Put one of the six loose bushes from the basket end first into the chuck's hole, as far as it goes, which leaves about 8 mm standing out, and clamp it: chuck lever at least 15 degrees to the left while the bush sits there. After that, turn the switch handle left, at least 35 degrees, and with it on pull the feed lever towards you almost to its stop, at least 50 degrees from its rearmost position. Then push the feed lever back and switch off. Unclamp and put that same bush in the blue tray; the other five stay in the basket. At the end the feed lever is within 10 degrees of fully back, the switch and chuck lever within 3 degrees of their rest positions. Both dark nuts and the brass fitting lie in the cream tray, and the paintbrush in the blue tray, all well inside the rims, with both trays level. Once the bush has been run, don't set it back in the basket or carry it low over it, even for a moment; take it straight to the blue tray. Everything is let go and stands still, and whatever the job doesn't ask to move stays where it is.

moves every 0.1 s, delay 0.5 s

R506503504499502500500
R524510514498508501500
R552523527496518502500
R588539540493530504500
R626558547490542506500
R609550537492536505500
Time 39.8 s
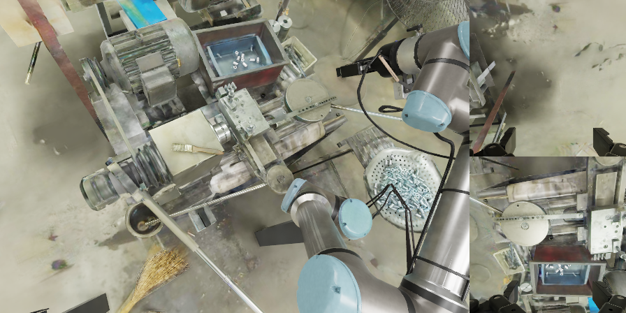C569 R603646370483588544407501462087 L342644269480588544408499460088

R637565531490544507500
R604550519493534505500
R637568509491544507500
R606554502493534505500
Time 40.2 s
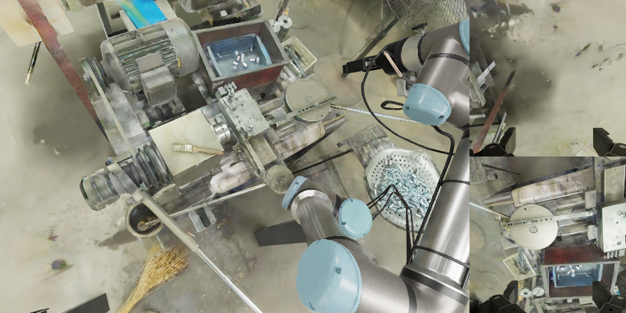C569 R617652377488589543402498479087 L342644269480588544408499460088

R642576486491546507500
R610560485493536506500
R642583462492548508500
R609566466494538506500
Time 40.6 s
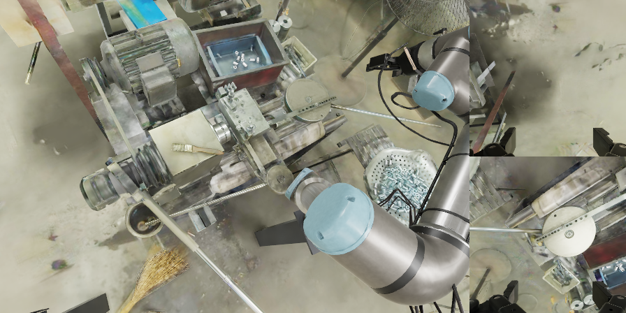C569 R646666385498592539401493512087 L342644269480588544408499460088

R636589438492550508500
R602569448494539506500
R575552458496529505500
R591571432495539506500
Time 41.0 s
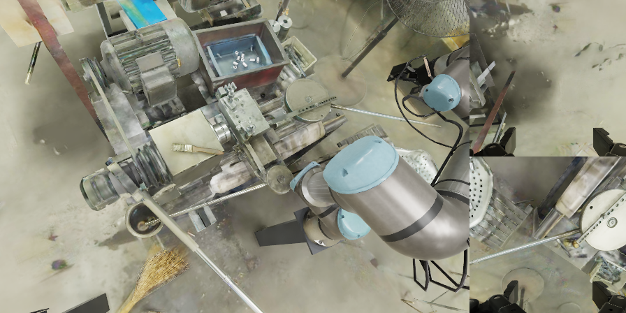C569 R676681383505595532411489545087 L342644269480588544408499460088

R569556444496530505500
R591583408494545507500
R569567424495536506500
R578587393494546507500
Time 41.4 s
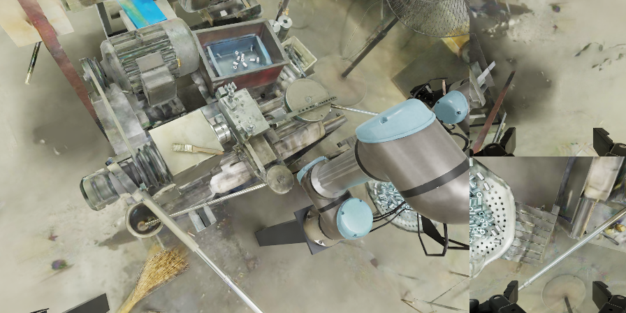C569 R705699372510597524433488574087 L342644269480588544408499460088

R556567415495536506500
R557582390495544507500
R540563415496534505500
R537574395496540506500
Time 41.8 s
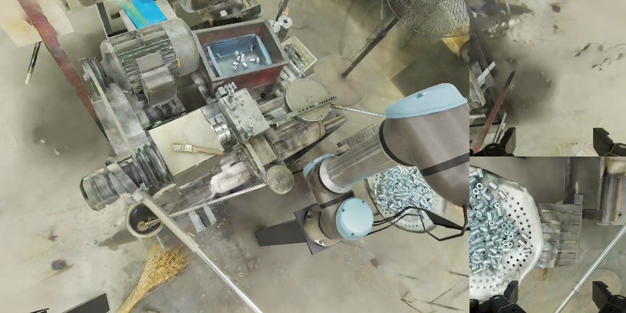C569 R724715356511598517459489590087 L342644269480588544408499460088

R524556420497530505500
R520564406496535505500
R513565404496536506500
R507563406496535505500
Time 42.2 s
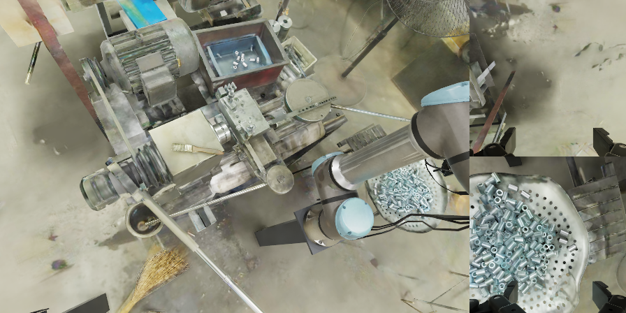C569 R739733333511599509491492599087 L342644269480588544408499460088

R502552423497529504500
R499535447498520503500
R498521469499512502500
R499511484499506501500
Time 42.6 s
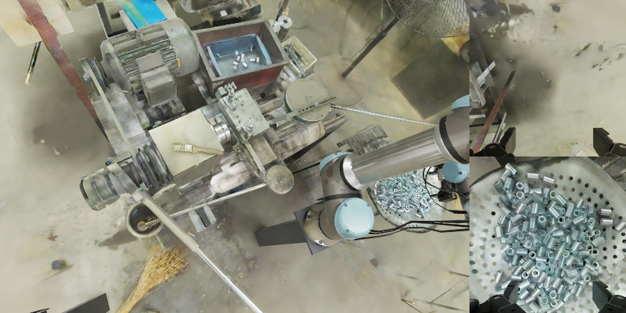C569 R746748311508600503520495598087 L342644269480588544408499460088

R499506492
R499503496
R499502498
hold
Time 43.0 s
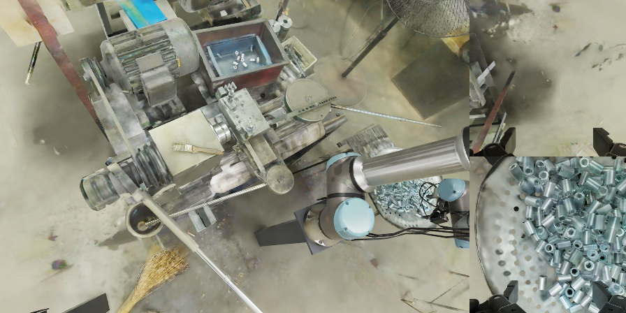C569 R747759294505600499541499591087 L342644269480588544408499460088

hold
hold
R498503499500500500460
R496506499500500500460
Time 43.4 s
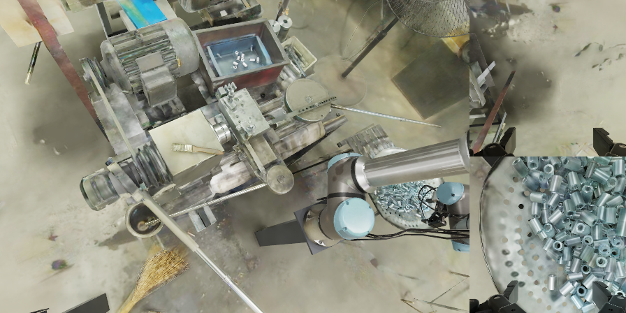C569 R747760292505600498543499590087 L342644269480588544408499460088

R496509499500500500460
R497511499
R498513499500500500460
R500513500500500500461
R500513500500500500473
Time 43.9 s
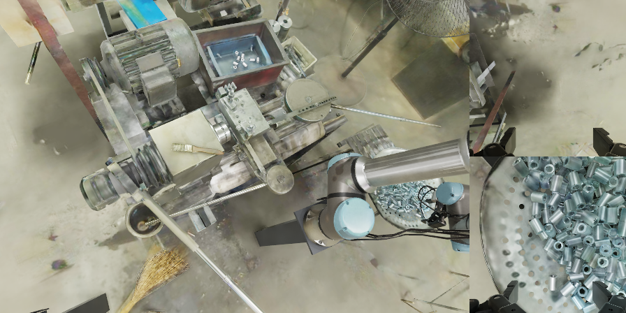C569 R747761292505600498544499590087 L342644269480588544408499460088

R501513500500500500473
R501512500500500500485
R501512500
R501511500
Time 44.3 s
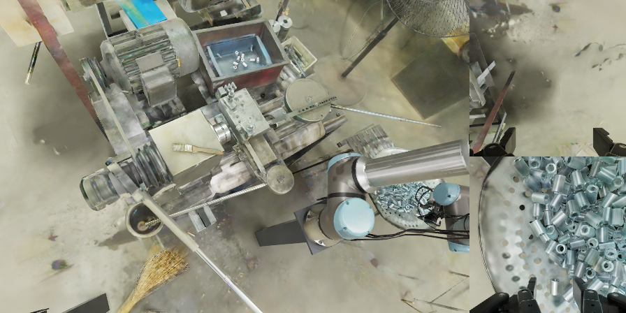C569 R746764292505600498544499590047 L342644269480588544408499460088

R501511500
R501510500
R502510500
R502509500
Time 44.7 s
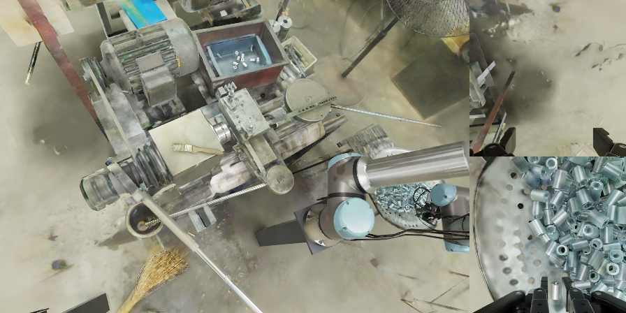C569 R746767292505600498544499590020 L342644269480588544408499460088

R503509500
R503508500
R504507500
R503506500
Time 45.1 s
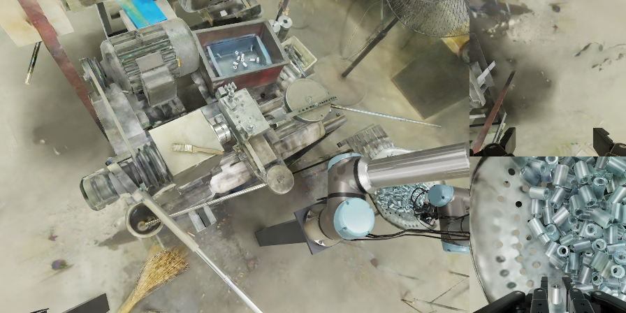C569 R746769292505600498544499590020 L342644269480588544408499460088

R503505501
R503504501
R502503501
R502502501
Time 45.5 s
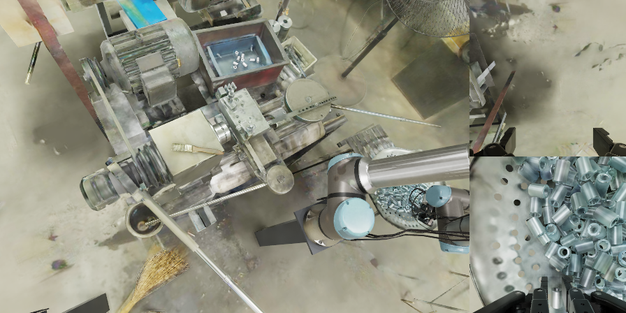C569 R746772292505600498544499590020 L342644269480588544408499460088

R502502500
R502501500500500500480
R502500500500500500480
R502500500500500500480
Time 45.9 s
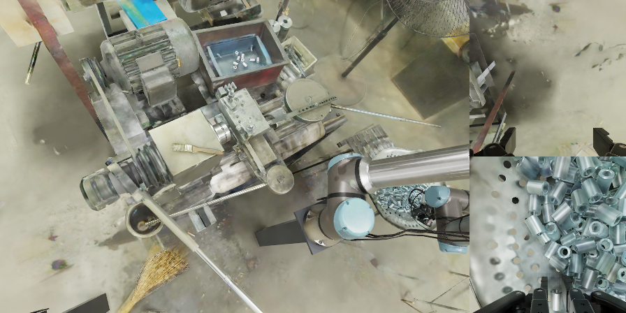C569 R747773292505600498544499590020 L342644269480588544408499460088

hold
R501500500500500500485
R501500500500500500485
R501500500500499500485
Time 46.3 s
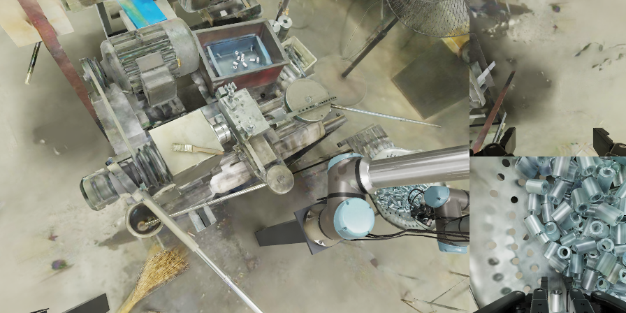C569 R747774292505600498544499590020 L342644269480588544408499460088

hold
hold
hold
hold
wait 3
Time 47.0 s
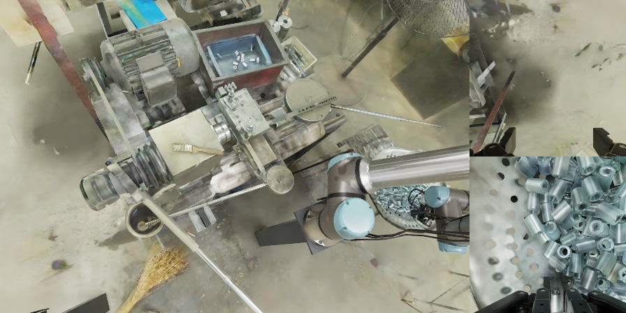C569 R747774292505600498544499590014 L342644269480588544408499460088

hold
R501497501
R501495501
R501491501
R500488501
R501482501
R501479501
R501481501
R501480500
R501478500
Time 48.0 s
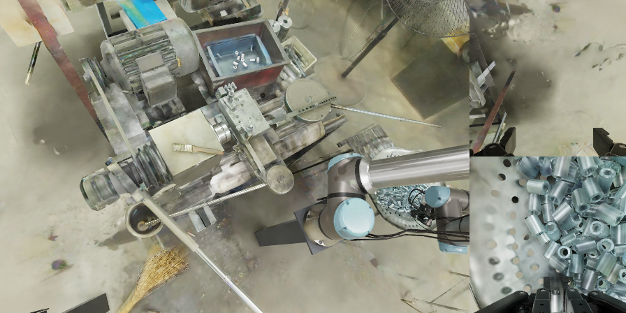C569 R747773292504600498543500590014 L342644269480588544408499460088

R501476500
R502477500
R502476500
R502475500
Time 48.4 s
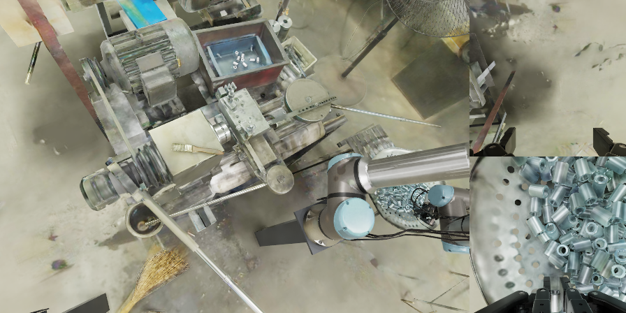C569 R746769292504600498543500590014 L342644269480588544408499460088

R502474500
R502476500
R502475500
R502475500
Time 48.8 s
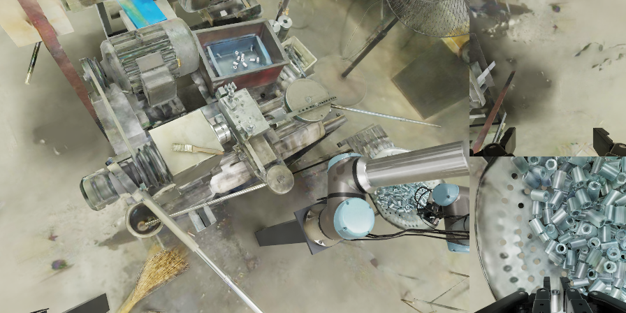C569 R746764292504600498543500590014 L342644269480588544408499460088

R502474500
R502476500
R501482500
R501487500
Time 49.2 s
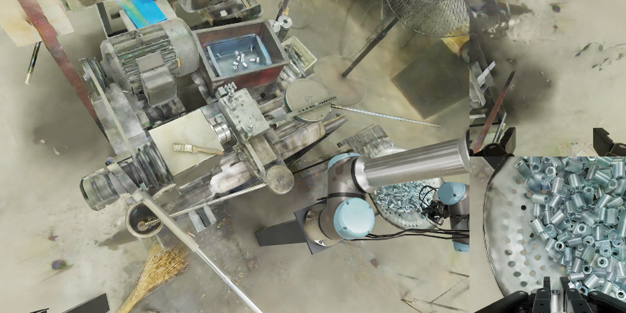C569 R746758292504600498543500590014 L342644269480588544408499460088

R501492500
R502495500
R502496500
R502497500
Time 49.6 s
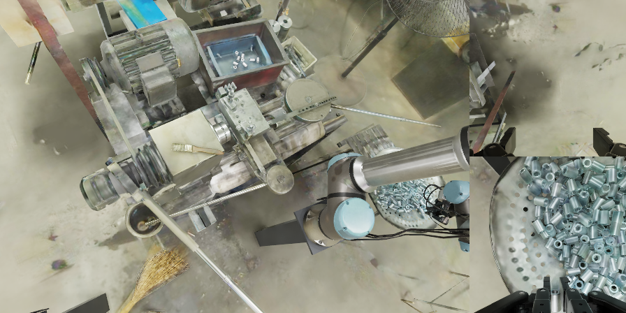C569 R746753292504600498543500590014 L342644269480588544408499460088

R502497500
R502497500
R502497500
R502498500
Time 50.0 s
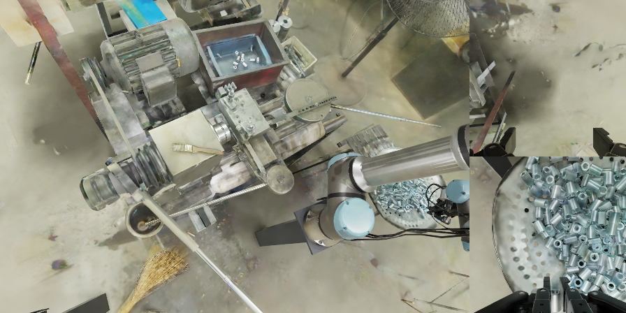C569 R747751292504600498543500590014 L342644269480588544408499460088

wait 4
R499500503
R498499510500496500490
R497497521500492500490
R494495536499485501490
R491492551499479501490
R486489566498472501490
R480487580497466501490
R472485593497459501490
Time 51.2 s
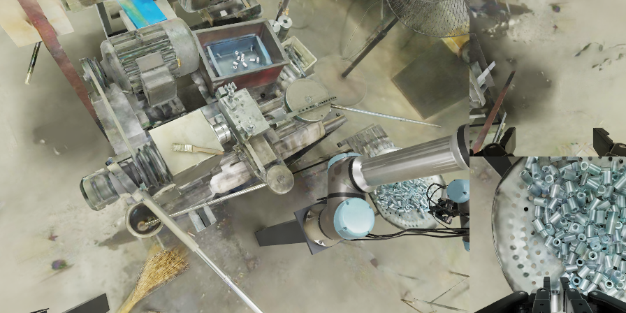C569 R747751293505600498542499591014 L342644269480588544408499460088

R463483604496454501490
R452480614496448501490
R440478621495444501490
R450482594496456501490
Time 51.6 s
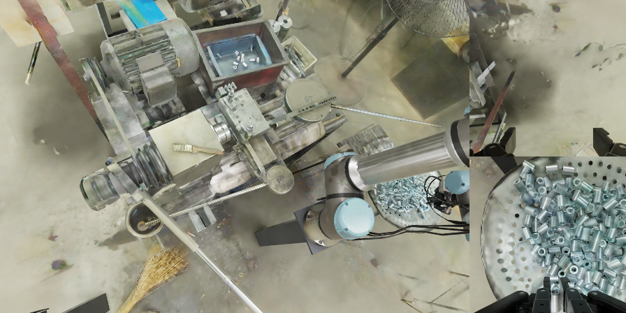C569 R744749306504600498524501597014 L342644269480588544408499460088

R439481596496452501490
R426479598496449501490
R438484578497458501490
R422481585496452501490
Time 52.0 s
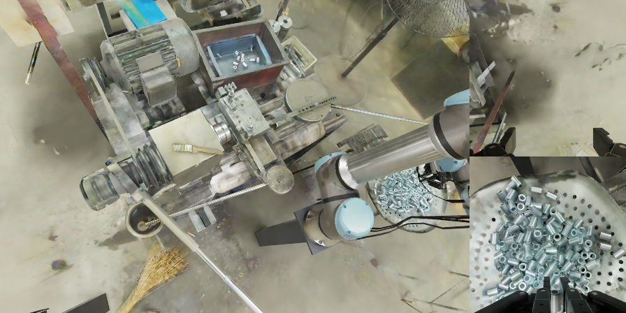C569 R735745331504600497485504599014 L342644269480588544408499460088

R406478588495446501490
R422482570496456500490
R403479574495449500490
R386476573495444500490
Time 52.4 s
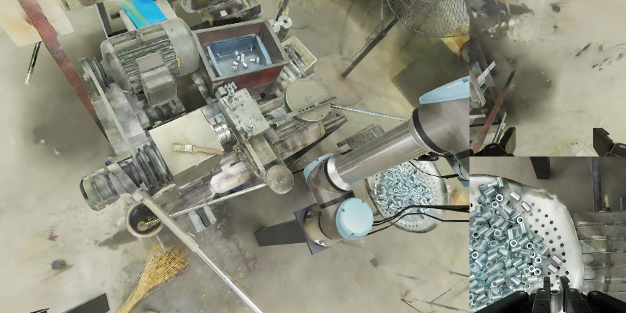C569 R720740355505600496447507585014 L342644269480588544408499460088

R406480557496454500490
R387477557495448500490
R372475552495442499490
R395480539496453499490
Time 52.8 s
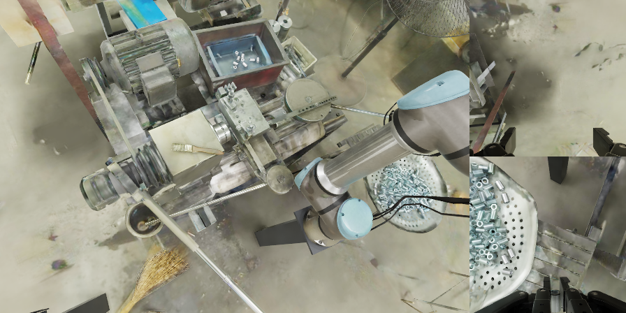C569 R701735374507600494418509557014 L342644269480588544408499460088

R378477535495447499490
R364474526495442499490
R390479518495454499490
R375476511495448498490
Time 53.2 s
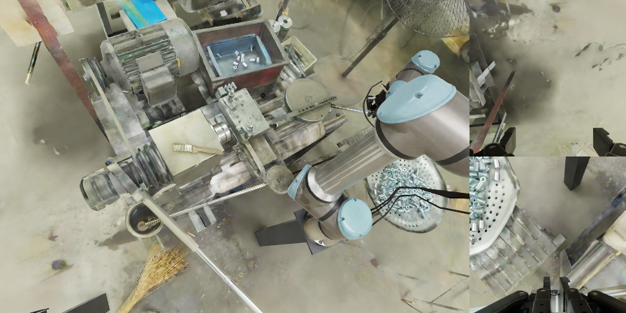C569 R675730389509599494402510517014 L342644269480588544408499460088

R365474501495444498490
R392479498496454498490
R380477488495449498490
R374475477495446497490
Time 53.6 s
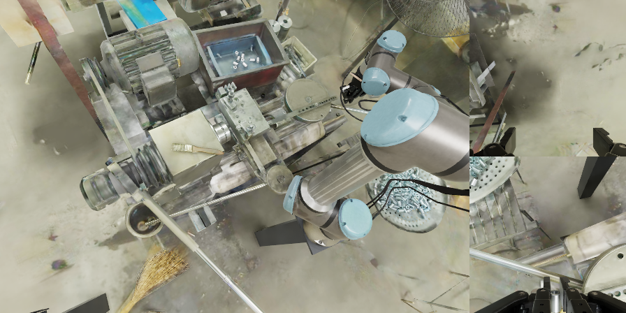C569 R645724397512599495405511472014 L342644269480588544408499460088

R400480479496457498490
R392478469495452497490
R389477460495450497490
R383475449495446496490
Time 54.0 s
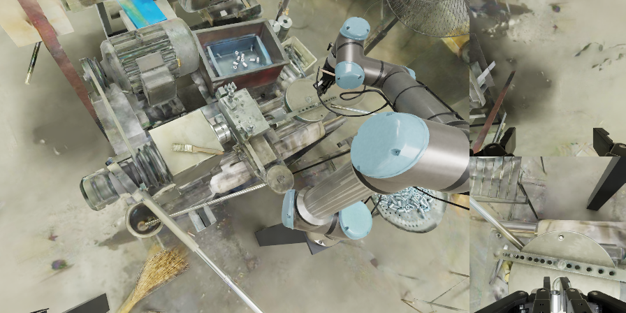C569 R616719398516599497424510436014 L342644269480588544408499460088

R408480457496457497490
R410479450496456497490
R415479445496457496490
R416478439496455496490
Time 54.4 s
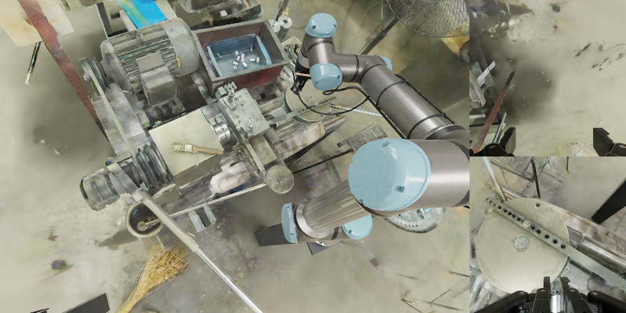C569 R590713392518598500456508411014 L342644269480588544408499460088

R419478435497456496490
R428480436497458496490
R438482440497463496490
R450485448498468497490
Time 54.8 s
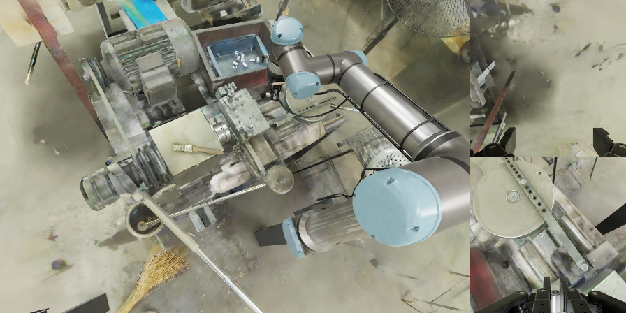C569 R566708381520598504494505400014 L342644269480588544408499460088

R461488457498475497490
R473491469499482498490
R483495480499489499490
R491497488500494499490
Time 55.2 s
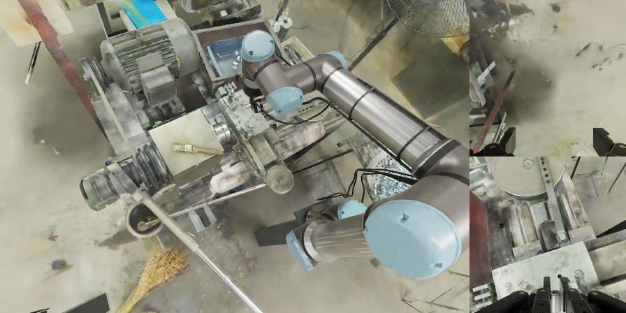C569 R547703365521597509530502405014 L342644269480588544408499460088

R496499494500497500490
R498499497
hold
hold
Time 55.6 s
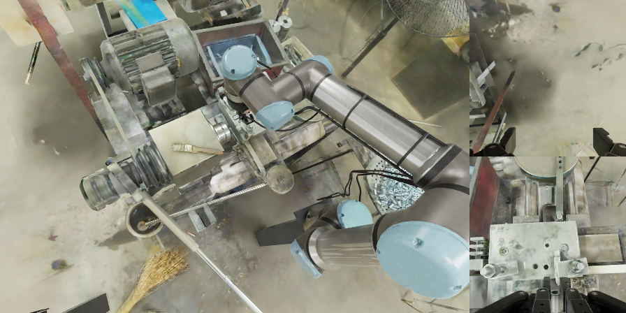C569 R538700356521597512548500412014 L342644269480588544408499460088

hold
hold
R500507500
R500513500
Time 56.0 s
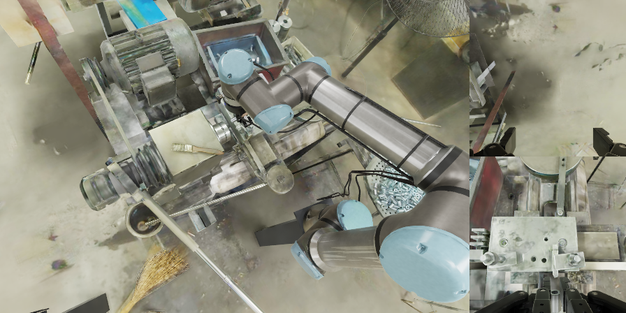C569 R537700354520597512550500414014 L342644269480588544408499460088

R501519500
R501521500
R500523500
R500524500
R500524500
R500523500
R500520499
R500518499
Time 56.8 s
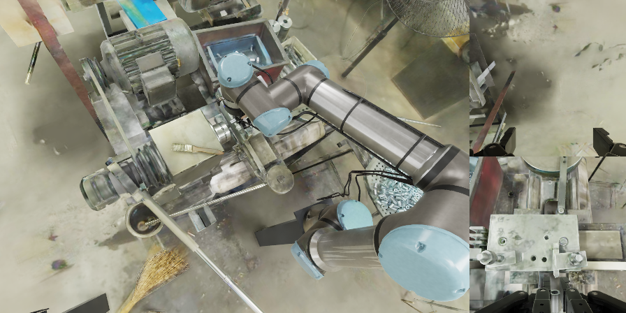C569 R537703354520597512550501414014 L342644269480588544408499460088

R500517499
R500516499
R500515499
R500512499
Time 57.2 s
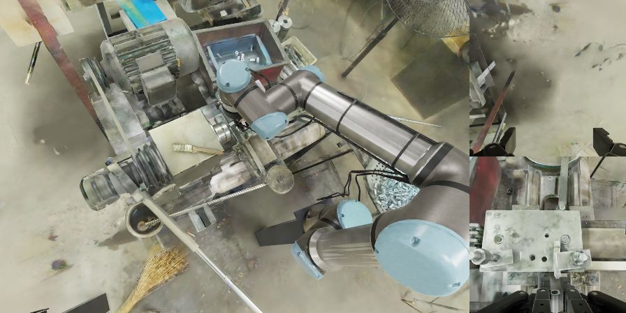C569 R537709354520597512550501414014 L342644269480588544408499460088

R500511499
R500510499
R500510499
R500508500
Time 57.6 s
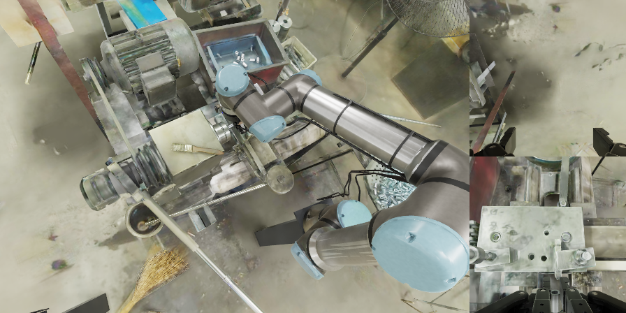C569 R537712354520597512550501414014 L342644269480588544408499460088

R500508500
R500508500
R500507499
R499506499
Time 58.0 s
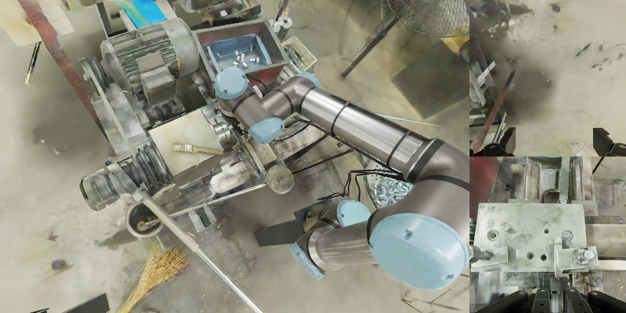C569 R536714354520597512550501414014 L342644269480588544408499460088

R499505499
R498504498
R498503498
R498501498
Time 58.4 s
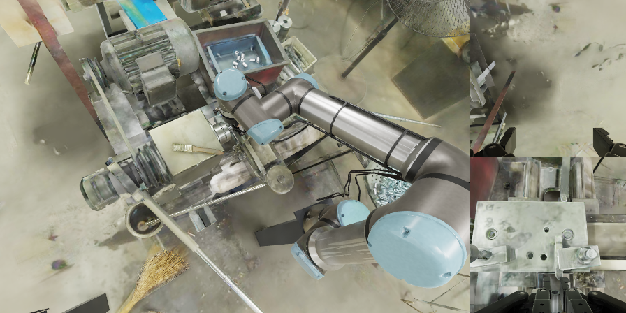C569 R536716354520597512550501414014 L342644269480588544408499460088

R498500498
R499499499
R499498499
R499498499
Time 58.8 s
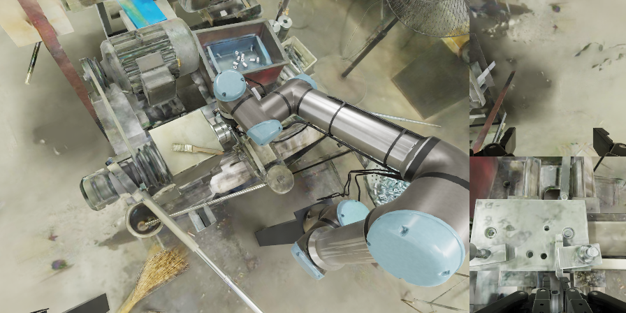C569 R536717354520597512550501414014 L342644269480588544408499460088

R499497499
R498498499498500502490
R497500499497500505490
R497500499497500505490
R497501499496500506490
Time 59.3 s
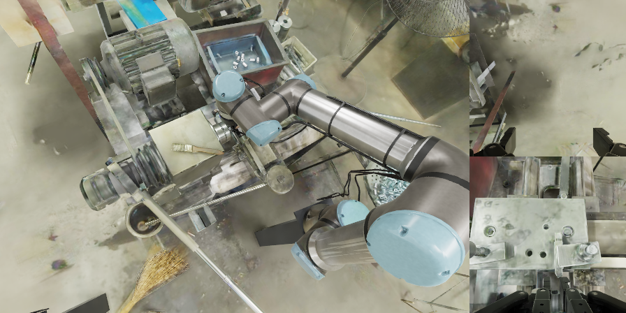C569 R536717354520597512550500414014 L342644269480588544408499460088

R497502499496500507490
R497502499496500508490
R497502499496500507490
R498502499497500505490
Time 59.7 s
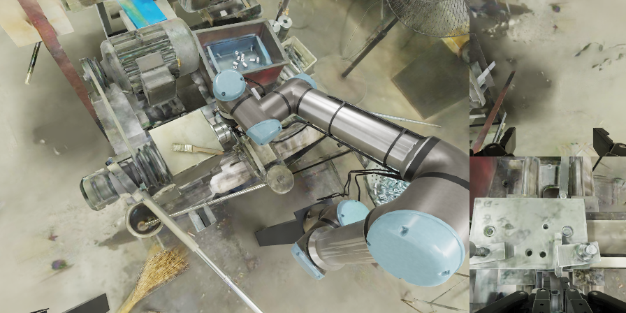C569 R535716353519598511550500414014 L342644269480588544408499460088

R499501499498500503490
hold
hold
hold
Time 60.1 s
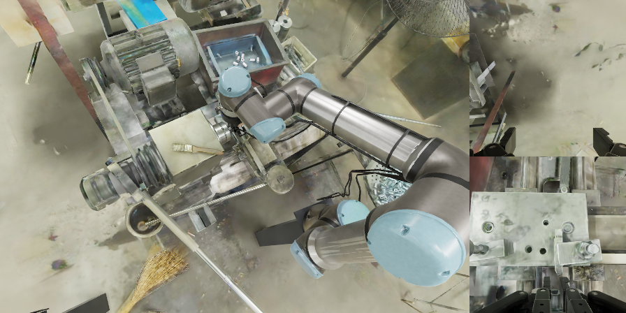C569 R535717353513599507550500414014 L342644269480588544408499460088

hold
hold
R499501500499500502490
R498501499498500504490
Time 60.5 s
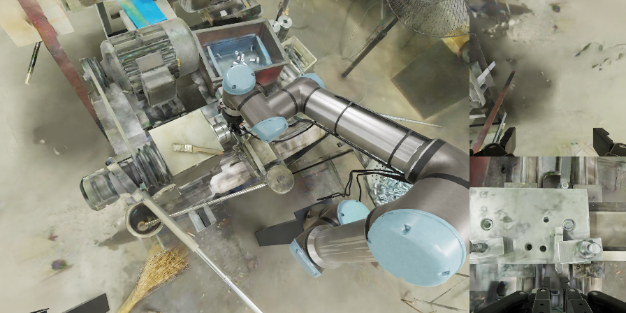C569 R534717353511599506551500414014 L342644269480588544408499460088

R498502499497500506490
R497502499496500507490
R497502498497500507490
R497502498497500506490
R496502498498500505490
R496502498498500504490
R496501498498500503490
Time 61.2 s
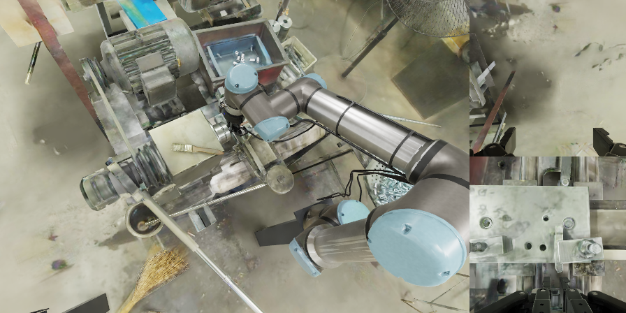C569 R534717353507600504550500414014 L342644269480588544408499460088

R497501498498500503490
R498501499
R498501499
R498501499
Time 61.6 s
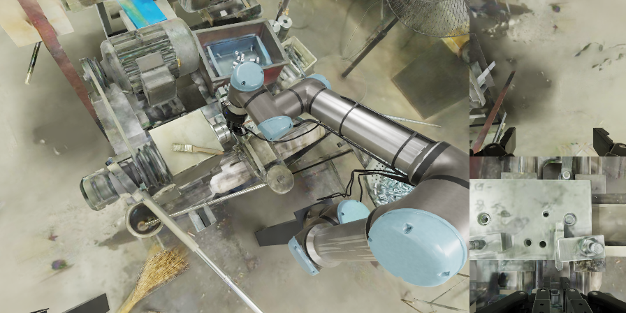C569 R533718352502600502550500414014 L342644269480588544408499460088

R498501499
R498500499
hold
hold
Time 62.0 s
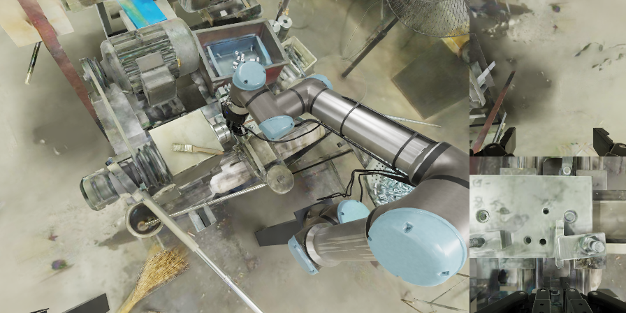C569 R533718352500600500550500414014 L342644269480588544408499460088

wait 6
L502501502
L507503508500500498500
L517506517500499496500
L529511529499499494500
L543516540498499491500
L558521550497498489500
L574525557496497487500
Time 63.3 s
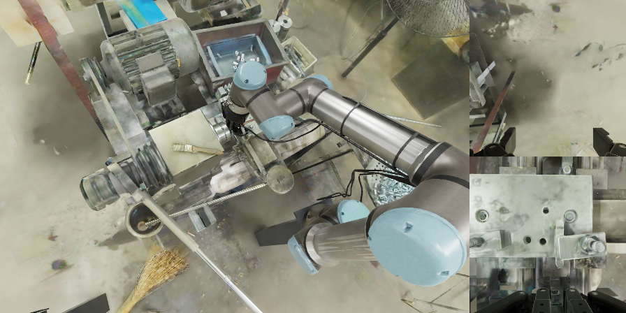C569 R533718352500600500550500414014 L342644269481588544408499460088

L591530561495497486500
L607535562494496485500
L587528547495497489500
L599532544493496489500
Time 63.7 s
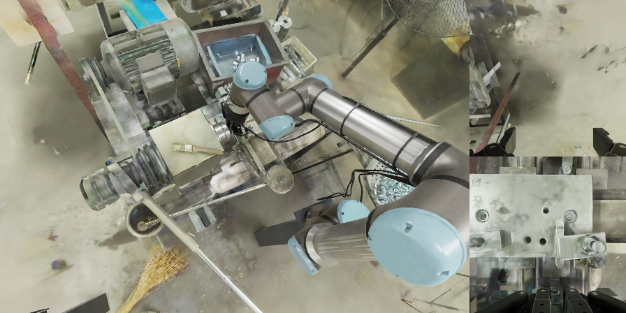C569 R533718352500600500550500414014 L350647277485589543409504460088

L612537539492495489500
L592530529493496491500
L610537525492495490500
L626543517490495490500
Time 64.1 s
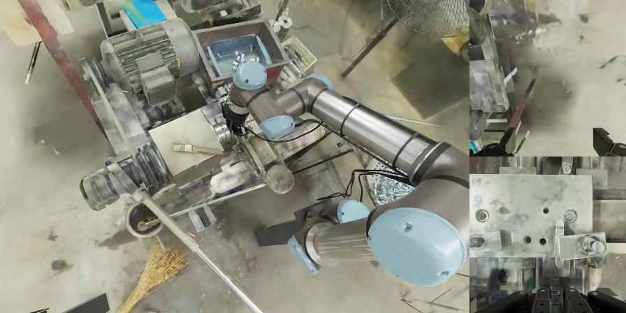C569 R533718352500600500550500414014 L371654292494592539411513457088

L603535511492496493500
L620542503490495493500
L633547492489494494500
L608539491491495495500
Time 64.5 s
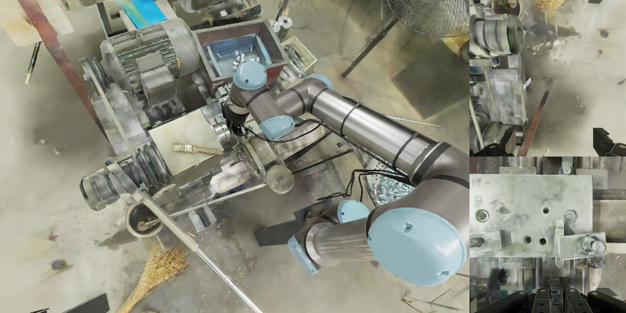C569 R533718352500600500550500414014 L394662300501594533414518453088

L622545479489494496500
L629550466489493497500
L604541470491494498500
L613547457490493499500
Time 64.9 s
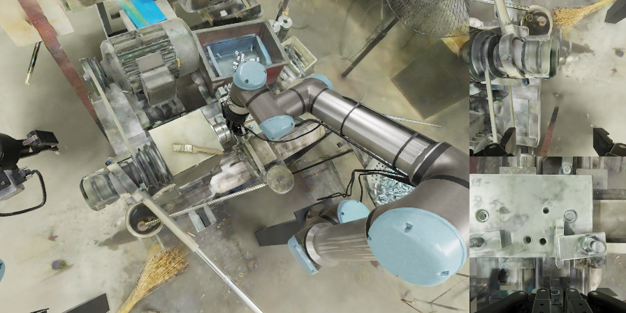C569 R533718352500600500550500414014 L422672303506596526417520448088

L616551445490493500500
L592541453492494500500
L597546441491494501500
L596548432492493502500
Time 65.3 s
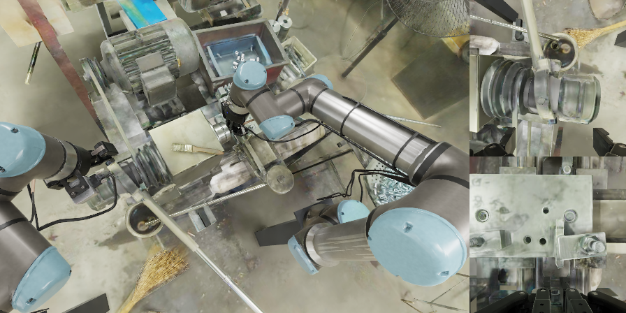C569 R533718352500600500550500414014 L452683298508598518421517442088

L575538444493495502500
L576542435493494503500
L572543430494494504500
L570544425494494504500
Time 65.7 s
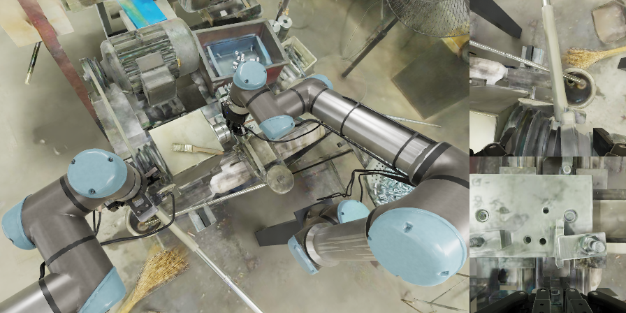C569 R533718352500600500550500414014 L476694287508599511424513436088

L565543423495494505500
L556539429496495504500
L544533440497496504500
L531524455498497503500
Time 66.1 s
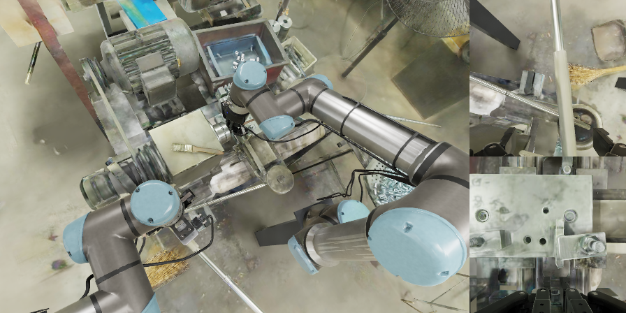C569 R533718352500600500550500414014 L496704273505600505427508432088

L519516470498498502500
L511509483
L506505491
L503502495
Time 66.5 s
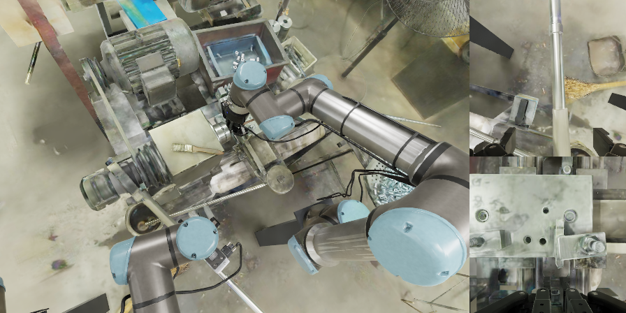C569 R533718352500600500550500414014 L511714255502600501430502429088

L502501497
L502500498
hold
hold
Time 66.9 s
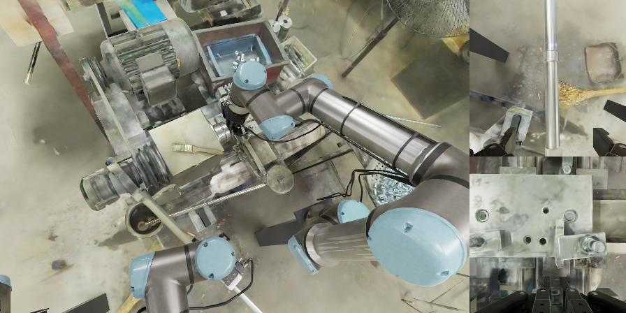C569 R533718352500600500550500414014 L515717249500600500431500427088

hold
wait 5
R499500500 L500505501501500500460
L501510502501499500460
R500500500500500500514 L501514502501499500460
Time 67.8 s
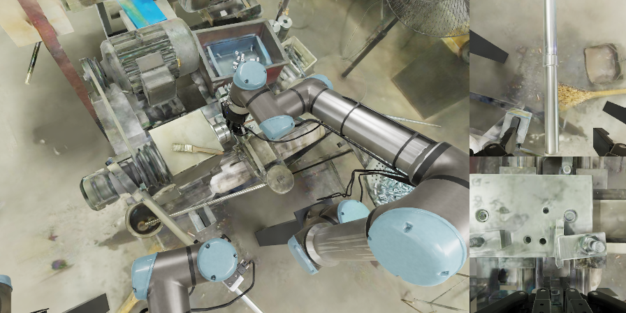C569 R533718352500600500550500414014 L516718248500600500431500427088

R500500500500500500512 L500517502
R500500500500500500512 L500519502500500500467
R501500500500500500512 L500519501500500500481
R503499502500500500505 L499520501500500500495
R504498502 L499520501
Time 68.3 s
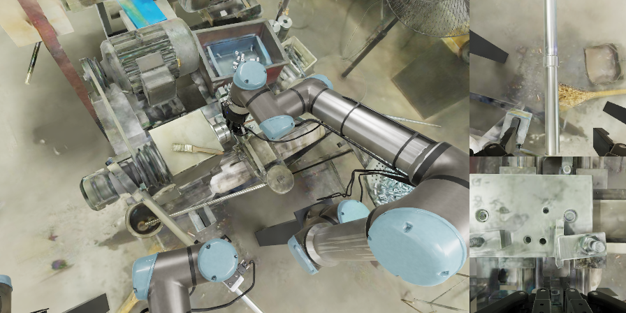C569 R533718352500600500550500414014 L516719248500600500432500427076

R505494503 L499519501
R505489503 L499518501
R503484502 L499514501500500500460
R502480502 L499510501500500500460
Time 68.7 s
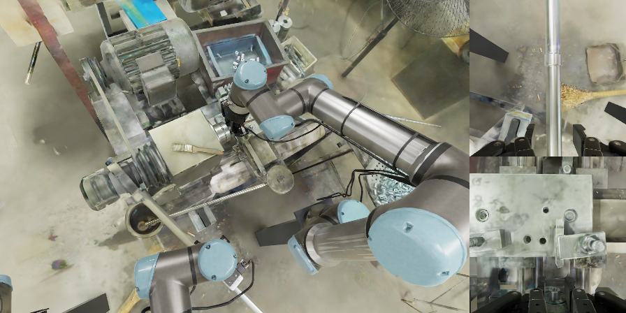C569 R533718352500600500550500414026 L517723248500600500432500427045

R501478502 L499506501500500500460
R500477501 L499503501
R500479501 L494502497500502500468
R500482501 L490501492500503500478
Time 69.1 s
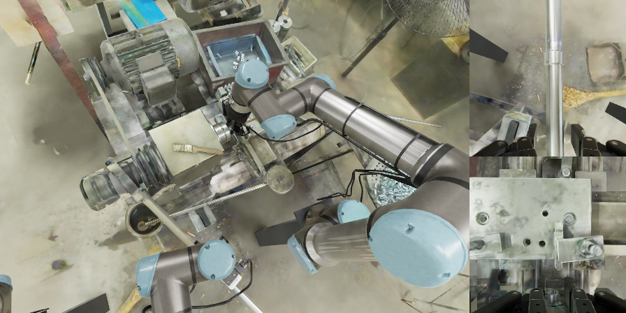C569 R534716352500600500550500414026 L517727248500600500432500427043

R500484501 L486501488500505500478
R500486501 L483501486500506501478
R500487501500500500518 L482501485500506501490
R500488501500500500518 L481501484500506501490
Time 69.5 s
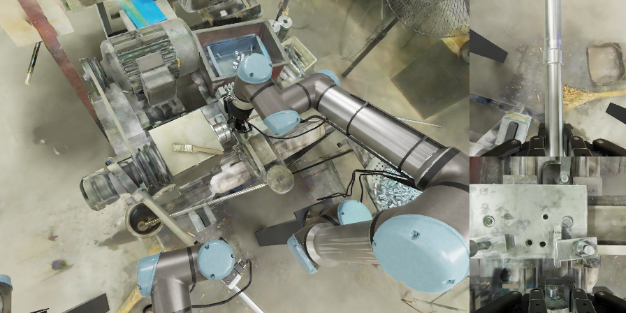C569 R534711352500600500550500414026 L517729248500600500432500427022

R500488501500500500518 L480501484500507501490
R500488501500500500518 L480501484500506501490
R499488501 L480501484500506501490
R499488501 L479501485500506501490
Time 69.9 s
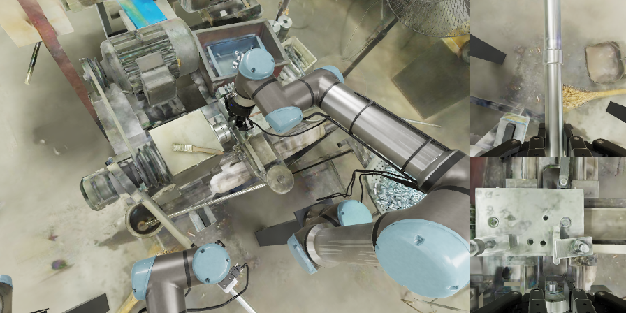C569 R534708352500600500550500414026 L514729245501600500429500430022

R499488501 L479501485500507501490
R500488501 L479501485500507500490
R500488501 L479501486500507500490
R500488501 L479501486500507500490
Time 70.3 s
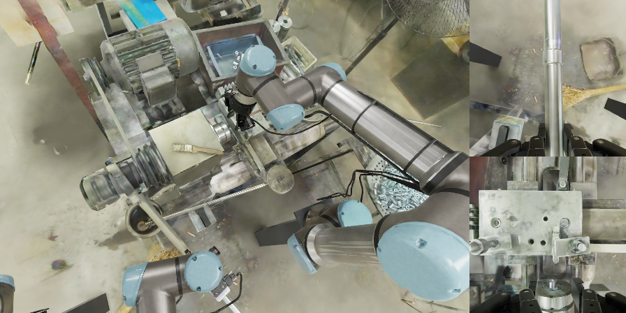C569 R534705352500600500551500414044 L510729242500600500425500434022

R500487501 L478501486500506501490
R500488501 L479501487500506501490
R500488501 L478501487500506501490
R500488501 L478501487500506501490
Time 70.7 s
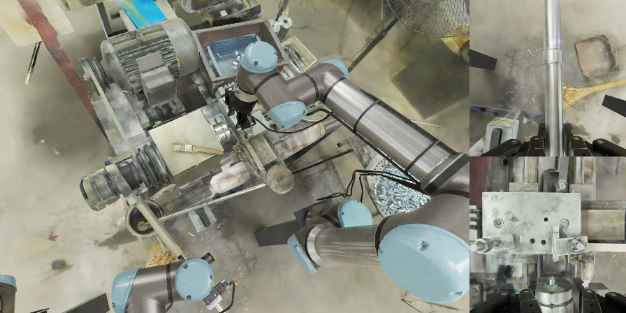C569 R534702353500600500551500414044 L506729238501600500422500438022

R500488501 L477501487501507501490
R500488501 L478501488501506501490
R500491501 L477501488501507501490
R499493501 L477501488501507501490
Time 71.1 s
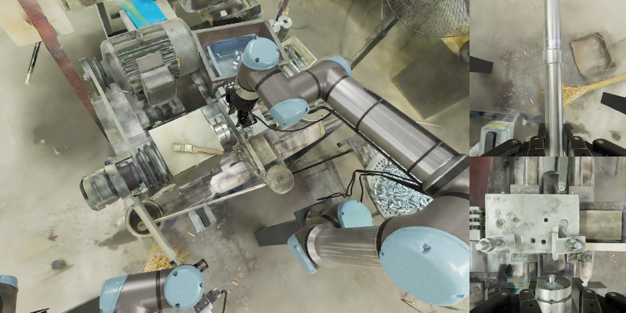C569 R534699353500600500551500414044 L501729235501600500419500442022

R499496501 L477501488500507500490
R499497500 L478501489500506500490
R500498500 L483501492500505500490
L488501495500503501490
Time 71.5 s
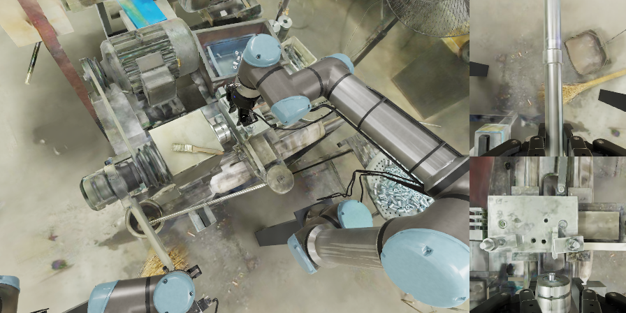C569 R534697353500600500551500414044 L496729231500600500416500446022

L492501497
L495501499
L496500500500500501526
L497500500500500501526
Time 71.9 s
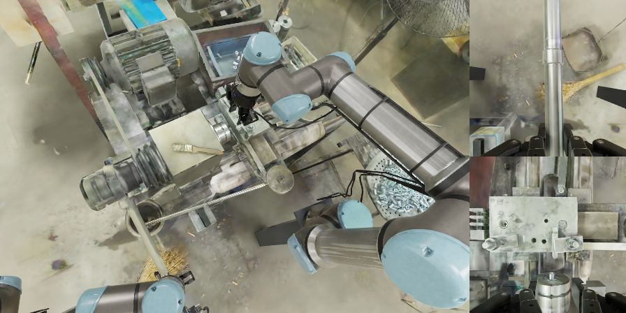C569 R534696353500600500551500414044 L492729228501600500413501451022

L497499500500500501526
L497499500500500500526
L499493500500500500522
L499487500500500500507
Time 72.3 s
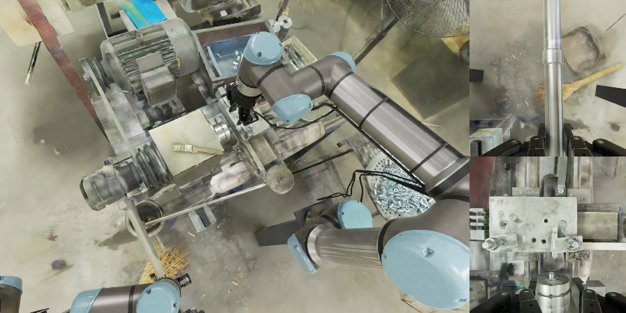C569 R534696353500600500551500414044 L490729228501600500412500452022

L499483500
L500480500
L501482500
L502483501
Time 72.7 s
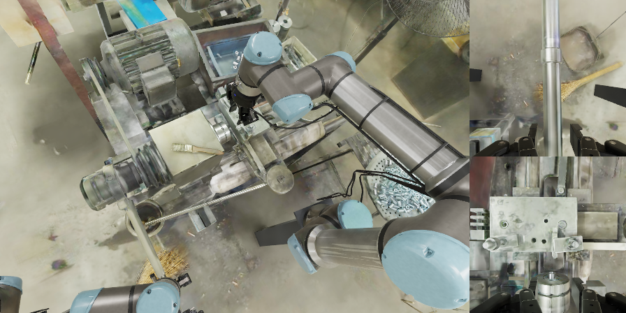C569 R534696353500600500550500414044 L490729228500600500412500452048

L504485502500499499500
L505486503
L506487503
L506488503500498500500
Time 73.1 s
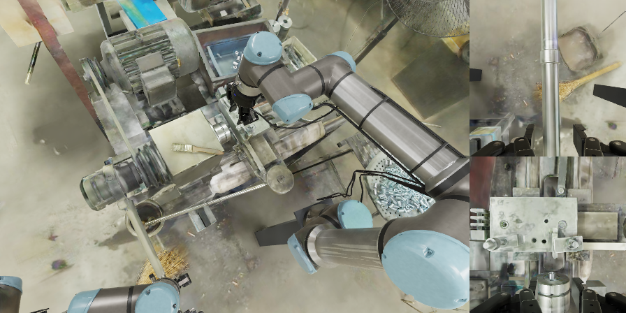C569 R534695353500600500550500414044 L489725228499600500412499452048

L506489503
L505490503
L505491503500498500500
L504492503
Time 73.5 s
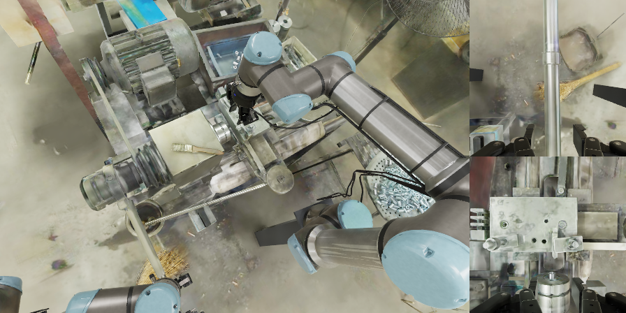C569 R534696353500600500550500414044 L490722228500600500412500452048

L504492503
L504493502
L503494502
L503495502500499500500
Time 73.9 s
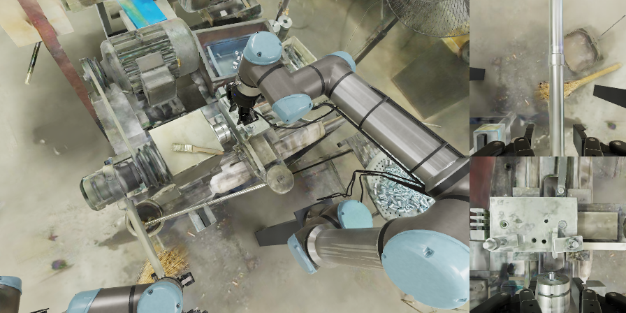C569 R534696353500600500550500414044 L491720229500600500413499451048

L503495502
L503495502
L503495502500499500500
L502495502
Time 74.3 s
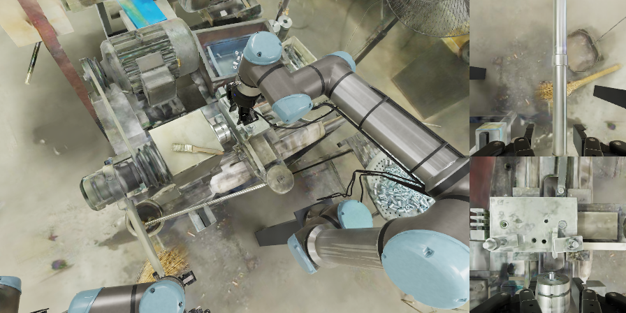C569 R534696353500600500550500414044 L492718229500600500413500450048

L502495501
L502495501500499500500
L502496501
L502496501
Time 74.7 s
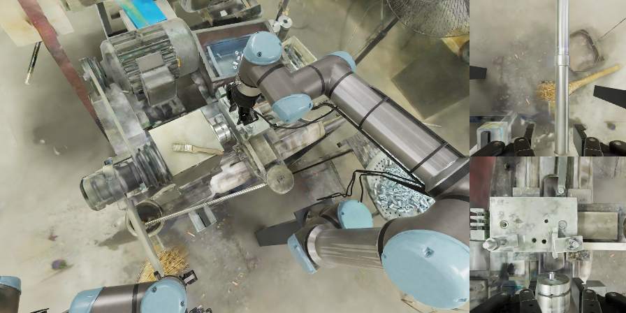C569 R534696353500600500550500414044 L493717230500600500414499450048

L502496502500499500500
L503496502
L502496502500499499500
L502496501
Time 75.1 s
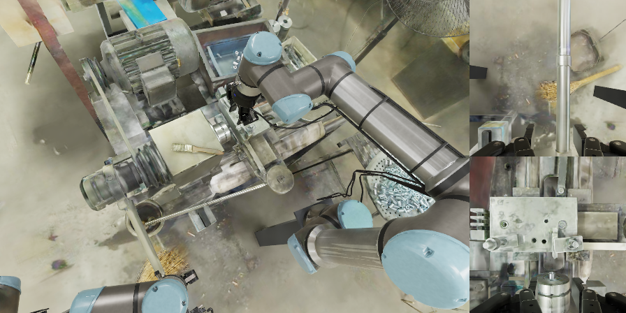C569 R534696353500600500550500414044 L493717230500600500414499449048

L501497501
L501497500
L501497500
L501498500
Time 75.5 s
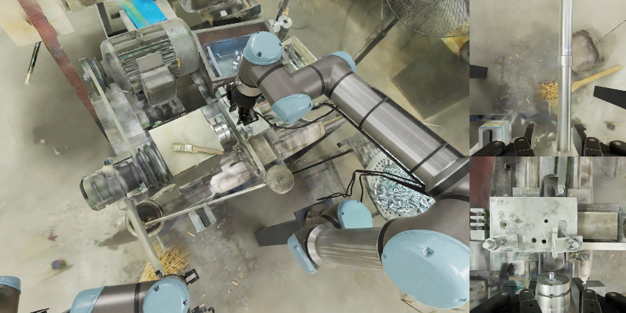C569 R534696353500600500550500414044 L494716230500600500414499449048

L501498500
L501498500
L500498500
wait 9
R502501504
R510505516500502500500
R524510533500505500500
R542516553500508500500
R563522572500511499500
R586528587500514499500
R573524571500512499500
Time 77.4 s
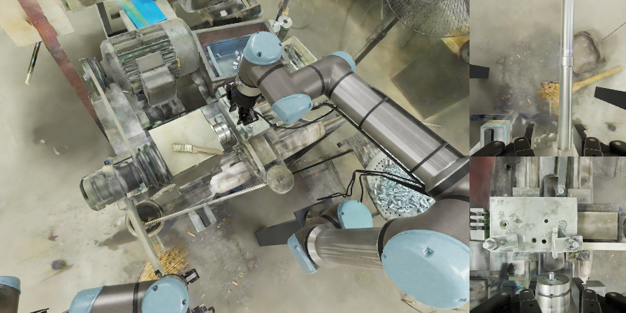C569 R535696353500600500550500414044 L494715230500600500414500448048

R592528575500514500500
R612532577500516500500
R594526560500513500500
R616530562500515500500
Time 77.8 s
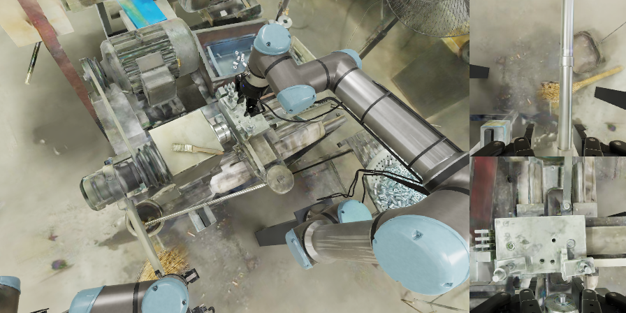C569 R545699367500600500544500410044 L494715230500600500414500448048

R588523543500511500500
R613528544500514500500
R636533540500516500500
R614528531500513500500
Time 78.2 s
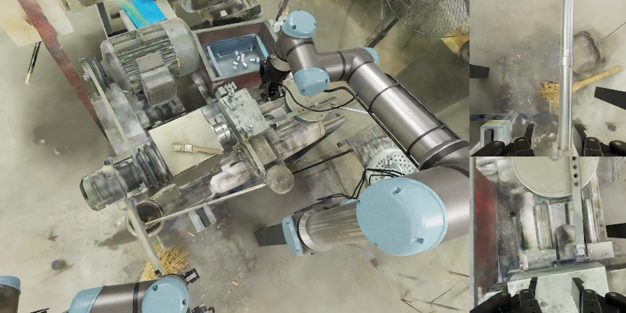C569 R568706386500600500533500406044 L494715230500600500414500448048

R634531524500515500500
R599523514500511500500
R617527507500513500500
R630530499500515500500
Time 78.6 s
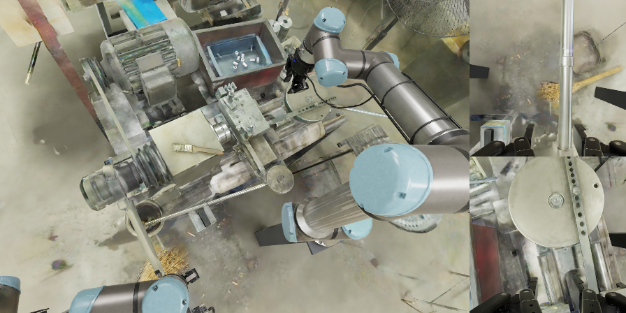C569 R592712397500600500523500403044 L494715230500600500414500448048

R606525496500512500500
R614527488500513500500
R612526481500512500500
R609526476499512500500
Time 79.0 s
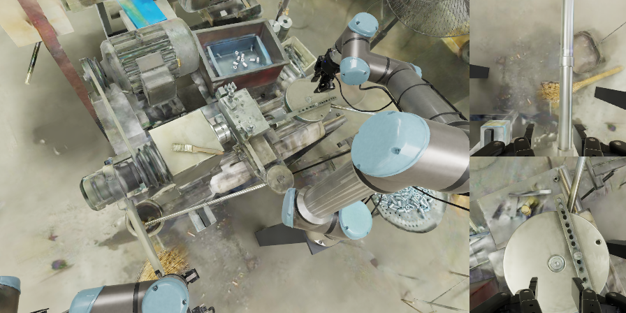C569 R621719403500600500512500401044 L494715230500600500414500448048

R598523474499511500500
R575518477499509500500
R549513484500506500500
R529508490500503500500
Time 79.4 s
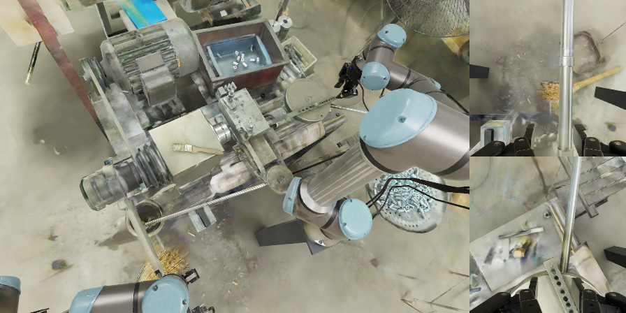C569 R649725403500600500501500400044 L494715230500600500414500448048

R515505494
R507503497
R503502498
hold
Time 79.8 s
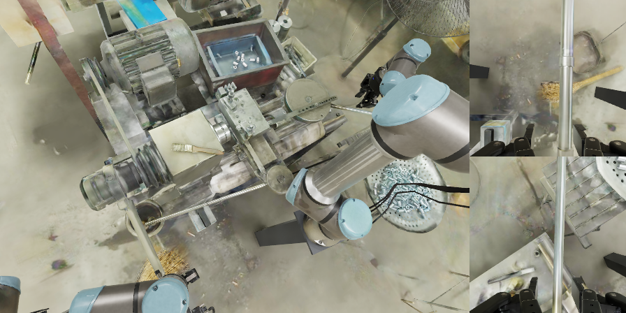C569 R671730397500600500492500400044 L494715230500600500414500448048

hold
hold
hold
hold
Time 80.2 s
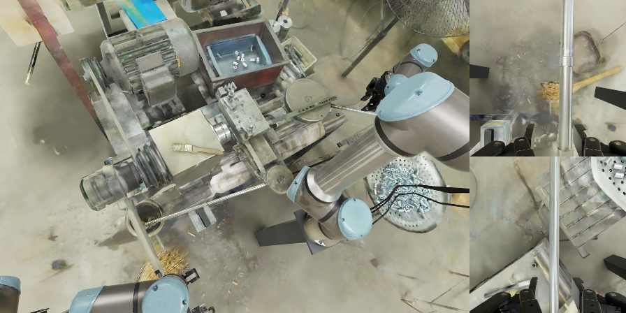C569 R675731396500600500491500400044 L494715230500600500414500448048

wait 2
L503502503501499501500
L512507511503499503500
L524517524505499505500
L537529538508499508500
L549544553511500511500
L558559566513500514500
L561575576514500516500
L559588583514501517500
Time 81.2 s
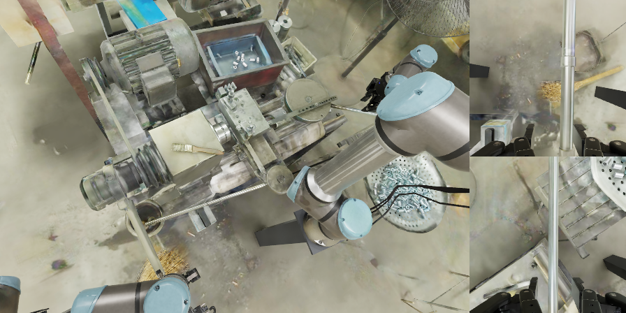C569 R675731396500600500491500400044 L496716232499600501415500448048

L544572565511501513500
L538579565510501514500
L531582562510501513500
L526585561509501513500
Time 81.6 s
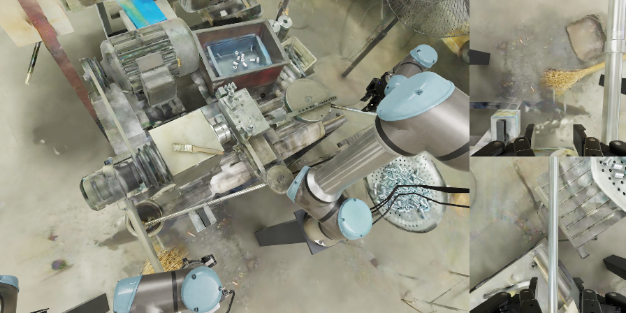C569 R675731396500600500491500400044 L508727245490599510415496447048

L520581556509501512500
L514565544507501510500
L508545529504501507500
L504527517502501504500
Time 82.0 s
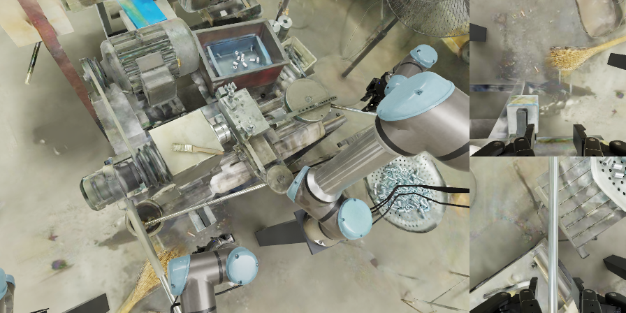C569 R675731396500600500491500400044 L519746262478596519415491447048

L501514509
L500507505
L500504502
L500502501
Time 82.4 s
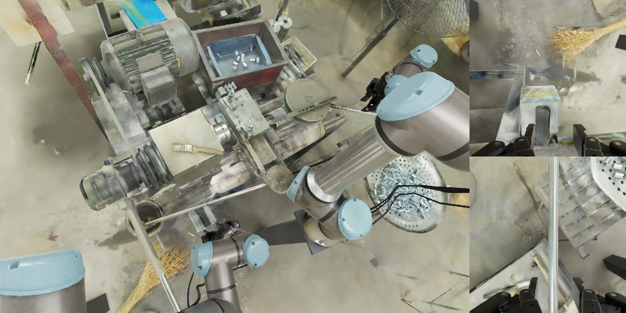C569 R675731396500600500491500400044 L524763274469592526416487447048

hold
hold
hold
R500504500 L499506503501500500490
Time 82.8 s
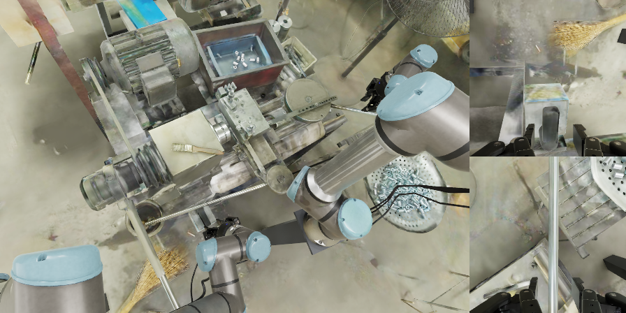C569 R675731396500600500491500400044 L524767276468591527416486448048

R500509500 L498510506501500500490
R500513500 L496514507500500500490
R499518499 L494517507
R499519499 L493518507
R499520499 L493519506
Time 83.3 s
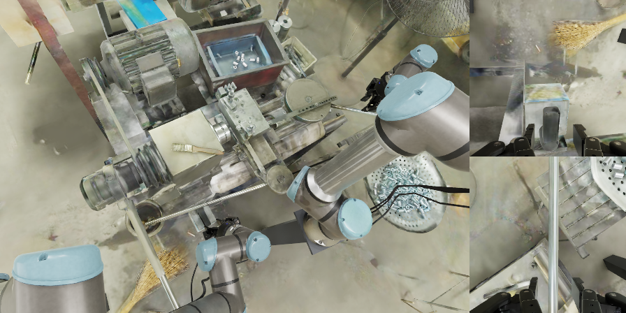C569 R675731396500600500491500400044 L524767276468591527416486448048

R499520499 L492519506
R499520499 L492519505
R499519499 L492519505
R499518499 L492519505
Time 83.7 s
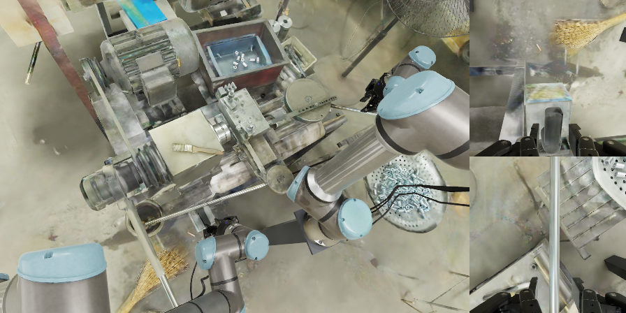C569 R675734396500600500491500400044 L523770278468591527416486448038

R499517499 L492519505
R499516499 L492520506
R500514499 L491515503499507502500
R500512499 L489511500497514504500
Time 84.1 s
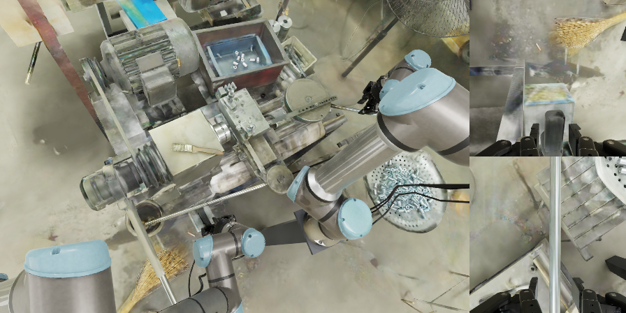C569 R675738396500600500491500400044 L522775279468591527416486448038

R500510499 L488506498495521505500
R499509499 L487503496494525506500
R499507499 L487501495493528507500
R499506499 L487499496493529507500
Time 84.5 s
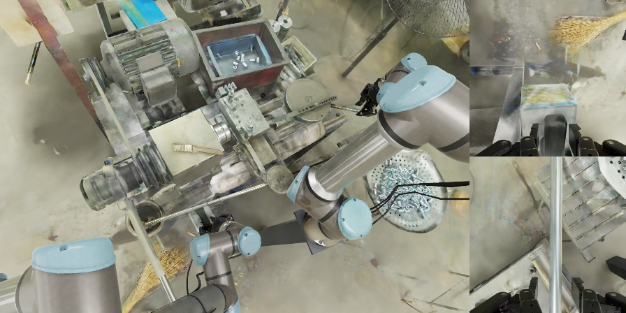C569 R675742396500600500491500400044 L520779281468591527416486448038

R499504499500501501460 L487498497493529507500
R499503499500501501460 L487498497493530507500
R499502499500501501460 L486498498493530507500
R500502499 L486498499493530507500
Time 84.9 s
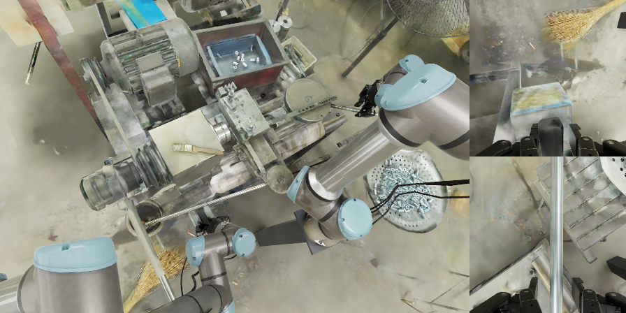C569 R675744396500600500491500400044 L517781280469591529409480464038

R500502498499500500470 L486498500493530507500
R500502499500500500483 L487498501493529508500
R500502499499500500483 L490498501495522506500
R500502499499500500483 L493498501497515504500
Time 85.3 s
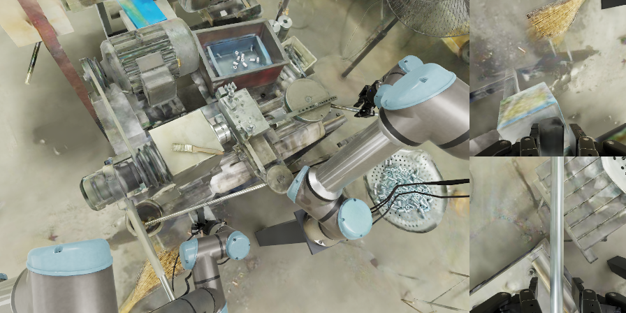C569 R675744396500600500491500400030 L514781280470591531405473488038

R499502493499503500490 L496498501498509502500
R498502487499506500490 L498499501499504501500
R497502481500509500490
R496502476500511500490
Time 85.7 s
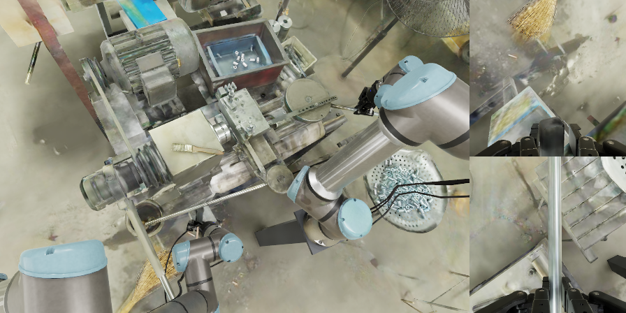C569 R675744396500600500490500400017 L511781280472591532407467514038

R495502474500512500490
R495502477499510500490
R494502477499510500490
R494502477499511500490
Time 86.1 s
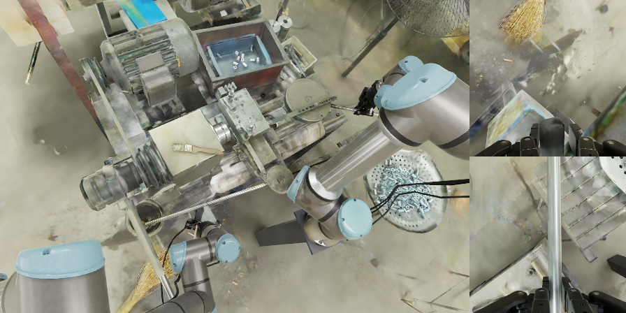C569 R675744395500600500487500401017 L510781280473591533409465521038

R493502476499511500490
R492502475499512500490
R491502475500512501490
R492502478500511501490
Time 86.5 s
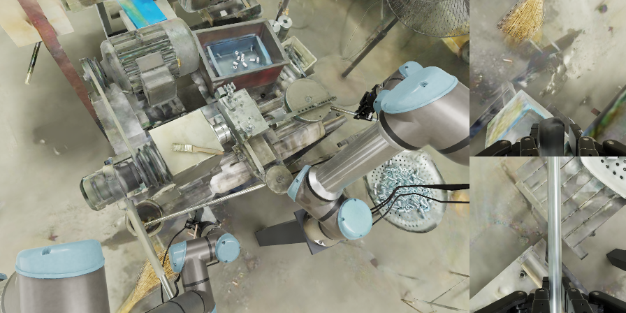C569 R674744389500600501478501402017 L509781280473591533409465521038

R491502478500511501490
R490502478499511500490
R489502477499511500490
R489502476499512500490
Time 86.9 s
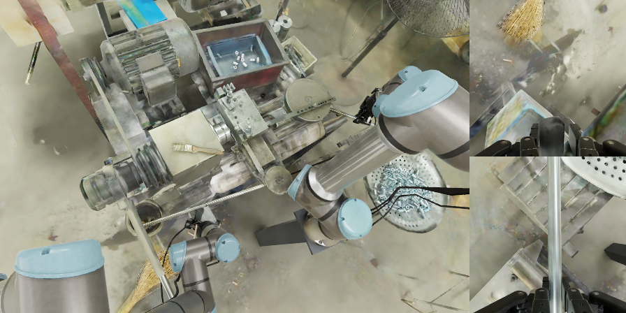C569 R672744384500600500469500405017 L509781280473591533409465521038

R488502476499512500490
R489502479500510501490
R488502479500510501490
R487502479500511501490
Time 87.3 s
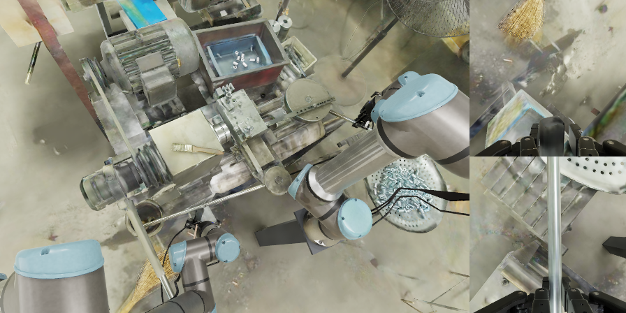C569 R671744379500600501461501408017 L510781280473591533409465521038

R486502478499511501490
R485502478499512500490
R485502478499512500490
R486502480499511500490
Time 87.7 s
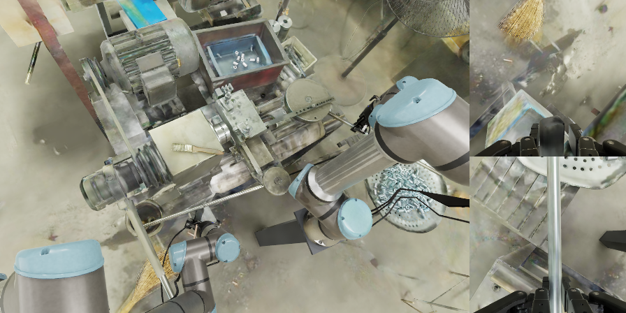C569 R668744374500600501452501412017 L510781280473591533409465521038

R485502481500511500490
R485502481500511501490
R484502481500511501490
R484502482500511501490
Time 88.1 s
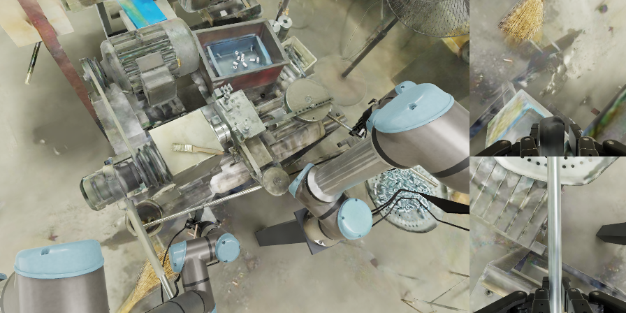C569 R666744370500600500444500417017 L510781280473591533409465521038

R484502483499510501490
R485502484499509500490
R487502486499508500490
R487502487499507500490
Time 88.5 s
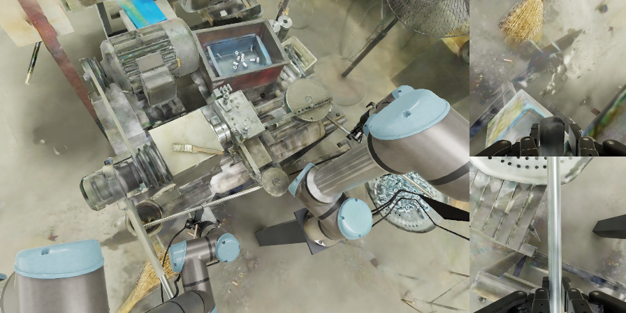C569 R662744365500600501437501423017 L510781280473591533409465521038

R488502488499507500490
R489502489499506501490
R489502490500506501490
R490502491500505501490
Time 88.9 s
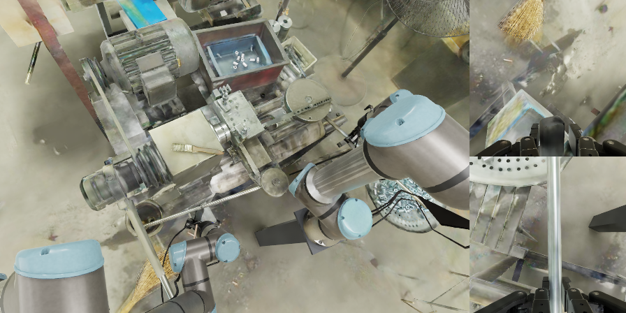C569 R659744362500600501430501428017 L510781280473591533409465521038

R490502491500505501490
R491502492499504501490
R491502493499504500490
R492502493499504500490
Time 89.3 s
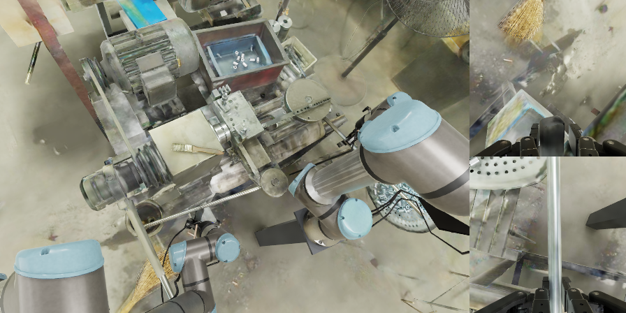C569 R657744360501600500426501432017 L510781280473591533409465521038

R493502494499503500490
R493502494
R494502495500502501490
R494502495
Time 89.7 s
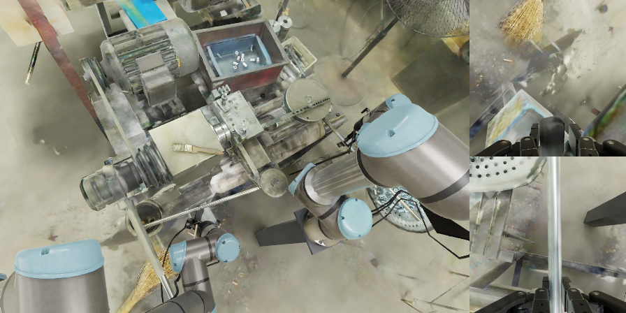C569 R655744358500600501424501435017 L510781280473591533409465521038

R494502495500502501490
R494502495
R494502495499503501490
R494502495
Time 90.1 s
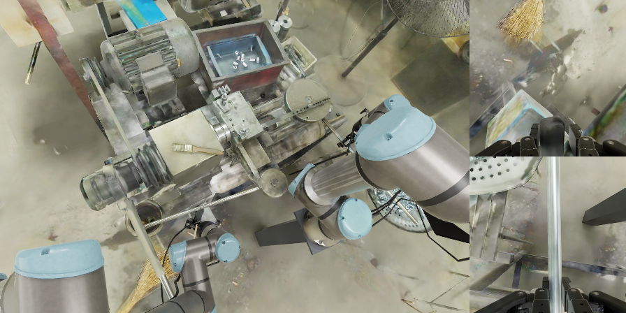C569 R654744357501600500422501437017 L510781280473591533409465521038

R494502495
R494502495499502500490
R494502495
R494502495499502500490
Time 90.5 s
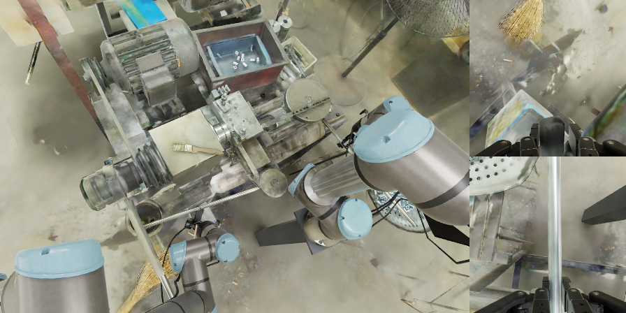C569 R653744356500600501421501439017 L509781280473591533409465521038

R495502496
R496501496
R497501497
R497501497
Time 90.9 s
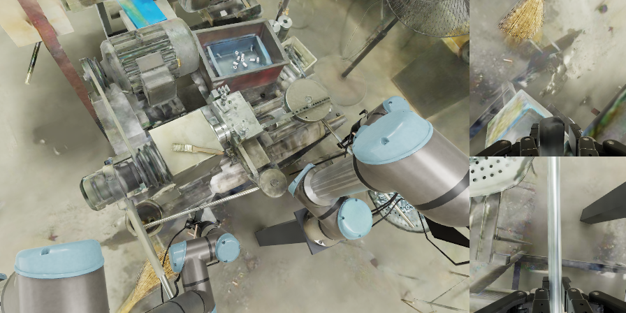C569 R652744356500600501420501440017 L509781280473591533409465521038

R498502497
R498502498
R498502498
R498502498
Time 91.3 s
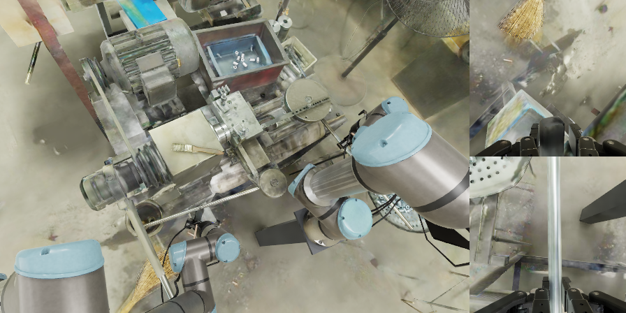C569 R652744355501600500419501441017 L509781280473591533409465521038

R498501498
R498501498
R498502498
R498502498
R498502498
R498502498
R503501502500497501490
R507501506500494501490
R512501509500491501490
R515501512500489501490
R517501514500488500490
R514501511500491500490
R514501512500490500490
R514501513499490500490
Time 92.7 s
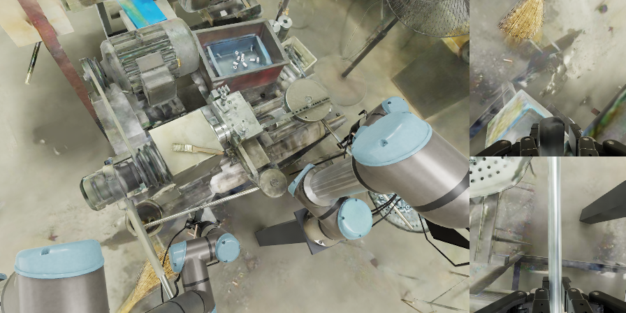C569 R653745356500600500421500439017 L509781280473591533409465521038

R515501515499489500490
R516501516499488500490
R516502517500488500490
R512501513500490500490
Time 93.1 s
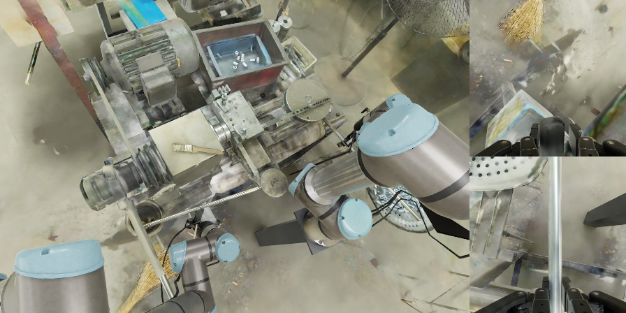C569 R656745359500600501426500433017 L509781280473591533409465521038

R512501514500490500490
R511501514500490500490
R512501516499489500490
R513501518499488500490
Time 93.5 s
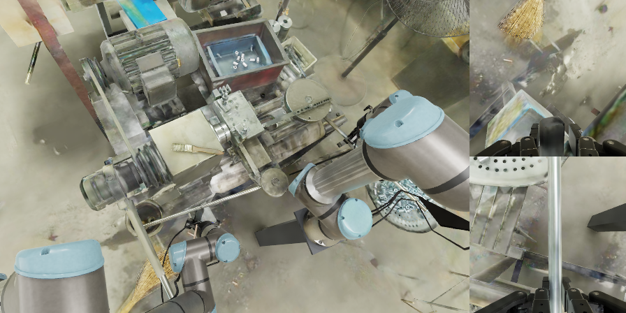C569 R660745363500600500433500426017 L509781280473591533409465521038

R513502519499488500490
R510502515500490500490
R510501515500490500490
R509501516500490500490
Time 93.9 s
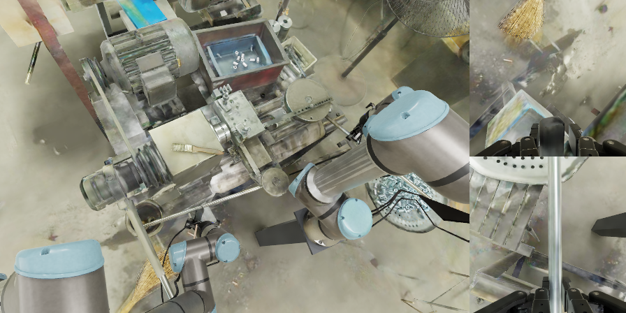C569 R663745366500600501439501421017 L509781280473591533409465521038

R510501518500489500490
R511501519499488501490
R511501521499488501490
R508501516499490501490
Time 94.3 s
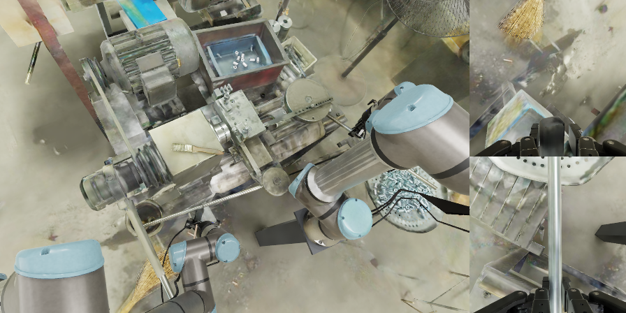C569 R666745371500600500446500416017 L509781280473591533409465521038

R508501517500490500490
R507501517500490500490
R508501519500489500490
R508501521500488500490
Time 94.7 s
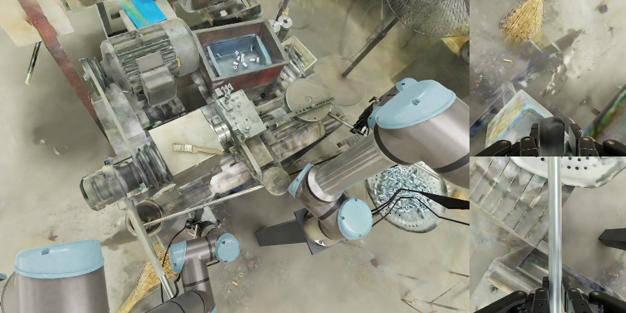C569 R669745375500600500454500411017 L509781280473591533409465521038

R508501522500488500490
R506501518500490500490
R506501518500490500490
R505501519500490500490
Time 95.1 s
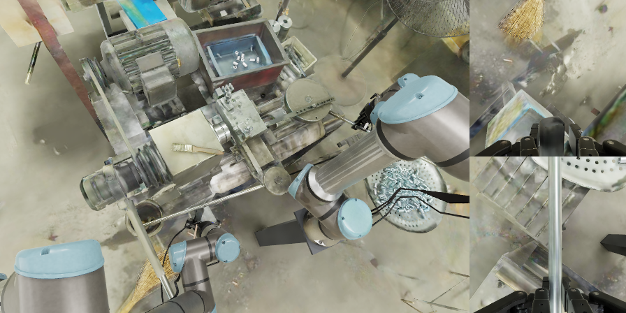C569 R671745379500600500462500408017 L509781280473591533409465521038

R505501521499489500490
R505501522499488500490
R505502523499488500490
R504501518500490500490
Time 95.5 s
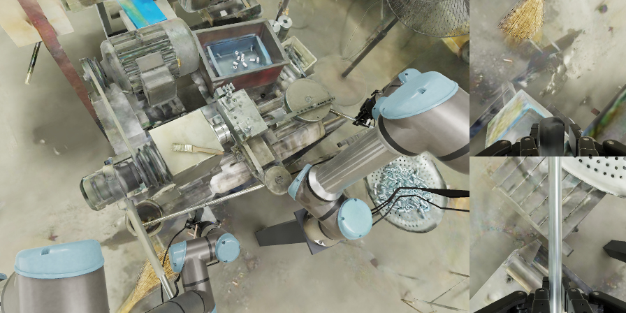C569 R672745384500600500470500405017 L509781280473591533409465521038

R503501518500490500490
R502501519500490500490
R502501521500489500490
R502501523500488500490
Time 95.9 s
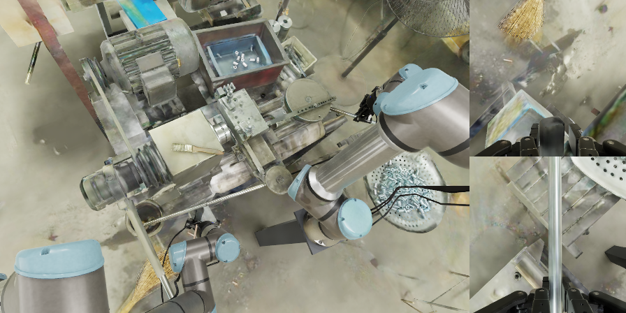C569 R674745389500600500479500402017 L509781280473591533409465521038

R502501524500488500490
R501501519500490500490
R501502513500493500490
R500502508500496500490
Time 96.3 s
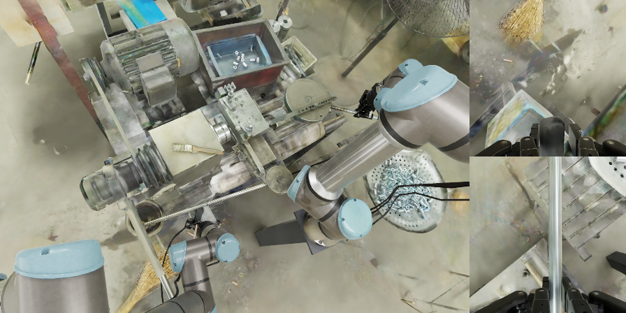C569 R675745394500600500487500401017 L509781280473591533409465521038

R500502504 L503499499502493498500
R500501502 L507499498504485496500
R500501500499499500523 L511500498505478494500
R500501500499500500523 L513500498506473493500
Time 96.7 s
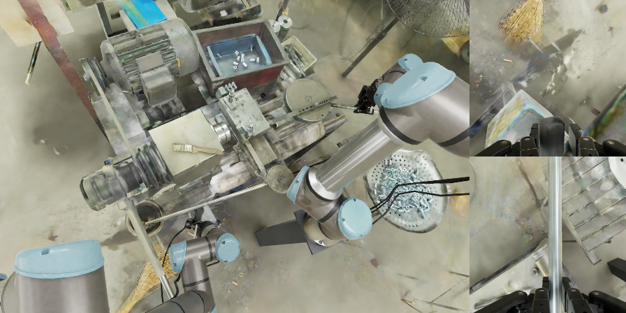C569 R675745399500600500496500400017 L509781280473591533409465521038

R500500500499500500523 L514501499507470492500
R500499499499500500523 L515501499507468492500
R500493500500500500515 L515501500507468492500
R500488500 L515501501508468492500
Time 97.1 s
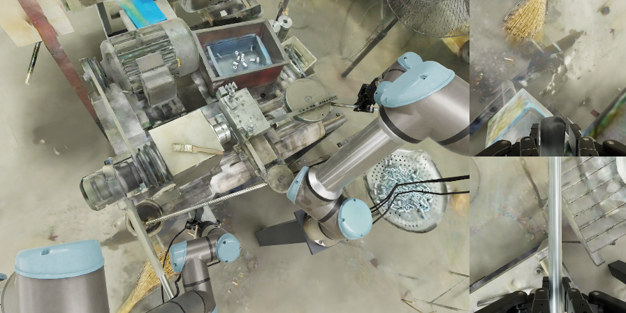C569 R675745400500600501497501400017 L510780280473591532407467514038

R500482500 L515500503508468492500
R500478501 L515500504508468493500
R500476501 L514500506508467493500
R501475501 L513501507508467493500
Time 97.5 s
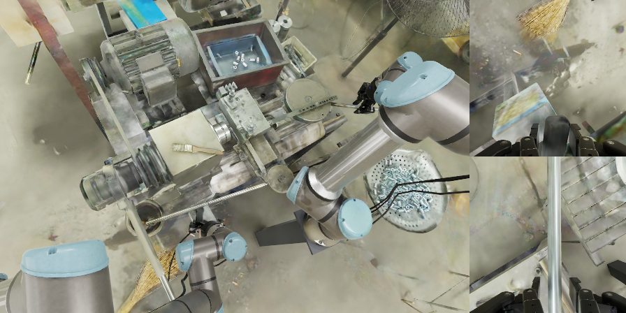C569 R675745400500600500497500400039 L514780280471591531404473488038

R501475501 L510501506506474494500
R501474501 L507501504504482496500
R501474500 L504501503503489498500
R500474500 L502501502501494499500
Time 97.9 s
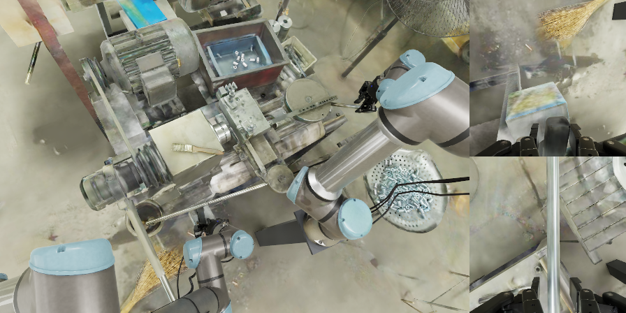C569 R675741400500600500497500400039 L518780280469591529410481461038

R500480500 L501498500500499500507
R500486500 L502495499500502500507
R501492501 L504490497499503500510
R501495501 L505486496499503500510
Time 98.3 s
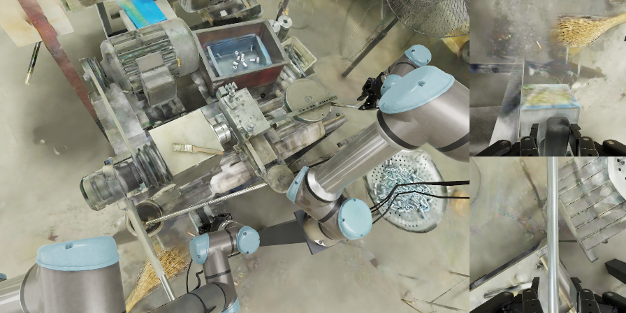C569 R675735400500600500497500400039 L520780281467591527419487443038

R501498501 L505483495499503500505
L505483494
L505483495
L505484495
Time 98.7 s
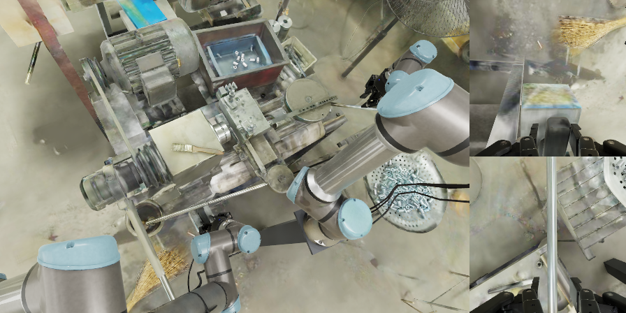C569 R675731400500600500497500400039 L520780281467591526419487442043

L505485496
L505486496
L505487496
L505488497
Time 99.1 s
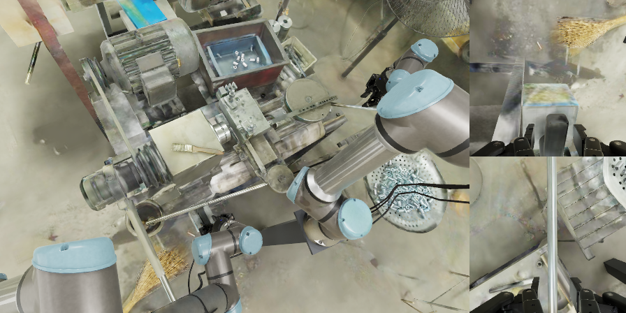C569 R675730400500600500497500400039 L521777280467591526418486444048

L504490497
L504491498
L504492498
L504492498
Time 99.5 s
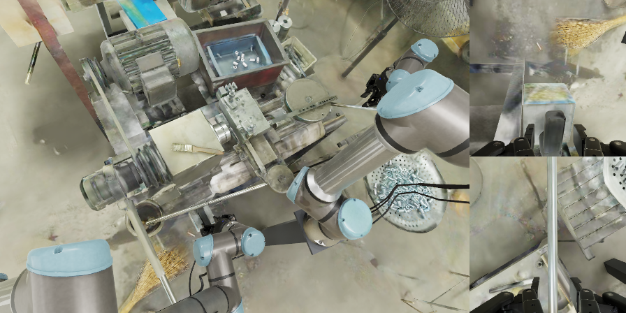C569 R675730400500600500497500400039 L522773279467591526418486445048

L503493498
L503493498
L503493498
L503494499
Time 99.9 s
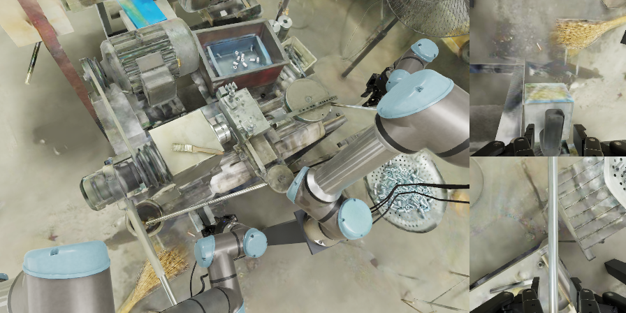C569 R675730400500600500497500400039 L523772279467591526418486445048

L503494499
L502494499
L502494499
L502494499
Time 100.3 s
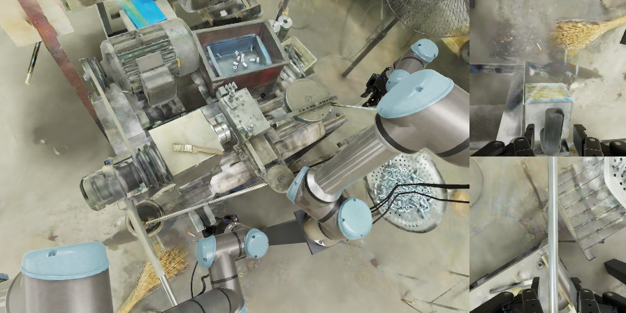C569 R675730400500600500497500400039 L523770278467591526418486445048

L502494498
L503494498
L503494498
L503495499
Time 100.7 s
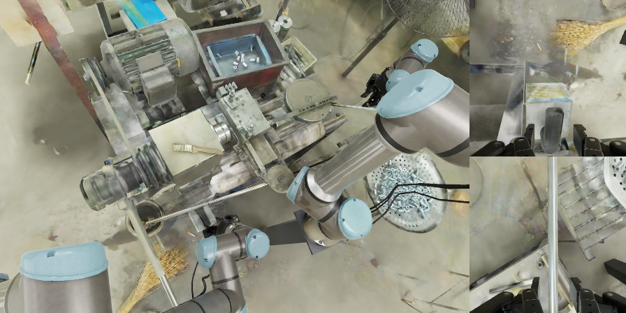C569 R675730400500600500497500400039 L524769278467591526418486445048

L502495499
L502496499
L501497499
L501497500
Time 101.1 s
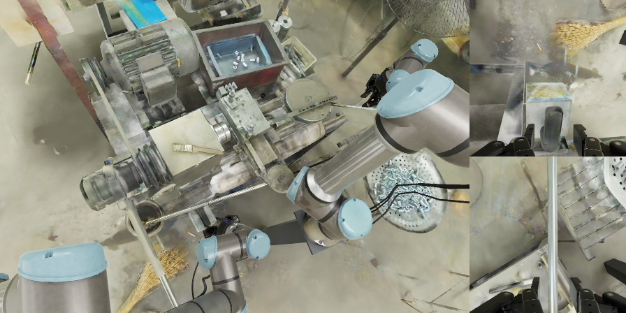C569 R675730400500600500497500400039 L524768278467591526418486445048

L501498500
L501498500
L501498500
L501498500
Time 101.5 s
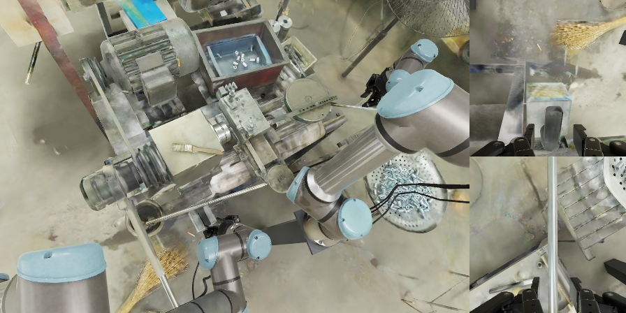C569 R675730400500600500497500400039 L524768277467591526418486445048

L501498500
hold
hold
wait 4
R495498502
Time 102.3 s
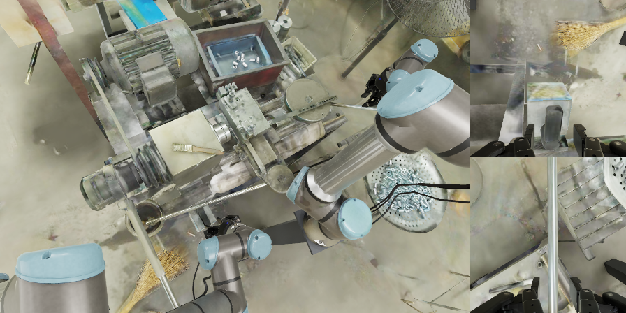C569 R675730400500600500497500400039 L525767277467591526418487445048

R480495506500498500500
R457490512500495500500
R428485518500492500500
R399479521500490500500
R371473520500487500500
R393477515500490500500
R375474508500488500500
R358471497500486500500
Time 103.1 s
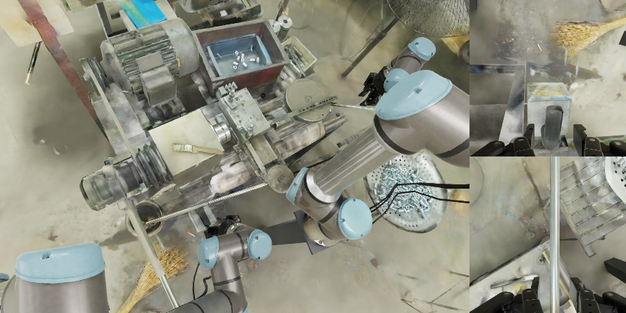C569 R669729402500600500500500400039 L525767277467591526418487445048

R384476494500489500500
R365472482500487500500
R401479483500490500500
R381474470500488500500
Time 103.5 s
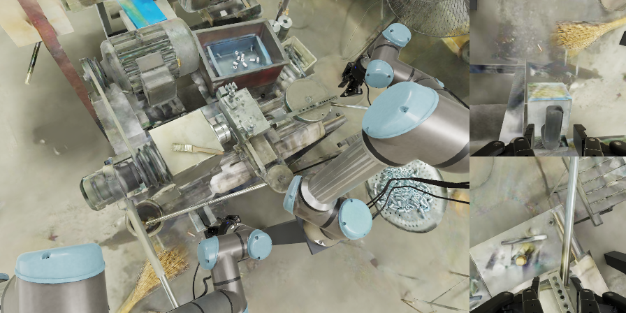C569 R642723406500600500509500400039 L525767277467591526418487445048

R365470454500486500500
R389475459500488500500
R377472443500486500500
R411479454500490500500
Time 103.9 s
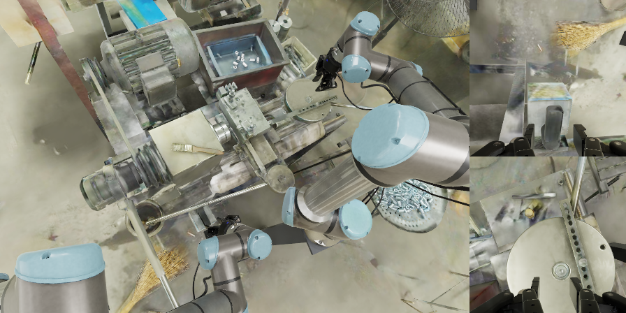C569 R611717404500600500519500402039 L525767277467591526418487445048

R402477439500488500500
R398474426500487500500
R418479437500489500500
R417477427500489500500
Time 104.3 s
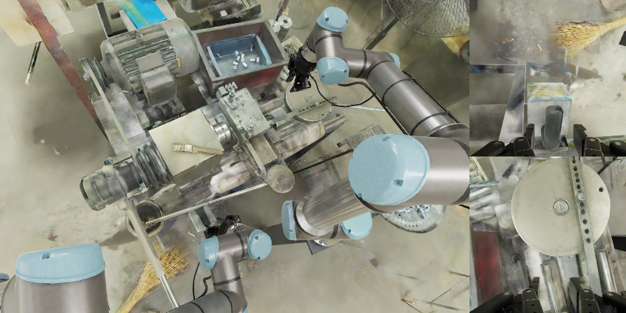C569 R582711395500600500529500404039 L525767277467591526418487445048

R423478424500489500500
R429478422501489500500
R439481427501490500500
R455485442501492500500
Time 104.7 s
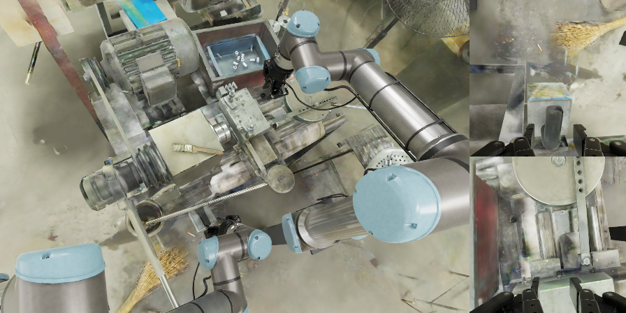C569 R559706380500600499539500408039 L525767277467591526418487445048

R471490461500495500500
R484494477
R492496488
R496497494
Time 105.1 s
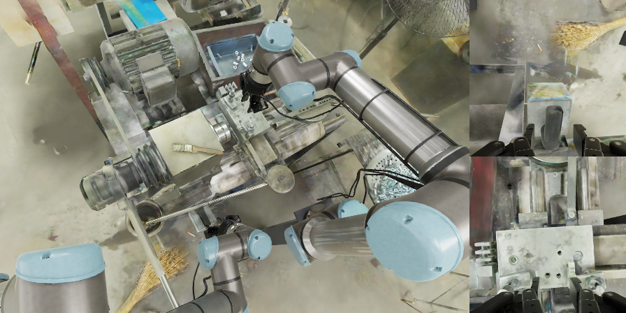C569 R541701362500600500547500412039 L525767277467591526418487445048

R498498497
R499499499
hold
hold
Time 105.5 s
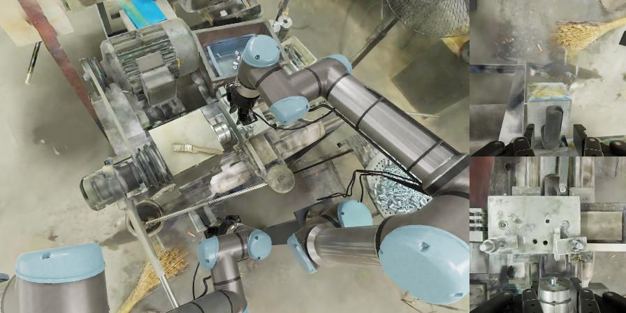C569 R534699353500600500550500414039 L525767277467591526418487445048

hold
L499495497
L498482488499500498500
L494462475497500495500
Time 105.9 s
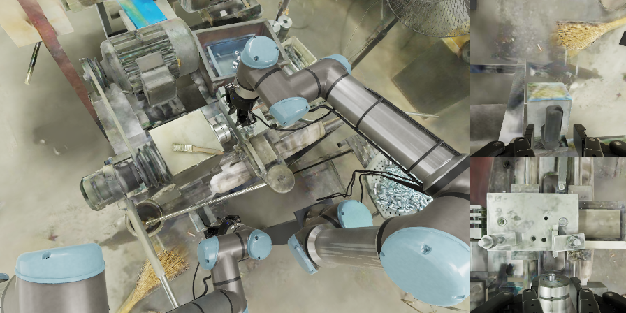C569 R534699352500600500550500414039 L525767277467591526418487445048

L489439460494500491500
L480420445491499487500
L470406432489499485500
L459400422487500483500
L465423437490500487500
L457426435489501486500
L451432435489501486500
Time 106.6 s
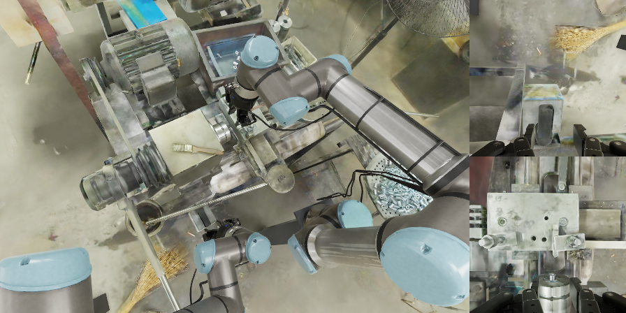C569 R534699353500600500550500414039 L523757271471593524417488445048

L445435432488501486500
L444441434488501486500
L448452442489501488500
L459466456491501491500
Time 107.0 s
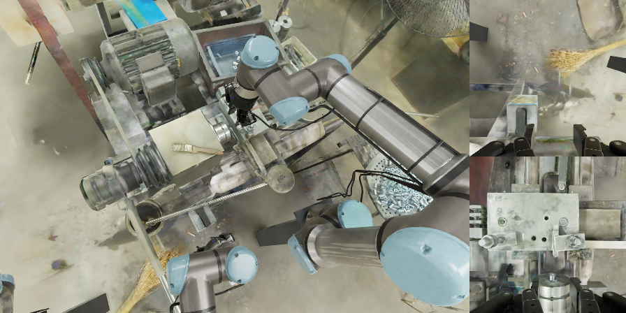C569 R534699353500600500550500414039 L515736254483597515416494445048

L472479471494501494500
L484488483496501496500
L492494491
L496496496
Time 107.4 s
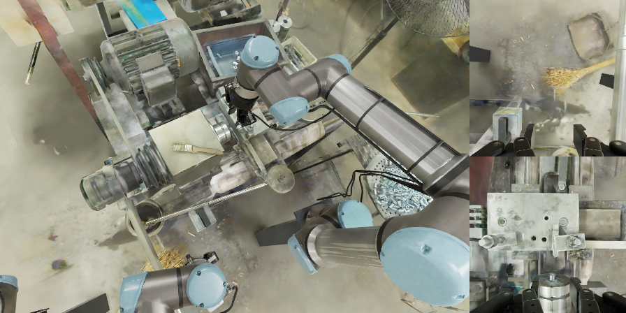C569 R534699353500600500550500414039 L502721239495600505416498446048

L499498498
L499498499
hold
hold
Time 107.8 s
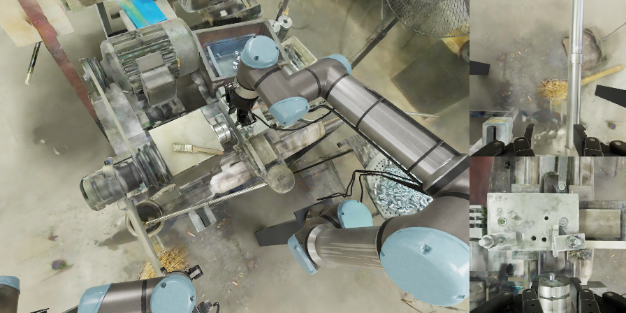C569 R534699353500600500550500414039 L496716232499600500415500447048

R500504500500500500484 L497503497
R500509500500500500484 L493508495500502500500
R500512500500500500484 L491511494
R500516500 L490514493500504500500
R500517500 L489516493500504500500
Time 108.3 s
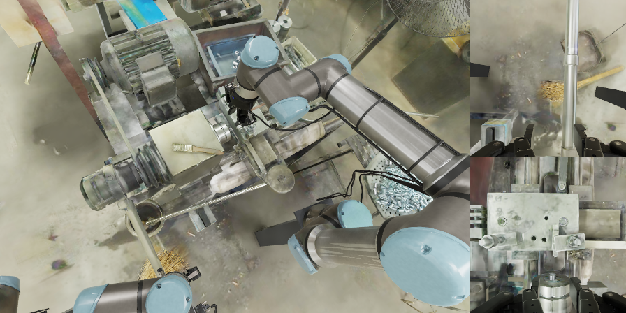C569 R534699353500600500550500414039 L495715232500600500415500447048

R500516500 L490515494500504500500
R500518499 L491516494500503500500
R500520499 L492518494500503500500
R500517499 L494515496
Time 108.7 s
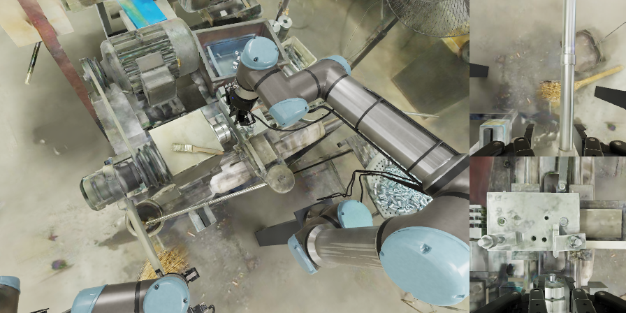C569 R534700353500600500550500414023 L494717231500600500414500448048

R500519500 L496517497
R500520500 L497519498
R500516500 L499515499
R500518500 L499514499500500500495
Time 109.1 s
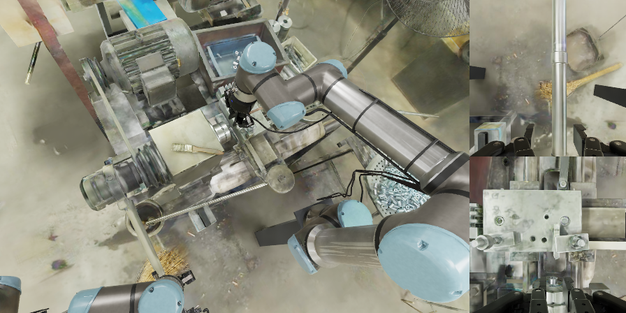C569 R534704353500600500551500414023 L491721229500600500413500451048

R500519500 L500513499500500500495
R500520500 L500511499500500500460
R500521500 L500508499500500500460
R501520500 L500505500500500500460
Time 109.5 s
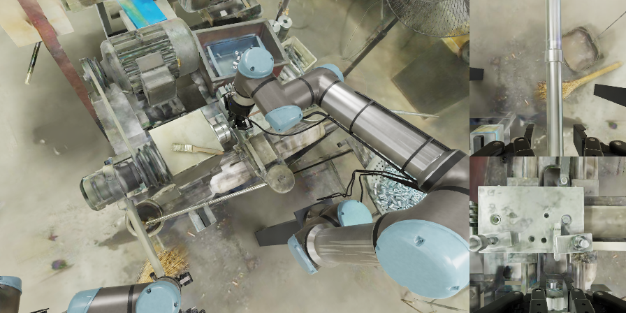C569 R534708352500600500551500414023 L490725229500600500412500452048

R501519499 L500503500500500500460
R500515499 L506502503500499500467
R500512499 L511501506500497500478
R499509499 L516501509500495500478
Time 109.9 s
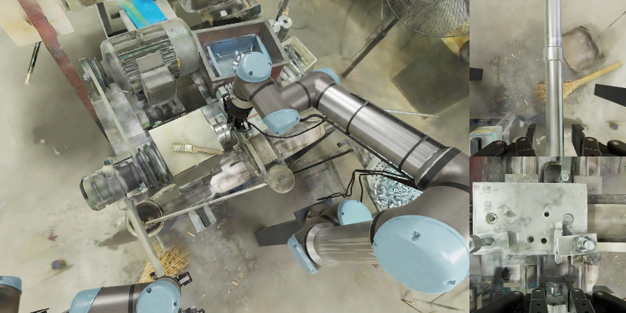C569 R533712353500600500551500414023 L490728229500600500412500452044

R499507499 L517501509500495500478
R499506499 L519501511500494500490
R498505499 L519501511500494500490
R498504499 L520501512500493500490
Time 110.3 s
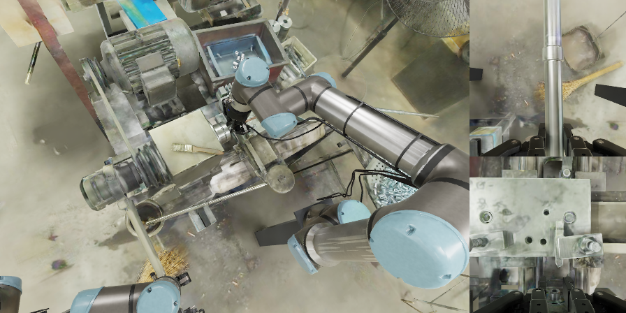C569 R534716352500600500551500414023 L491729229500600500412500452022

R498504499 L519501512500494500490
R498503498 L519501513500494500490
R498502498 L519501513500494500490
R498502498 L520501513500493500490
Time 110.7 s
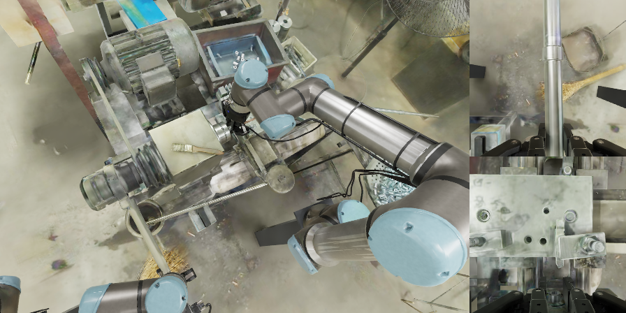C569 R533718352500600500551500414023 L495729231500600500415500448022

R499502499 L519501513500494500490
R499502499 L519501513500493500490
L519501514500493500490
L519501514500493500490
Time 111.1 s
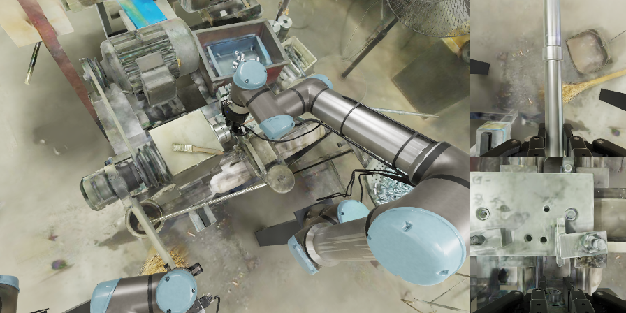C569 R533718352500600500551500414023 L499729234500600500418500443022

R499501499 L518501514500494500490
L518501514500494501490
L518501515499494501490
L518501515499494501490
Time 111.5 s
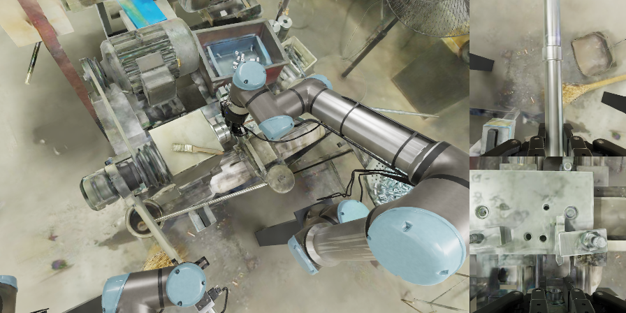C569 R532718352500600500551500414023 L504729238500600500421501439022

L517501514499494500490
R500500500500500500476 L517501515500493500490
R500500500500500500476 L517501515500493500490
R500500500500500500476 L517501516500493500490
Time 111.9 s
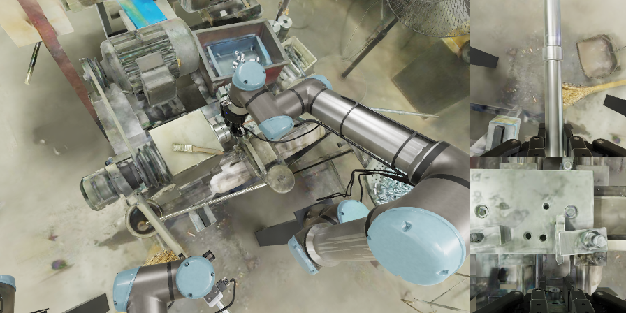C569 R532719352500600500551500414023 L508729241500600501424501435022

L517501516500494500490
R500500500500500500485 L513501512500495500490
R500500500500500500486 L509501508500497500490
R500500500500500500486 L505501504
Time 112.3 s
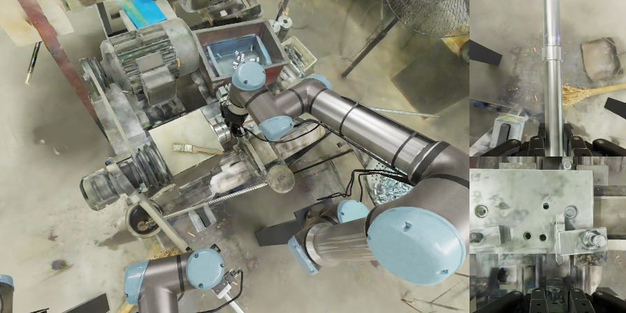C569 R532719352500600500550500414023 L512729245500600500428500431022

L502501501
L501501500500500500539
L501501500500500500539
L501500500500500500539
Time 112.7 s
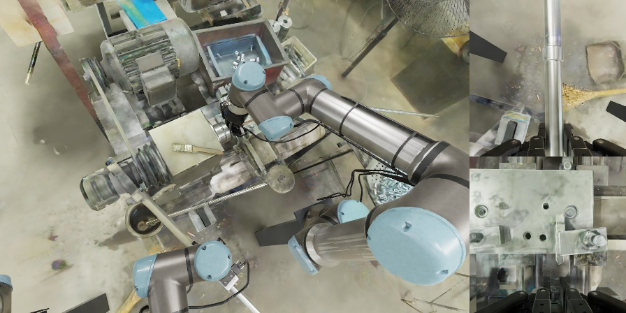C569 R532719352500600500550500414014 L516729249500600500431500428022

L501499500500500500539
L501493500500500500533
L501488500500500500518
L501488500500500500505
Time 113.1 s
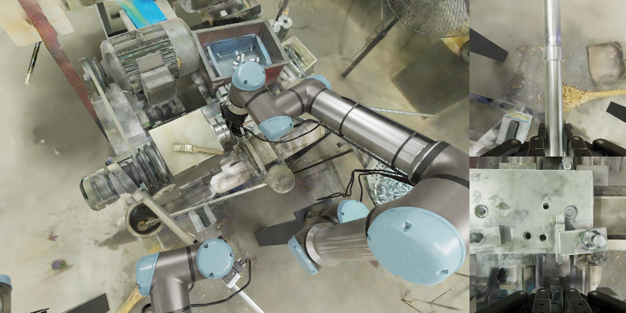C569 R532719352500600500550500414014 L516729249500600500431500427022

L501484500
L501484500
L501484500
L501484500
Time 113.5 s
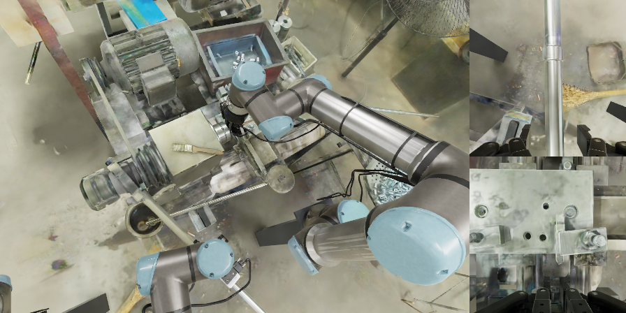C569 R532719352500600500550500414014 L516728249500600500431500427061

L501484500
L501485500
L501486500
L501487500
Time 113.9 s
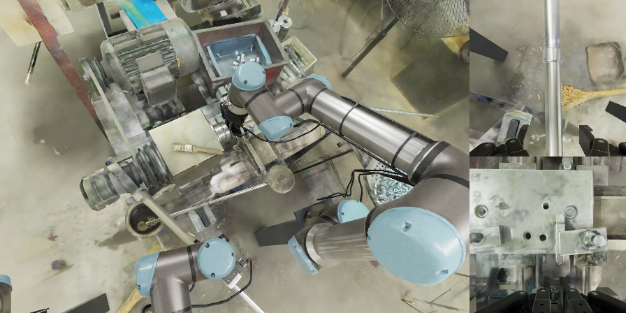C569 R532719352500600500550500414014 L516725249500600500431500427061

L501488500
L501489500
L501490500
L501491500
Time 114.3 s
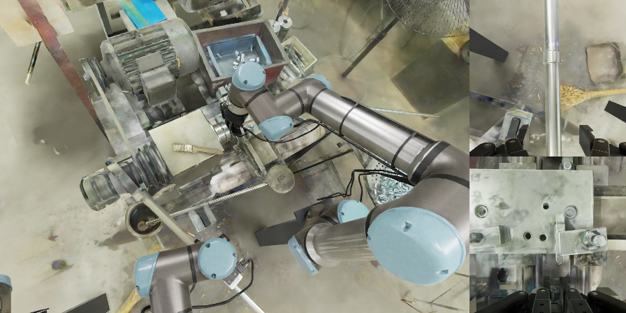C569 R532719352500600500550500414014 L516722249500600500431500427061

L501491500
L501492500
L501493500
L501493500
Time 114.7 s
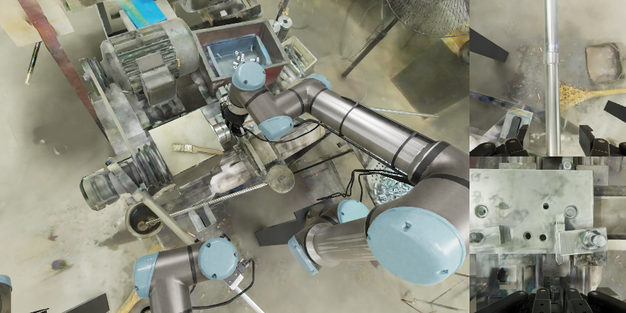C569 R532719352500600500550500414014 L516719249500600500431500427061

L501494500
L501494500
L501494500
L501494500
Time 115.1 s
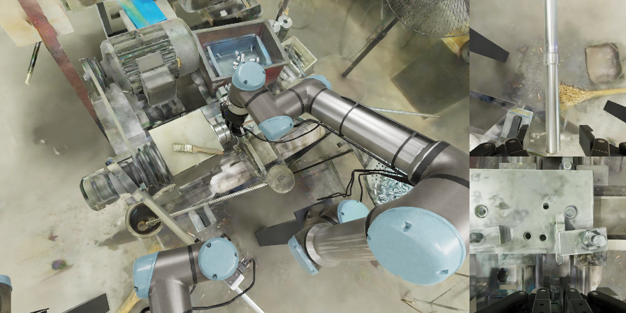C569 R532719352500600500550500414014 L516718249500600500431500427061

L501494500
L501494500
L501494500
L500494500
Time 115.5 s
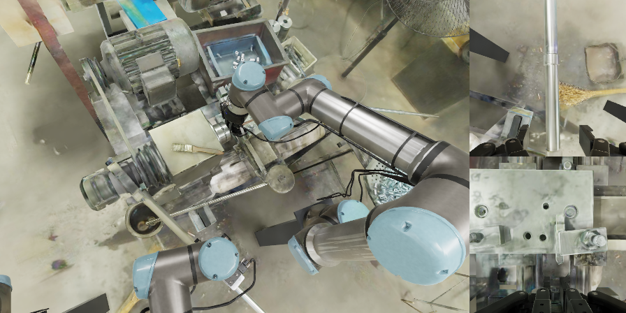C569 R532719352500600500550500414014 L516717249500600500431500427061

L500494500
L500495500
L501496500
L501497500
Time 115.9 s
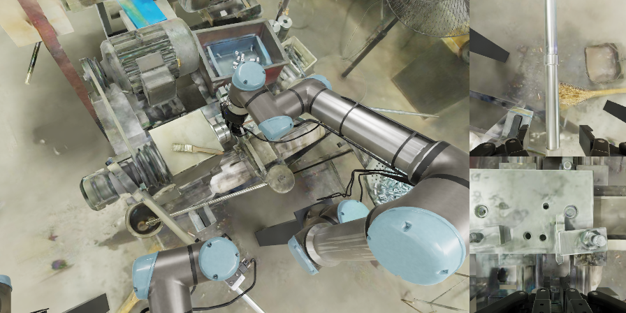C569 R532719352500600500550500414014 L516716249500600500431500427061

L501497500
L501498500
L501498500
L501498500
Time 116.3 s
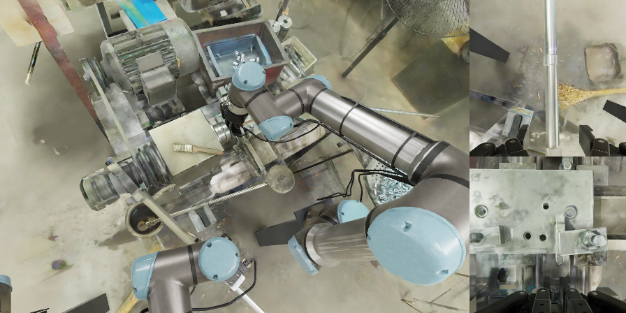C569 R532719352500600500550500414014 L516715249500600500431500427061

L501498500
L501498500
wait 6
R502500501
R503500502
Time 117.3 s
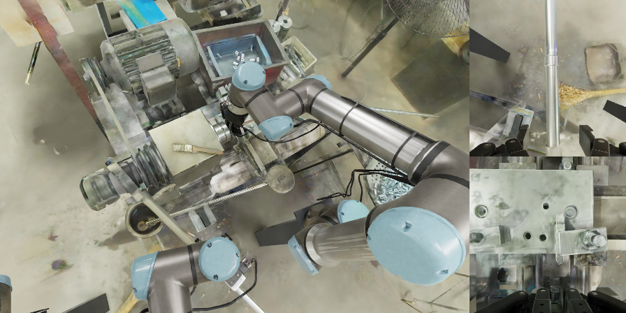C569 R532719352500600500551500414014 L516714249500600500431500427062

R504500502
R505499503
R506499503501500499490
R506499503501500498490
R506499503502500497490
R505499503
R504498503502500496490
R504498503503500495490
R504498503504500493490
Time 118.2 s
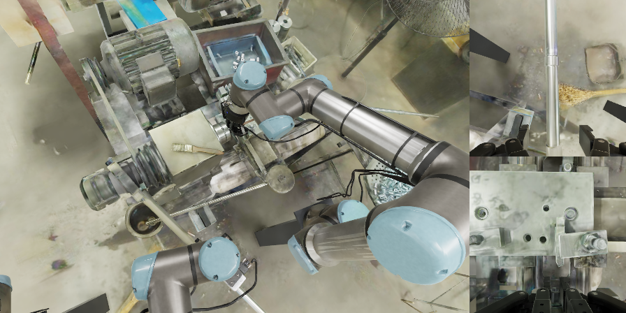C569 R533719352500600500551500414014 L516714249500600500431500427062

R503498502503500495490
R504498503505500492490
R504497503506500490490
R505497503507500488490
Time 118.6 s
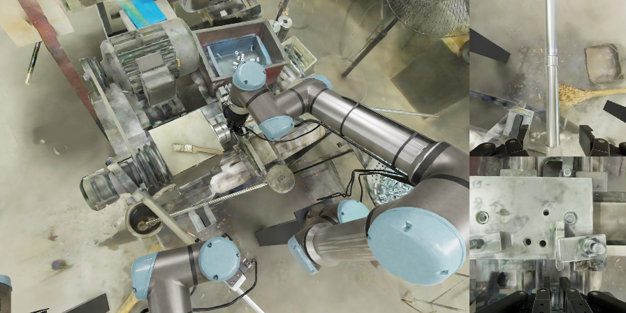C569 R534718353503600501551500414014 L516714249500600500431500427062

R505496503508501487490
R503496503506501490490
R502497502504501493490
R501498502502500496490
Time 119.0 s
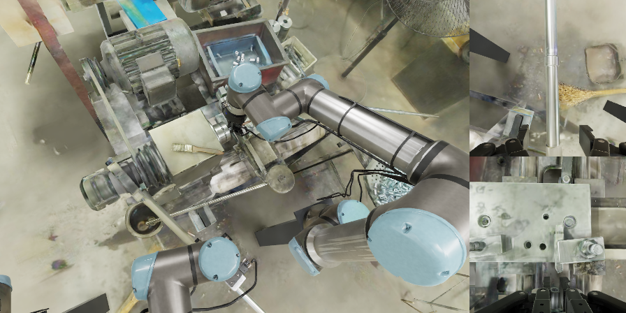C569 R535718353508600505551500414014 L516714249500600500431500427062

R501499502
hold
hold
hold
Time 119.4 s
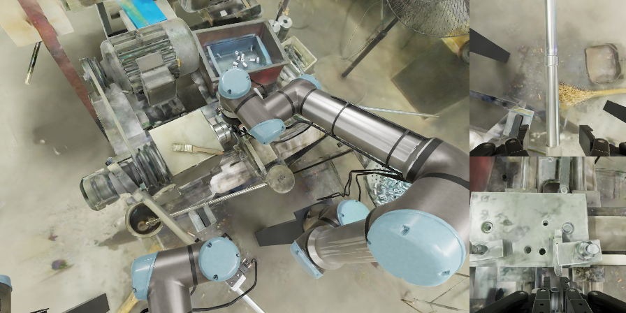C569 R536717353518598510551500414014 L516714249500600500431500427062

hold
R501495501
R501490501
R501484501
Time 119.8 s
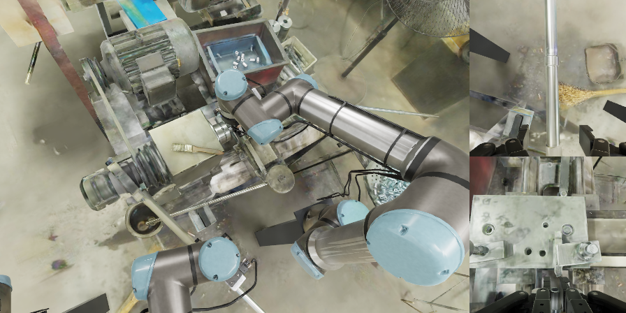C569 R536717354519597511551500414014 L516714249500600500431500427062

R501479501
R501476501
R501481501
R501480501
R502480501
R502478501
R502478501
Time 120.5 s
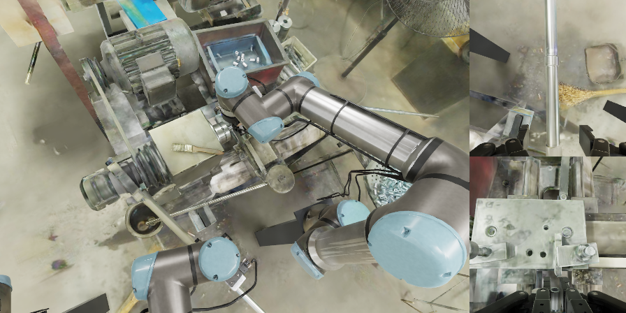C569 R536714354520597511551499414014 L516714249500600500431500427062

R503477501
R503476502
R504475502500500501490
R504475503
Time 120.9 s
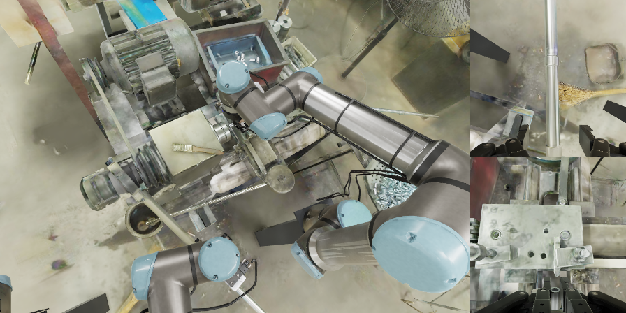C569 R537709354520597511551499414014 L516714249500600500431500427062

R505475503500500502490
R504478502
R504478502
R505478503499501502490
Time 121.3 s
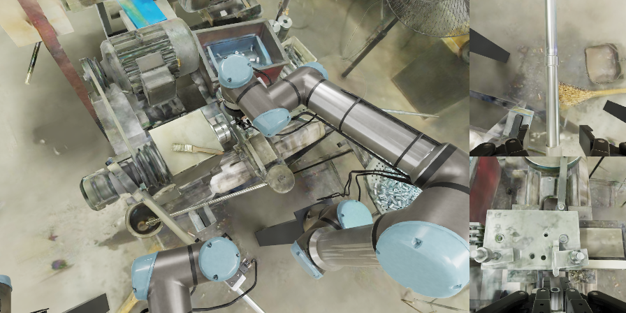C569 R537704354520597511551499414014 L516714249500600500431500427062

R505477503
R506476503
R506475503
R505477503
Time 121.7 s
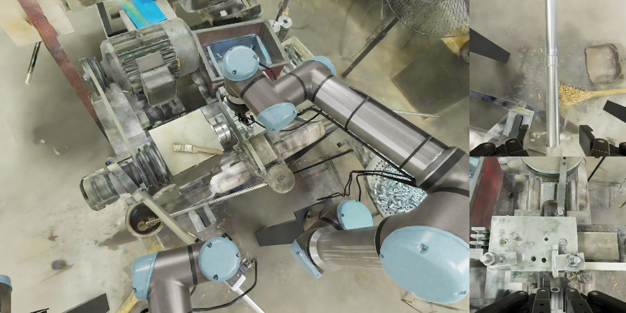C569 R538698355519598511551500414014 L516714249500600500431500427062

R505477503500500502490
R505477503
R506476503
R506475503499500502490
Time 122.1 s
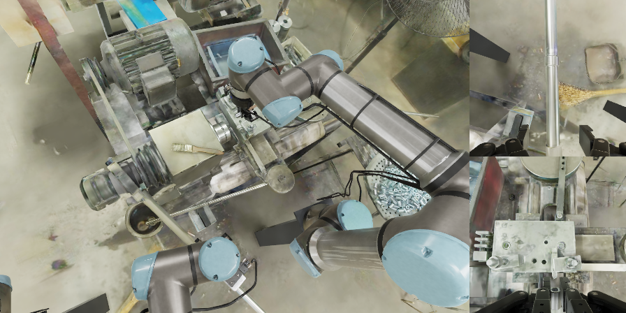C569 R539693356518598510550499414014 L516714249500600500431500427062

R507475503
R506477503
R505483502
R503488502
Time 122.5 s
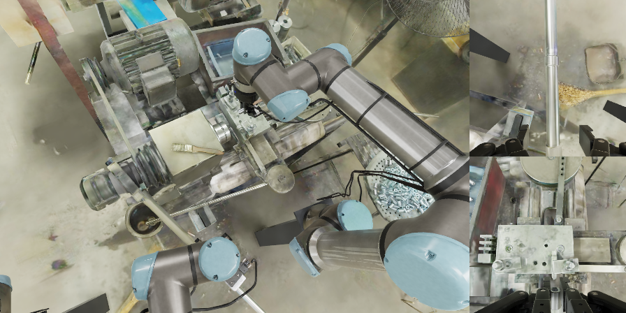C569 R541688357517598510551500414014 L516714249500600500431500427062

R502493501
R501496500
R500497500
hold
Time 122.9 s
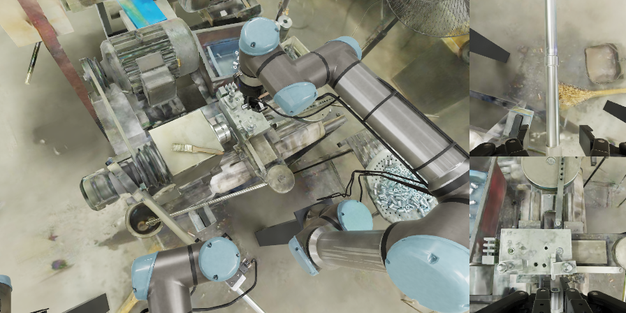C569 R542682357516598509551500414014 L516714249500600500431500427062

hold
hold
hold
hold
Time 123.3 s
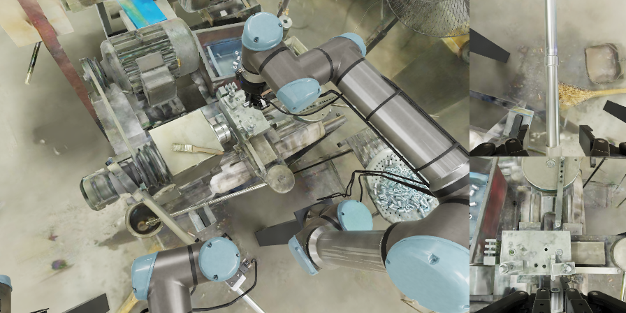C569 R543681358516598509551499414014 L516714249500600500431500427062

R498501504
R493506518500501501490
R486514539499502502490
R478526565498503503490
R472539590497504504490
R469554613496504505490
R476547593497503504490
R478561605497504505490
R483575614497504505490
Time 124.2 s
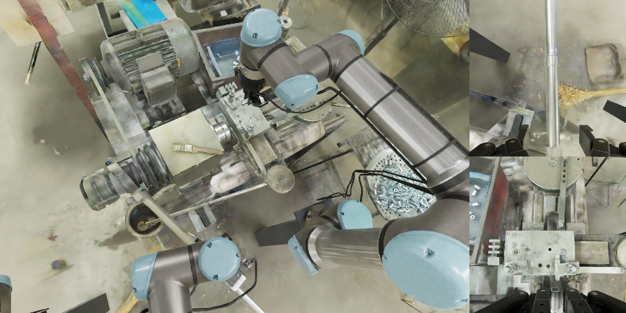C569 R540682363514599508550500413014 L516714249500600500431500427062

R488563593498504504490
R492579603498504505490
R498591608497505505490
R500576586498504504490
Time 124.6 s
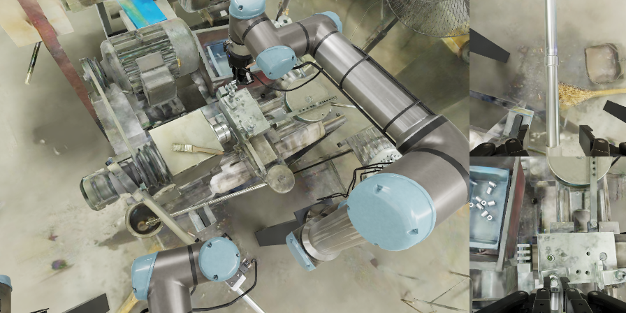C569 R533693387511599505547499412014 L516714249500600500431500427062

R505587589498504505490
R509592585498504505490
R513596582498504505490
R514590573498503504490
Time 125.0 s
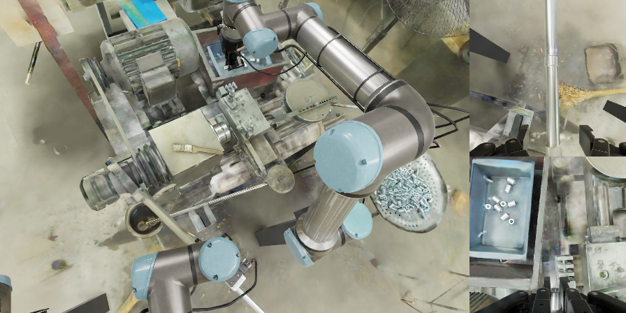C569 R530709412507600503544500410014 L516714249500600500431500427062

R513573556499502503490
R510550536
R506531521
R504517510
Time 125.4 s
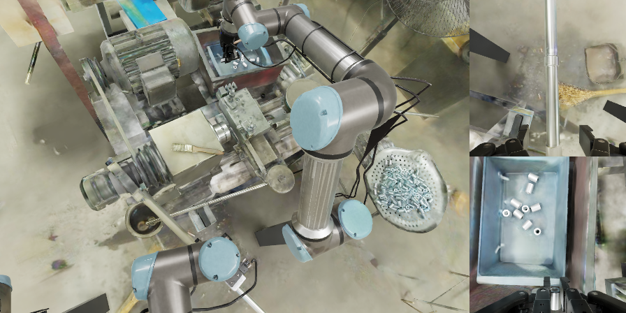C569 R531730433503600501540500409014 L516714249500600500431500427062

R502510505
R501506502
R501504501
R500503500
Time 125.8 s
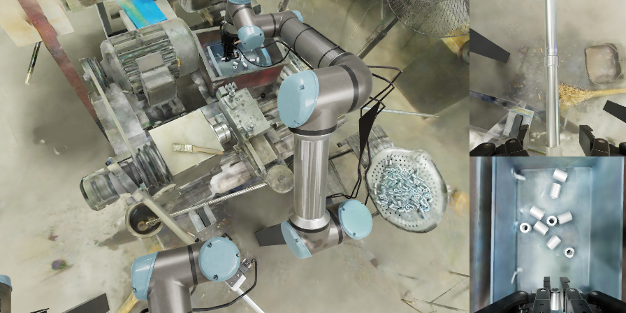C569 R534746446501600500539500408014 L516714249500600500431500427062

R500503500
R500503500
R500502500
hold
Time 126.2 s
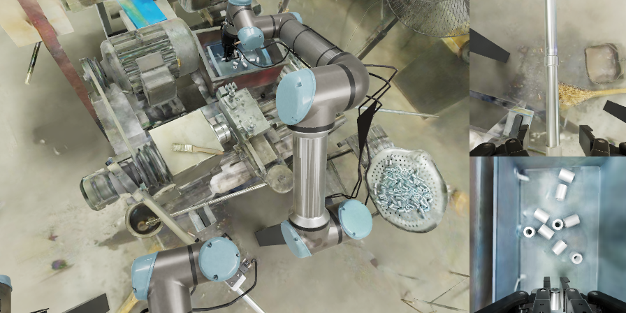C569 R534747447500600500539500408014 L516714249500600500431500427062

hold
hold
hold
hold
R500506500
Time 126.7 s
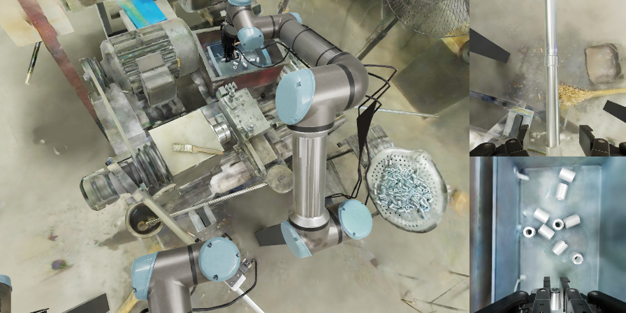C569 R534748447500600500539500408014 L516714249500600500431500427062

R500512500
R500512500
R501516499
R501519499
R501516499
R501515499
R501513499
R501511499
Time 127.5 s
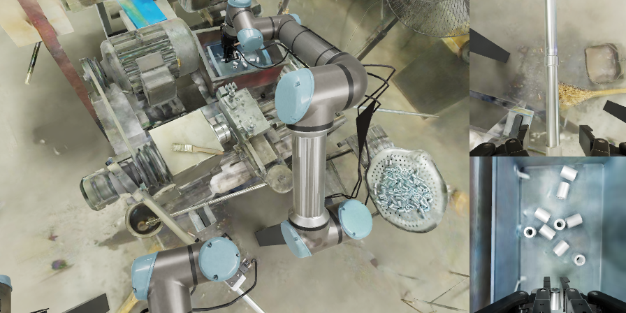C569 R534750447500600500539500408014 L516714249500600500431500427062

R501509499
R501507499
R501505499
R501504499499500500514
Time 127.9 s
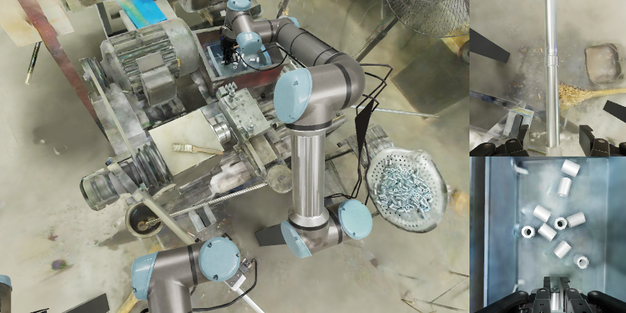C569 R534754447500600500539500408014 L516714249500600500431500427062

R501503499499500500512
R500502499500500500512
R500501499500500500512
R500497499500501500505
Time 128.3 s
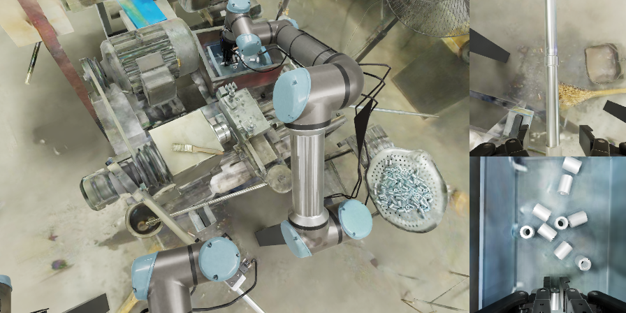C569 R534755447500600500539500408014 L516714249500600500431500427062

R500494499
R500488499
R500482499
R500477500
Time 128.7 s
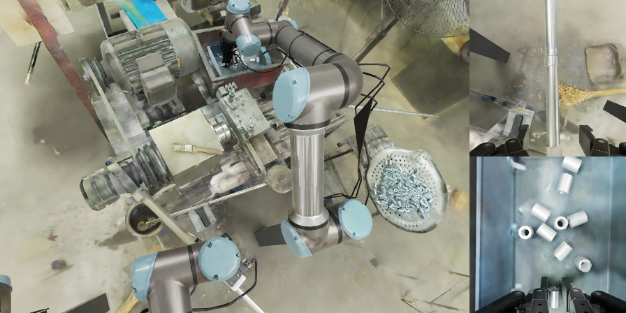C569 R534756447500600500539500408026 L516714249500600500431500427062

R499474501500500501522
R499473501500500501522
R499473501500500500522
R500479501501500500522
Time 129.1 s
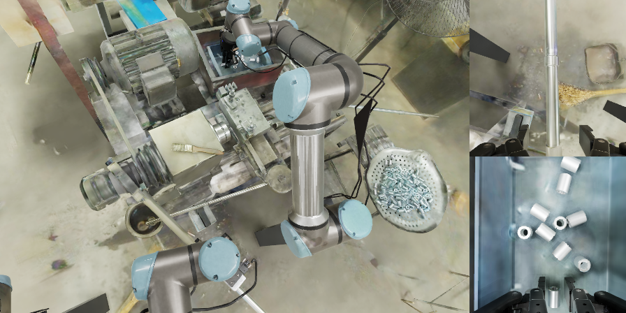C569 R534755447500600499538499408026 L516714249500600500431500427062

R500484501501500500509
R500489501
R500493501
R500495500
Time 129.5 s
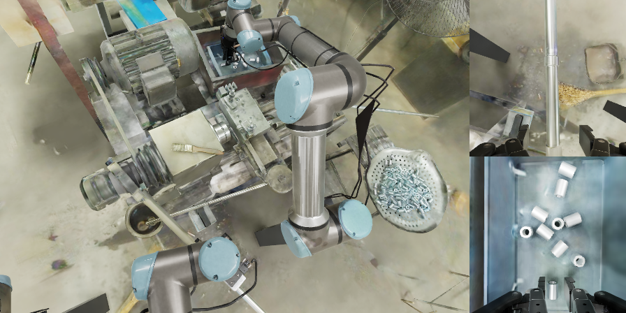C569 R534750447500600499538499408039 L516714249500600500431500427062

R500496500
R500496500
R500496500
R500497500
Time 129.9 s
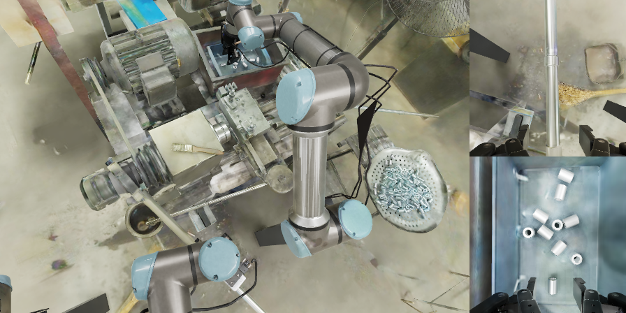C569 R534747447500600500538500408048 L516714249500600500431500427062

R500497500
R500498500
hold
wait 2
R501486501
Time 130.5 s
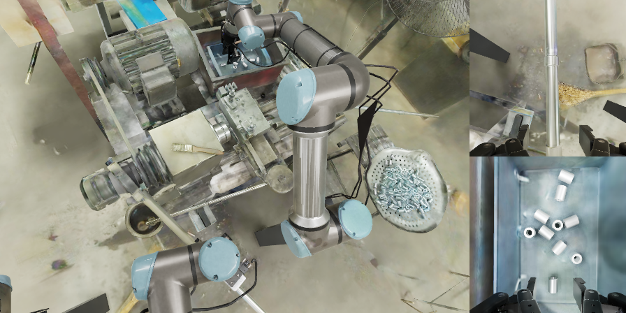C569 R534747447500600500538500408048 L516714249500600500431500427062

R505453502500502500500
R511407502500505500500
R519361497500507500500
R517379496500506500500
R522362487500507500500
R517399488500505500500
R519395482500506500500
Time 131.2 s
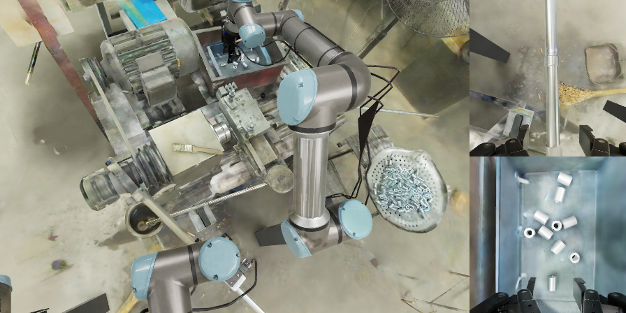C569 R535740447500600500538500407048 L516714249500600500431500427062

R516411482500505500500
R512434485500504500500
R508457490
R505476494
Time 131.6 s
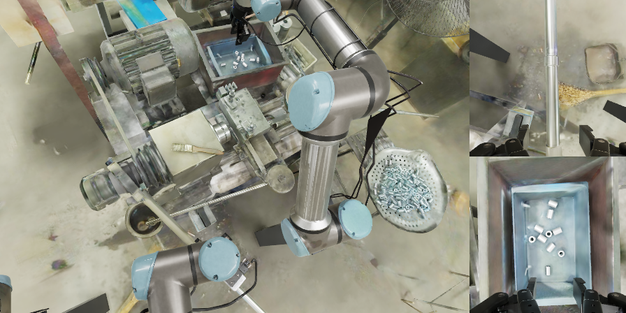C569 R539709446500600500533500405048 L516714249500600500431500427062

R503488498
R502494499
R501497500
hold
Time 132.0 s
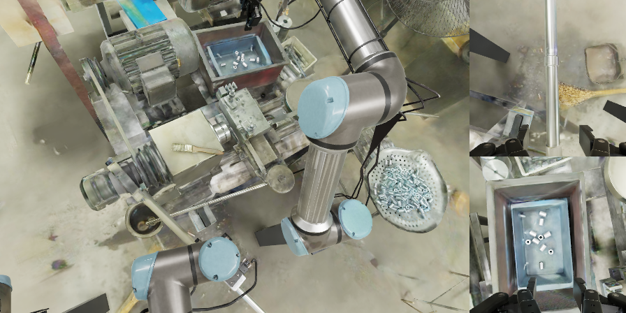C569 R543689442500600499529499404048 L516714249500600500431500427062

hold
hold
hold
R496499497
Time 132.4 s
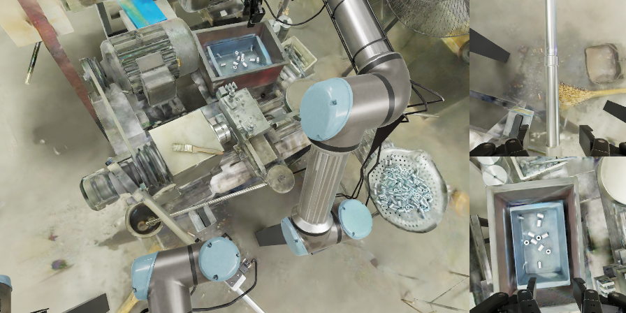C569 R543687441500600499529499404048 L516714249500600500431500427062

R486498487500501500500
R471497471500503500500
R453496450500505500500
R437496428500508500500
R425495406500510500500
R418495386500512500500
R436496407500510500500
R437497394500511500500
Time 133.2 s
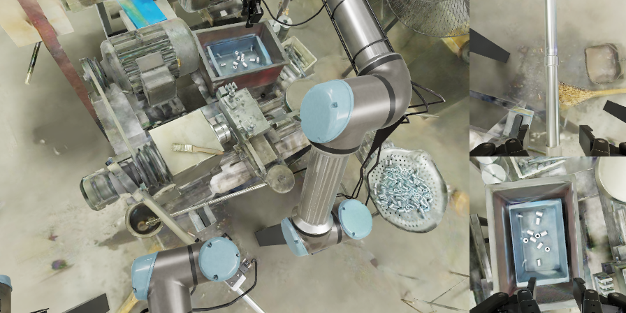C569 R539686437500600500527500404048 L516714249500600500431500427062

R440498381500512500500
R453500403500510500500
R454501387500511500500
R459503377500512500500
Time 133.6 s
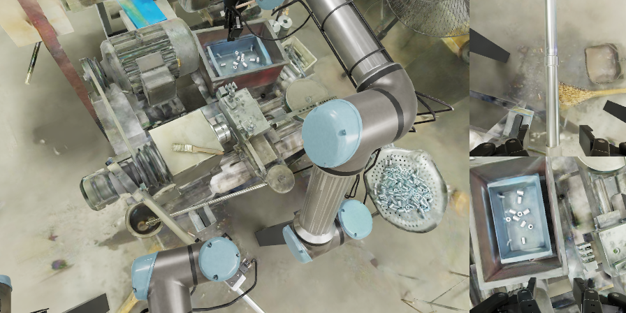C569 R521684415500600500518500402048 L516714249500600500431500427062

R469503400500509500500
R473504389500510500500
R479506384500511500500
R484508377500512500500
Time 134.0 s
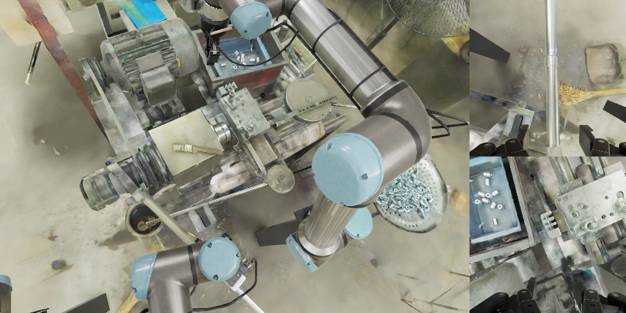C569 R508683390500600500509500400048 L516714249500600500431500427062

R489509377500512500500
R495510388500511500500
R500510406500509500500
R502508431500506500500
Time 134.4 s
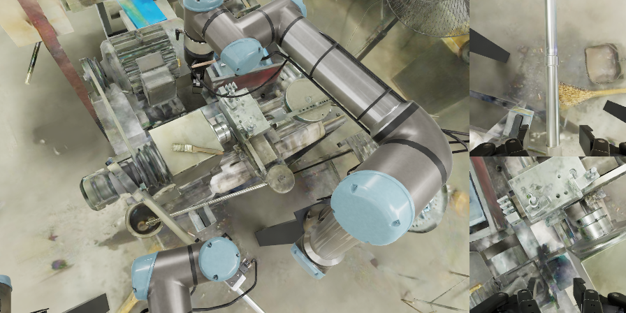C569 R501684364500600500501500400048 L516714249500600500431500427062

R503506455499504500500
R502504474
R501503486
R501503493
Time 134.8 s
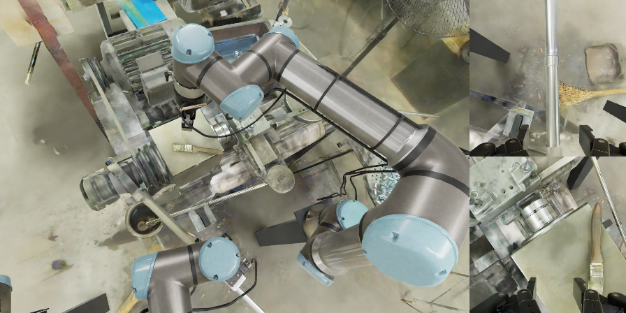C569 R498685335500600500491500400048 L516714249500600500431500427062

R500502496
R500502497
R500502498
R500502498
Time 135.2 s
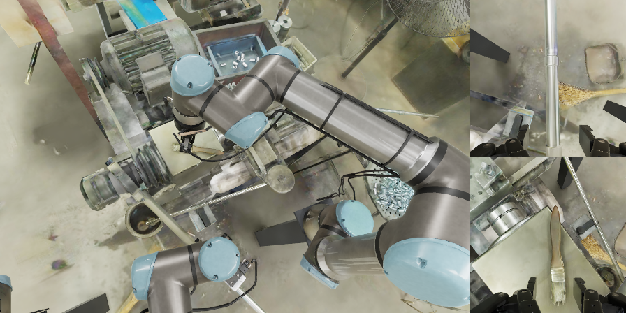C569 R499686325500600500487500401048 L516714249500600500431500427062

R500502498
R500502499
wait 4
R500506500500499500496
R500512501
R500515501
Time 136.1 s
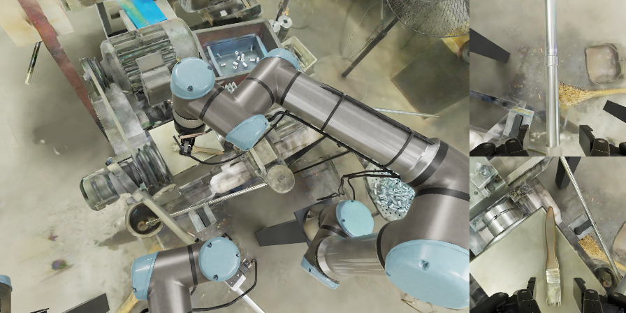C569 R499687324500600500487500401048 L516714249500600500431500427062

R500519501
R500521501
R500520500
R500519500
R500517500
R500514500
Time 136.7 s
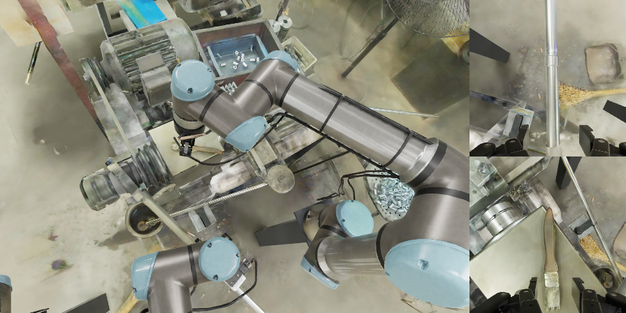C569 R499689324500600500488500401044 L516714249500600500431500427062

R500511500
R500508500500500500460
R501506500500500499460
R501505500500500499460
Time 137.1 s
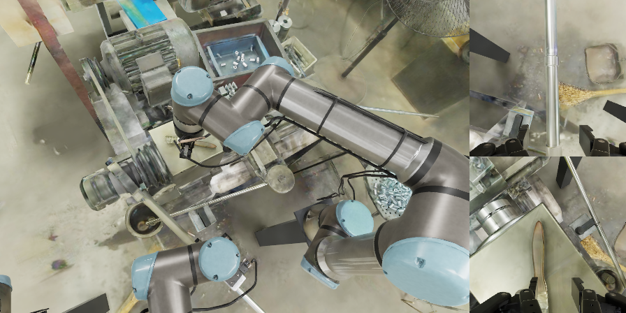C569 R499694324500600500488500401044 L516714249500600500431500427062

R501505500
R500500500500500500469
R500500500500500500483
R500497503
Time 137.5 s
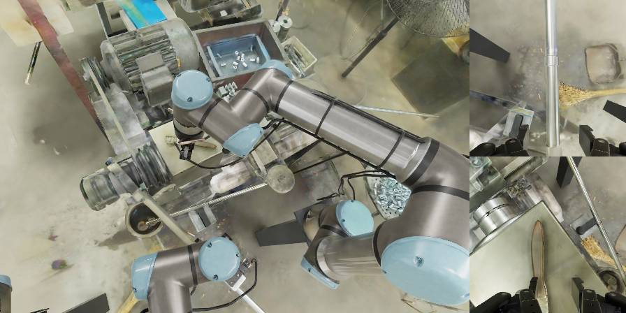C569 R499695324499600500488500401044 L516714249500600500431500427062

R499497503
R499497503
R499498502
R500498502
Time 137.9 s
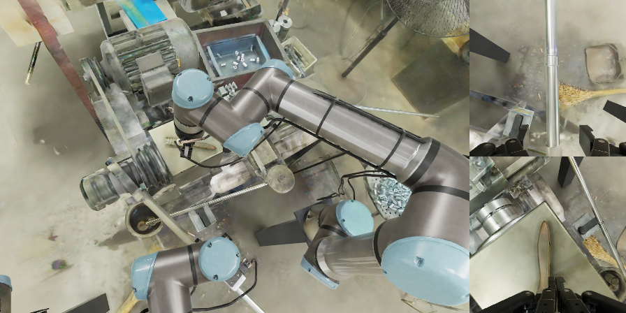C569 R499695325499600501488501401004 L516714249500600500431500427062

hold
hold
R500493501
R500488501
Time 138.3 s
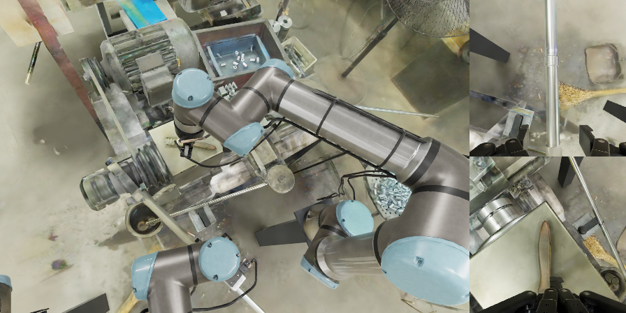C569 R499694325499600501488501401000 L516714249500600500431500427062

R497483502500499500540
R495480504499499499540
R491480506499499500540
R488481508500499500540
R488486507500499500530
R490490506500500500516
R492494505
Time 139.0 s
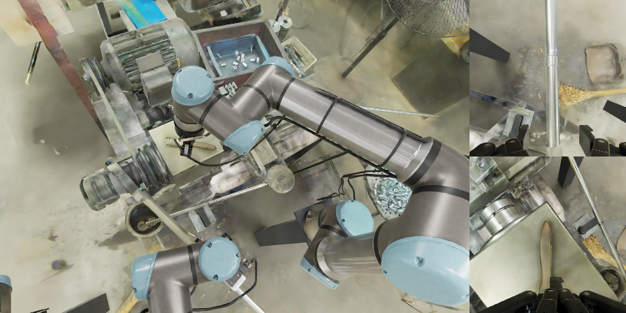C569 R498692326499600501488501401000 L516714249500600500431500427062

R494496503
R495497503
R496498502
R496498502
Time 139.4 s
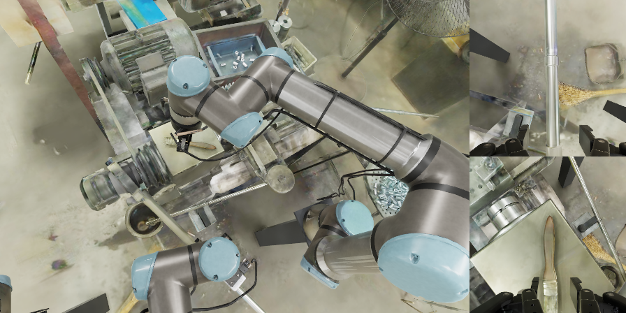C569 R496688327499600500489500401040 L516714249500600500431500427062

R496499502
R496499502
R496499502
R496499502
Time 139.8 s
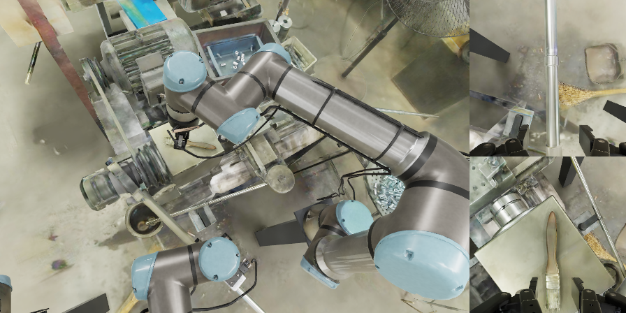C569 R495687328499600500489500401043 L516714249500600500431500427062

R496498502
R497499502
R497499501
R498499501
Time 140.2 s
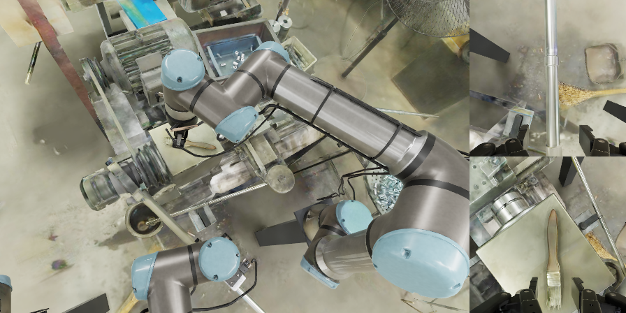C569 R494687329499600500489500401043 L516714249500600500431500427062

hold
hold
hold
hold
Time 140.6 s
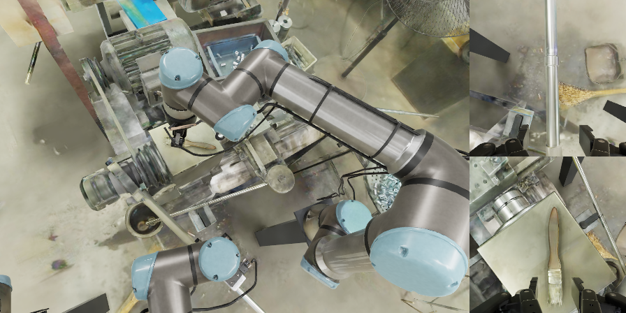C569 R493686329499600500489500401043 L516714249500600500431500427062

R500506500
R500512500
R500515500
R500520499
R500522499
R500521499
R500520500
R501518500
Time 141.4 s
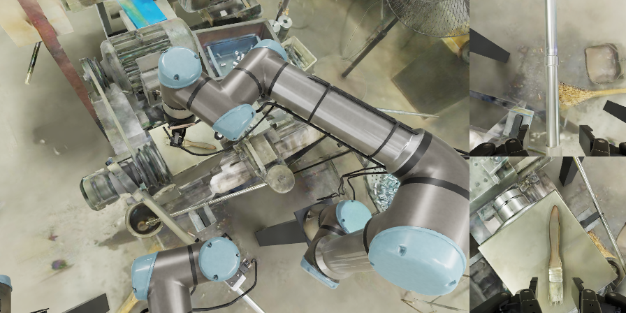C569 R492687329499600500489500401043 L516714249500600500431500427062

R501515500
R501512500
R501509500500501500460
R501506500500501500460
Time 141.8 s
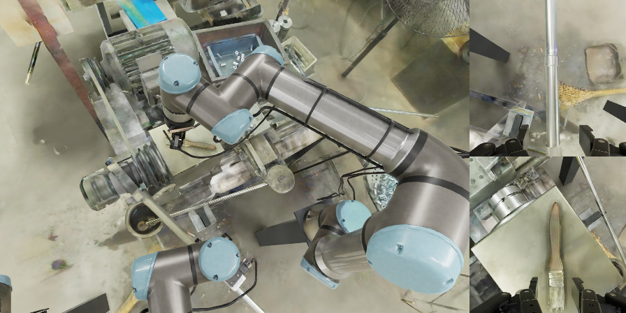C569 R492692329499600500489500401043 L516714249500600500431500427062

R501504500500501500460
R501503500
R501502500500500500470
R501502500500500500479
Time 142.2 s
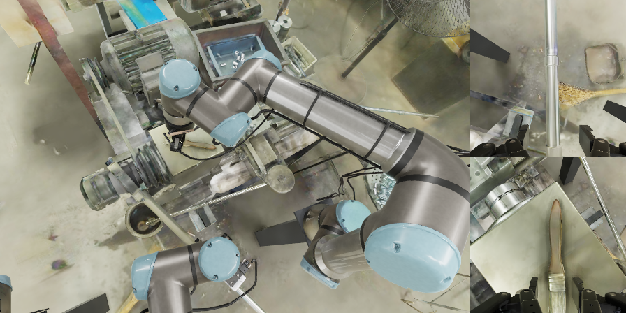C569 R492695329499600500489500401043 L516714249500600500431500427062

R501500500500500499479
R501498500500500499479
R501491500
R501486500
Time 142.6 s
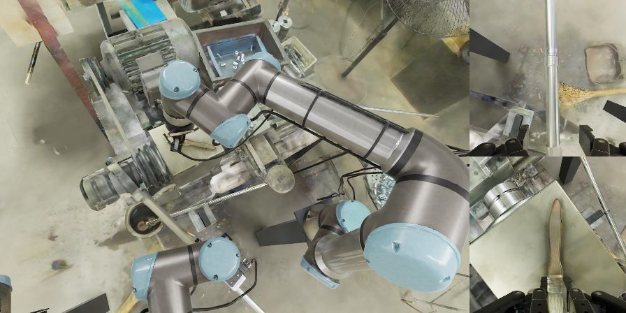C569 R492696329499600500488500401021 L516714249500600500431500427062

R500480500
R500479500
R500477500
R500475500
R500474500
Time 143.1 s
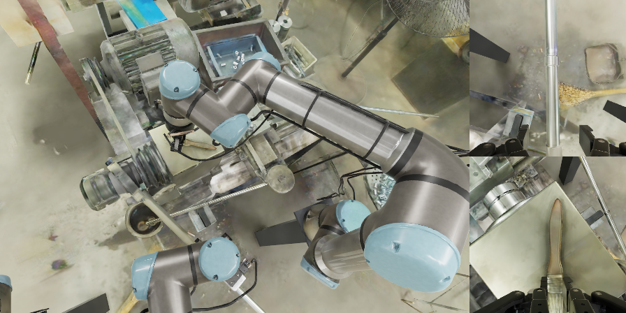C569 R493695329500600500488500401021 L516714249500600500431500427062

R500476500
R500482500
R500487500
R500492500
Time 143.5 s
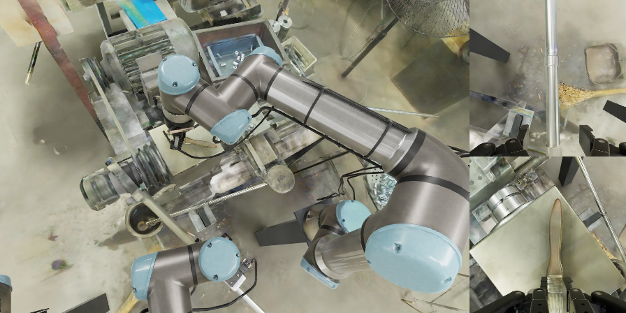C569 R493691329500600500488500401021 L516714249500600500431500427062

R500494500
R500496500
R500496500
R500497500
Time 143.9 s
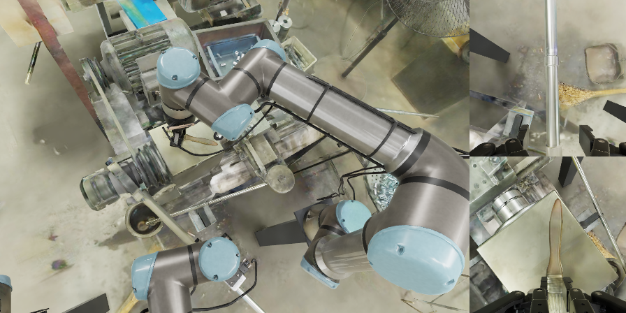C569 R493686329500600500488500401021 L516714249500600500431500427062

R500497500
R500497500
R500497500
R500497500
R500497500
R499497500
R499498500
R500499499
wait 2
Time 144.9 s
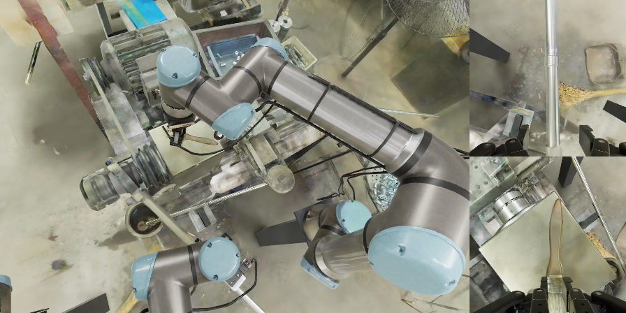C569 R493685329500600500488500401020 L516714249500600500431500427062

hold
hold
hold
R500501504
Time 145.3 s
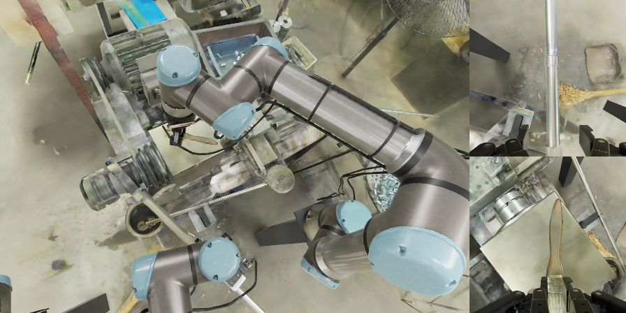C569 R493684329500600501488501401020 L516714249500600500431500427062

R499500517500498500490
R499498537500496500490
R500496561500493500490
R503494586500491500490
R509493609499488500490
R517493629499487500490
R516494605499489500490
R526495616500488500490
R537497626500487500490
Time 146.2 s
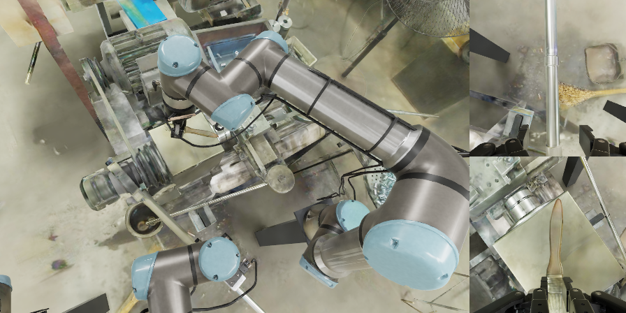C569 R492684339500600501492501400020 L516714249500600500431500427062

R532498602500489500490
R545499615500488500490
R557501623500487500490
R548501599500490500490
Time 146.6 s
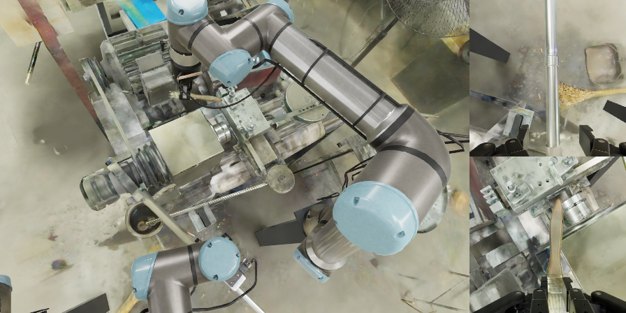C569 R496682366500600500502500400020 L516714249500600500431500427062

R561503607500488500490
R570505608500488500490
R558504586500490500490
R566506588500490500490
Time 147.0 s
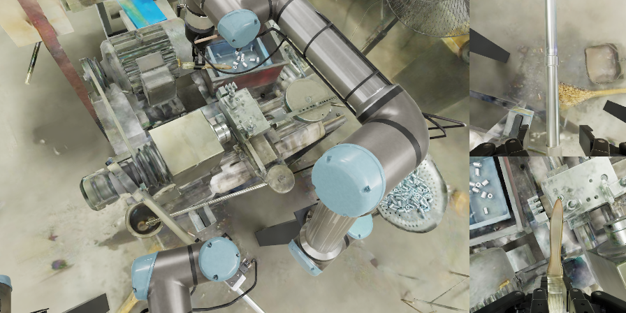C569 R504681393500600500512500401020 L516714249500600500431500427062

R569506583500490500490
R572507580499490500490
R567507570499491500490
R554506553499493500490
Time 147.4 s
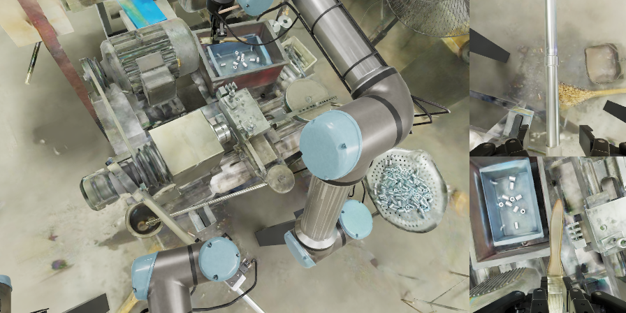C569 R519682419500600500522500402020 L516714249500600500431500427062

R537505535500496500490
R522503521
R512502511
R506502506
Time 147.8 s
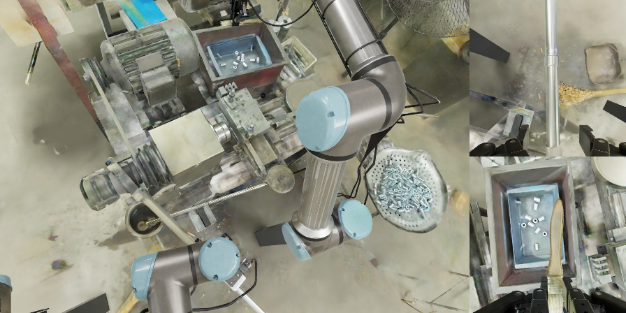C569 R534683438500600500530500405020 L516714249500600500431500427062

R503502504
R501501503
R501501503
R501501502
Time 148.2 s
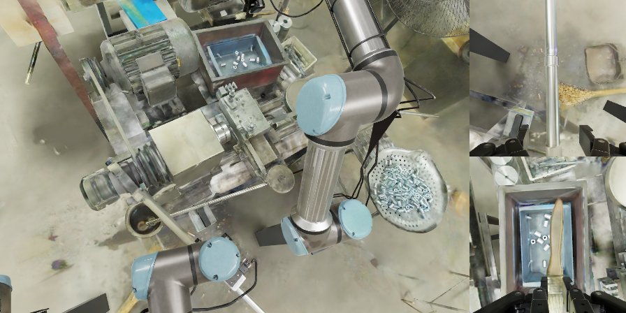C569 R543684446500600500533500406020 L516714249500600500431500427062

R501501502
R501502502
R501502502
R501502502
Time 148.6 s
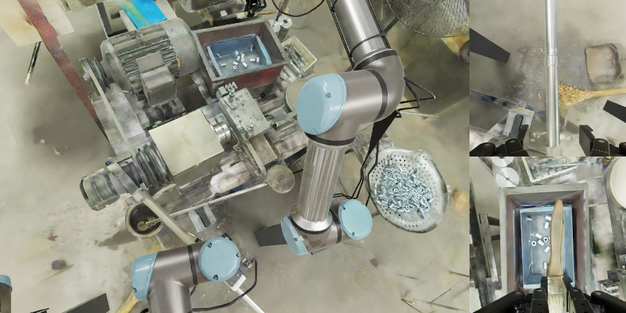C569 R544684447500600500533500406020 L516714249500600500431500427062

R501502501
R501501501
R500501501
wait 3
R500510503
R499532508500499500490
R498564514
R498600517500497500490
R500628516500497500490
R500607511500497500490
R502616505499497500490
R504616498499497500490
R505613493499497500490
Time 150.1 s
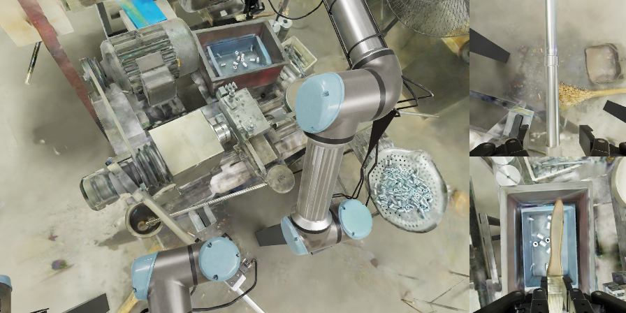C569 R543693449500600500534500406020 L516714249500600500431500427062

R505594491
R504566492
R503540494
R502521496
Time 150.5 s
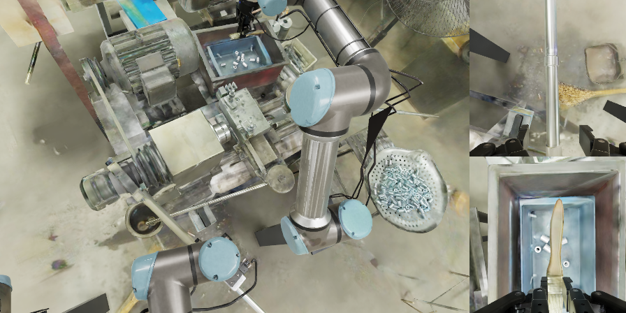C569 R543721452500600500537500407020 L516714249500600500431500427062

R501511498
R501505499
hold
R500498500
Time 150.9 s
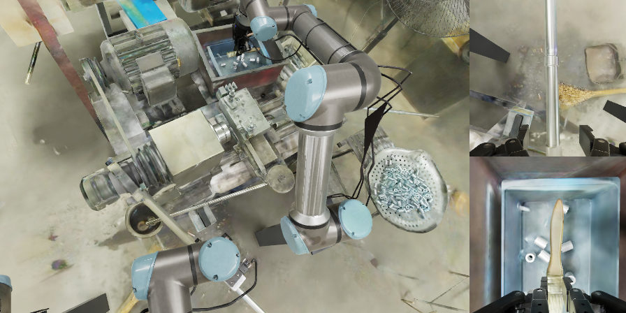C569 R544742450500600500538500408020 L516714249500600500431500427062

R500496501
R499496501
R499496501
R499496501
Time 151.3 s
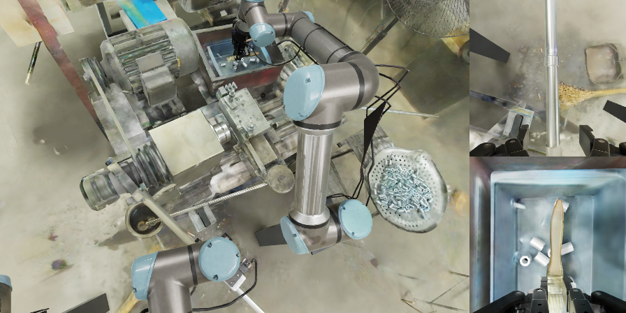C569 R544746450500600500538500408020 L516714249500600500431500427062

R499496501
R499496501
R500497501
R500497501
R500503501
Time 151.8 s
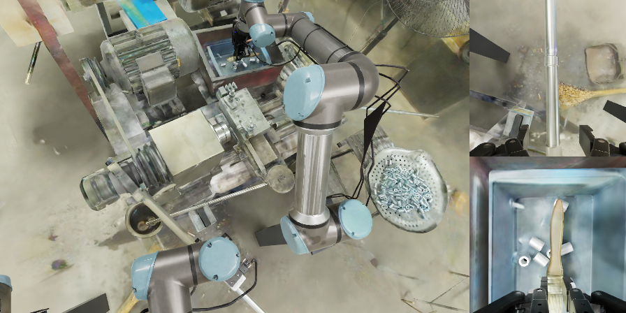C569 R544745450500600499538499408020 L516714249500600500431500427062

R500509501
R500514501
R500516500
R500516499
R500512499
R500509500
R500506500
R500504500
R500502500500500500514
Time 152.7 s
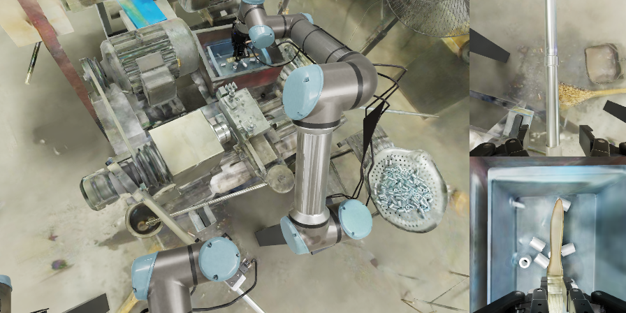C569 R544749450500600500538500408020 L516714249500600500431500427062

R500501499500500500513
R500501499500500500513
R500501499500500500513
R500498499500500500508
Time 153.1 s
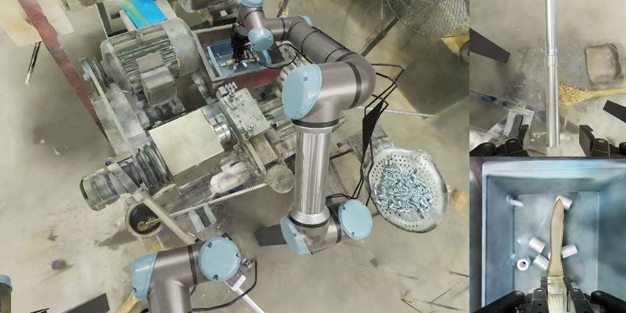C569 R544751450500600500538500408020 L516714249500600500431500427062

R500494500
R500487500
R500481500
R500476501
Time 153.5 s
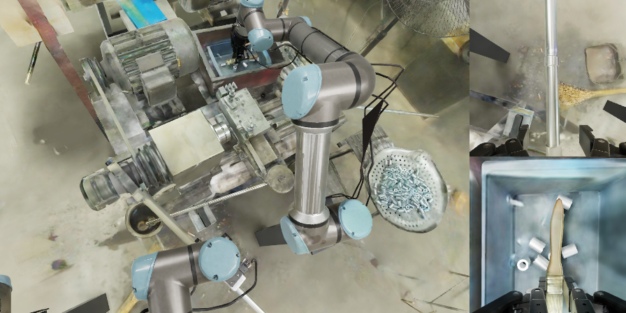C569 R544751450500600500538500408034 L516714249500600500431500427062

R499476502
R499475502
R499474501
R499473501
R499476501
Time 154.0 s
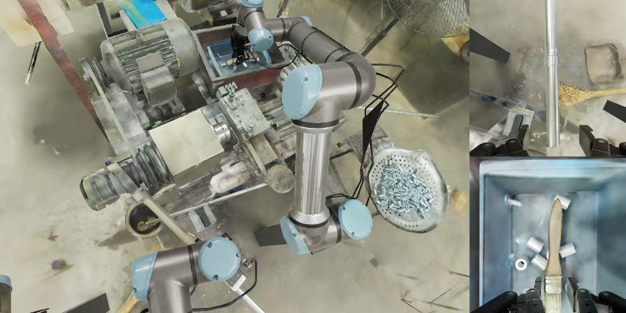C569 R544749449500600499538499408033 L516714249500600500431500427062

R500475501
R500474501
R500472501
R499475501
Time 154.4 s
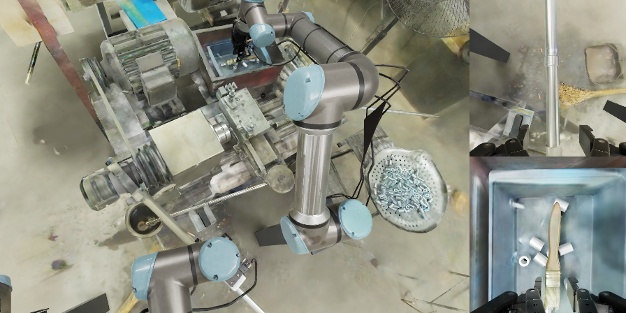C569 R544744449500600499538499408033 L516714249500600500431500427062

R499475501501500500507
R499474501501500500507
R499473501501500500507
R500476501501500500507
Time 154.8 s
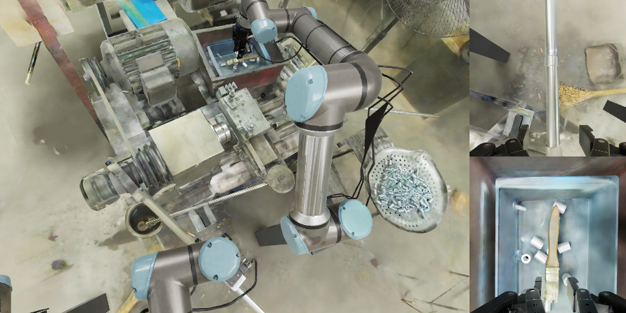C569 R544740449500600499538499408033 L516714249500600500431500427062

R500481501
R500486501
R500490501
R499492501
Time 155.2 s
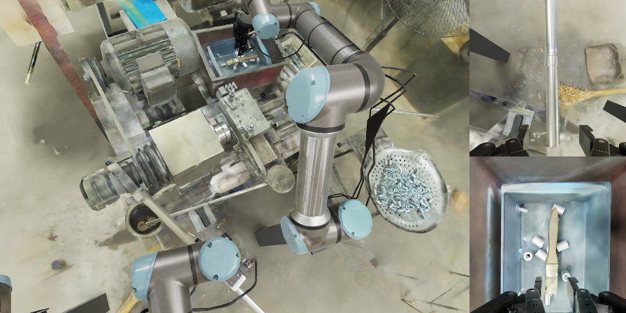C569 R544735449500600499538500408039 L516714249500600500431500427062

R499494501
R499496501
hold
hold
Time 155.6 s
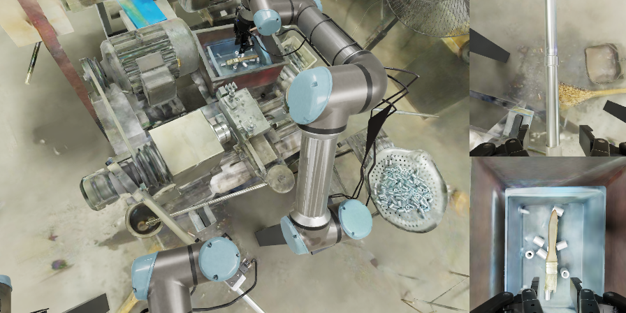C569 R544731449500600500538500408040 L516714249500600500431500427062

hold
hold
hold
hold
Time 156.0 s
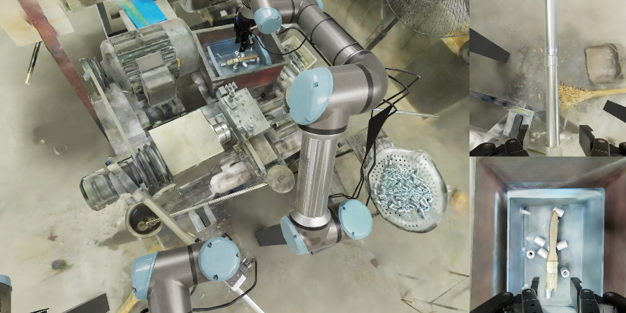C569 R544730450500600500539500408040 L516714249500600500431500427062

R501501499499501500500
R504500497499504500500
R508499493499509500500
R513498489499515500500
R518497484499522499500
R523496480499528499500
R527495476499533499500
R530495472499537499500
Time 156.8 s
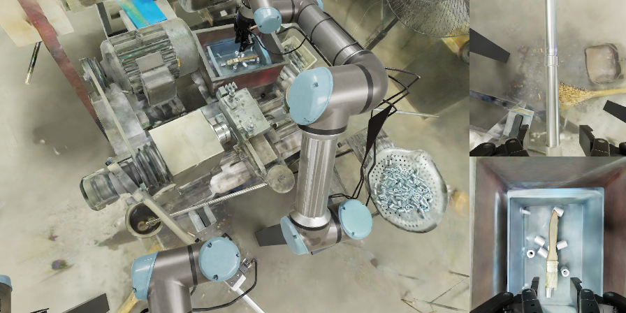C569 R544729450500600500537500407040 L516714249500600500431500427062

R533495468499541499500
R534496464499544498500
R535496461499546498500
R536497459499548498500
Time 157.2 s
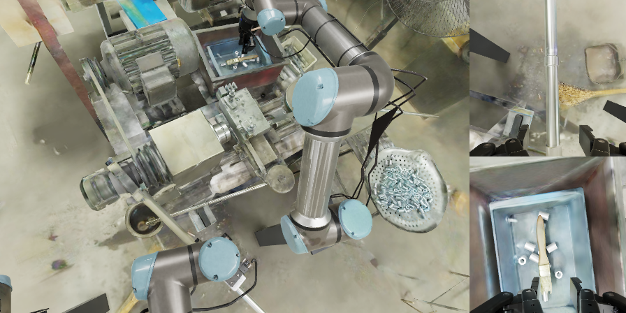C569 R549728446500600499519499402040 L516714249500600500431500427062

R535498458499548498500
R534499457499547498500
R533500457499546498500
R530500458499543498500
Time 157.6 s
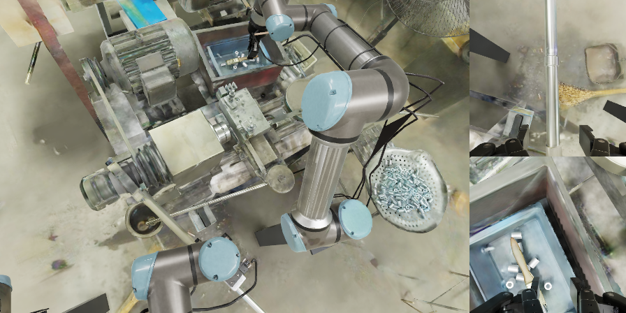C569 R556727438501600498484498401040 L516714249500600500431500427062

R528501461499540498500
R524501464500536498500
R521502469500531498500
R517502474500525498500
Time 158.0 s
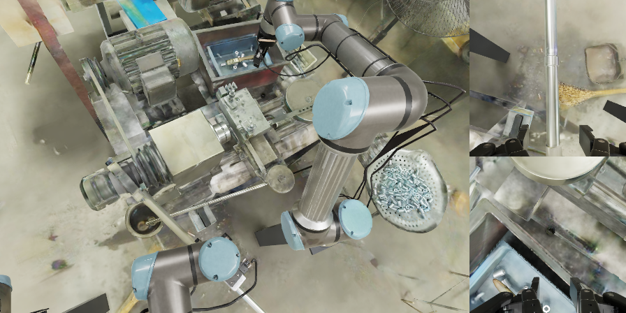C569 R565726428502600497447498415040 L516714249500600500431500427062

R512502481500518499500
R508502487500512499500
R505502492500507500500
R503501496500504500500
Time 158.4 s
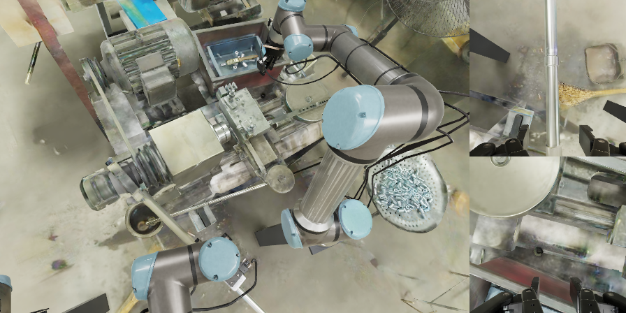C569 R571726419502600496423499436040 L516714249500600500431500427062

R502501498
R501501499
hold
hold
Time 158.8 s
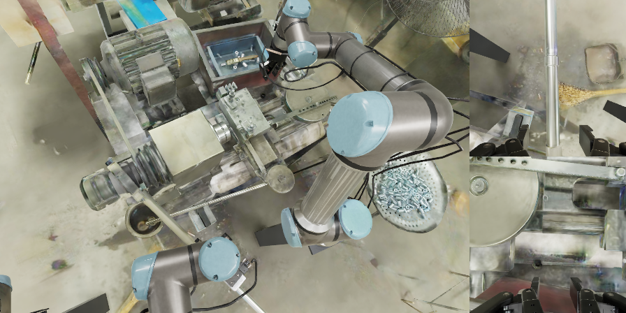C569 R573726415503600496414500448040 L516714249500600500431500427062

hold
hold
R501505501
R503517505502502500500
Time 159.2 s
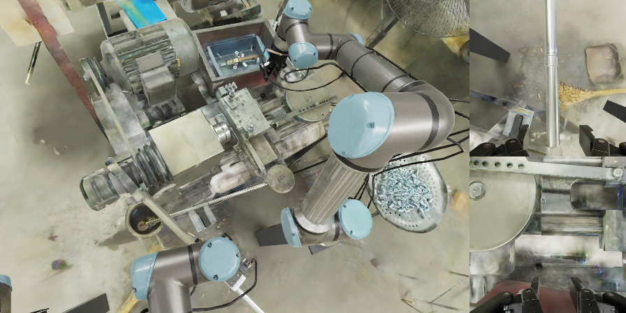C569 R574726415503600496414500450040 L516714249500600500431500427062

R505534510505505499500
R507553514508508499500
R510566515510510499500
R511573514512512499500
R512572510512512499500
R511564506511511499500
R509550503509509499500
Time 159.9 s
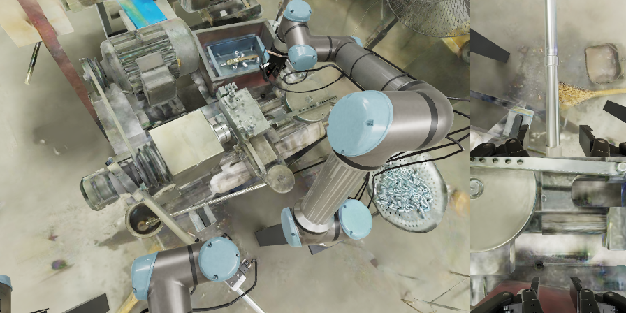C569 R574731416503600498412502452040 L516714249500600500431500427062

R506533501506506499500
R504520500503503500500
R502511500
R501506500
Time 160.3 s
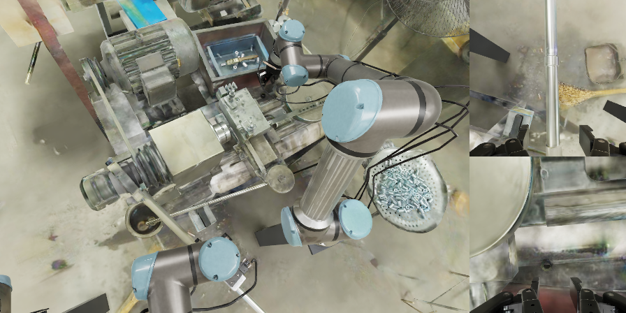C569 R577748419504600508408506461040 L516714249500600500431500427062

R501503500
R500502500
hold
hold
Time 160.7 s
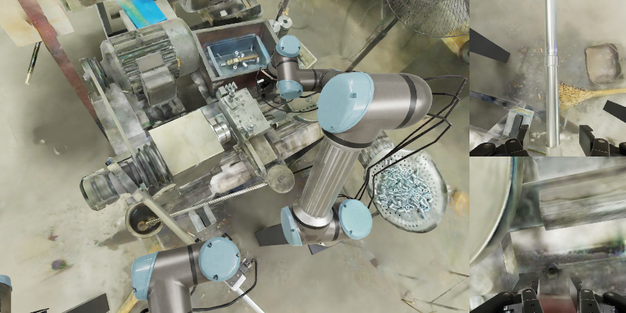C569 R578755420504599513406509466040 L516714249500600500431500427062

hold
hold
hold
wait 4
R500506501
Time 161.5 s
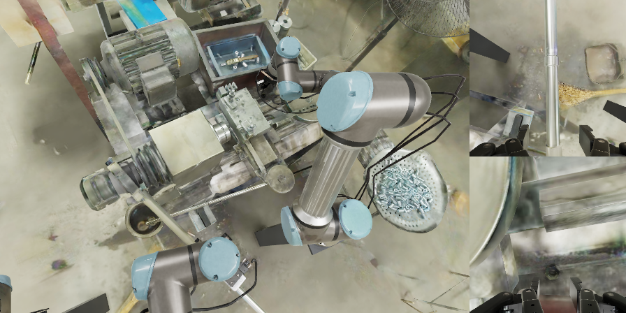C569 R579756420504599513406508466040 L516714249500600500431500427062

R501512502
R501516502
R501519503
R501521503
R501522503
R502523503
R502523504
R502522504
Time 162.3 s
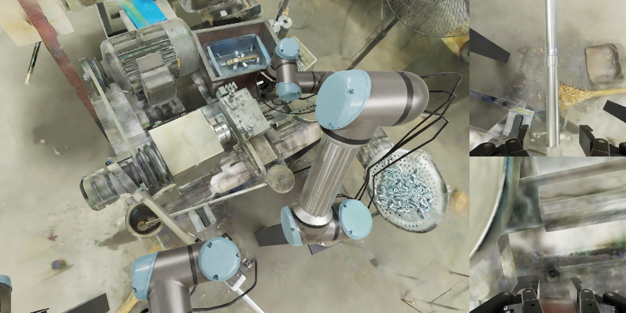C569 R579759420504599512406508466040 L516714249500600500431500427062

R502519503
R501516503
R501513502
R501510502
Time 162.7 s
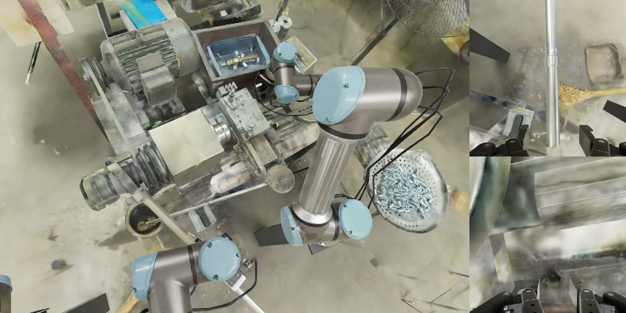C569 R579764421504599512406508466040 L516714249500600500431500427062

R501507501
R501505501
R501504501
R501502501
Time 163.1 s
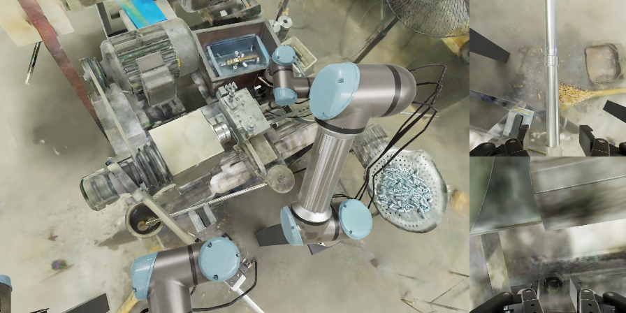C569 R579769421504599512406508466040 L516714249500600500431500427062

R501502501500501500460
R501501501500501500460
R500501500500501500460
hold
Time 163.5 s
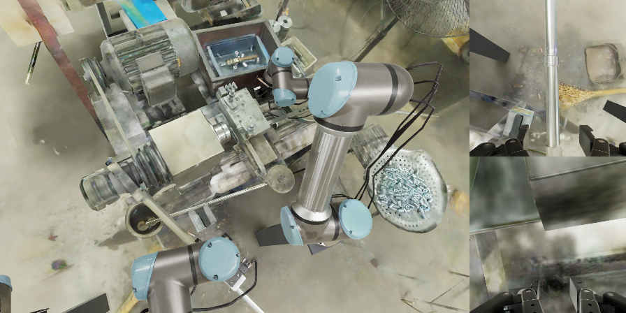C569 R579771422504599512406508466040 L516714249500600500431500427062

R500500500500500500474
R500500500500500500475
R501498500500500500475
R500496499500500500475
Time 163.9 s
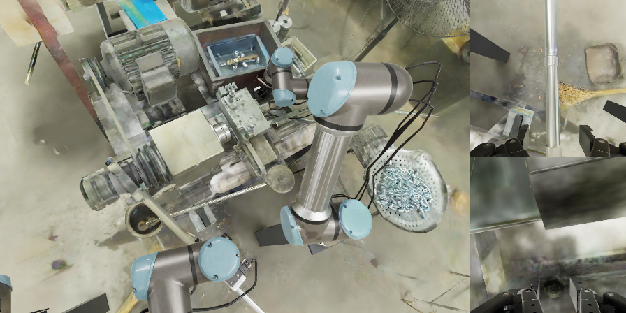C569 R579771422504599512406508466026 L516714249500600500431500427062

R500490499
R500484498
R500479498
R500482498
R499481497
R499480497
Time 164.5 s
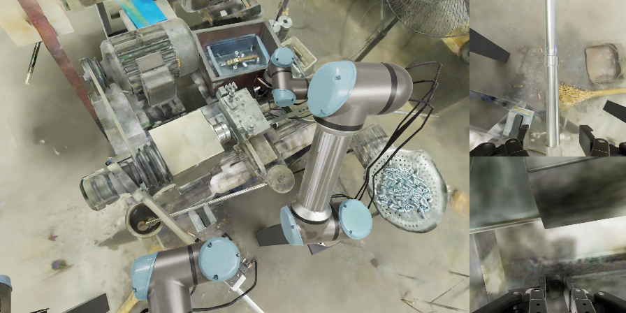C569 R579771422504599512406508466025 L516714249500600500431500427062

R499477496
R499481497
R499480496
R499479496
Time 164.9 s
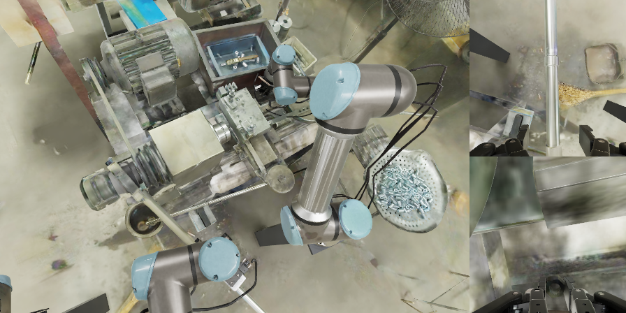C569 R579767421504599512406508466025 L516714249500600500431500427062

R499477496
R499481497
R500486498
R500491498
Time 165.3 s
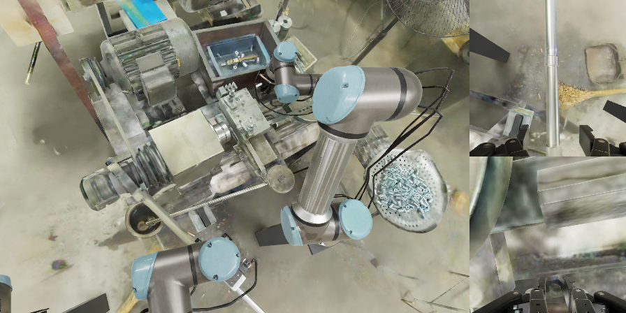C569 R579762421504599512406508466025 L516714249500600500431500427062

R500495499
R500497499
R500498499
hold
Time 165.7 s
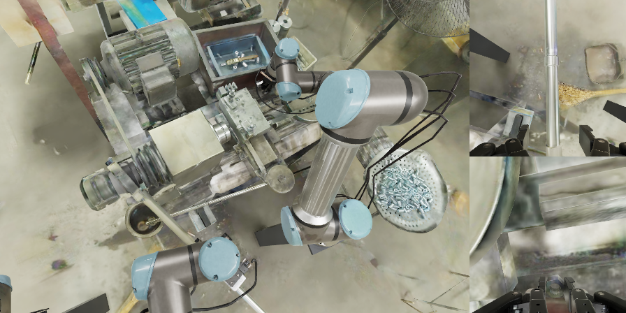C569 R579757420504599512406508466025 L516714249500600500431500427062

hold
hold
R505489505501499500490
R519465516500497500490
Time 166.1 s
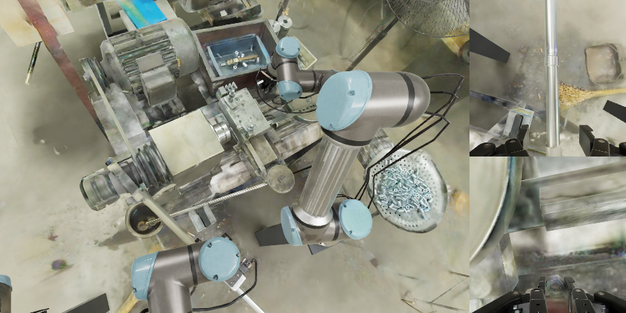C569 R579756420504599512406508466025 L516714249500600500431500427062

R537433527500493500490
R554403535500491500490
R547416529500492500490
R550410524500491500490
R542425517500493500490
R531445511500495500490
R520464507500497500490
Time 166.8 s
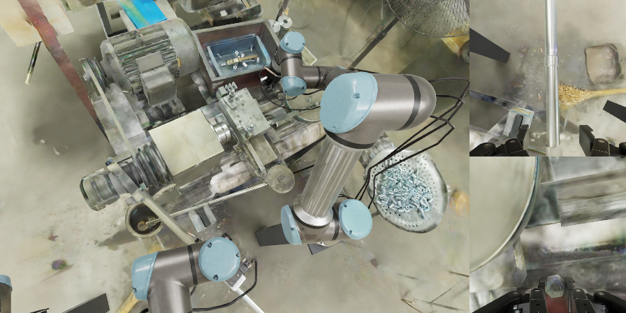C569 R584747424504599512407508463025 L516714249500600500431500427062

R511480504
R506490503
R503495502
R502497502
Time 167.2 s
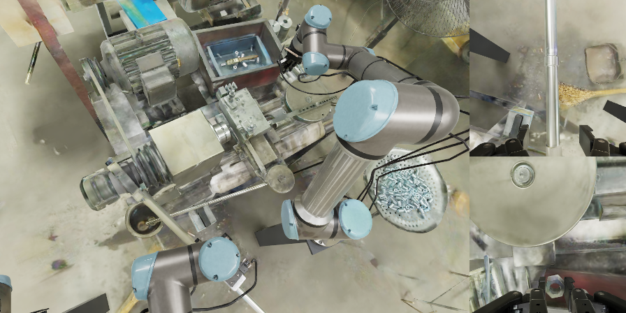C569 R595726429503599512410508457025 L516714249500600500431500427062

R501498501
hold
hold
hold
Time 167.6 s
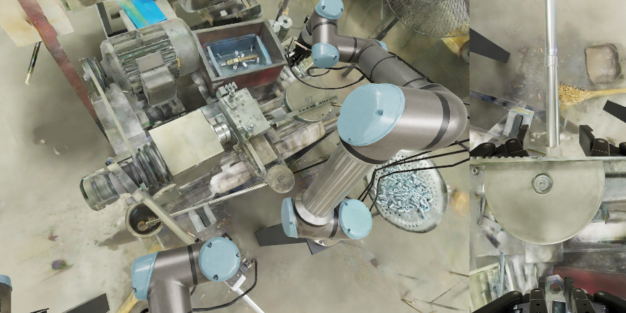C569 R598722430503599512411508456025 L516714249500600500431500427062

hold
hold
R502504508500499500490
R511513527500497500490
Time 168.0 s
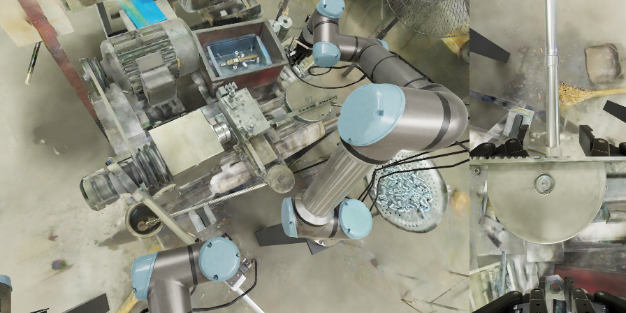C569 R598721430503599513411508456025 L516714249500600500431500427062

R524528554500495500490
R539547580500492500490
R554565600500490500490
R546556582500492500490
R553567584500491500490
R556573579500491500490
R556576574500491500490
R548567559500492500490
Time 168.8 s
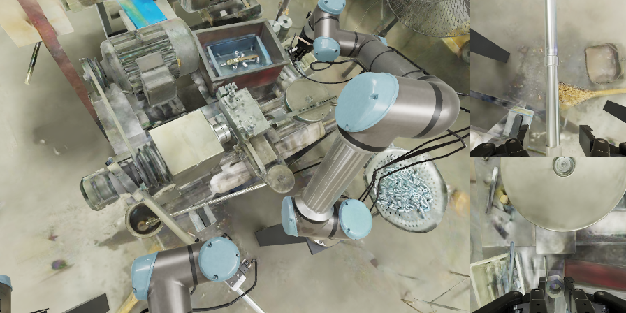C569 R604728444502599513413508452025 L516714249500600500431500427062

R534549540500495500490
R521531523500497500490
R511518512
R506510505
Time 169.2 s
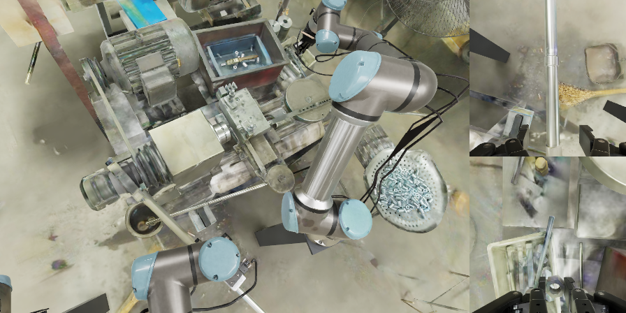C569 R617744465501599513417509445025 L516714249500600500431500427062

R503506502
R502504501
R501503500
R500503500
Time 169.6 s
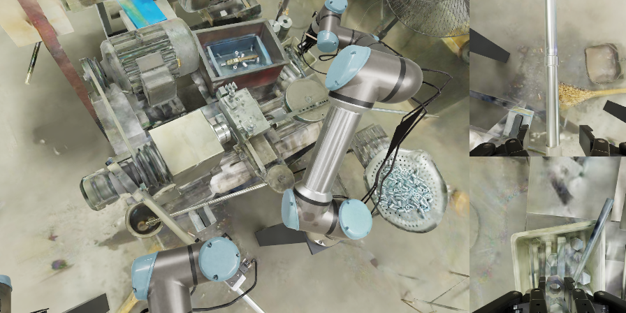C569 R624754474501599514419509442025 L516714249500600500431500427062

R500503500
R500503500
R500503500
R500502500
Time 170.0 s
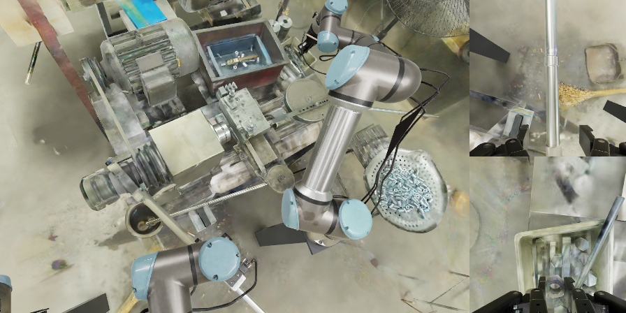C569 R625755475501599514419509441025 L516714249500600500431500427062

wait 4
R500506499
R500512499
R500514499
R500518499
R500521499
R500518499
R500517499
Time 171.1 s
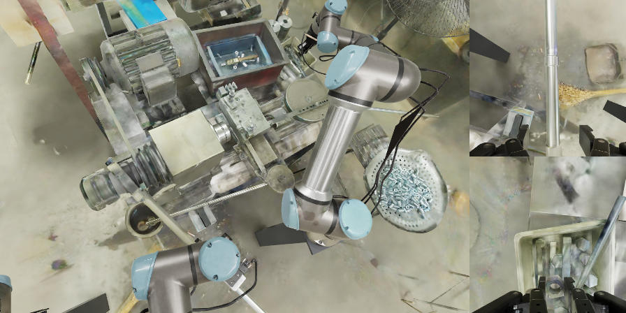C569 R625756475501599514419509441025 L516714249500600500431500427062

R500514499
R500512499
R500509499
R500507499
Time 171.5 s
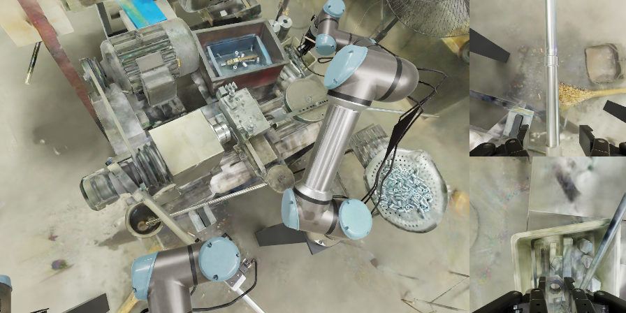C569 R625760475501599514419509441025 L516714249500600500431500427062

R500505499
R500503499500500500514
R500502499500500500512
R500500499500500500512
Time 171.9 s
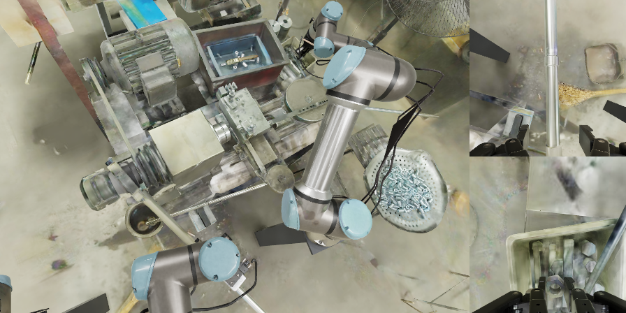C569 R625763475501599514419509441025 L516714249500600500431500427062

R500500499500500500512
R500496499500500500507
R500493499
R500487500
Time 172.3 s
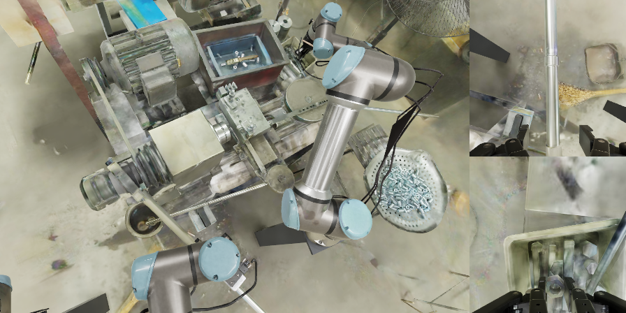C569 R625765475501599514419509441025 L516714249500600500431500427062

R500481500
R500475500
R500473501
R500472501
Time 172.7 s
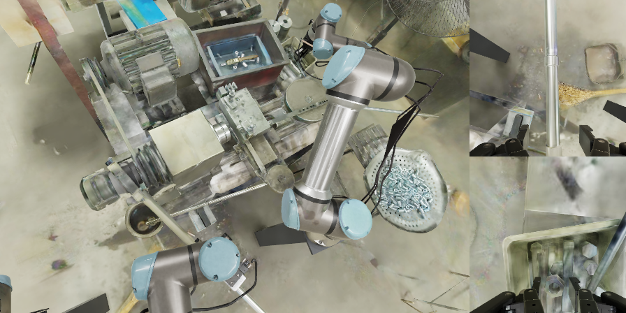C569 R625765475501599513419509441037 L516714249500600500431500427062

R501471502
R500470502
R500471502
R500470501
R500470501
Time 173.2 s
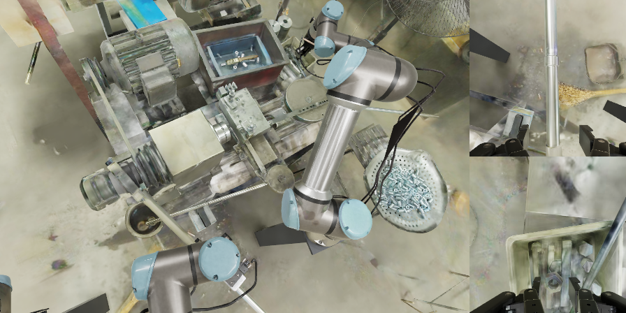C569 R625760474501599513419508441037 L516714249500600500431500427062

R500470501
R500471501
R500477501
R500482501
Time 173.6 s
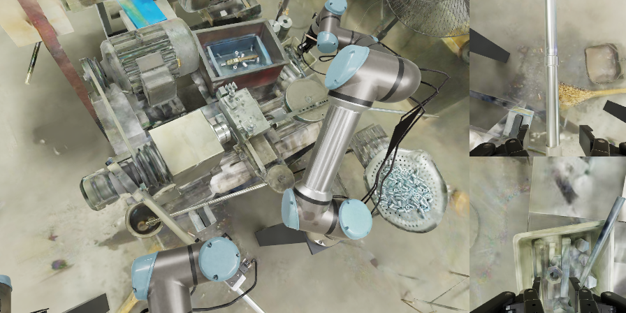C569 R625755475501599513419508441037 L516714249500600500431500427062

R500487501
R500491501
R500493501
R500494501
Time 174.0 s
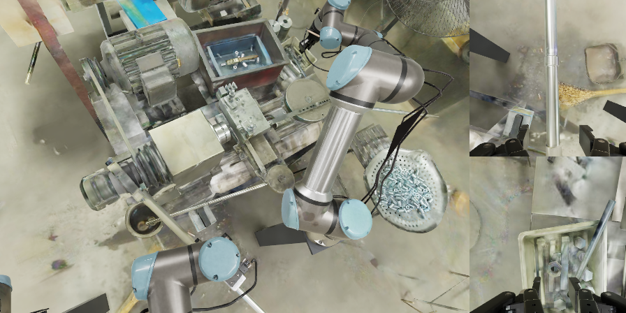C569 R625749474501599513419508441037 L516714249500600500431500427062

R500494501
R500494501
R500494501
R500496501
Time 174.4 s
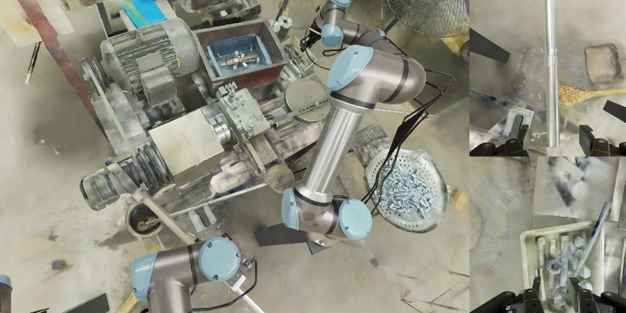C569 R625747474501599513419508441037 L516714249500600500431500427062

R500497501
hold
hold
hold
hold
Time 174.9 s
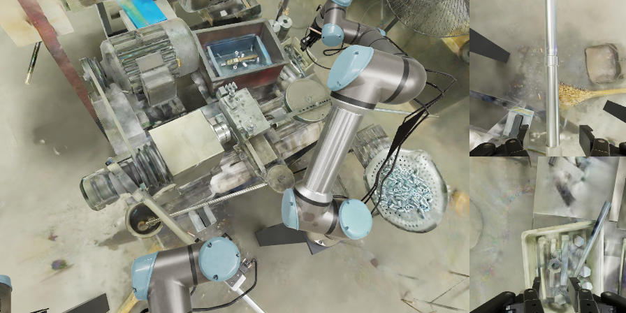C569 R625746475501599513419509441037 L516714249500600500431500427062

hold
hold
hold
hold
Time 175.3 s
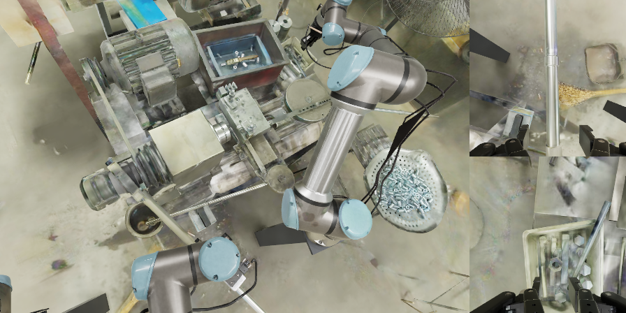C569 R625745475501599514419509442037 L516714249500600500431500427062

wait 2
R508507487496504500500
R525519453486514499500
R545532408473527496500
R560536367463538493500
R550527385468532494500
R548521377467533492500
R536513398473526493500
R525507425480519494500
R516503451487512496500
R509500473493506498500
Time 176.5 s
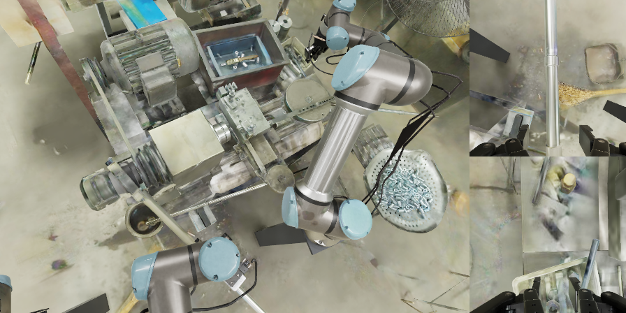C569 R636754453505599491408500460037 L516714249500600500431500427062

R505499486497503499500
R502499493
R501498496
R501498498
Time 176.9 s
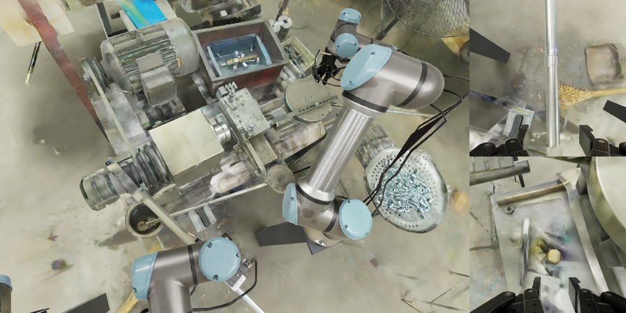C569 R644757431506595469402499479037 L516714249500600500431500427062

R501498499
hold
hold
hold
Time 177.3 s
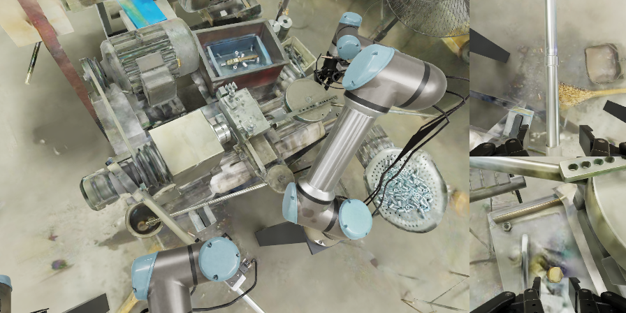C569 R645757428506594467402500482037 L516714249500600500431500427062

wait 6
R498506500
R497512500
R496516501
R496521499
R497524496
R498524495
R499524493
R500525492
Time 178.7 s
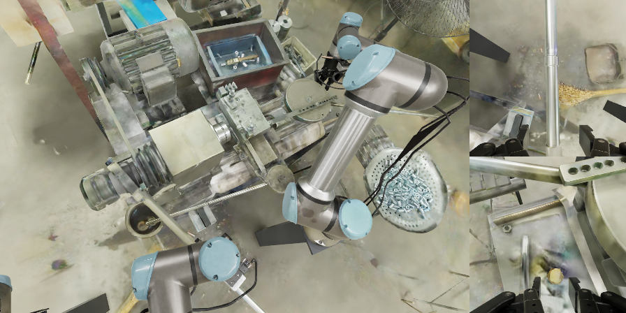C569 R645757428506594467402500482037 L516714249500600500431500427062

R500524492
R501522493
R501520494
R501516495
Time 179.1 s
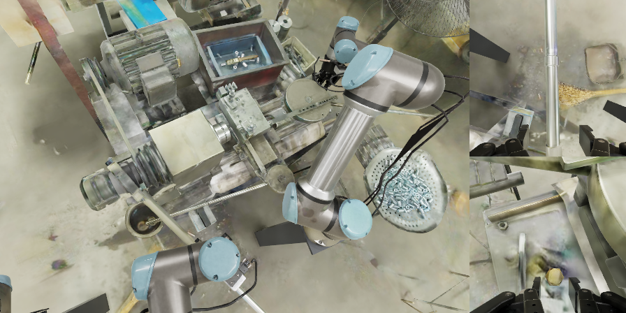C569 R645762427506594467402500482037 L516714249500600500431500427062

R500513496
R500510497499500500463
R500507498499500500463
R500505498499500500463
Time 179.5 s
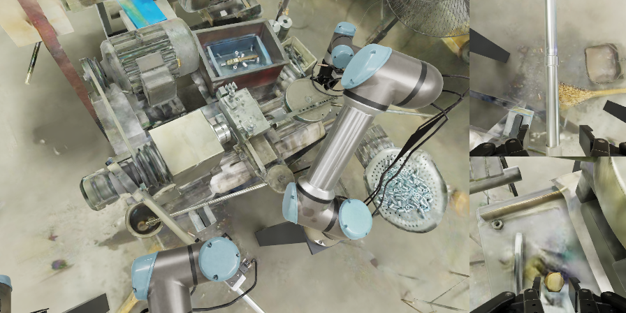C569 R645767425506594467402500482037 L516714249500600500431500427062

R500504499
R500503499500500500475
R500503499500500500475
R500501500500500500475
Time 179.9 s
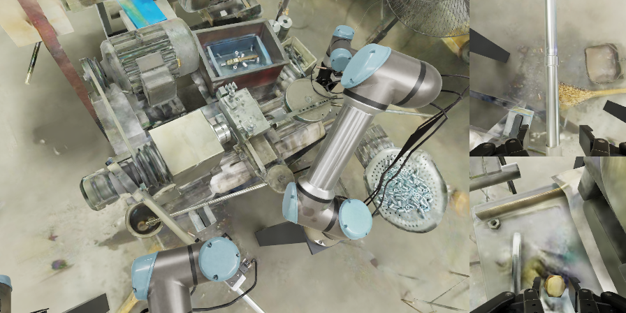C569 R645770424506594467402500482037 L516714249500600500431500427062

R500499501
R499494503
R499488505
R499483507
R498478509
R498477510
R498476510
R498476510
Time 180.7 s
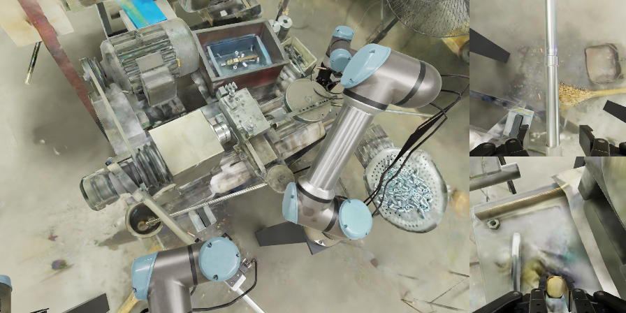C569 R645770424506594466402500482024 L516714249500600500431500427062

R498476510
R498476510
R498476510
R498476510
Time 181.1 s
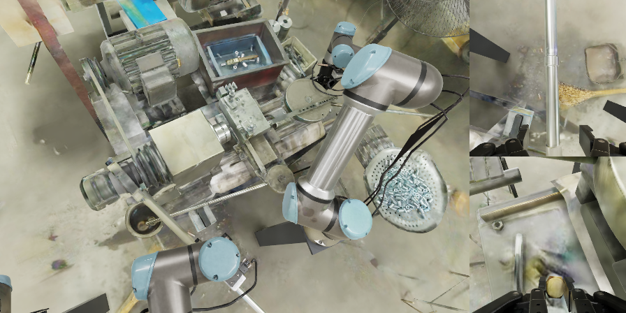C569 R645765426506594466402500482024 L516714249500600500431500427062

R498476510
R498481508
R498487506
R499492504
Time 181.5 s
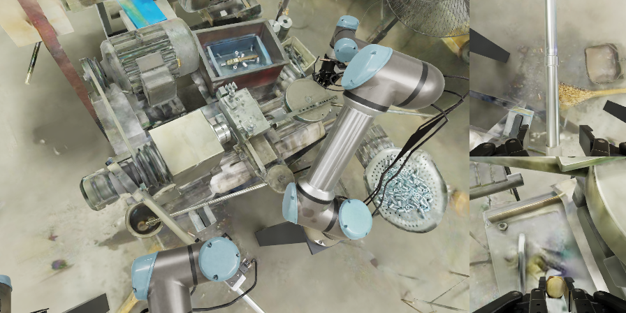C569 R644759428506594466402500482024 L516714249500600500431500427062

R499496503
R499498502
hold
hold
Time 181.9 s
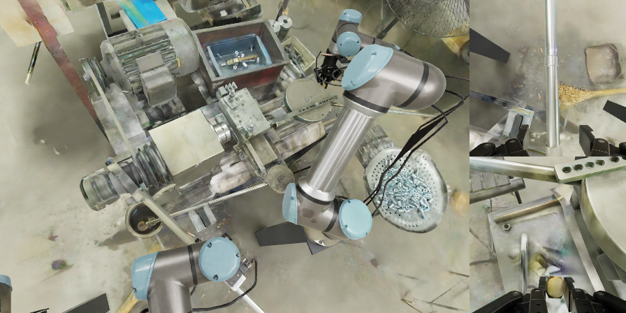C569 R644754430506594466402500482024 L516714249500600500431500427062

hold
hold
hold
R500501503
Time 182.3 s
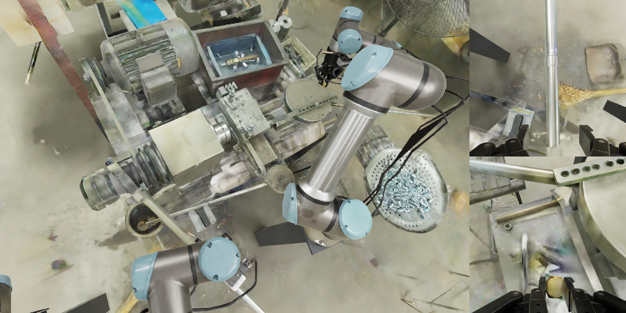C569 R644753430506594466402500482024 L516714249500600500431500427062

R499500512500498500490
R497499526500495500490
R494499542499492500490
R491498557499488500490
R486497569499486500490
R481497577499483500490
R475498581500482500490
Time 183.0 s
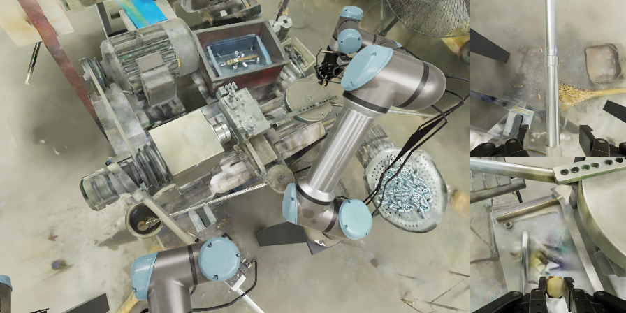C569 R644753432506594467402500482024 L516714249500600500431500427062

R469499580500481500490
R465500576500480500490
R461501569499480500490
R460502560499481500490
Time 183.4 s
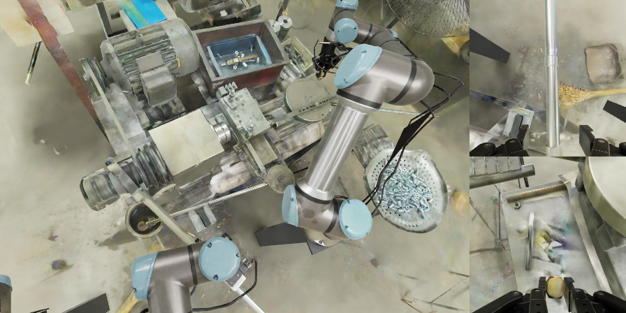C569 R641752447510594468404500472024 L516714249500600500431500427062

R460502550499482500490
R463503540499484500490
R468503530499487500490
R476504520499491500490
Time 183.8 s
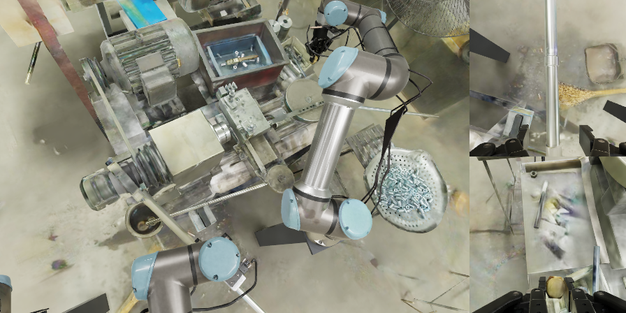C569 R634751466515594470410500457024 L516714249500600500431500427062

R485504512499494500490
R491503506499497500490
R496503502
R498503500
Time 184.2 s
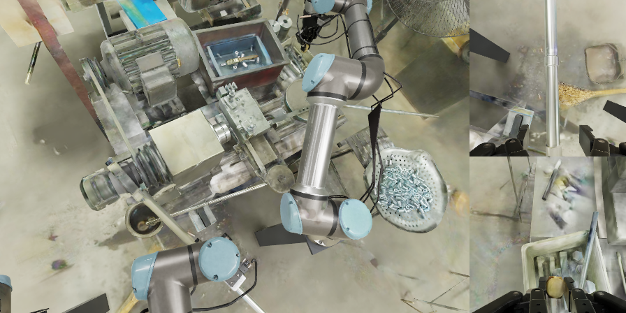C569 R624751478519594472417500445024 L516714249500600500431500427062

R499503500
R500503499
R500503499
R500503499
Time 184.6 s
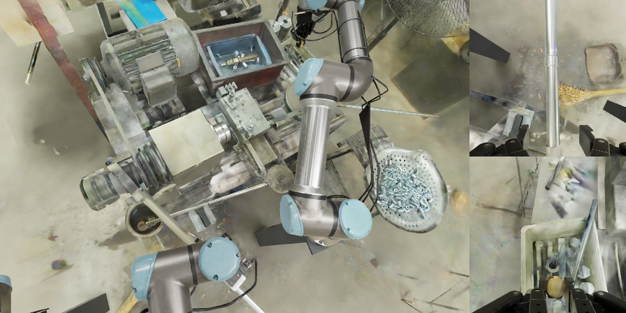C569 R621751481520594473419500441024 L516714249500600500431500427062

R500503499
R500503499
R500503499
R501503499
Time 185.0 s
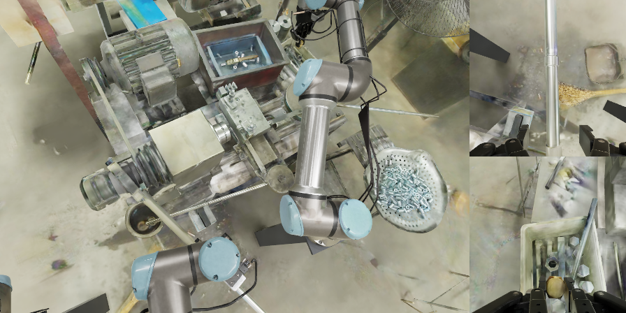C569 R620751481520594473419500441024 L516714249500600500431500427062

R501502499
hold
hold
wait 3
R500506500
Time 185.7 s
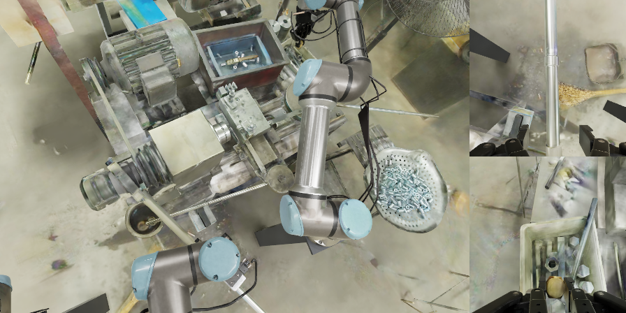C569 R620751481520594472420500441024 L516714249500600500431500427062

R500512500
R500518500
R499517500
R499519500
R499520500
R499522500
R499519500
R499517499
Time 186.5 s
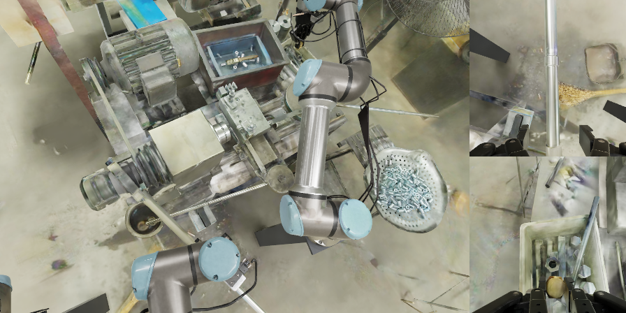C569 R621754481520594472420500441024 L516714249500600500431500427062

R499514499
R499511499
R499509499
R499507500
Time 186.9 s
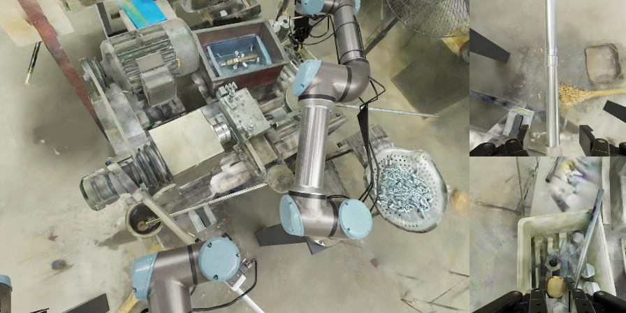C569 R621759481520594472420500441024 L516714249500600500431500427062

R499505500
R499503500500500500514
R499502500500500500512
R499501500501500500512
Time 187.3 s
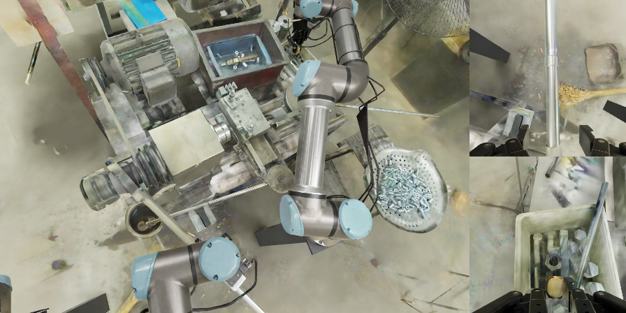C569 R621761481520594472420500441024 L516714249500600500431500427062

R499500500500500500512
R499498500500500500507
R499493500
R500486500
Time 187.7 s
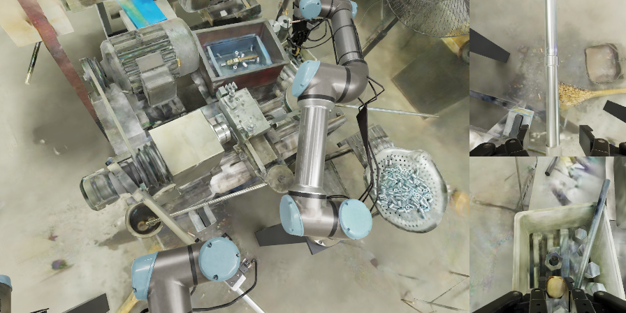C569 R621763481520594472420500441024 L516714249500600500431500427062

R500482501
R500476501
R500474501
R499473501
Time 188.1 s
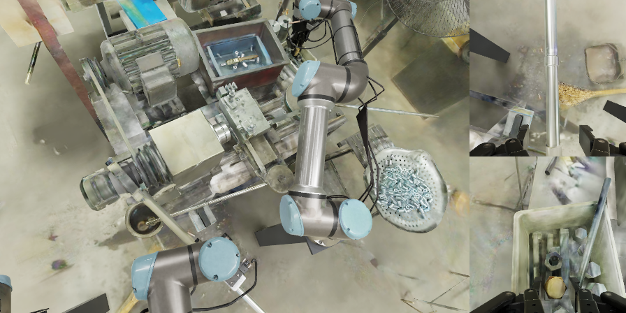C569 R621763481520594472420500441036 L516714249500600500431500427062

R499472501
R499472501
R499472501
R499478501
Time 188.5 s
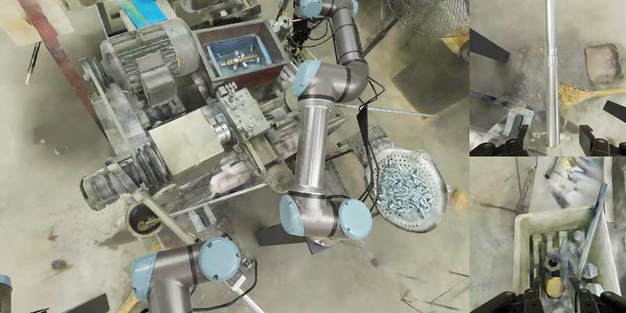C569 R621760481520594472420499441036 L516714249500600500431500427062

R499484501
R500489501
R500493501
R500495501
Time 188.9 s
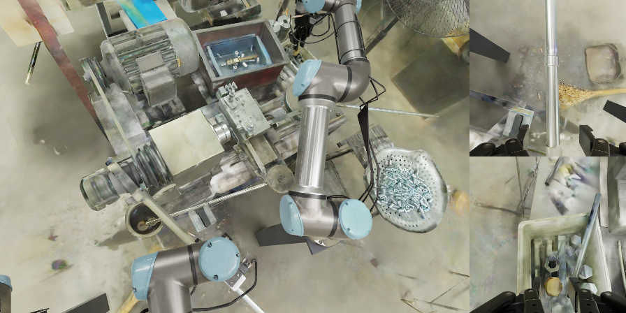C569 R621754481520594472420499441036 L516714249500600500431500427062

R499497501
hold
hold
hold
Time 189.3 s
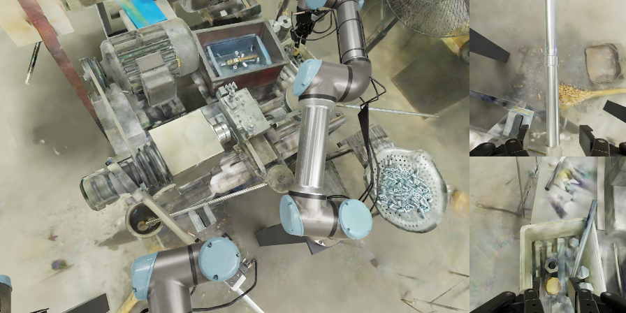C569 R621751481520594472420499441036 L516714249500600500431500427062

hold
R500502500
R500502500
R500502500
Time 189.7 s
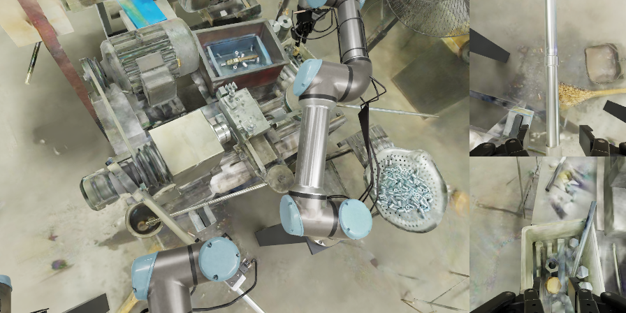C569 R621749481520594472420500441036 L516714249500600500431500427062

R500502500
R500502499
R502502499
R507503497
R517503494
R528503490500501500500
R540503485501502500500
R550505478501503500500
R558507469501504501500
R564509459501505501500
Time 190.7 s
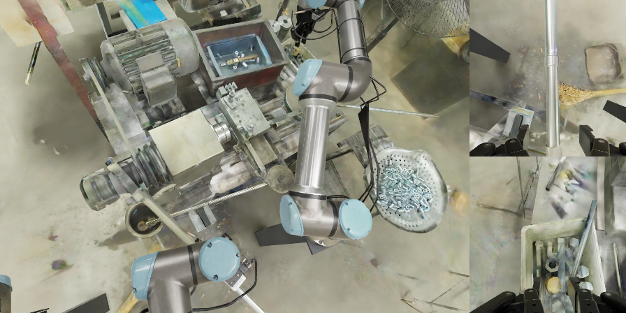C569 R621751481520594472420500441036 L516714249500600500431500427062

R568510449501505501500
R569512438501505501500
R568512427500505501500
R564513418500505501500
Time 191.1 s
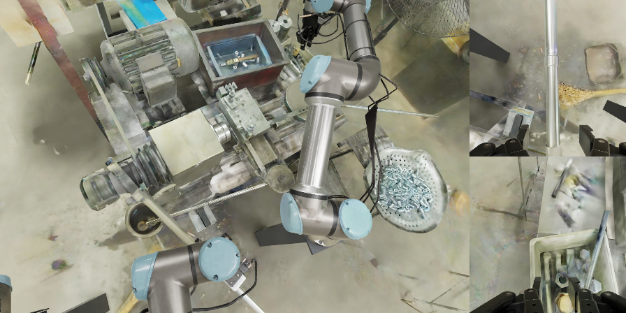C569 R631752477520594472418500442036 L516714249500600500431500427062

R559513410500505500500
R552513404501505500500
R545512401501505500500
R537512401501505500500
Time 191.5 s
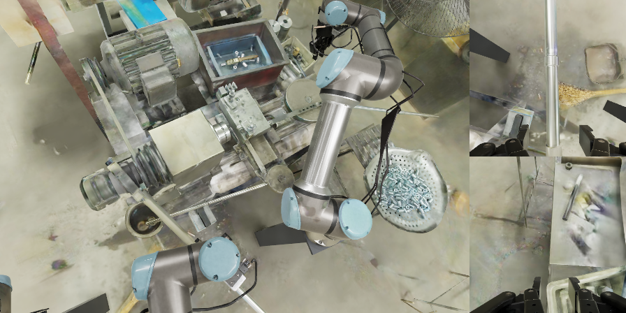C569 R647755465517594472416499446036 L516714249500600500431500427062

R529510404501505500500
R521509411500504500500
R515508421500504500500
R510506435
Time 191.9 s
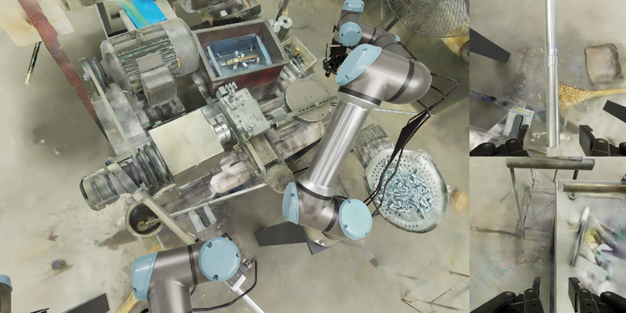C569 R661758444516595472414499449036 L516714249500600500431500427062

R506504452
R504502469
R502500482
R501500490
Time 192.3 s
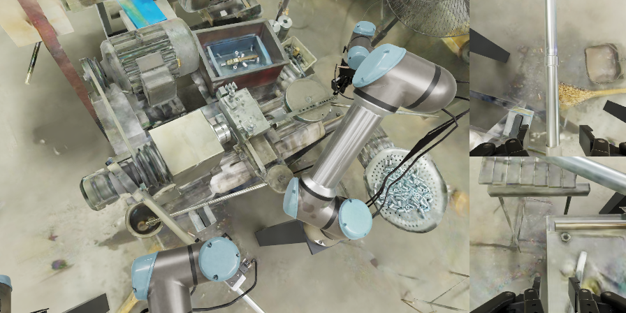C569 R668761422515595472412499453036 L516714249500600500431500427062

R501499495
R501499497
R501499498
hold
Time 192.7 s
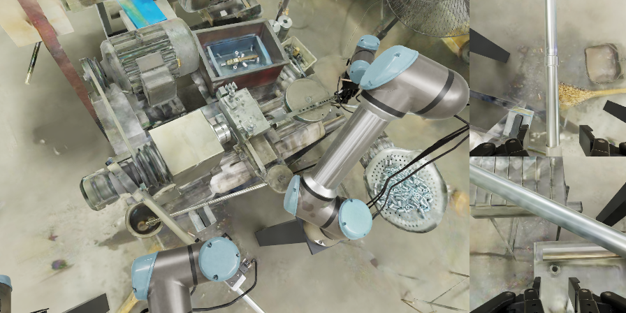C569 R670762411514595471411499454036 L516714249500600500431500427062

hold
hold
hold
hold
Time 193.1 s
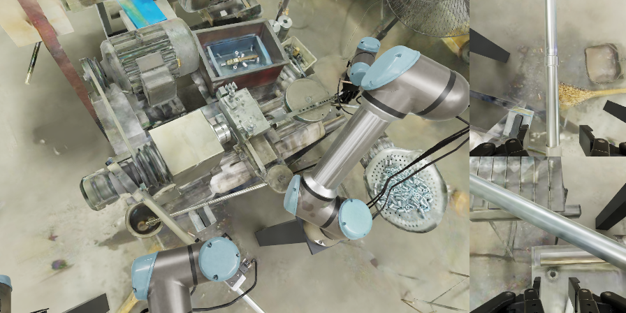C569 R670762410514595471411499454036 L516714249500600500431500427062

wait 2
R500506499
R501512497
R502517496
R502522494
R503524493
R503524493
R502522494
R502519495
R501515496
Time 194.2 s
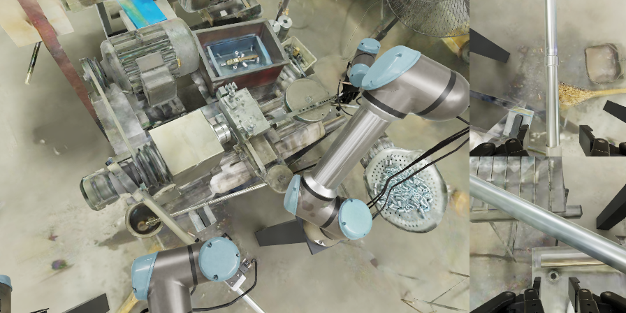C569 R670764409514595472411500454036 L516714249500600500431500427062

R501512496
R501509497
R500507497
R500506498
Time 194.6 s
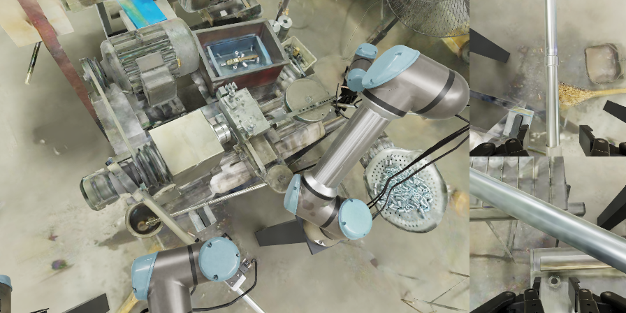C569 R671769408514595472411500454036 L516714249500600500431500427062

R500505498
R500504499500500501464
R500504499500500501464
R500503499500500501464
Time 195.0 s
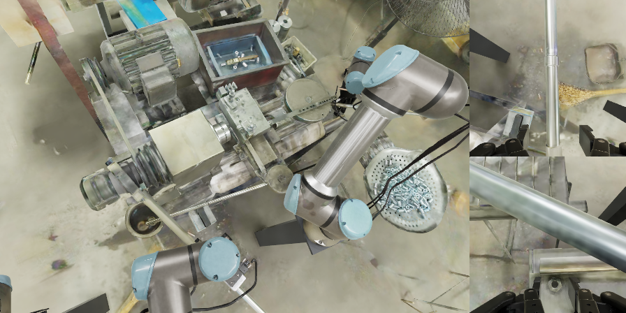C569 R671771407514595472411500454036 L516714249500600500431500427062

R499503499
R499503499500500500478
R499503499500500500484
R499501500500500500484
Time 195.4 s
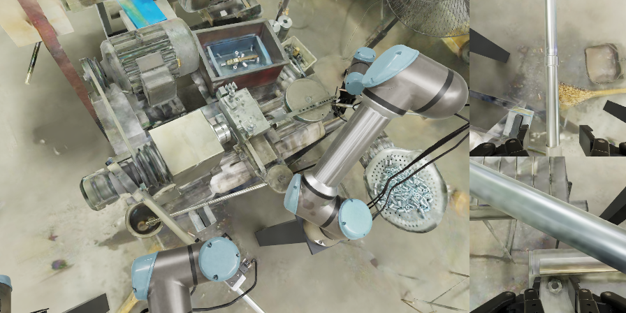C569 R672772407514595472411500454036 L516714249500600500431500427062

R498499501500500500484
R498493502
R497487504
R496482506
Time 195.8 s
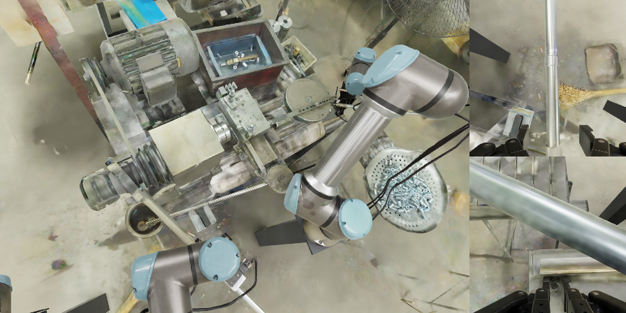C569 R672772407514595472411500454016 L516714249500600500431500427062

R496478508
R496477508
R496477508
R496476508
R496476509
R496476509
R496476509
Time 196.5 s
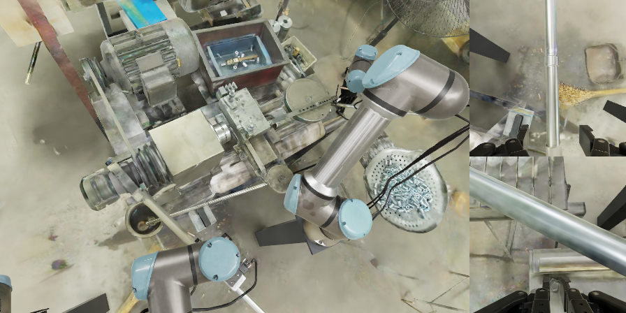C569 R671768408514595472411499454016 L516714249500600500431500427062

R496476509
R496476508
R497482507
R498488505
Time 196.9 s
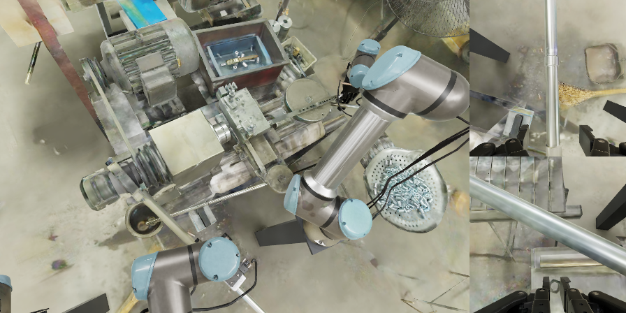C569 R670762410514595472411499454016 L516714249500600500431500427062

R498493503
R499496502
R499498502
R499499502
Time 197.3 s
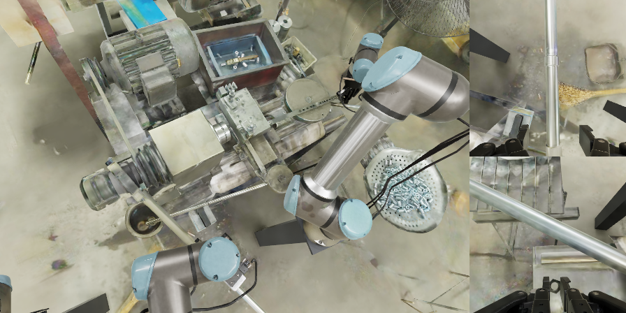C569 R669757411514595472411499454016 L516714249500600500431500427062

R499499502
hold
hold
R498499506
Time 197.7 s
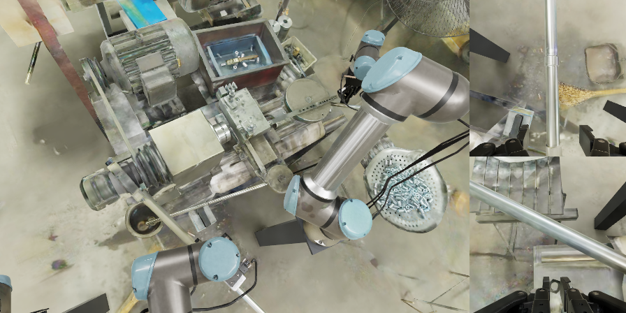C569 R669755412514595472411499454016 L516714249500600500431500427062

R495499519
R489498538
R480499560
R469499579
R457499594
R444499602
R433500603
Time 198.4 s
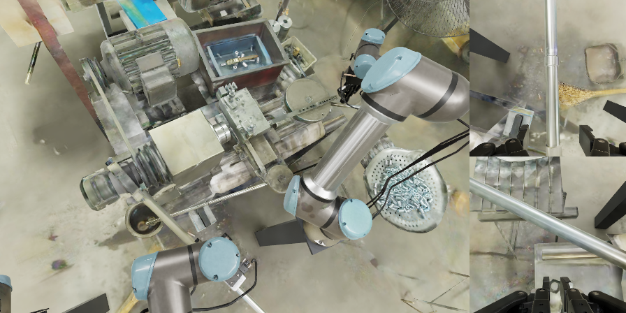C569 R668754415514595472411500454016 L516714249500600500431500427062

R425500597
R422501587
R424502573
R432503557
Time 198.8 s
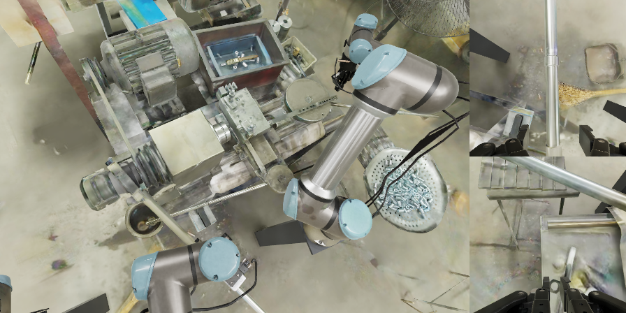C569 R661753434514595472411500454016 L516714249500600500431500427062

R447503540
R464504524
R479504513
R489504506
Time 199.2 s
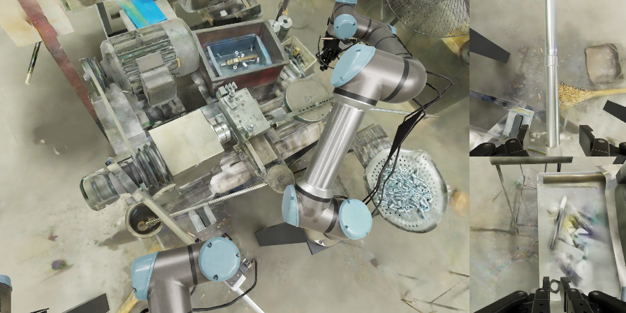C569 R643753458514595472411500454016 L516714249500600500431500427062

R495503502
R498503501
R499503500
R500503499
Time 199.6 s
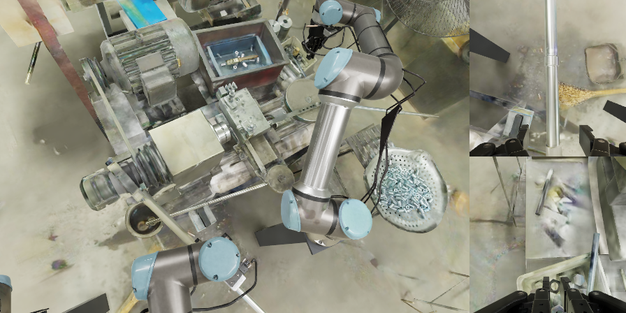C569 R631753467514595472411500454016 L516714249500600500431500427062

R500504499
R500504499
R500504499
R500504499
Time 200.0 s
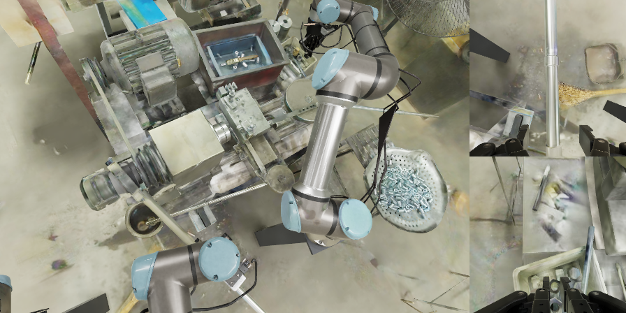C569 R630752468514595472411500454016 L516714249500600500431500427062

R500504499
R500504499
R500503499
R500502499
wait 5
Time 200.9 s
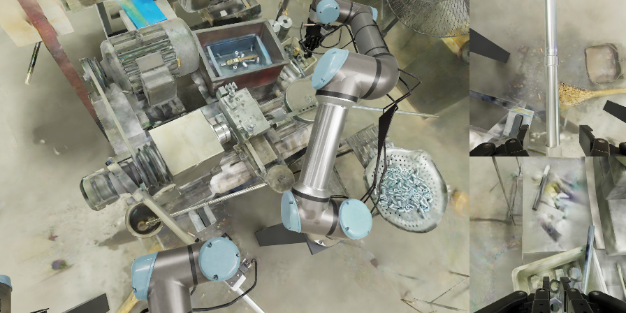C569 R629753468514595472411500454016 L516714249500600500431500427062

R501505501
R501511501
R501517501
R500516500
R500518500
R500520500
R500522500
R500518500
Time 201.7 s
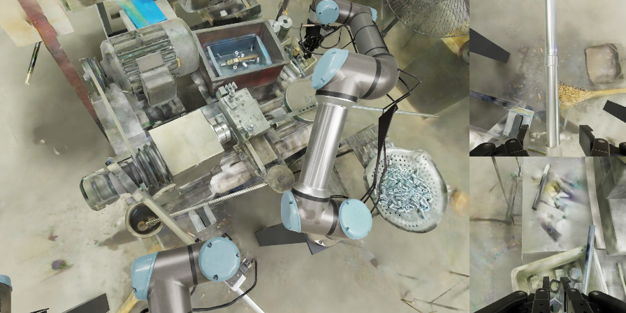C569 R629755468514595472411500454016 L516714249500600500431500427062

R500516500
R500513500
R500511500
R500509500
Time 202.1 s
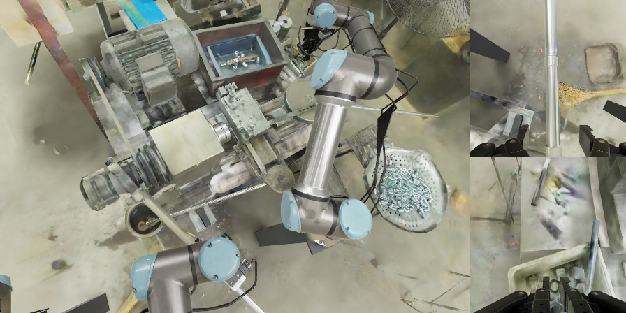C569 R629759468514595472411500454016 L516714249500600500431500427062

R500506500
R500504500
R500503500499500500514
R500501500499500500512
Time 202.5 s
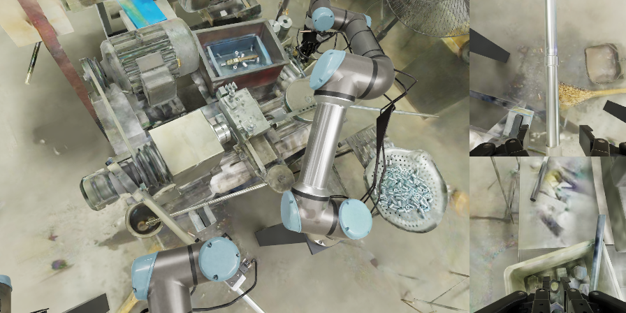C569 R629763468514595472411500454016 L516714249500600500431500427062

R500501500500500500512
R501500500500500500512
R501497500500500500506
R501494500
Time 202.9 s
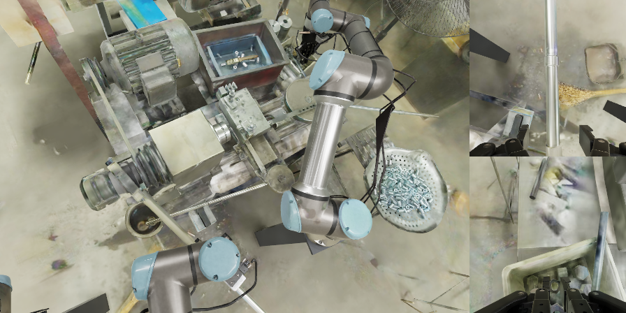C569 R629764468514595472411499454016 L516714249500600500431500427062

R500487500
R500481500
R501476501
R501473502
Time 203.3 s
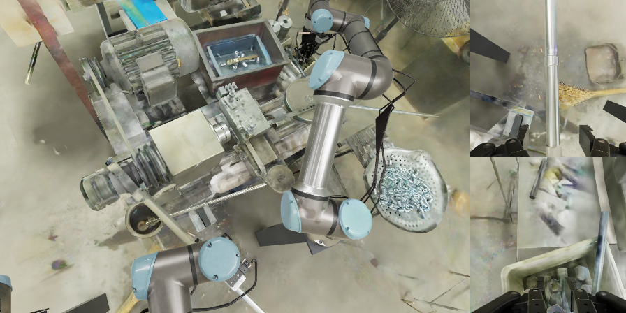C569 R629765468514595471411499454028 L516714249500600500431500427062

R501472502
R501471502
R501471502
R501472502
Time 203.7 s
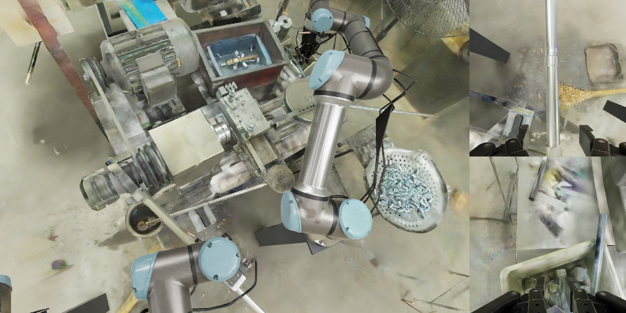C569 R629763467514595471411499454028 L516714249500600500431500427062

R501471502501500500540
R501471501501500500540
R501471501501500500540
R501471501501500500540
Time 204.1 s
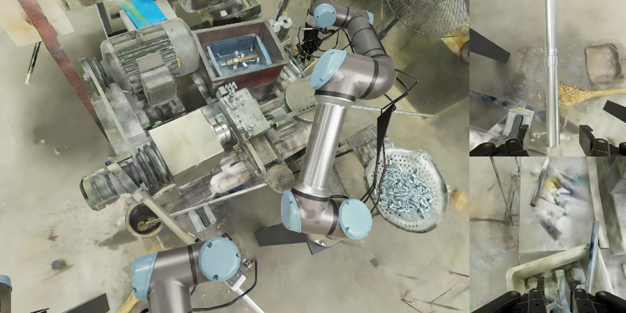C569 R629757467514595471411499454028 L516714249500600500431500427062

R501477501501500500528
R501483502500500500514
R501488502
R500492502
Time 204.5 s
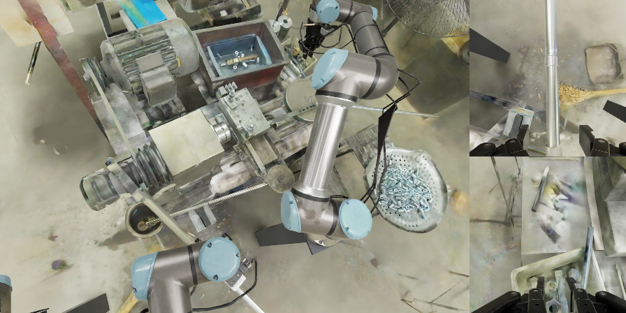C569 R629752467514595471411499454041 L516714249500600500431500427062

R500495501
R500497501
hold
hold
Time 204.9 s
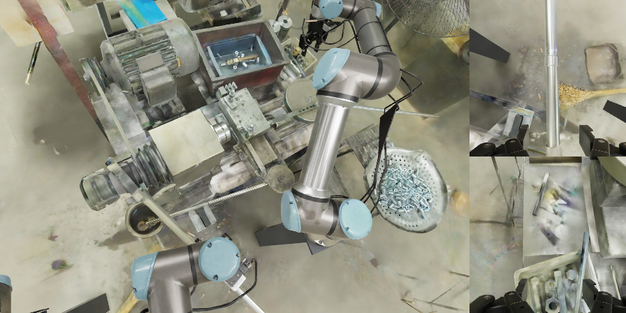C569 R629747467514595471411499454069 L516714249500600500431500427062

hold
hold
hold
hold
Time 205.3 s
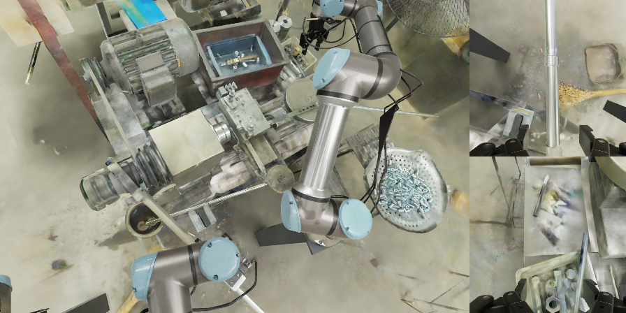C569 R630746468514595471411499454069 L516714249500600500431500427062

hold
hold
hold
hold
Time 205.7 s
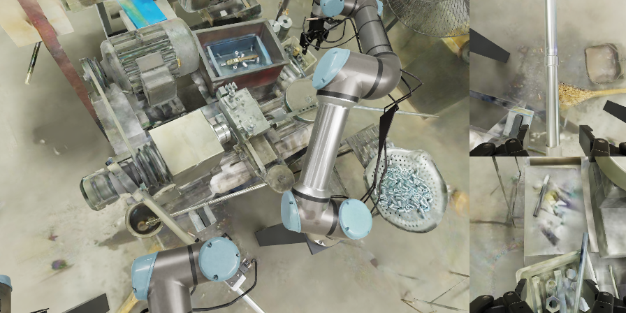C569 R630746468514595471411499454069 L516714249500600500431500427062

hold
hold
hold
hold
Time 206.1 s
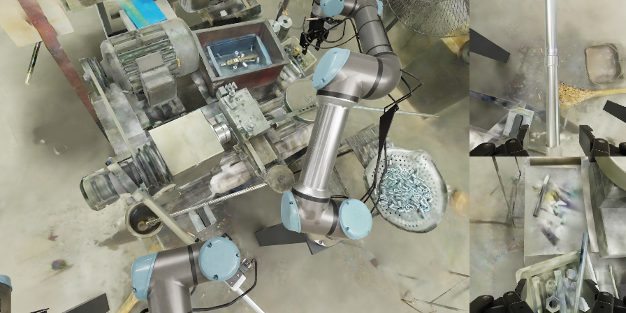C569 R630746468514595471411499454069 L516714249500600500431500427062

hold
hold
hold
hold
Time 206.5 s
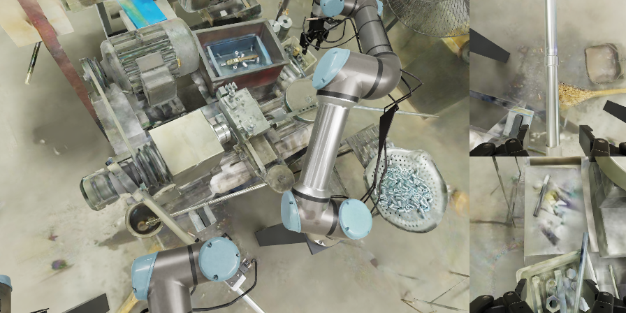C569 R630746468514595471411499454069 L516714249500600500431500427062

done
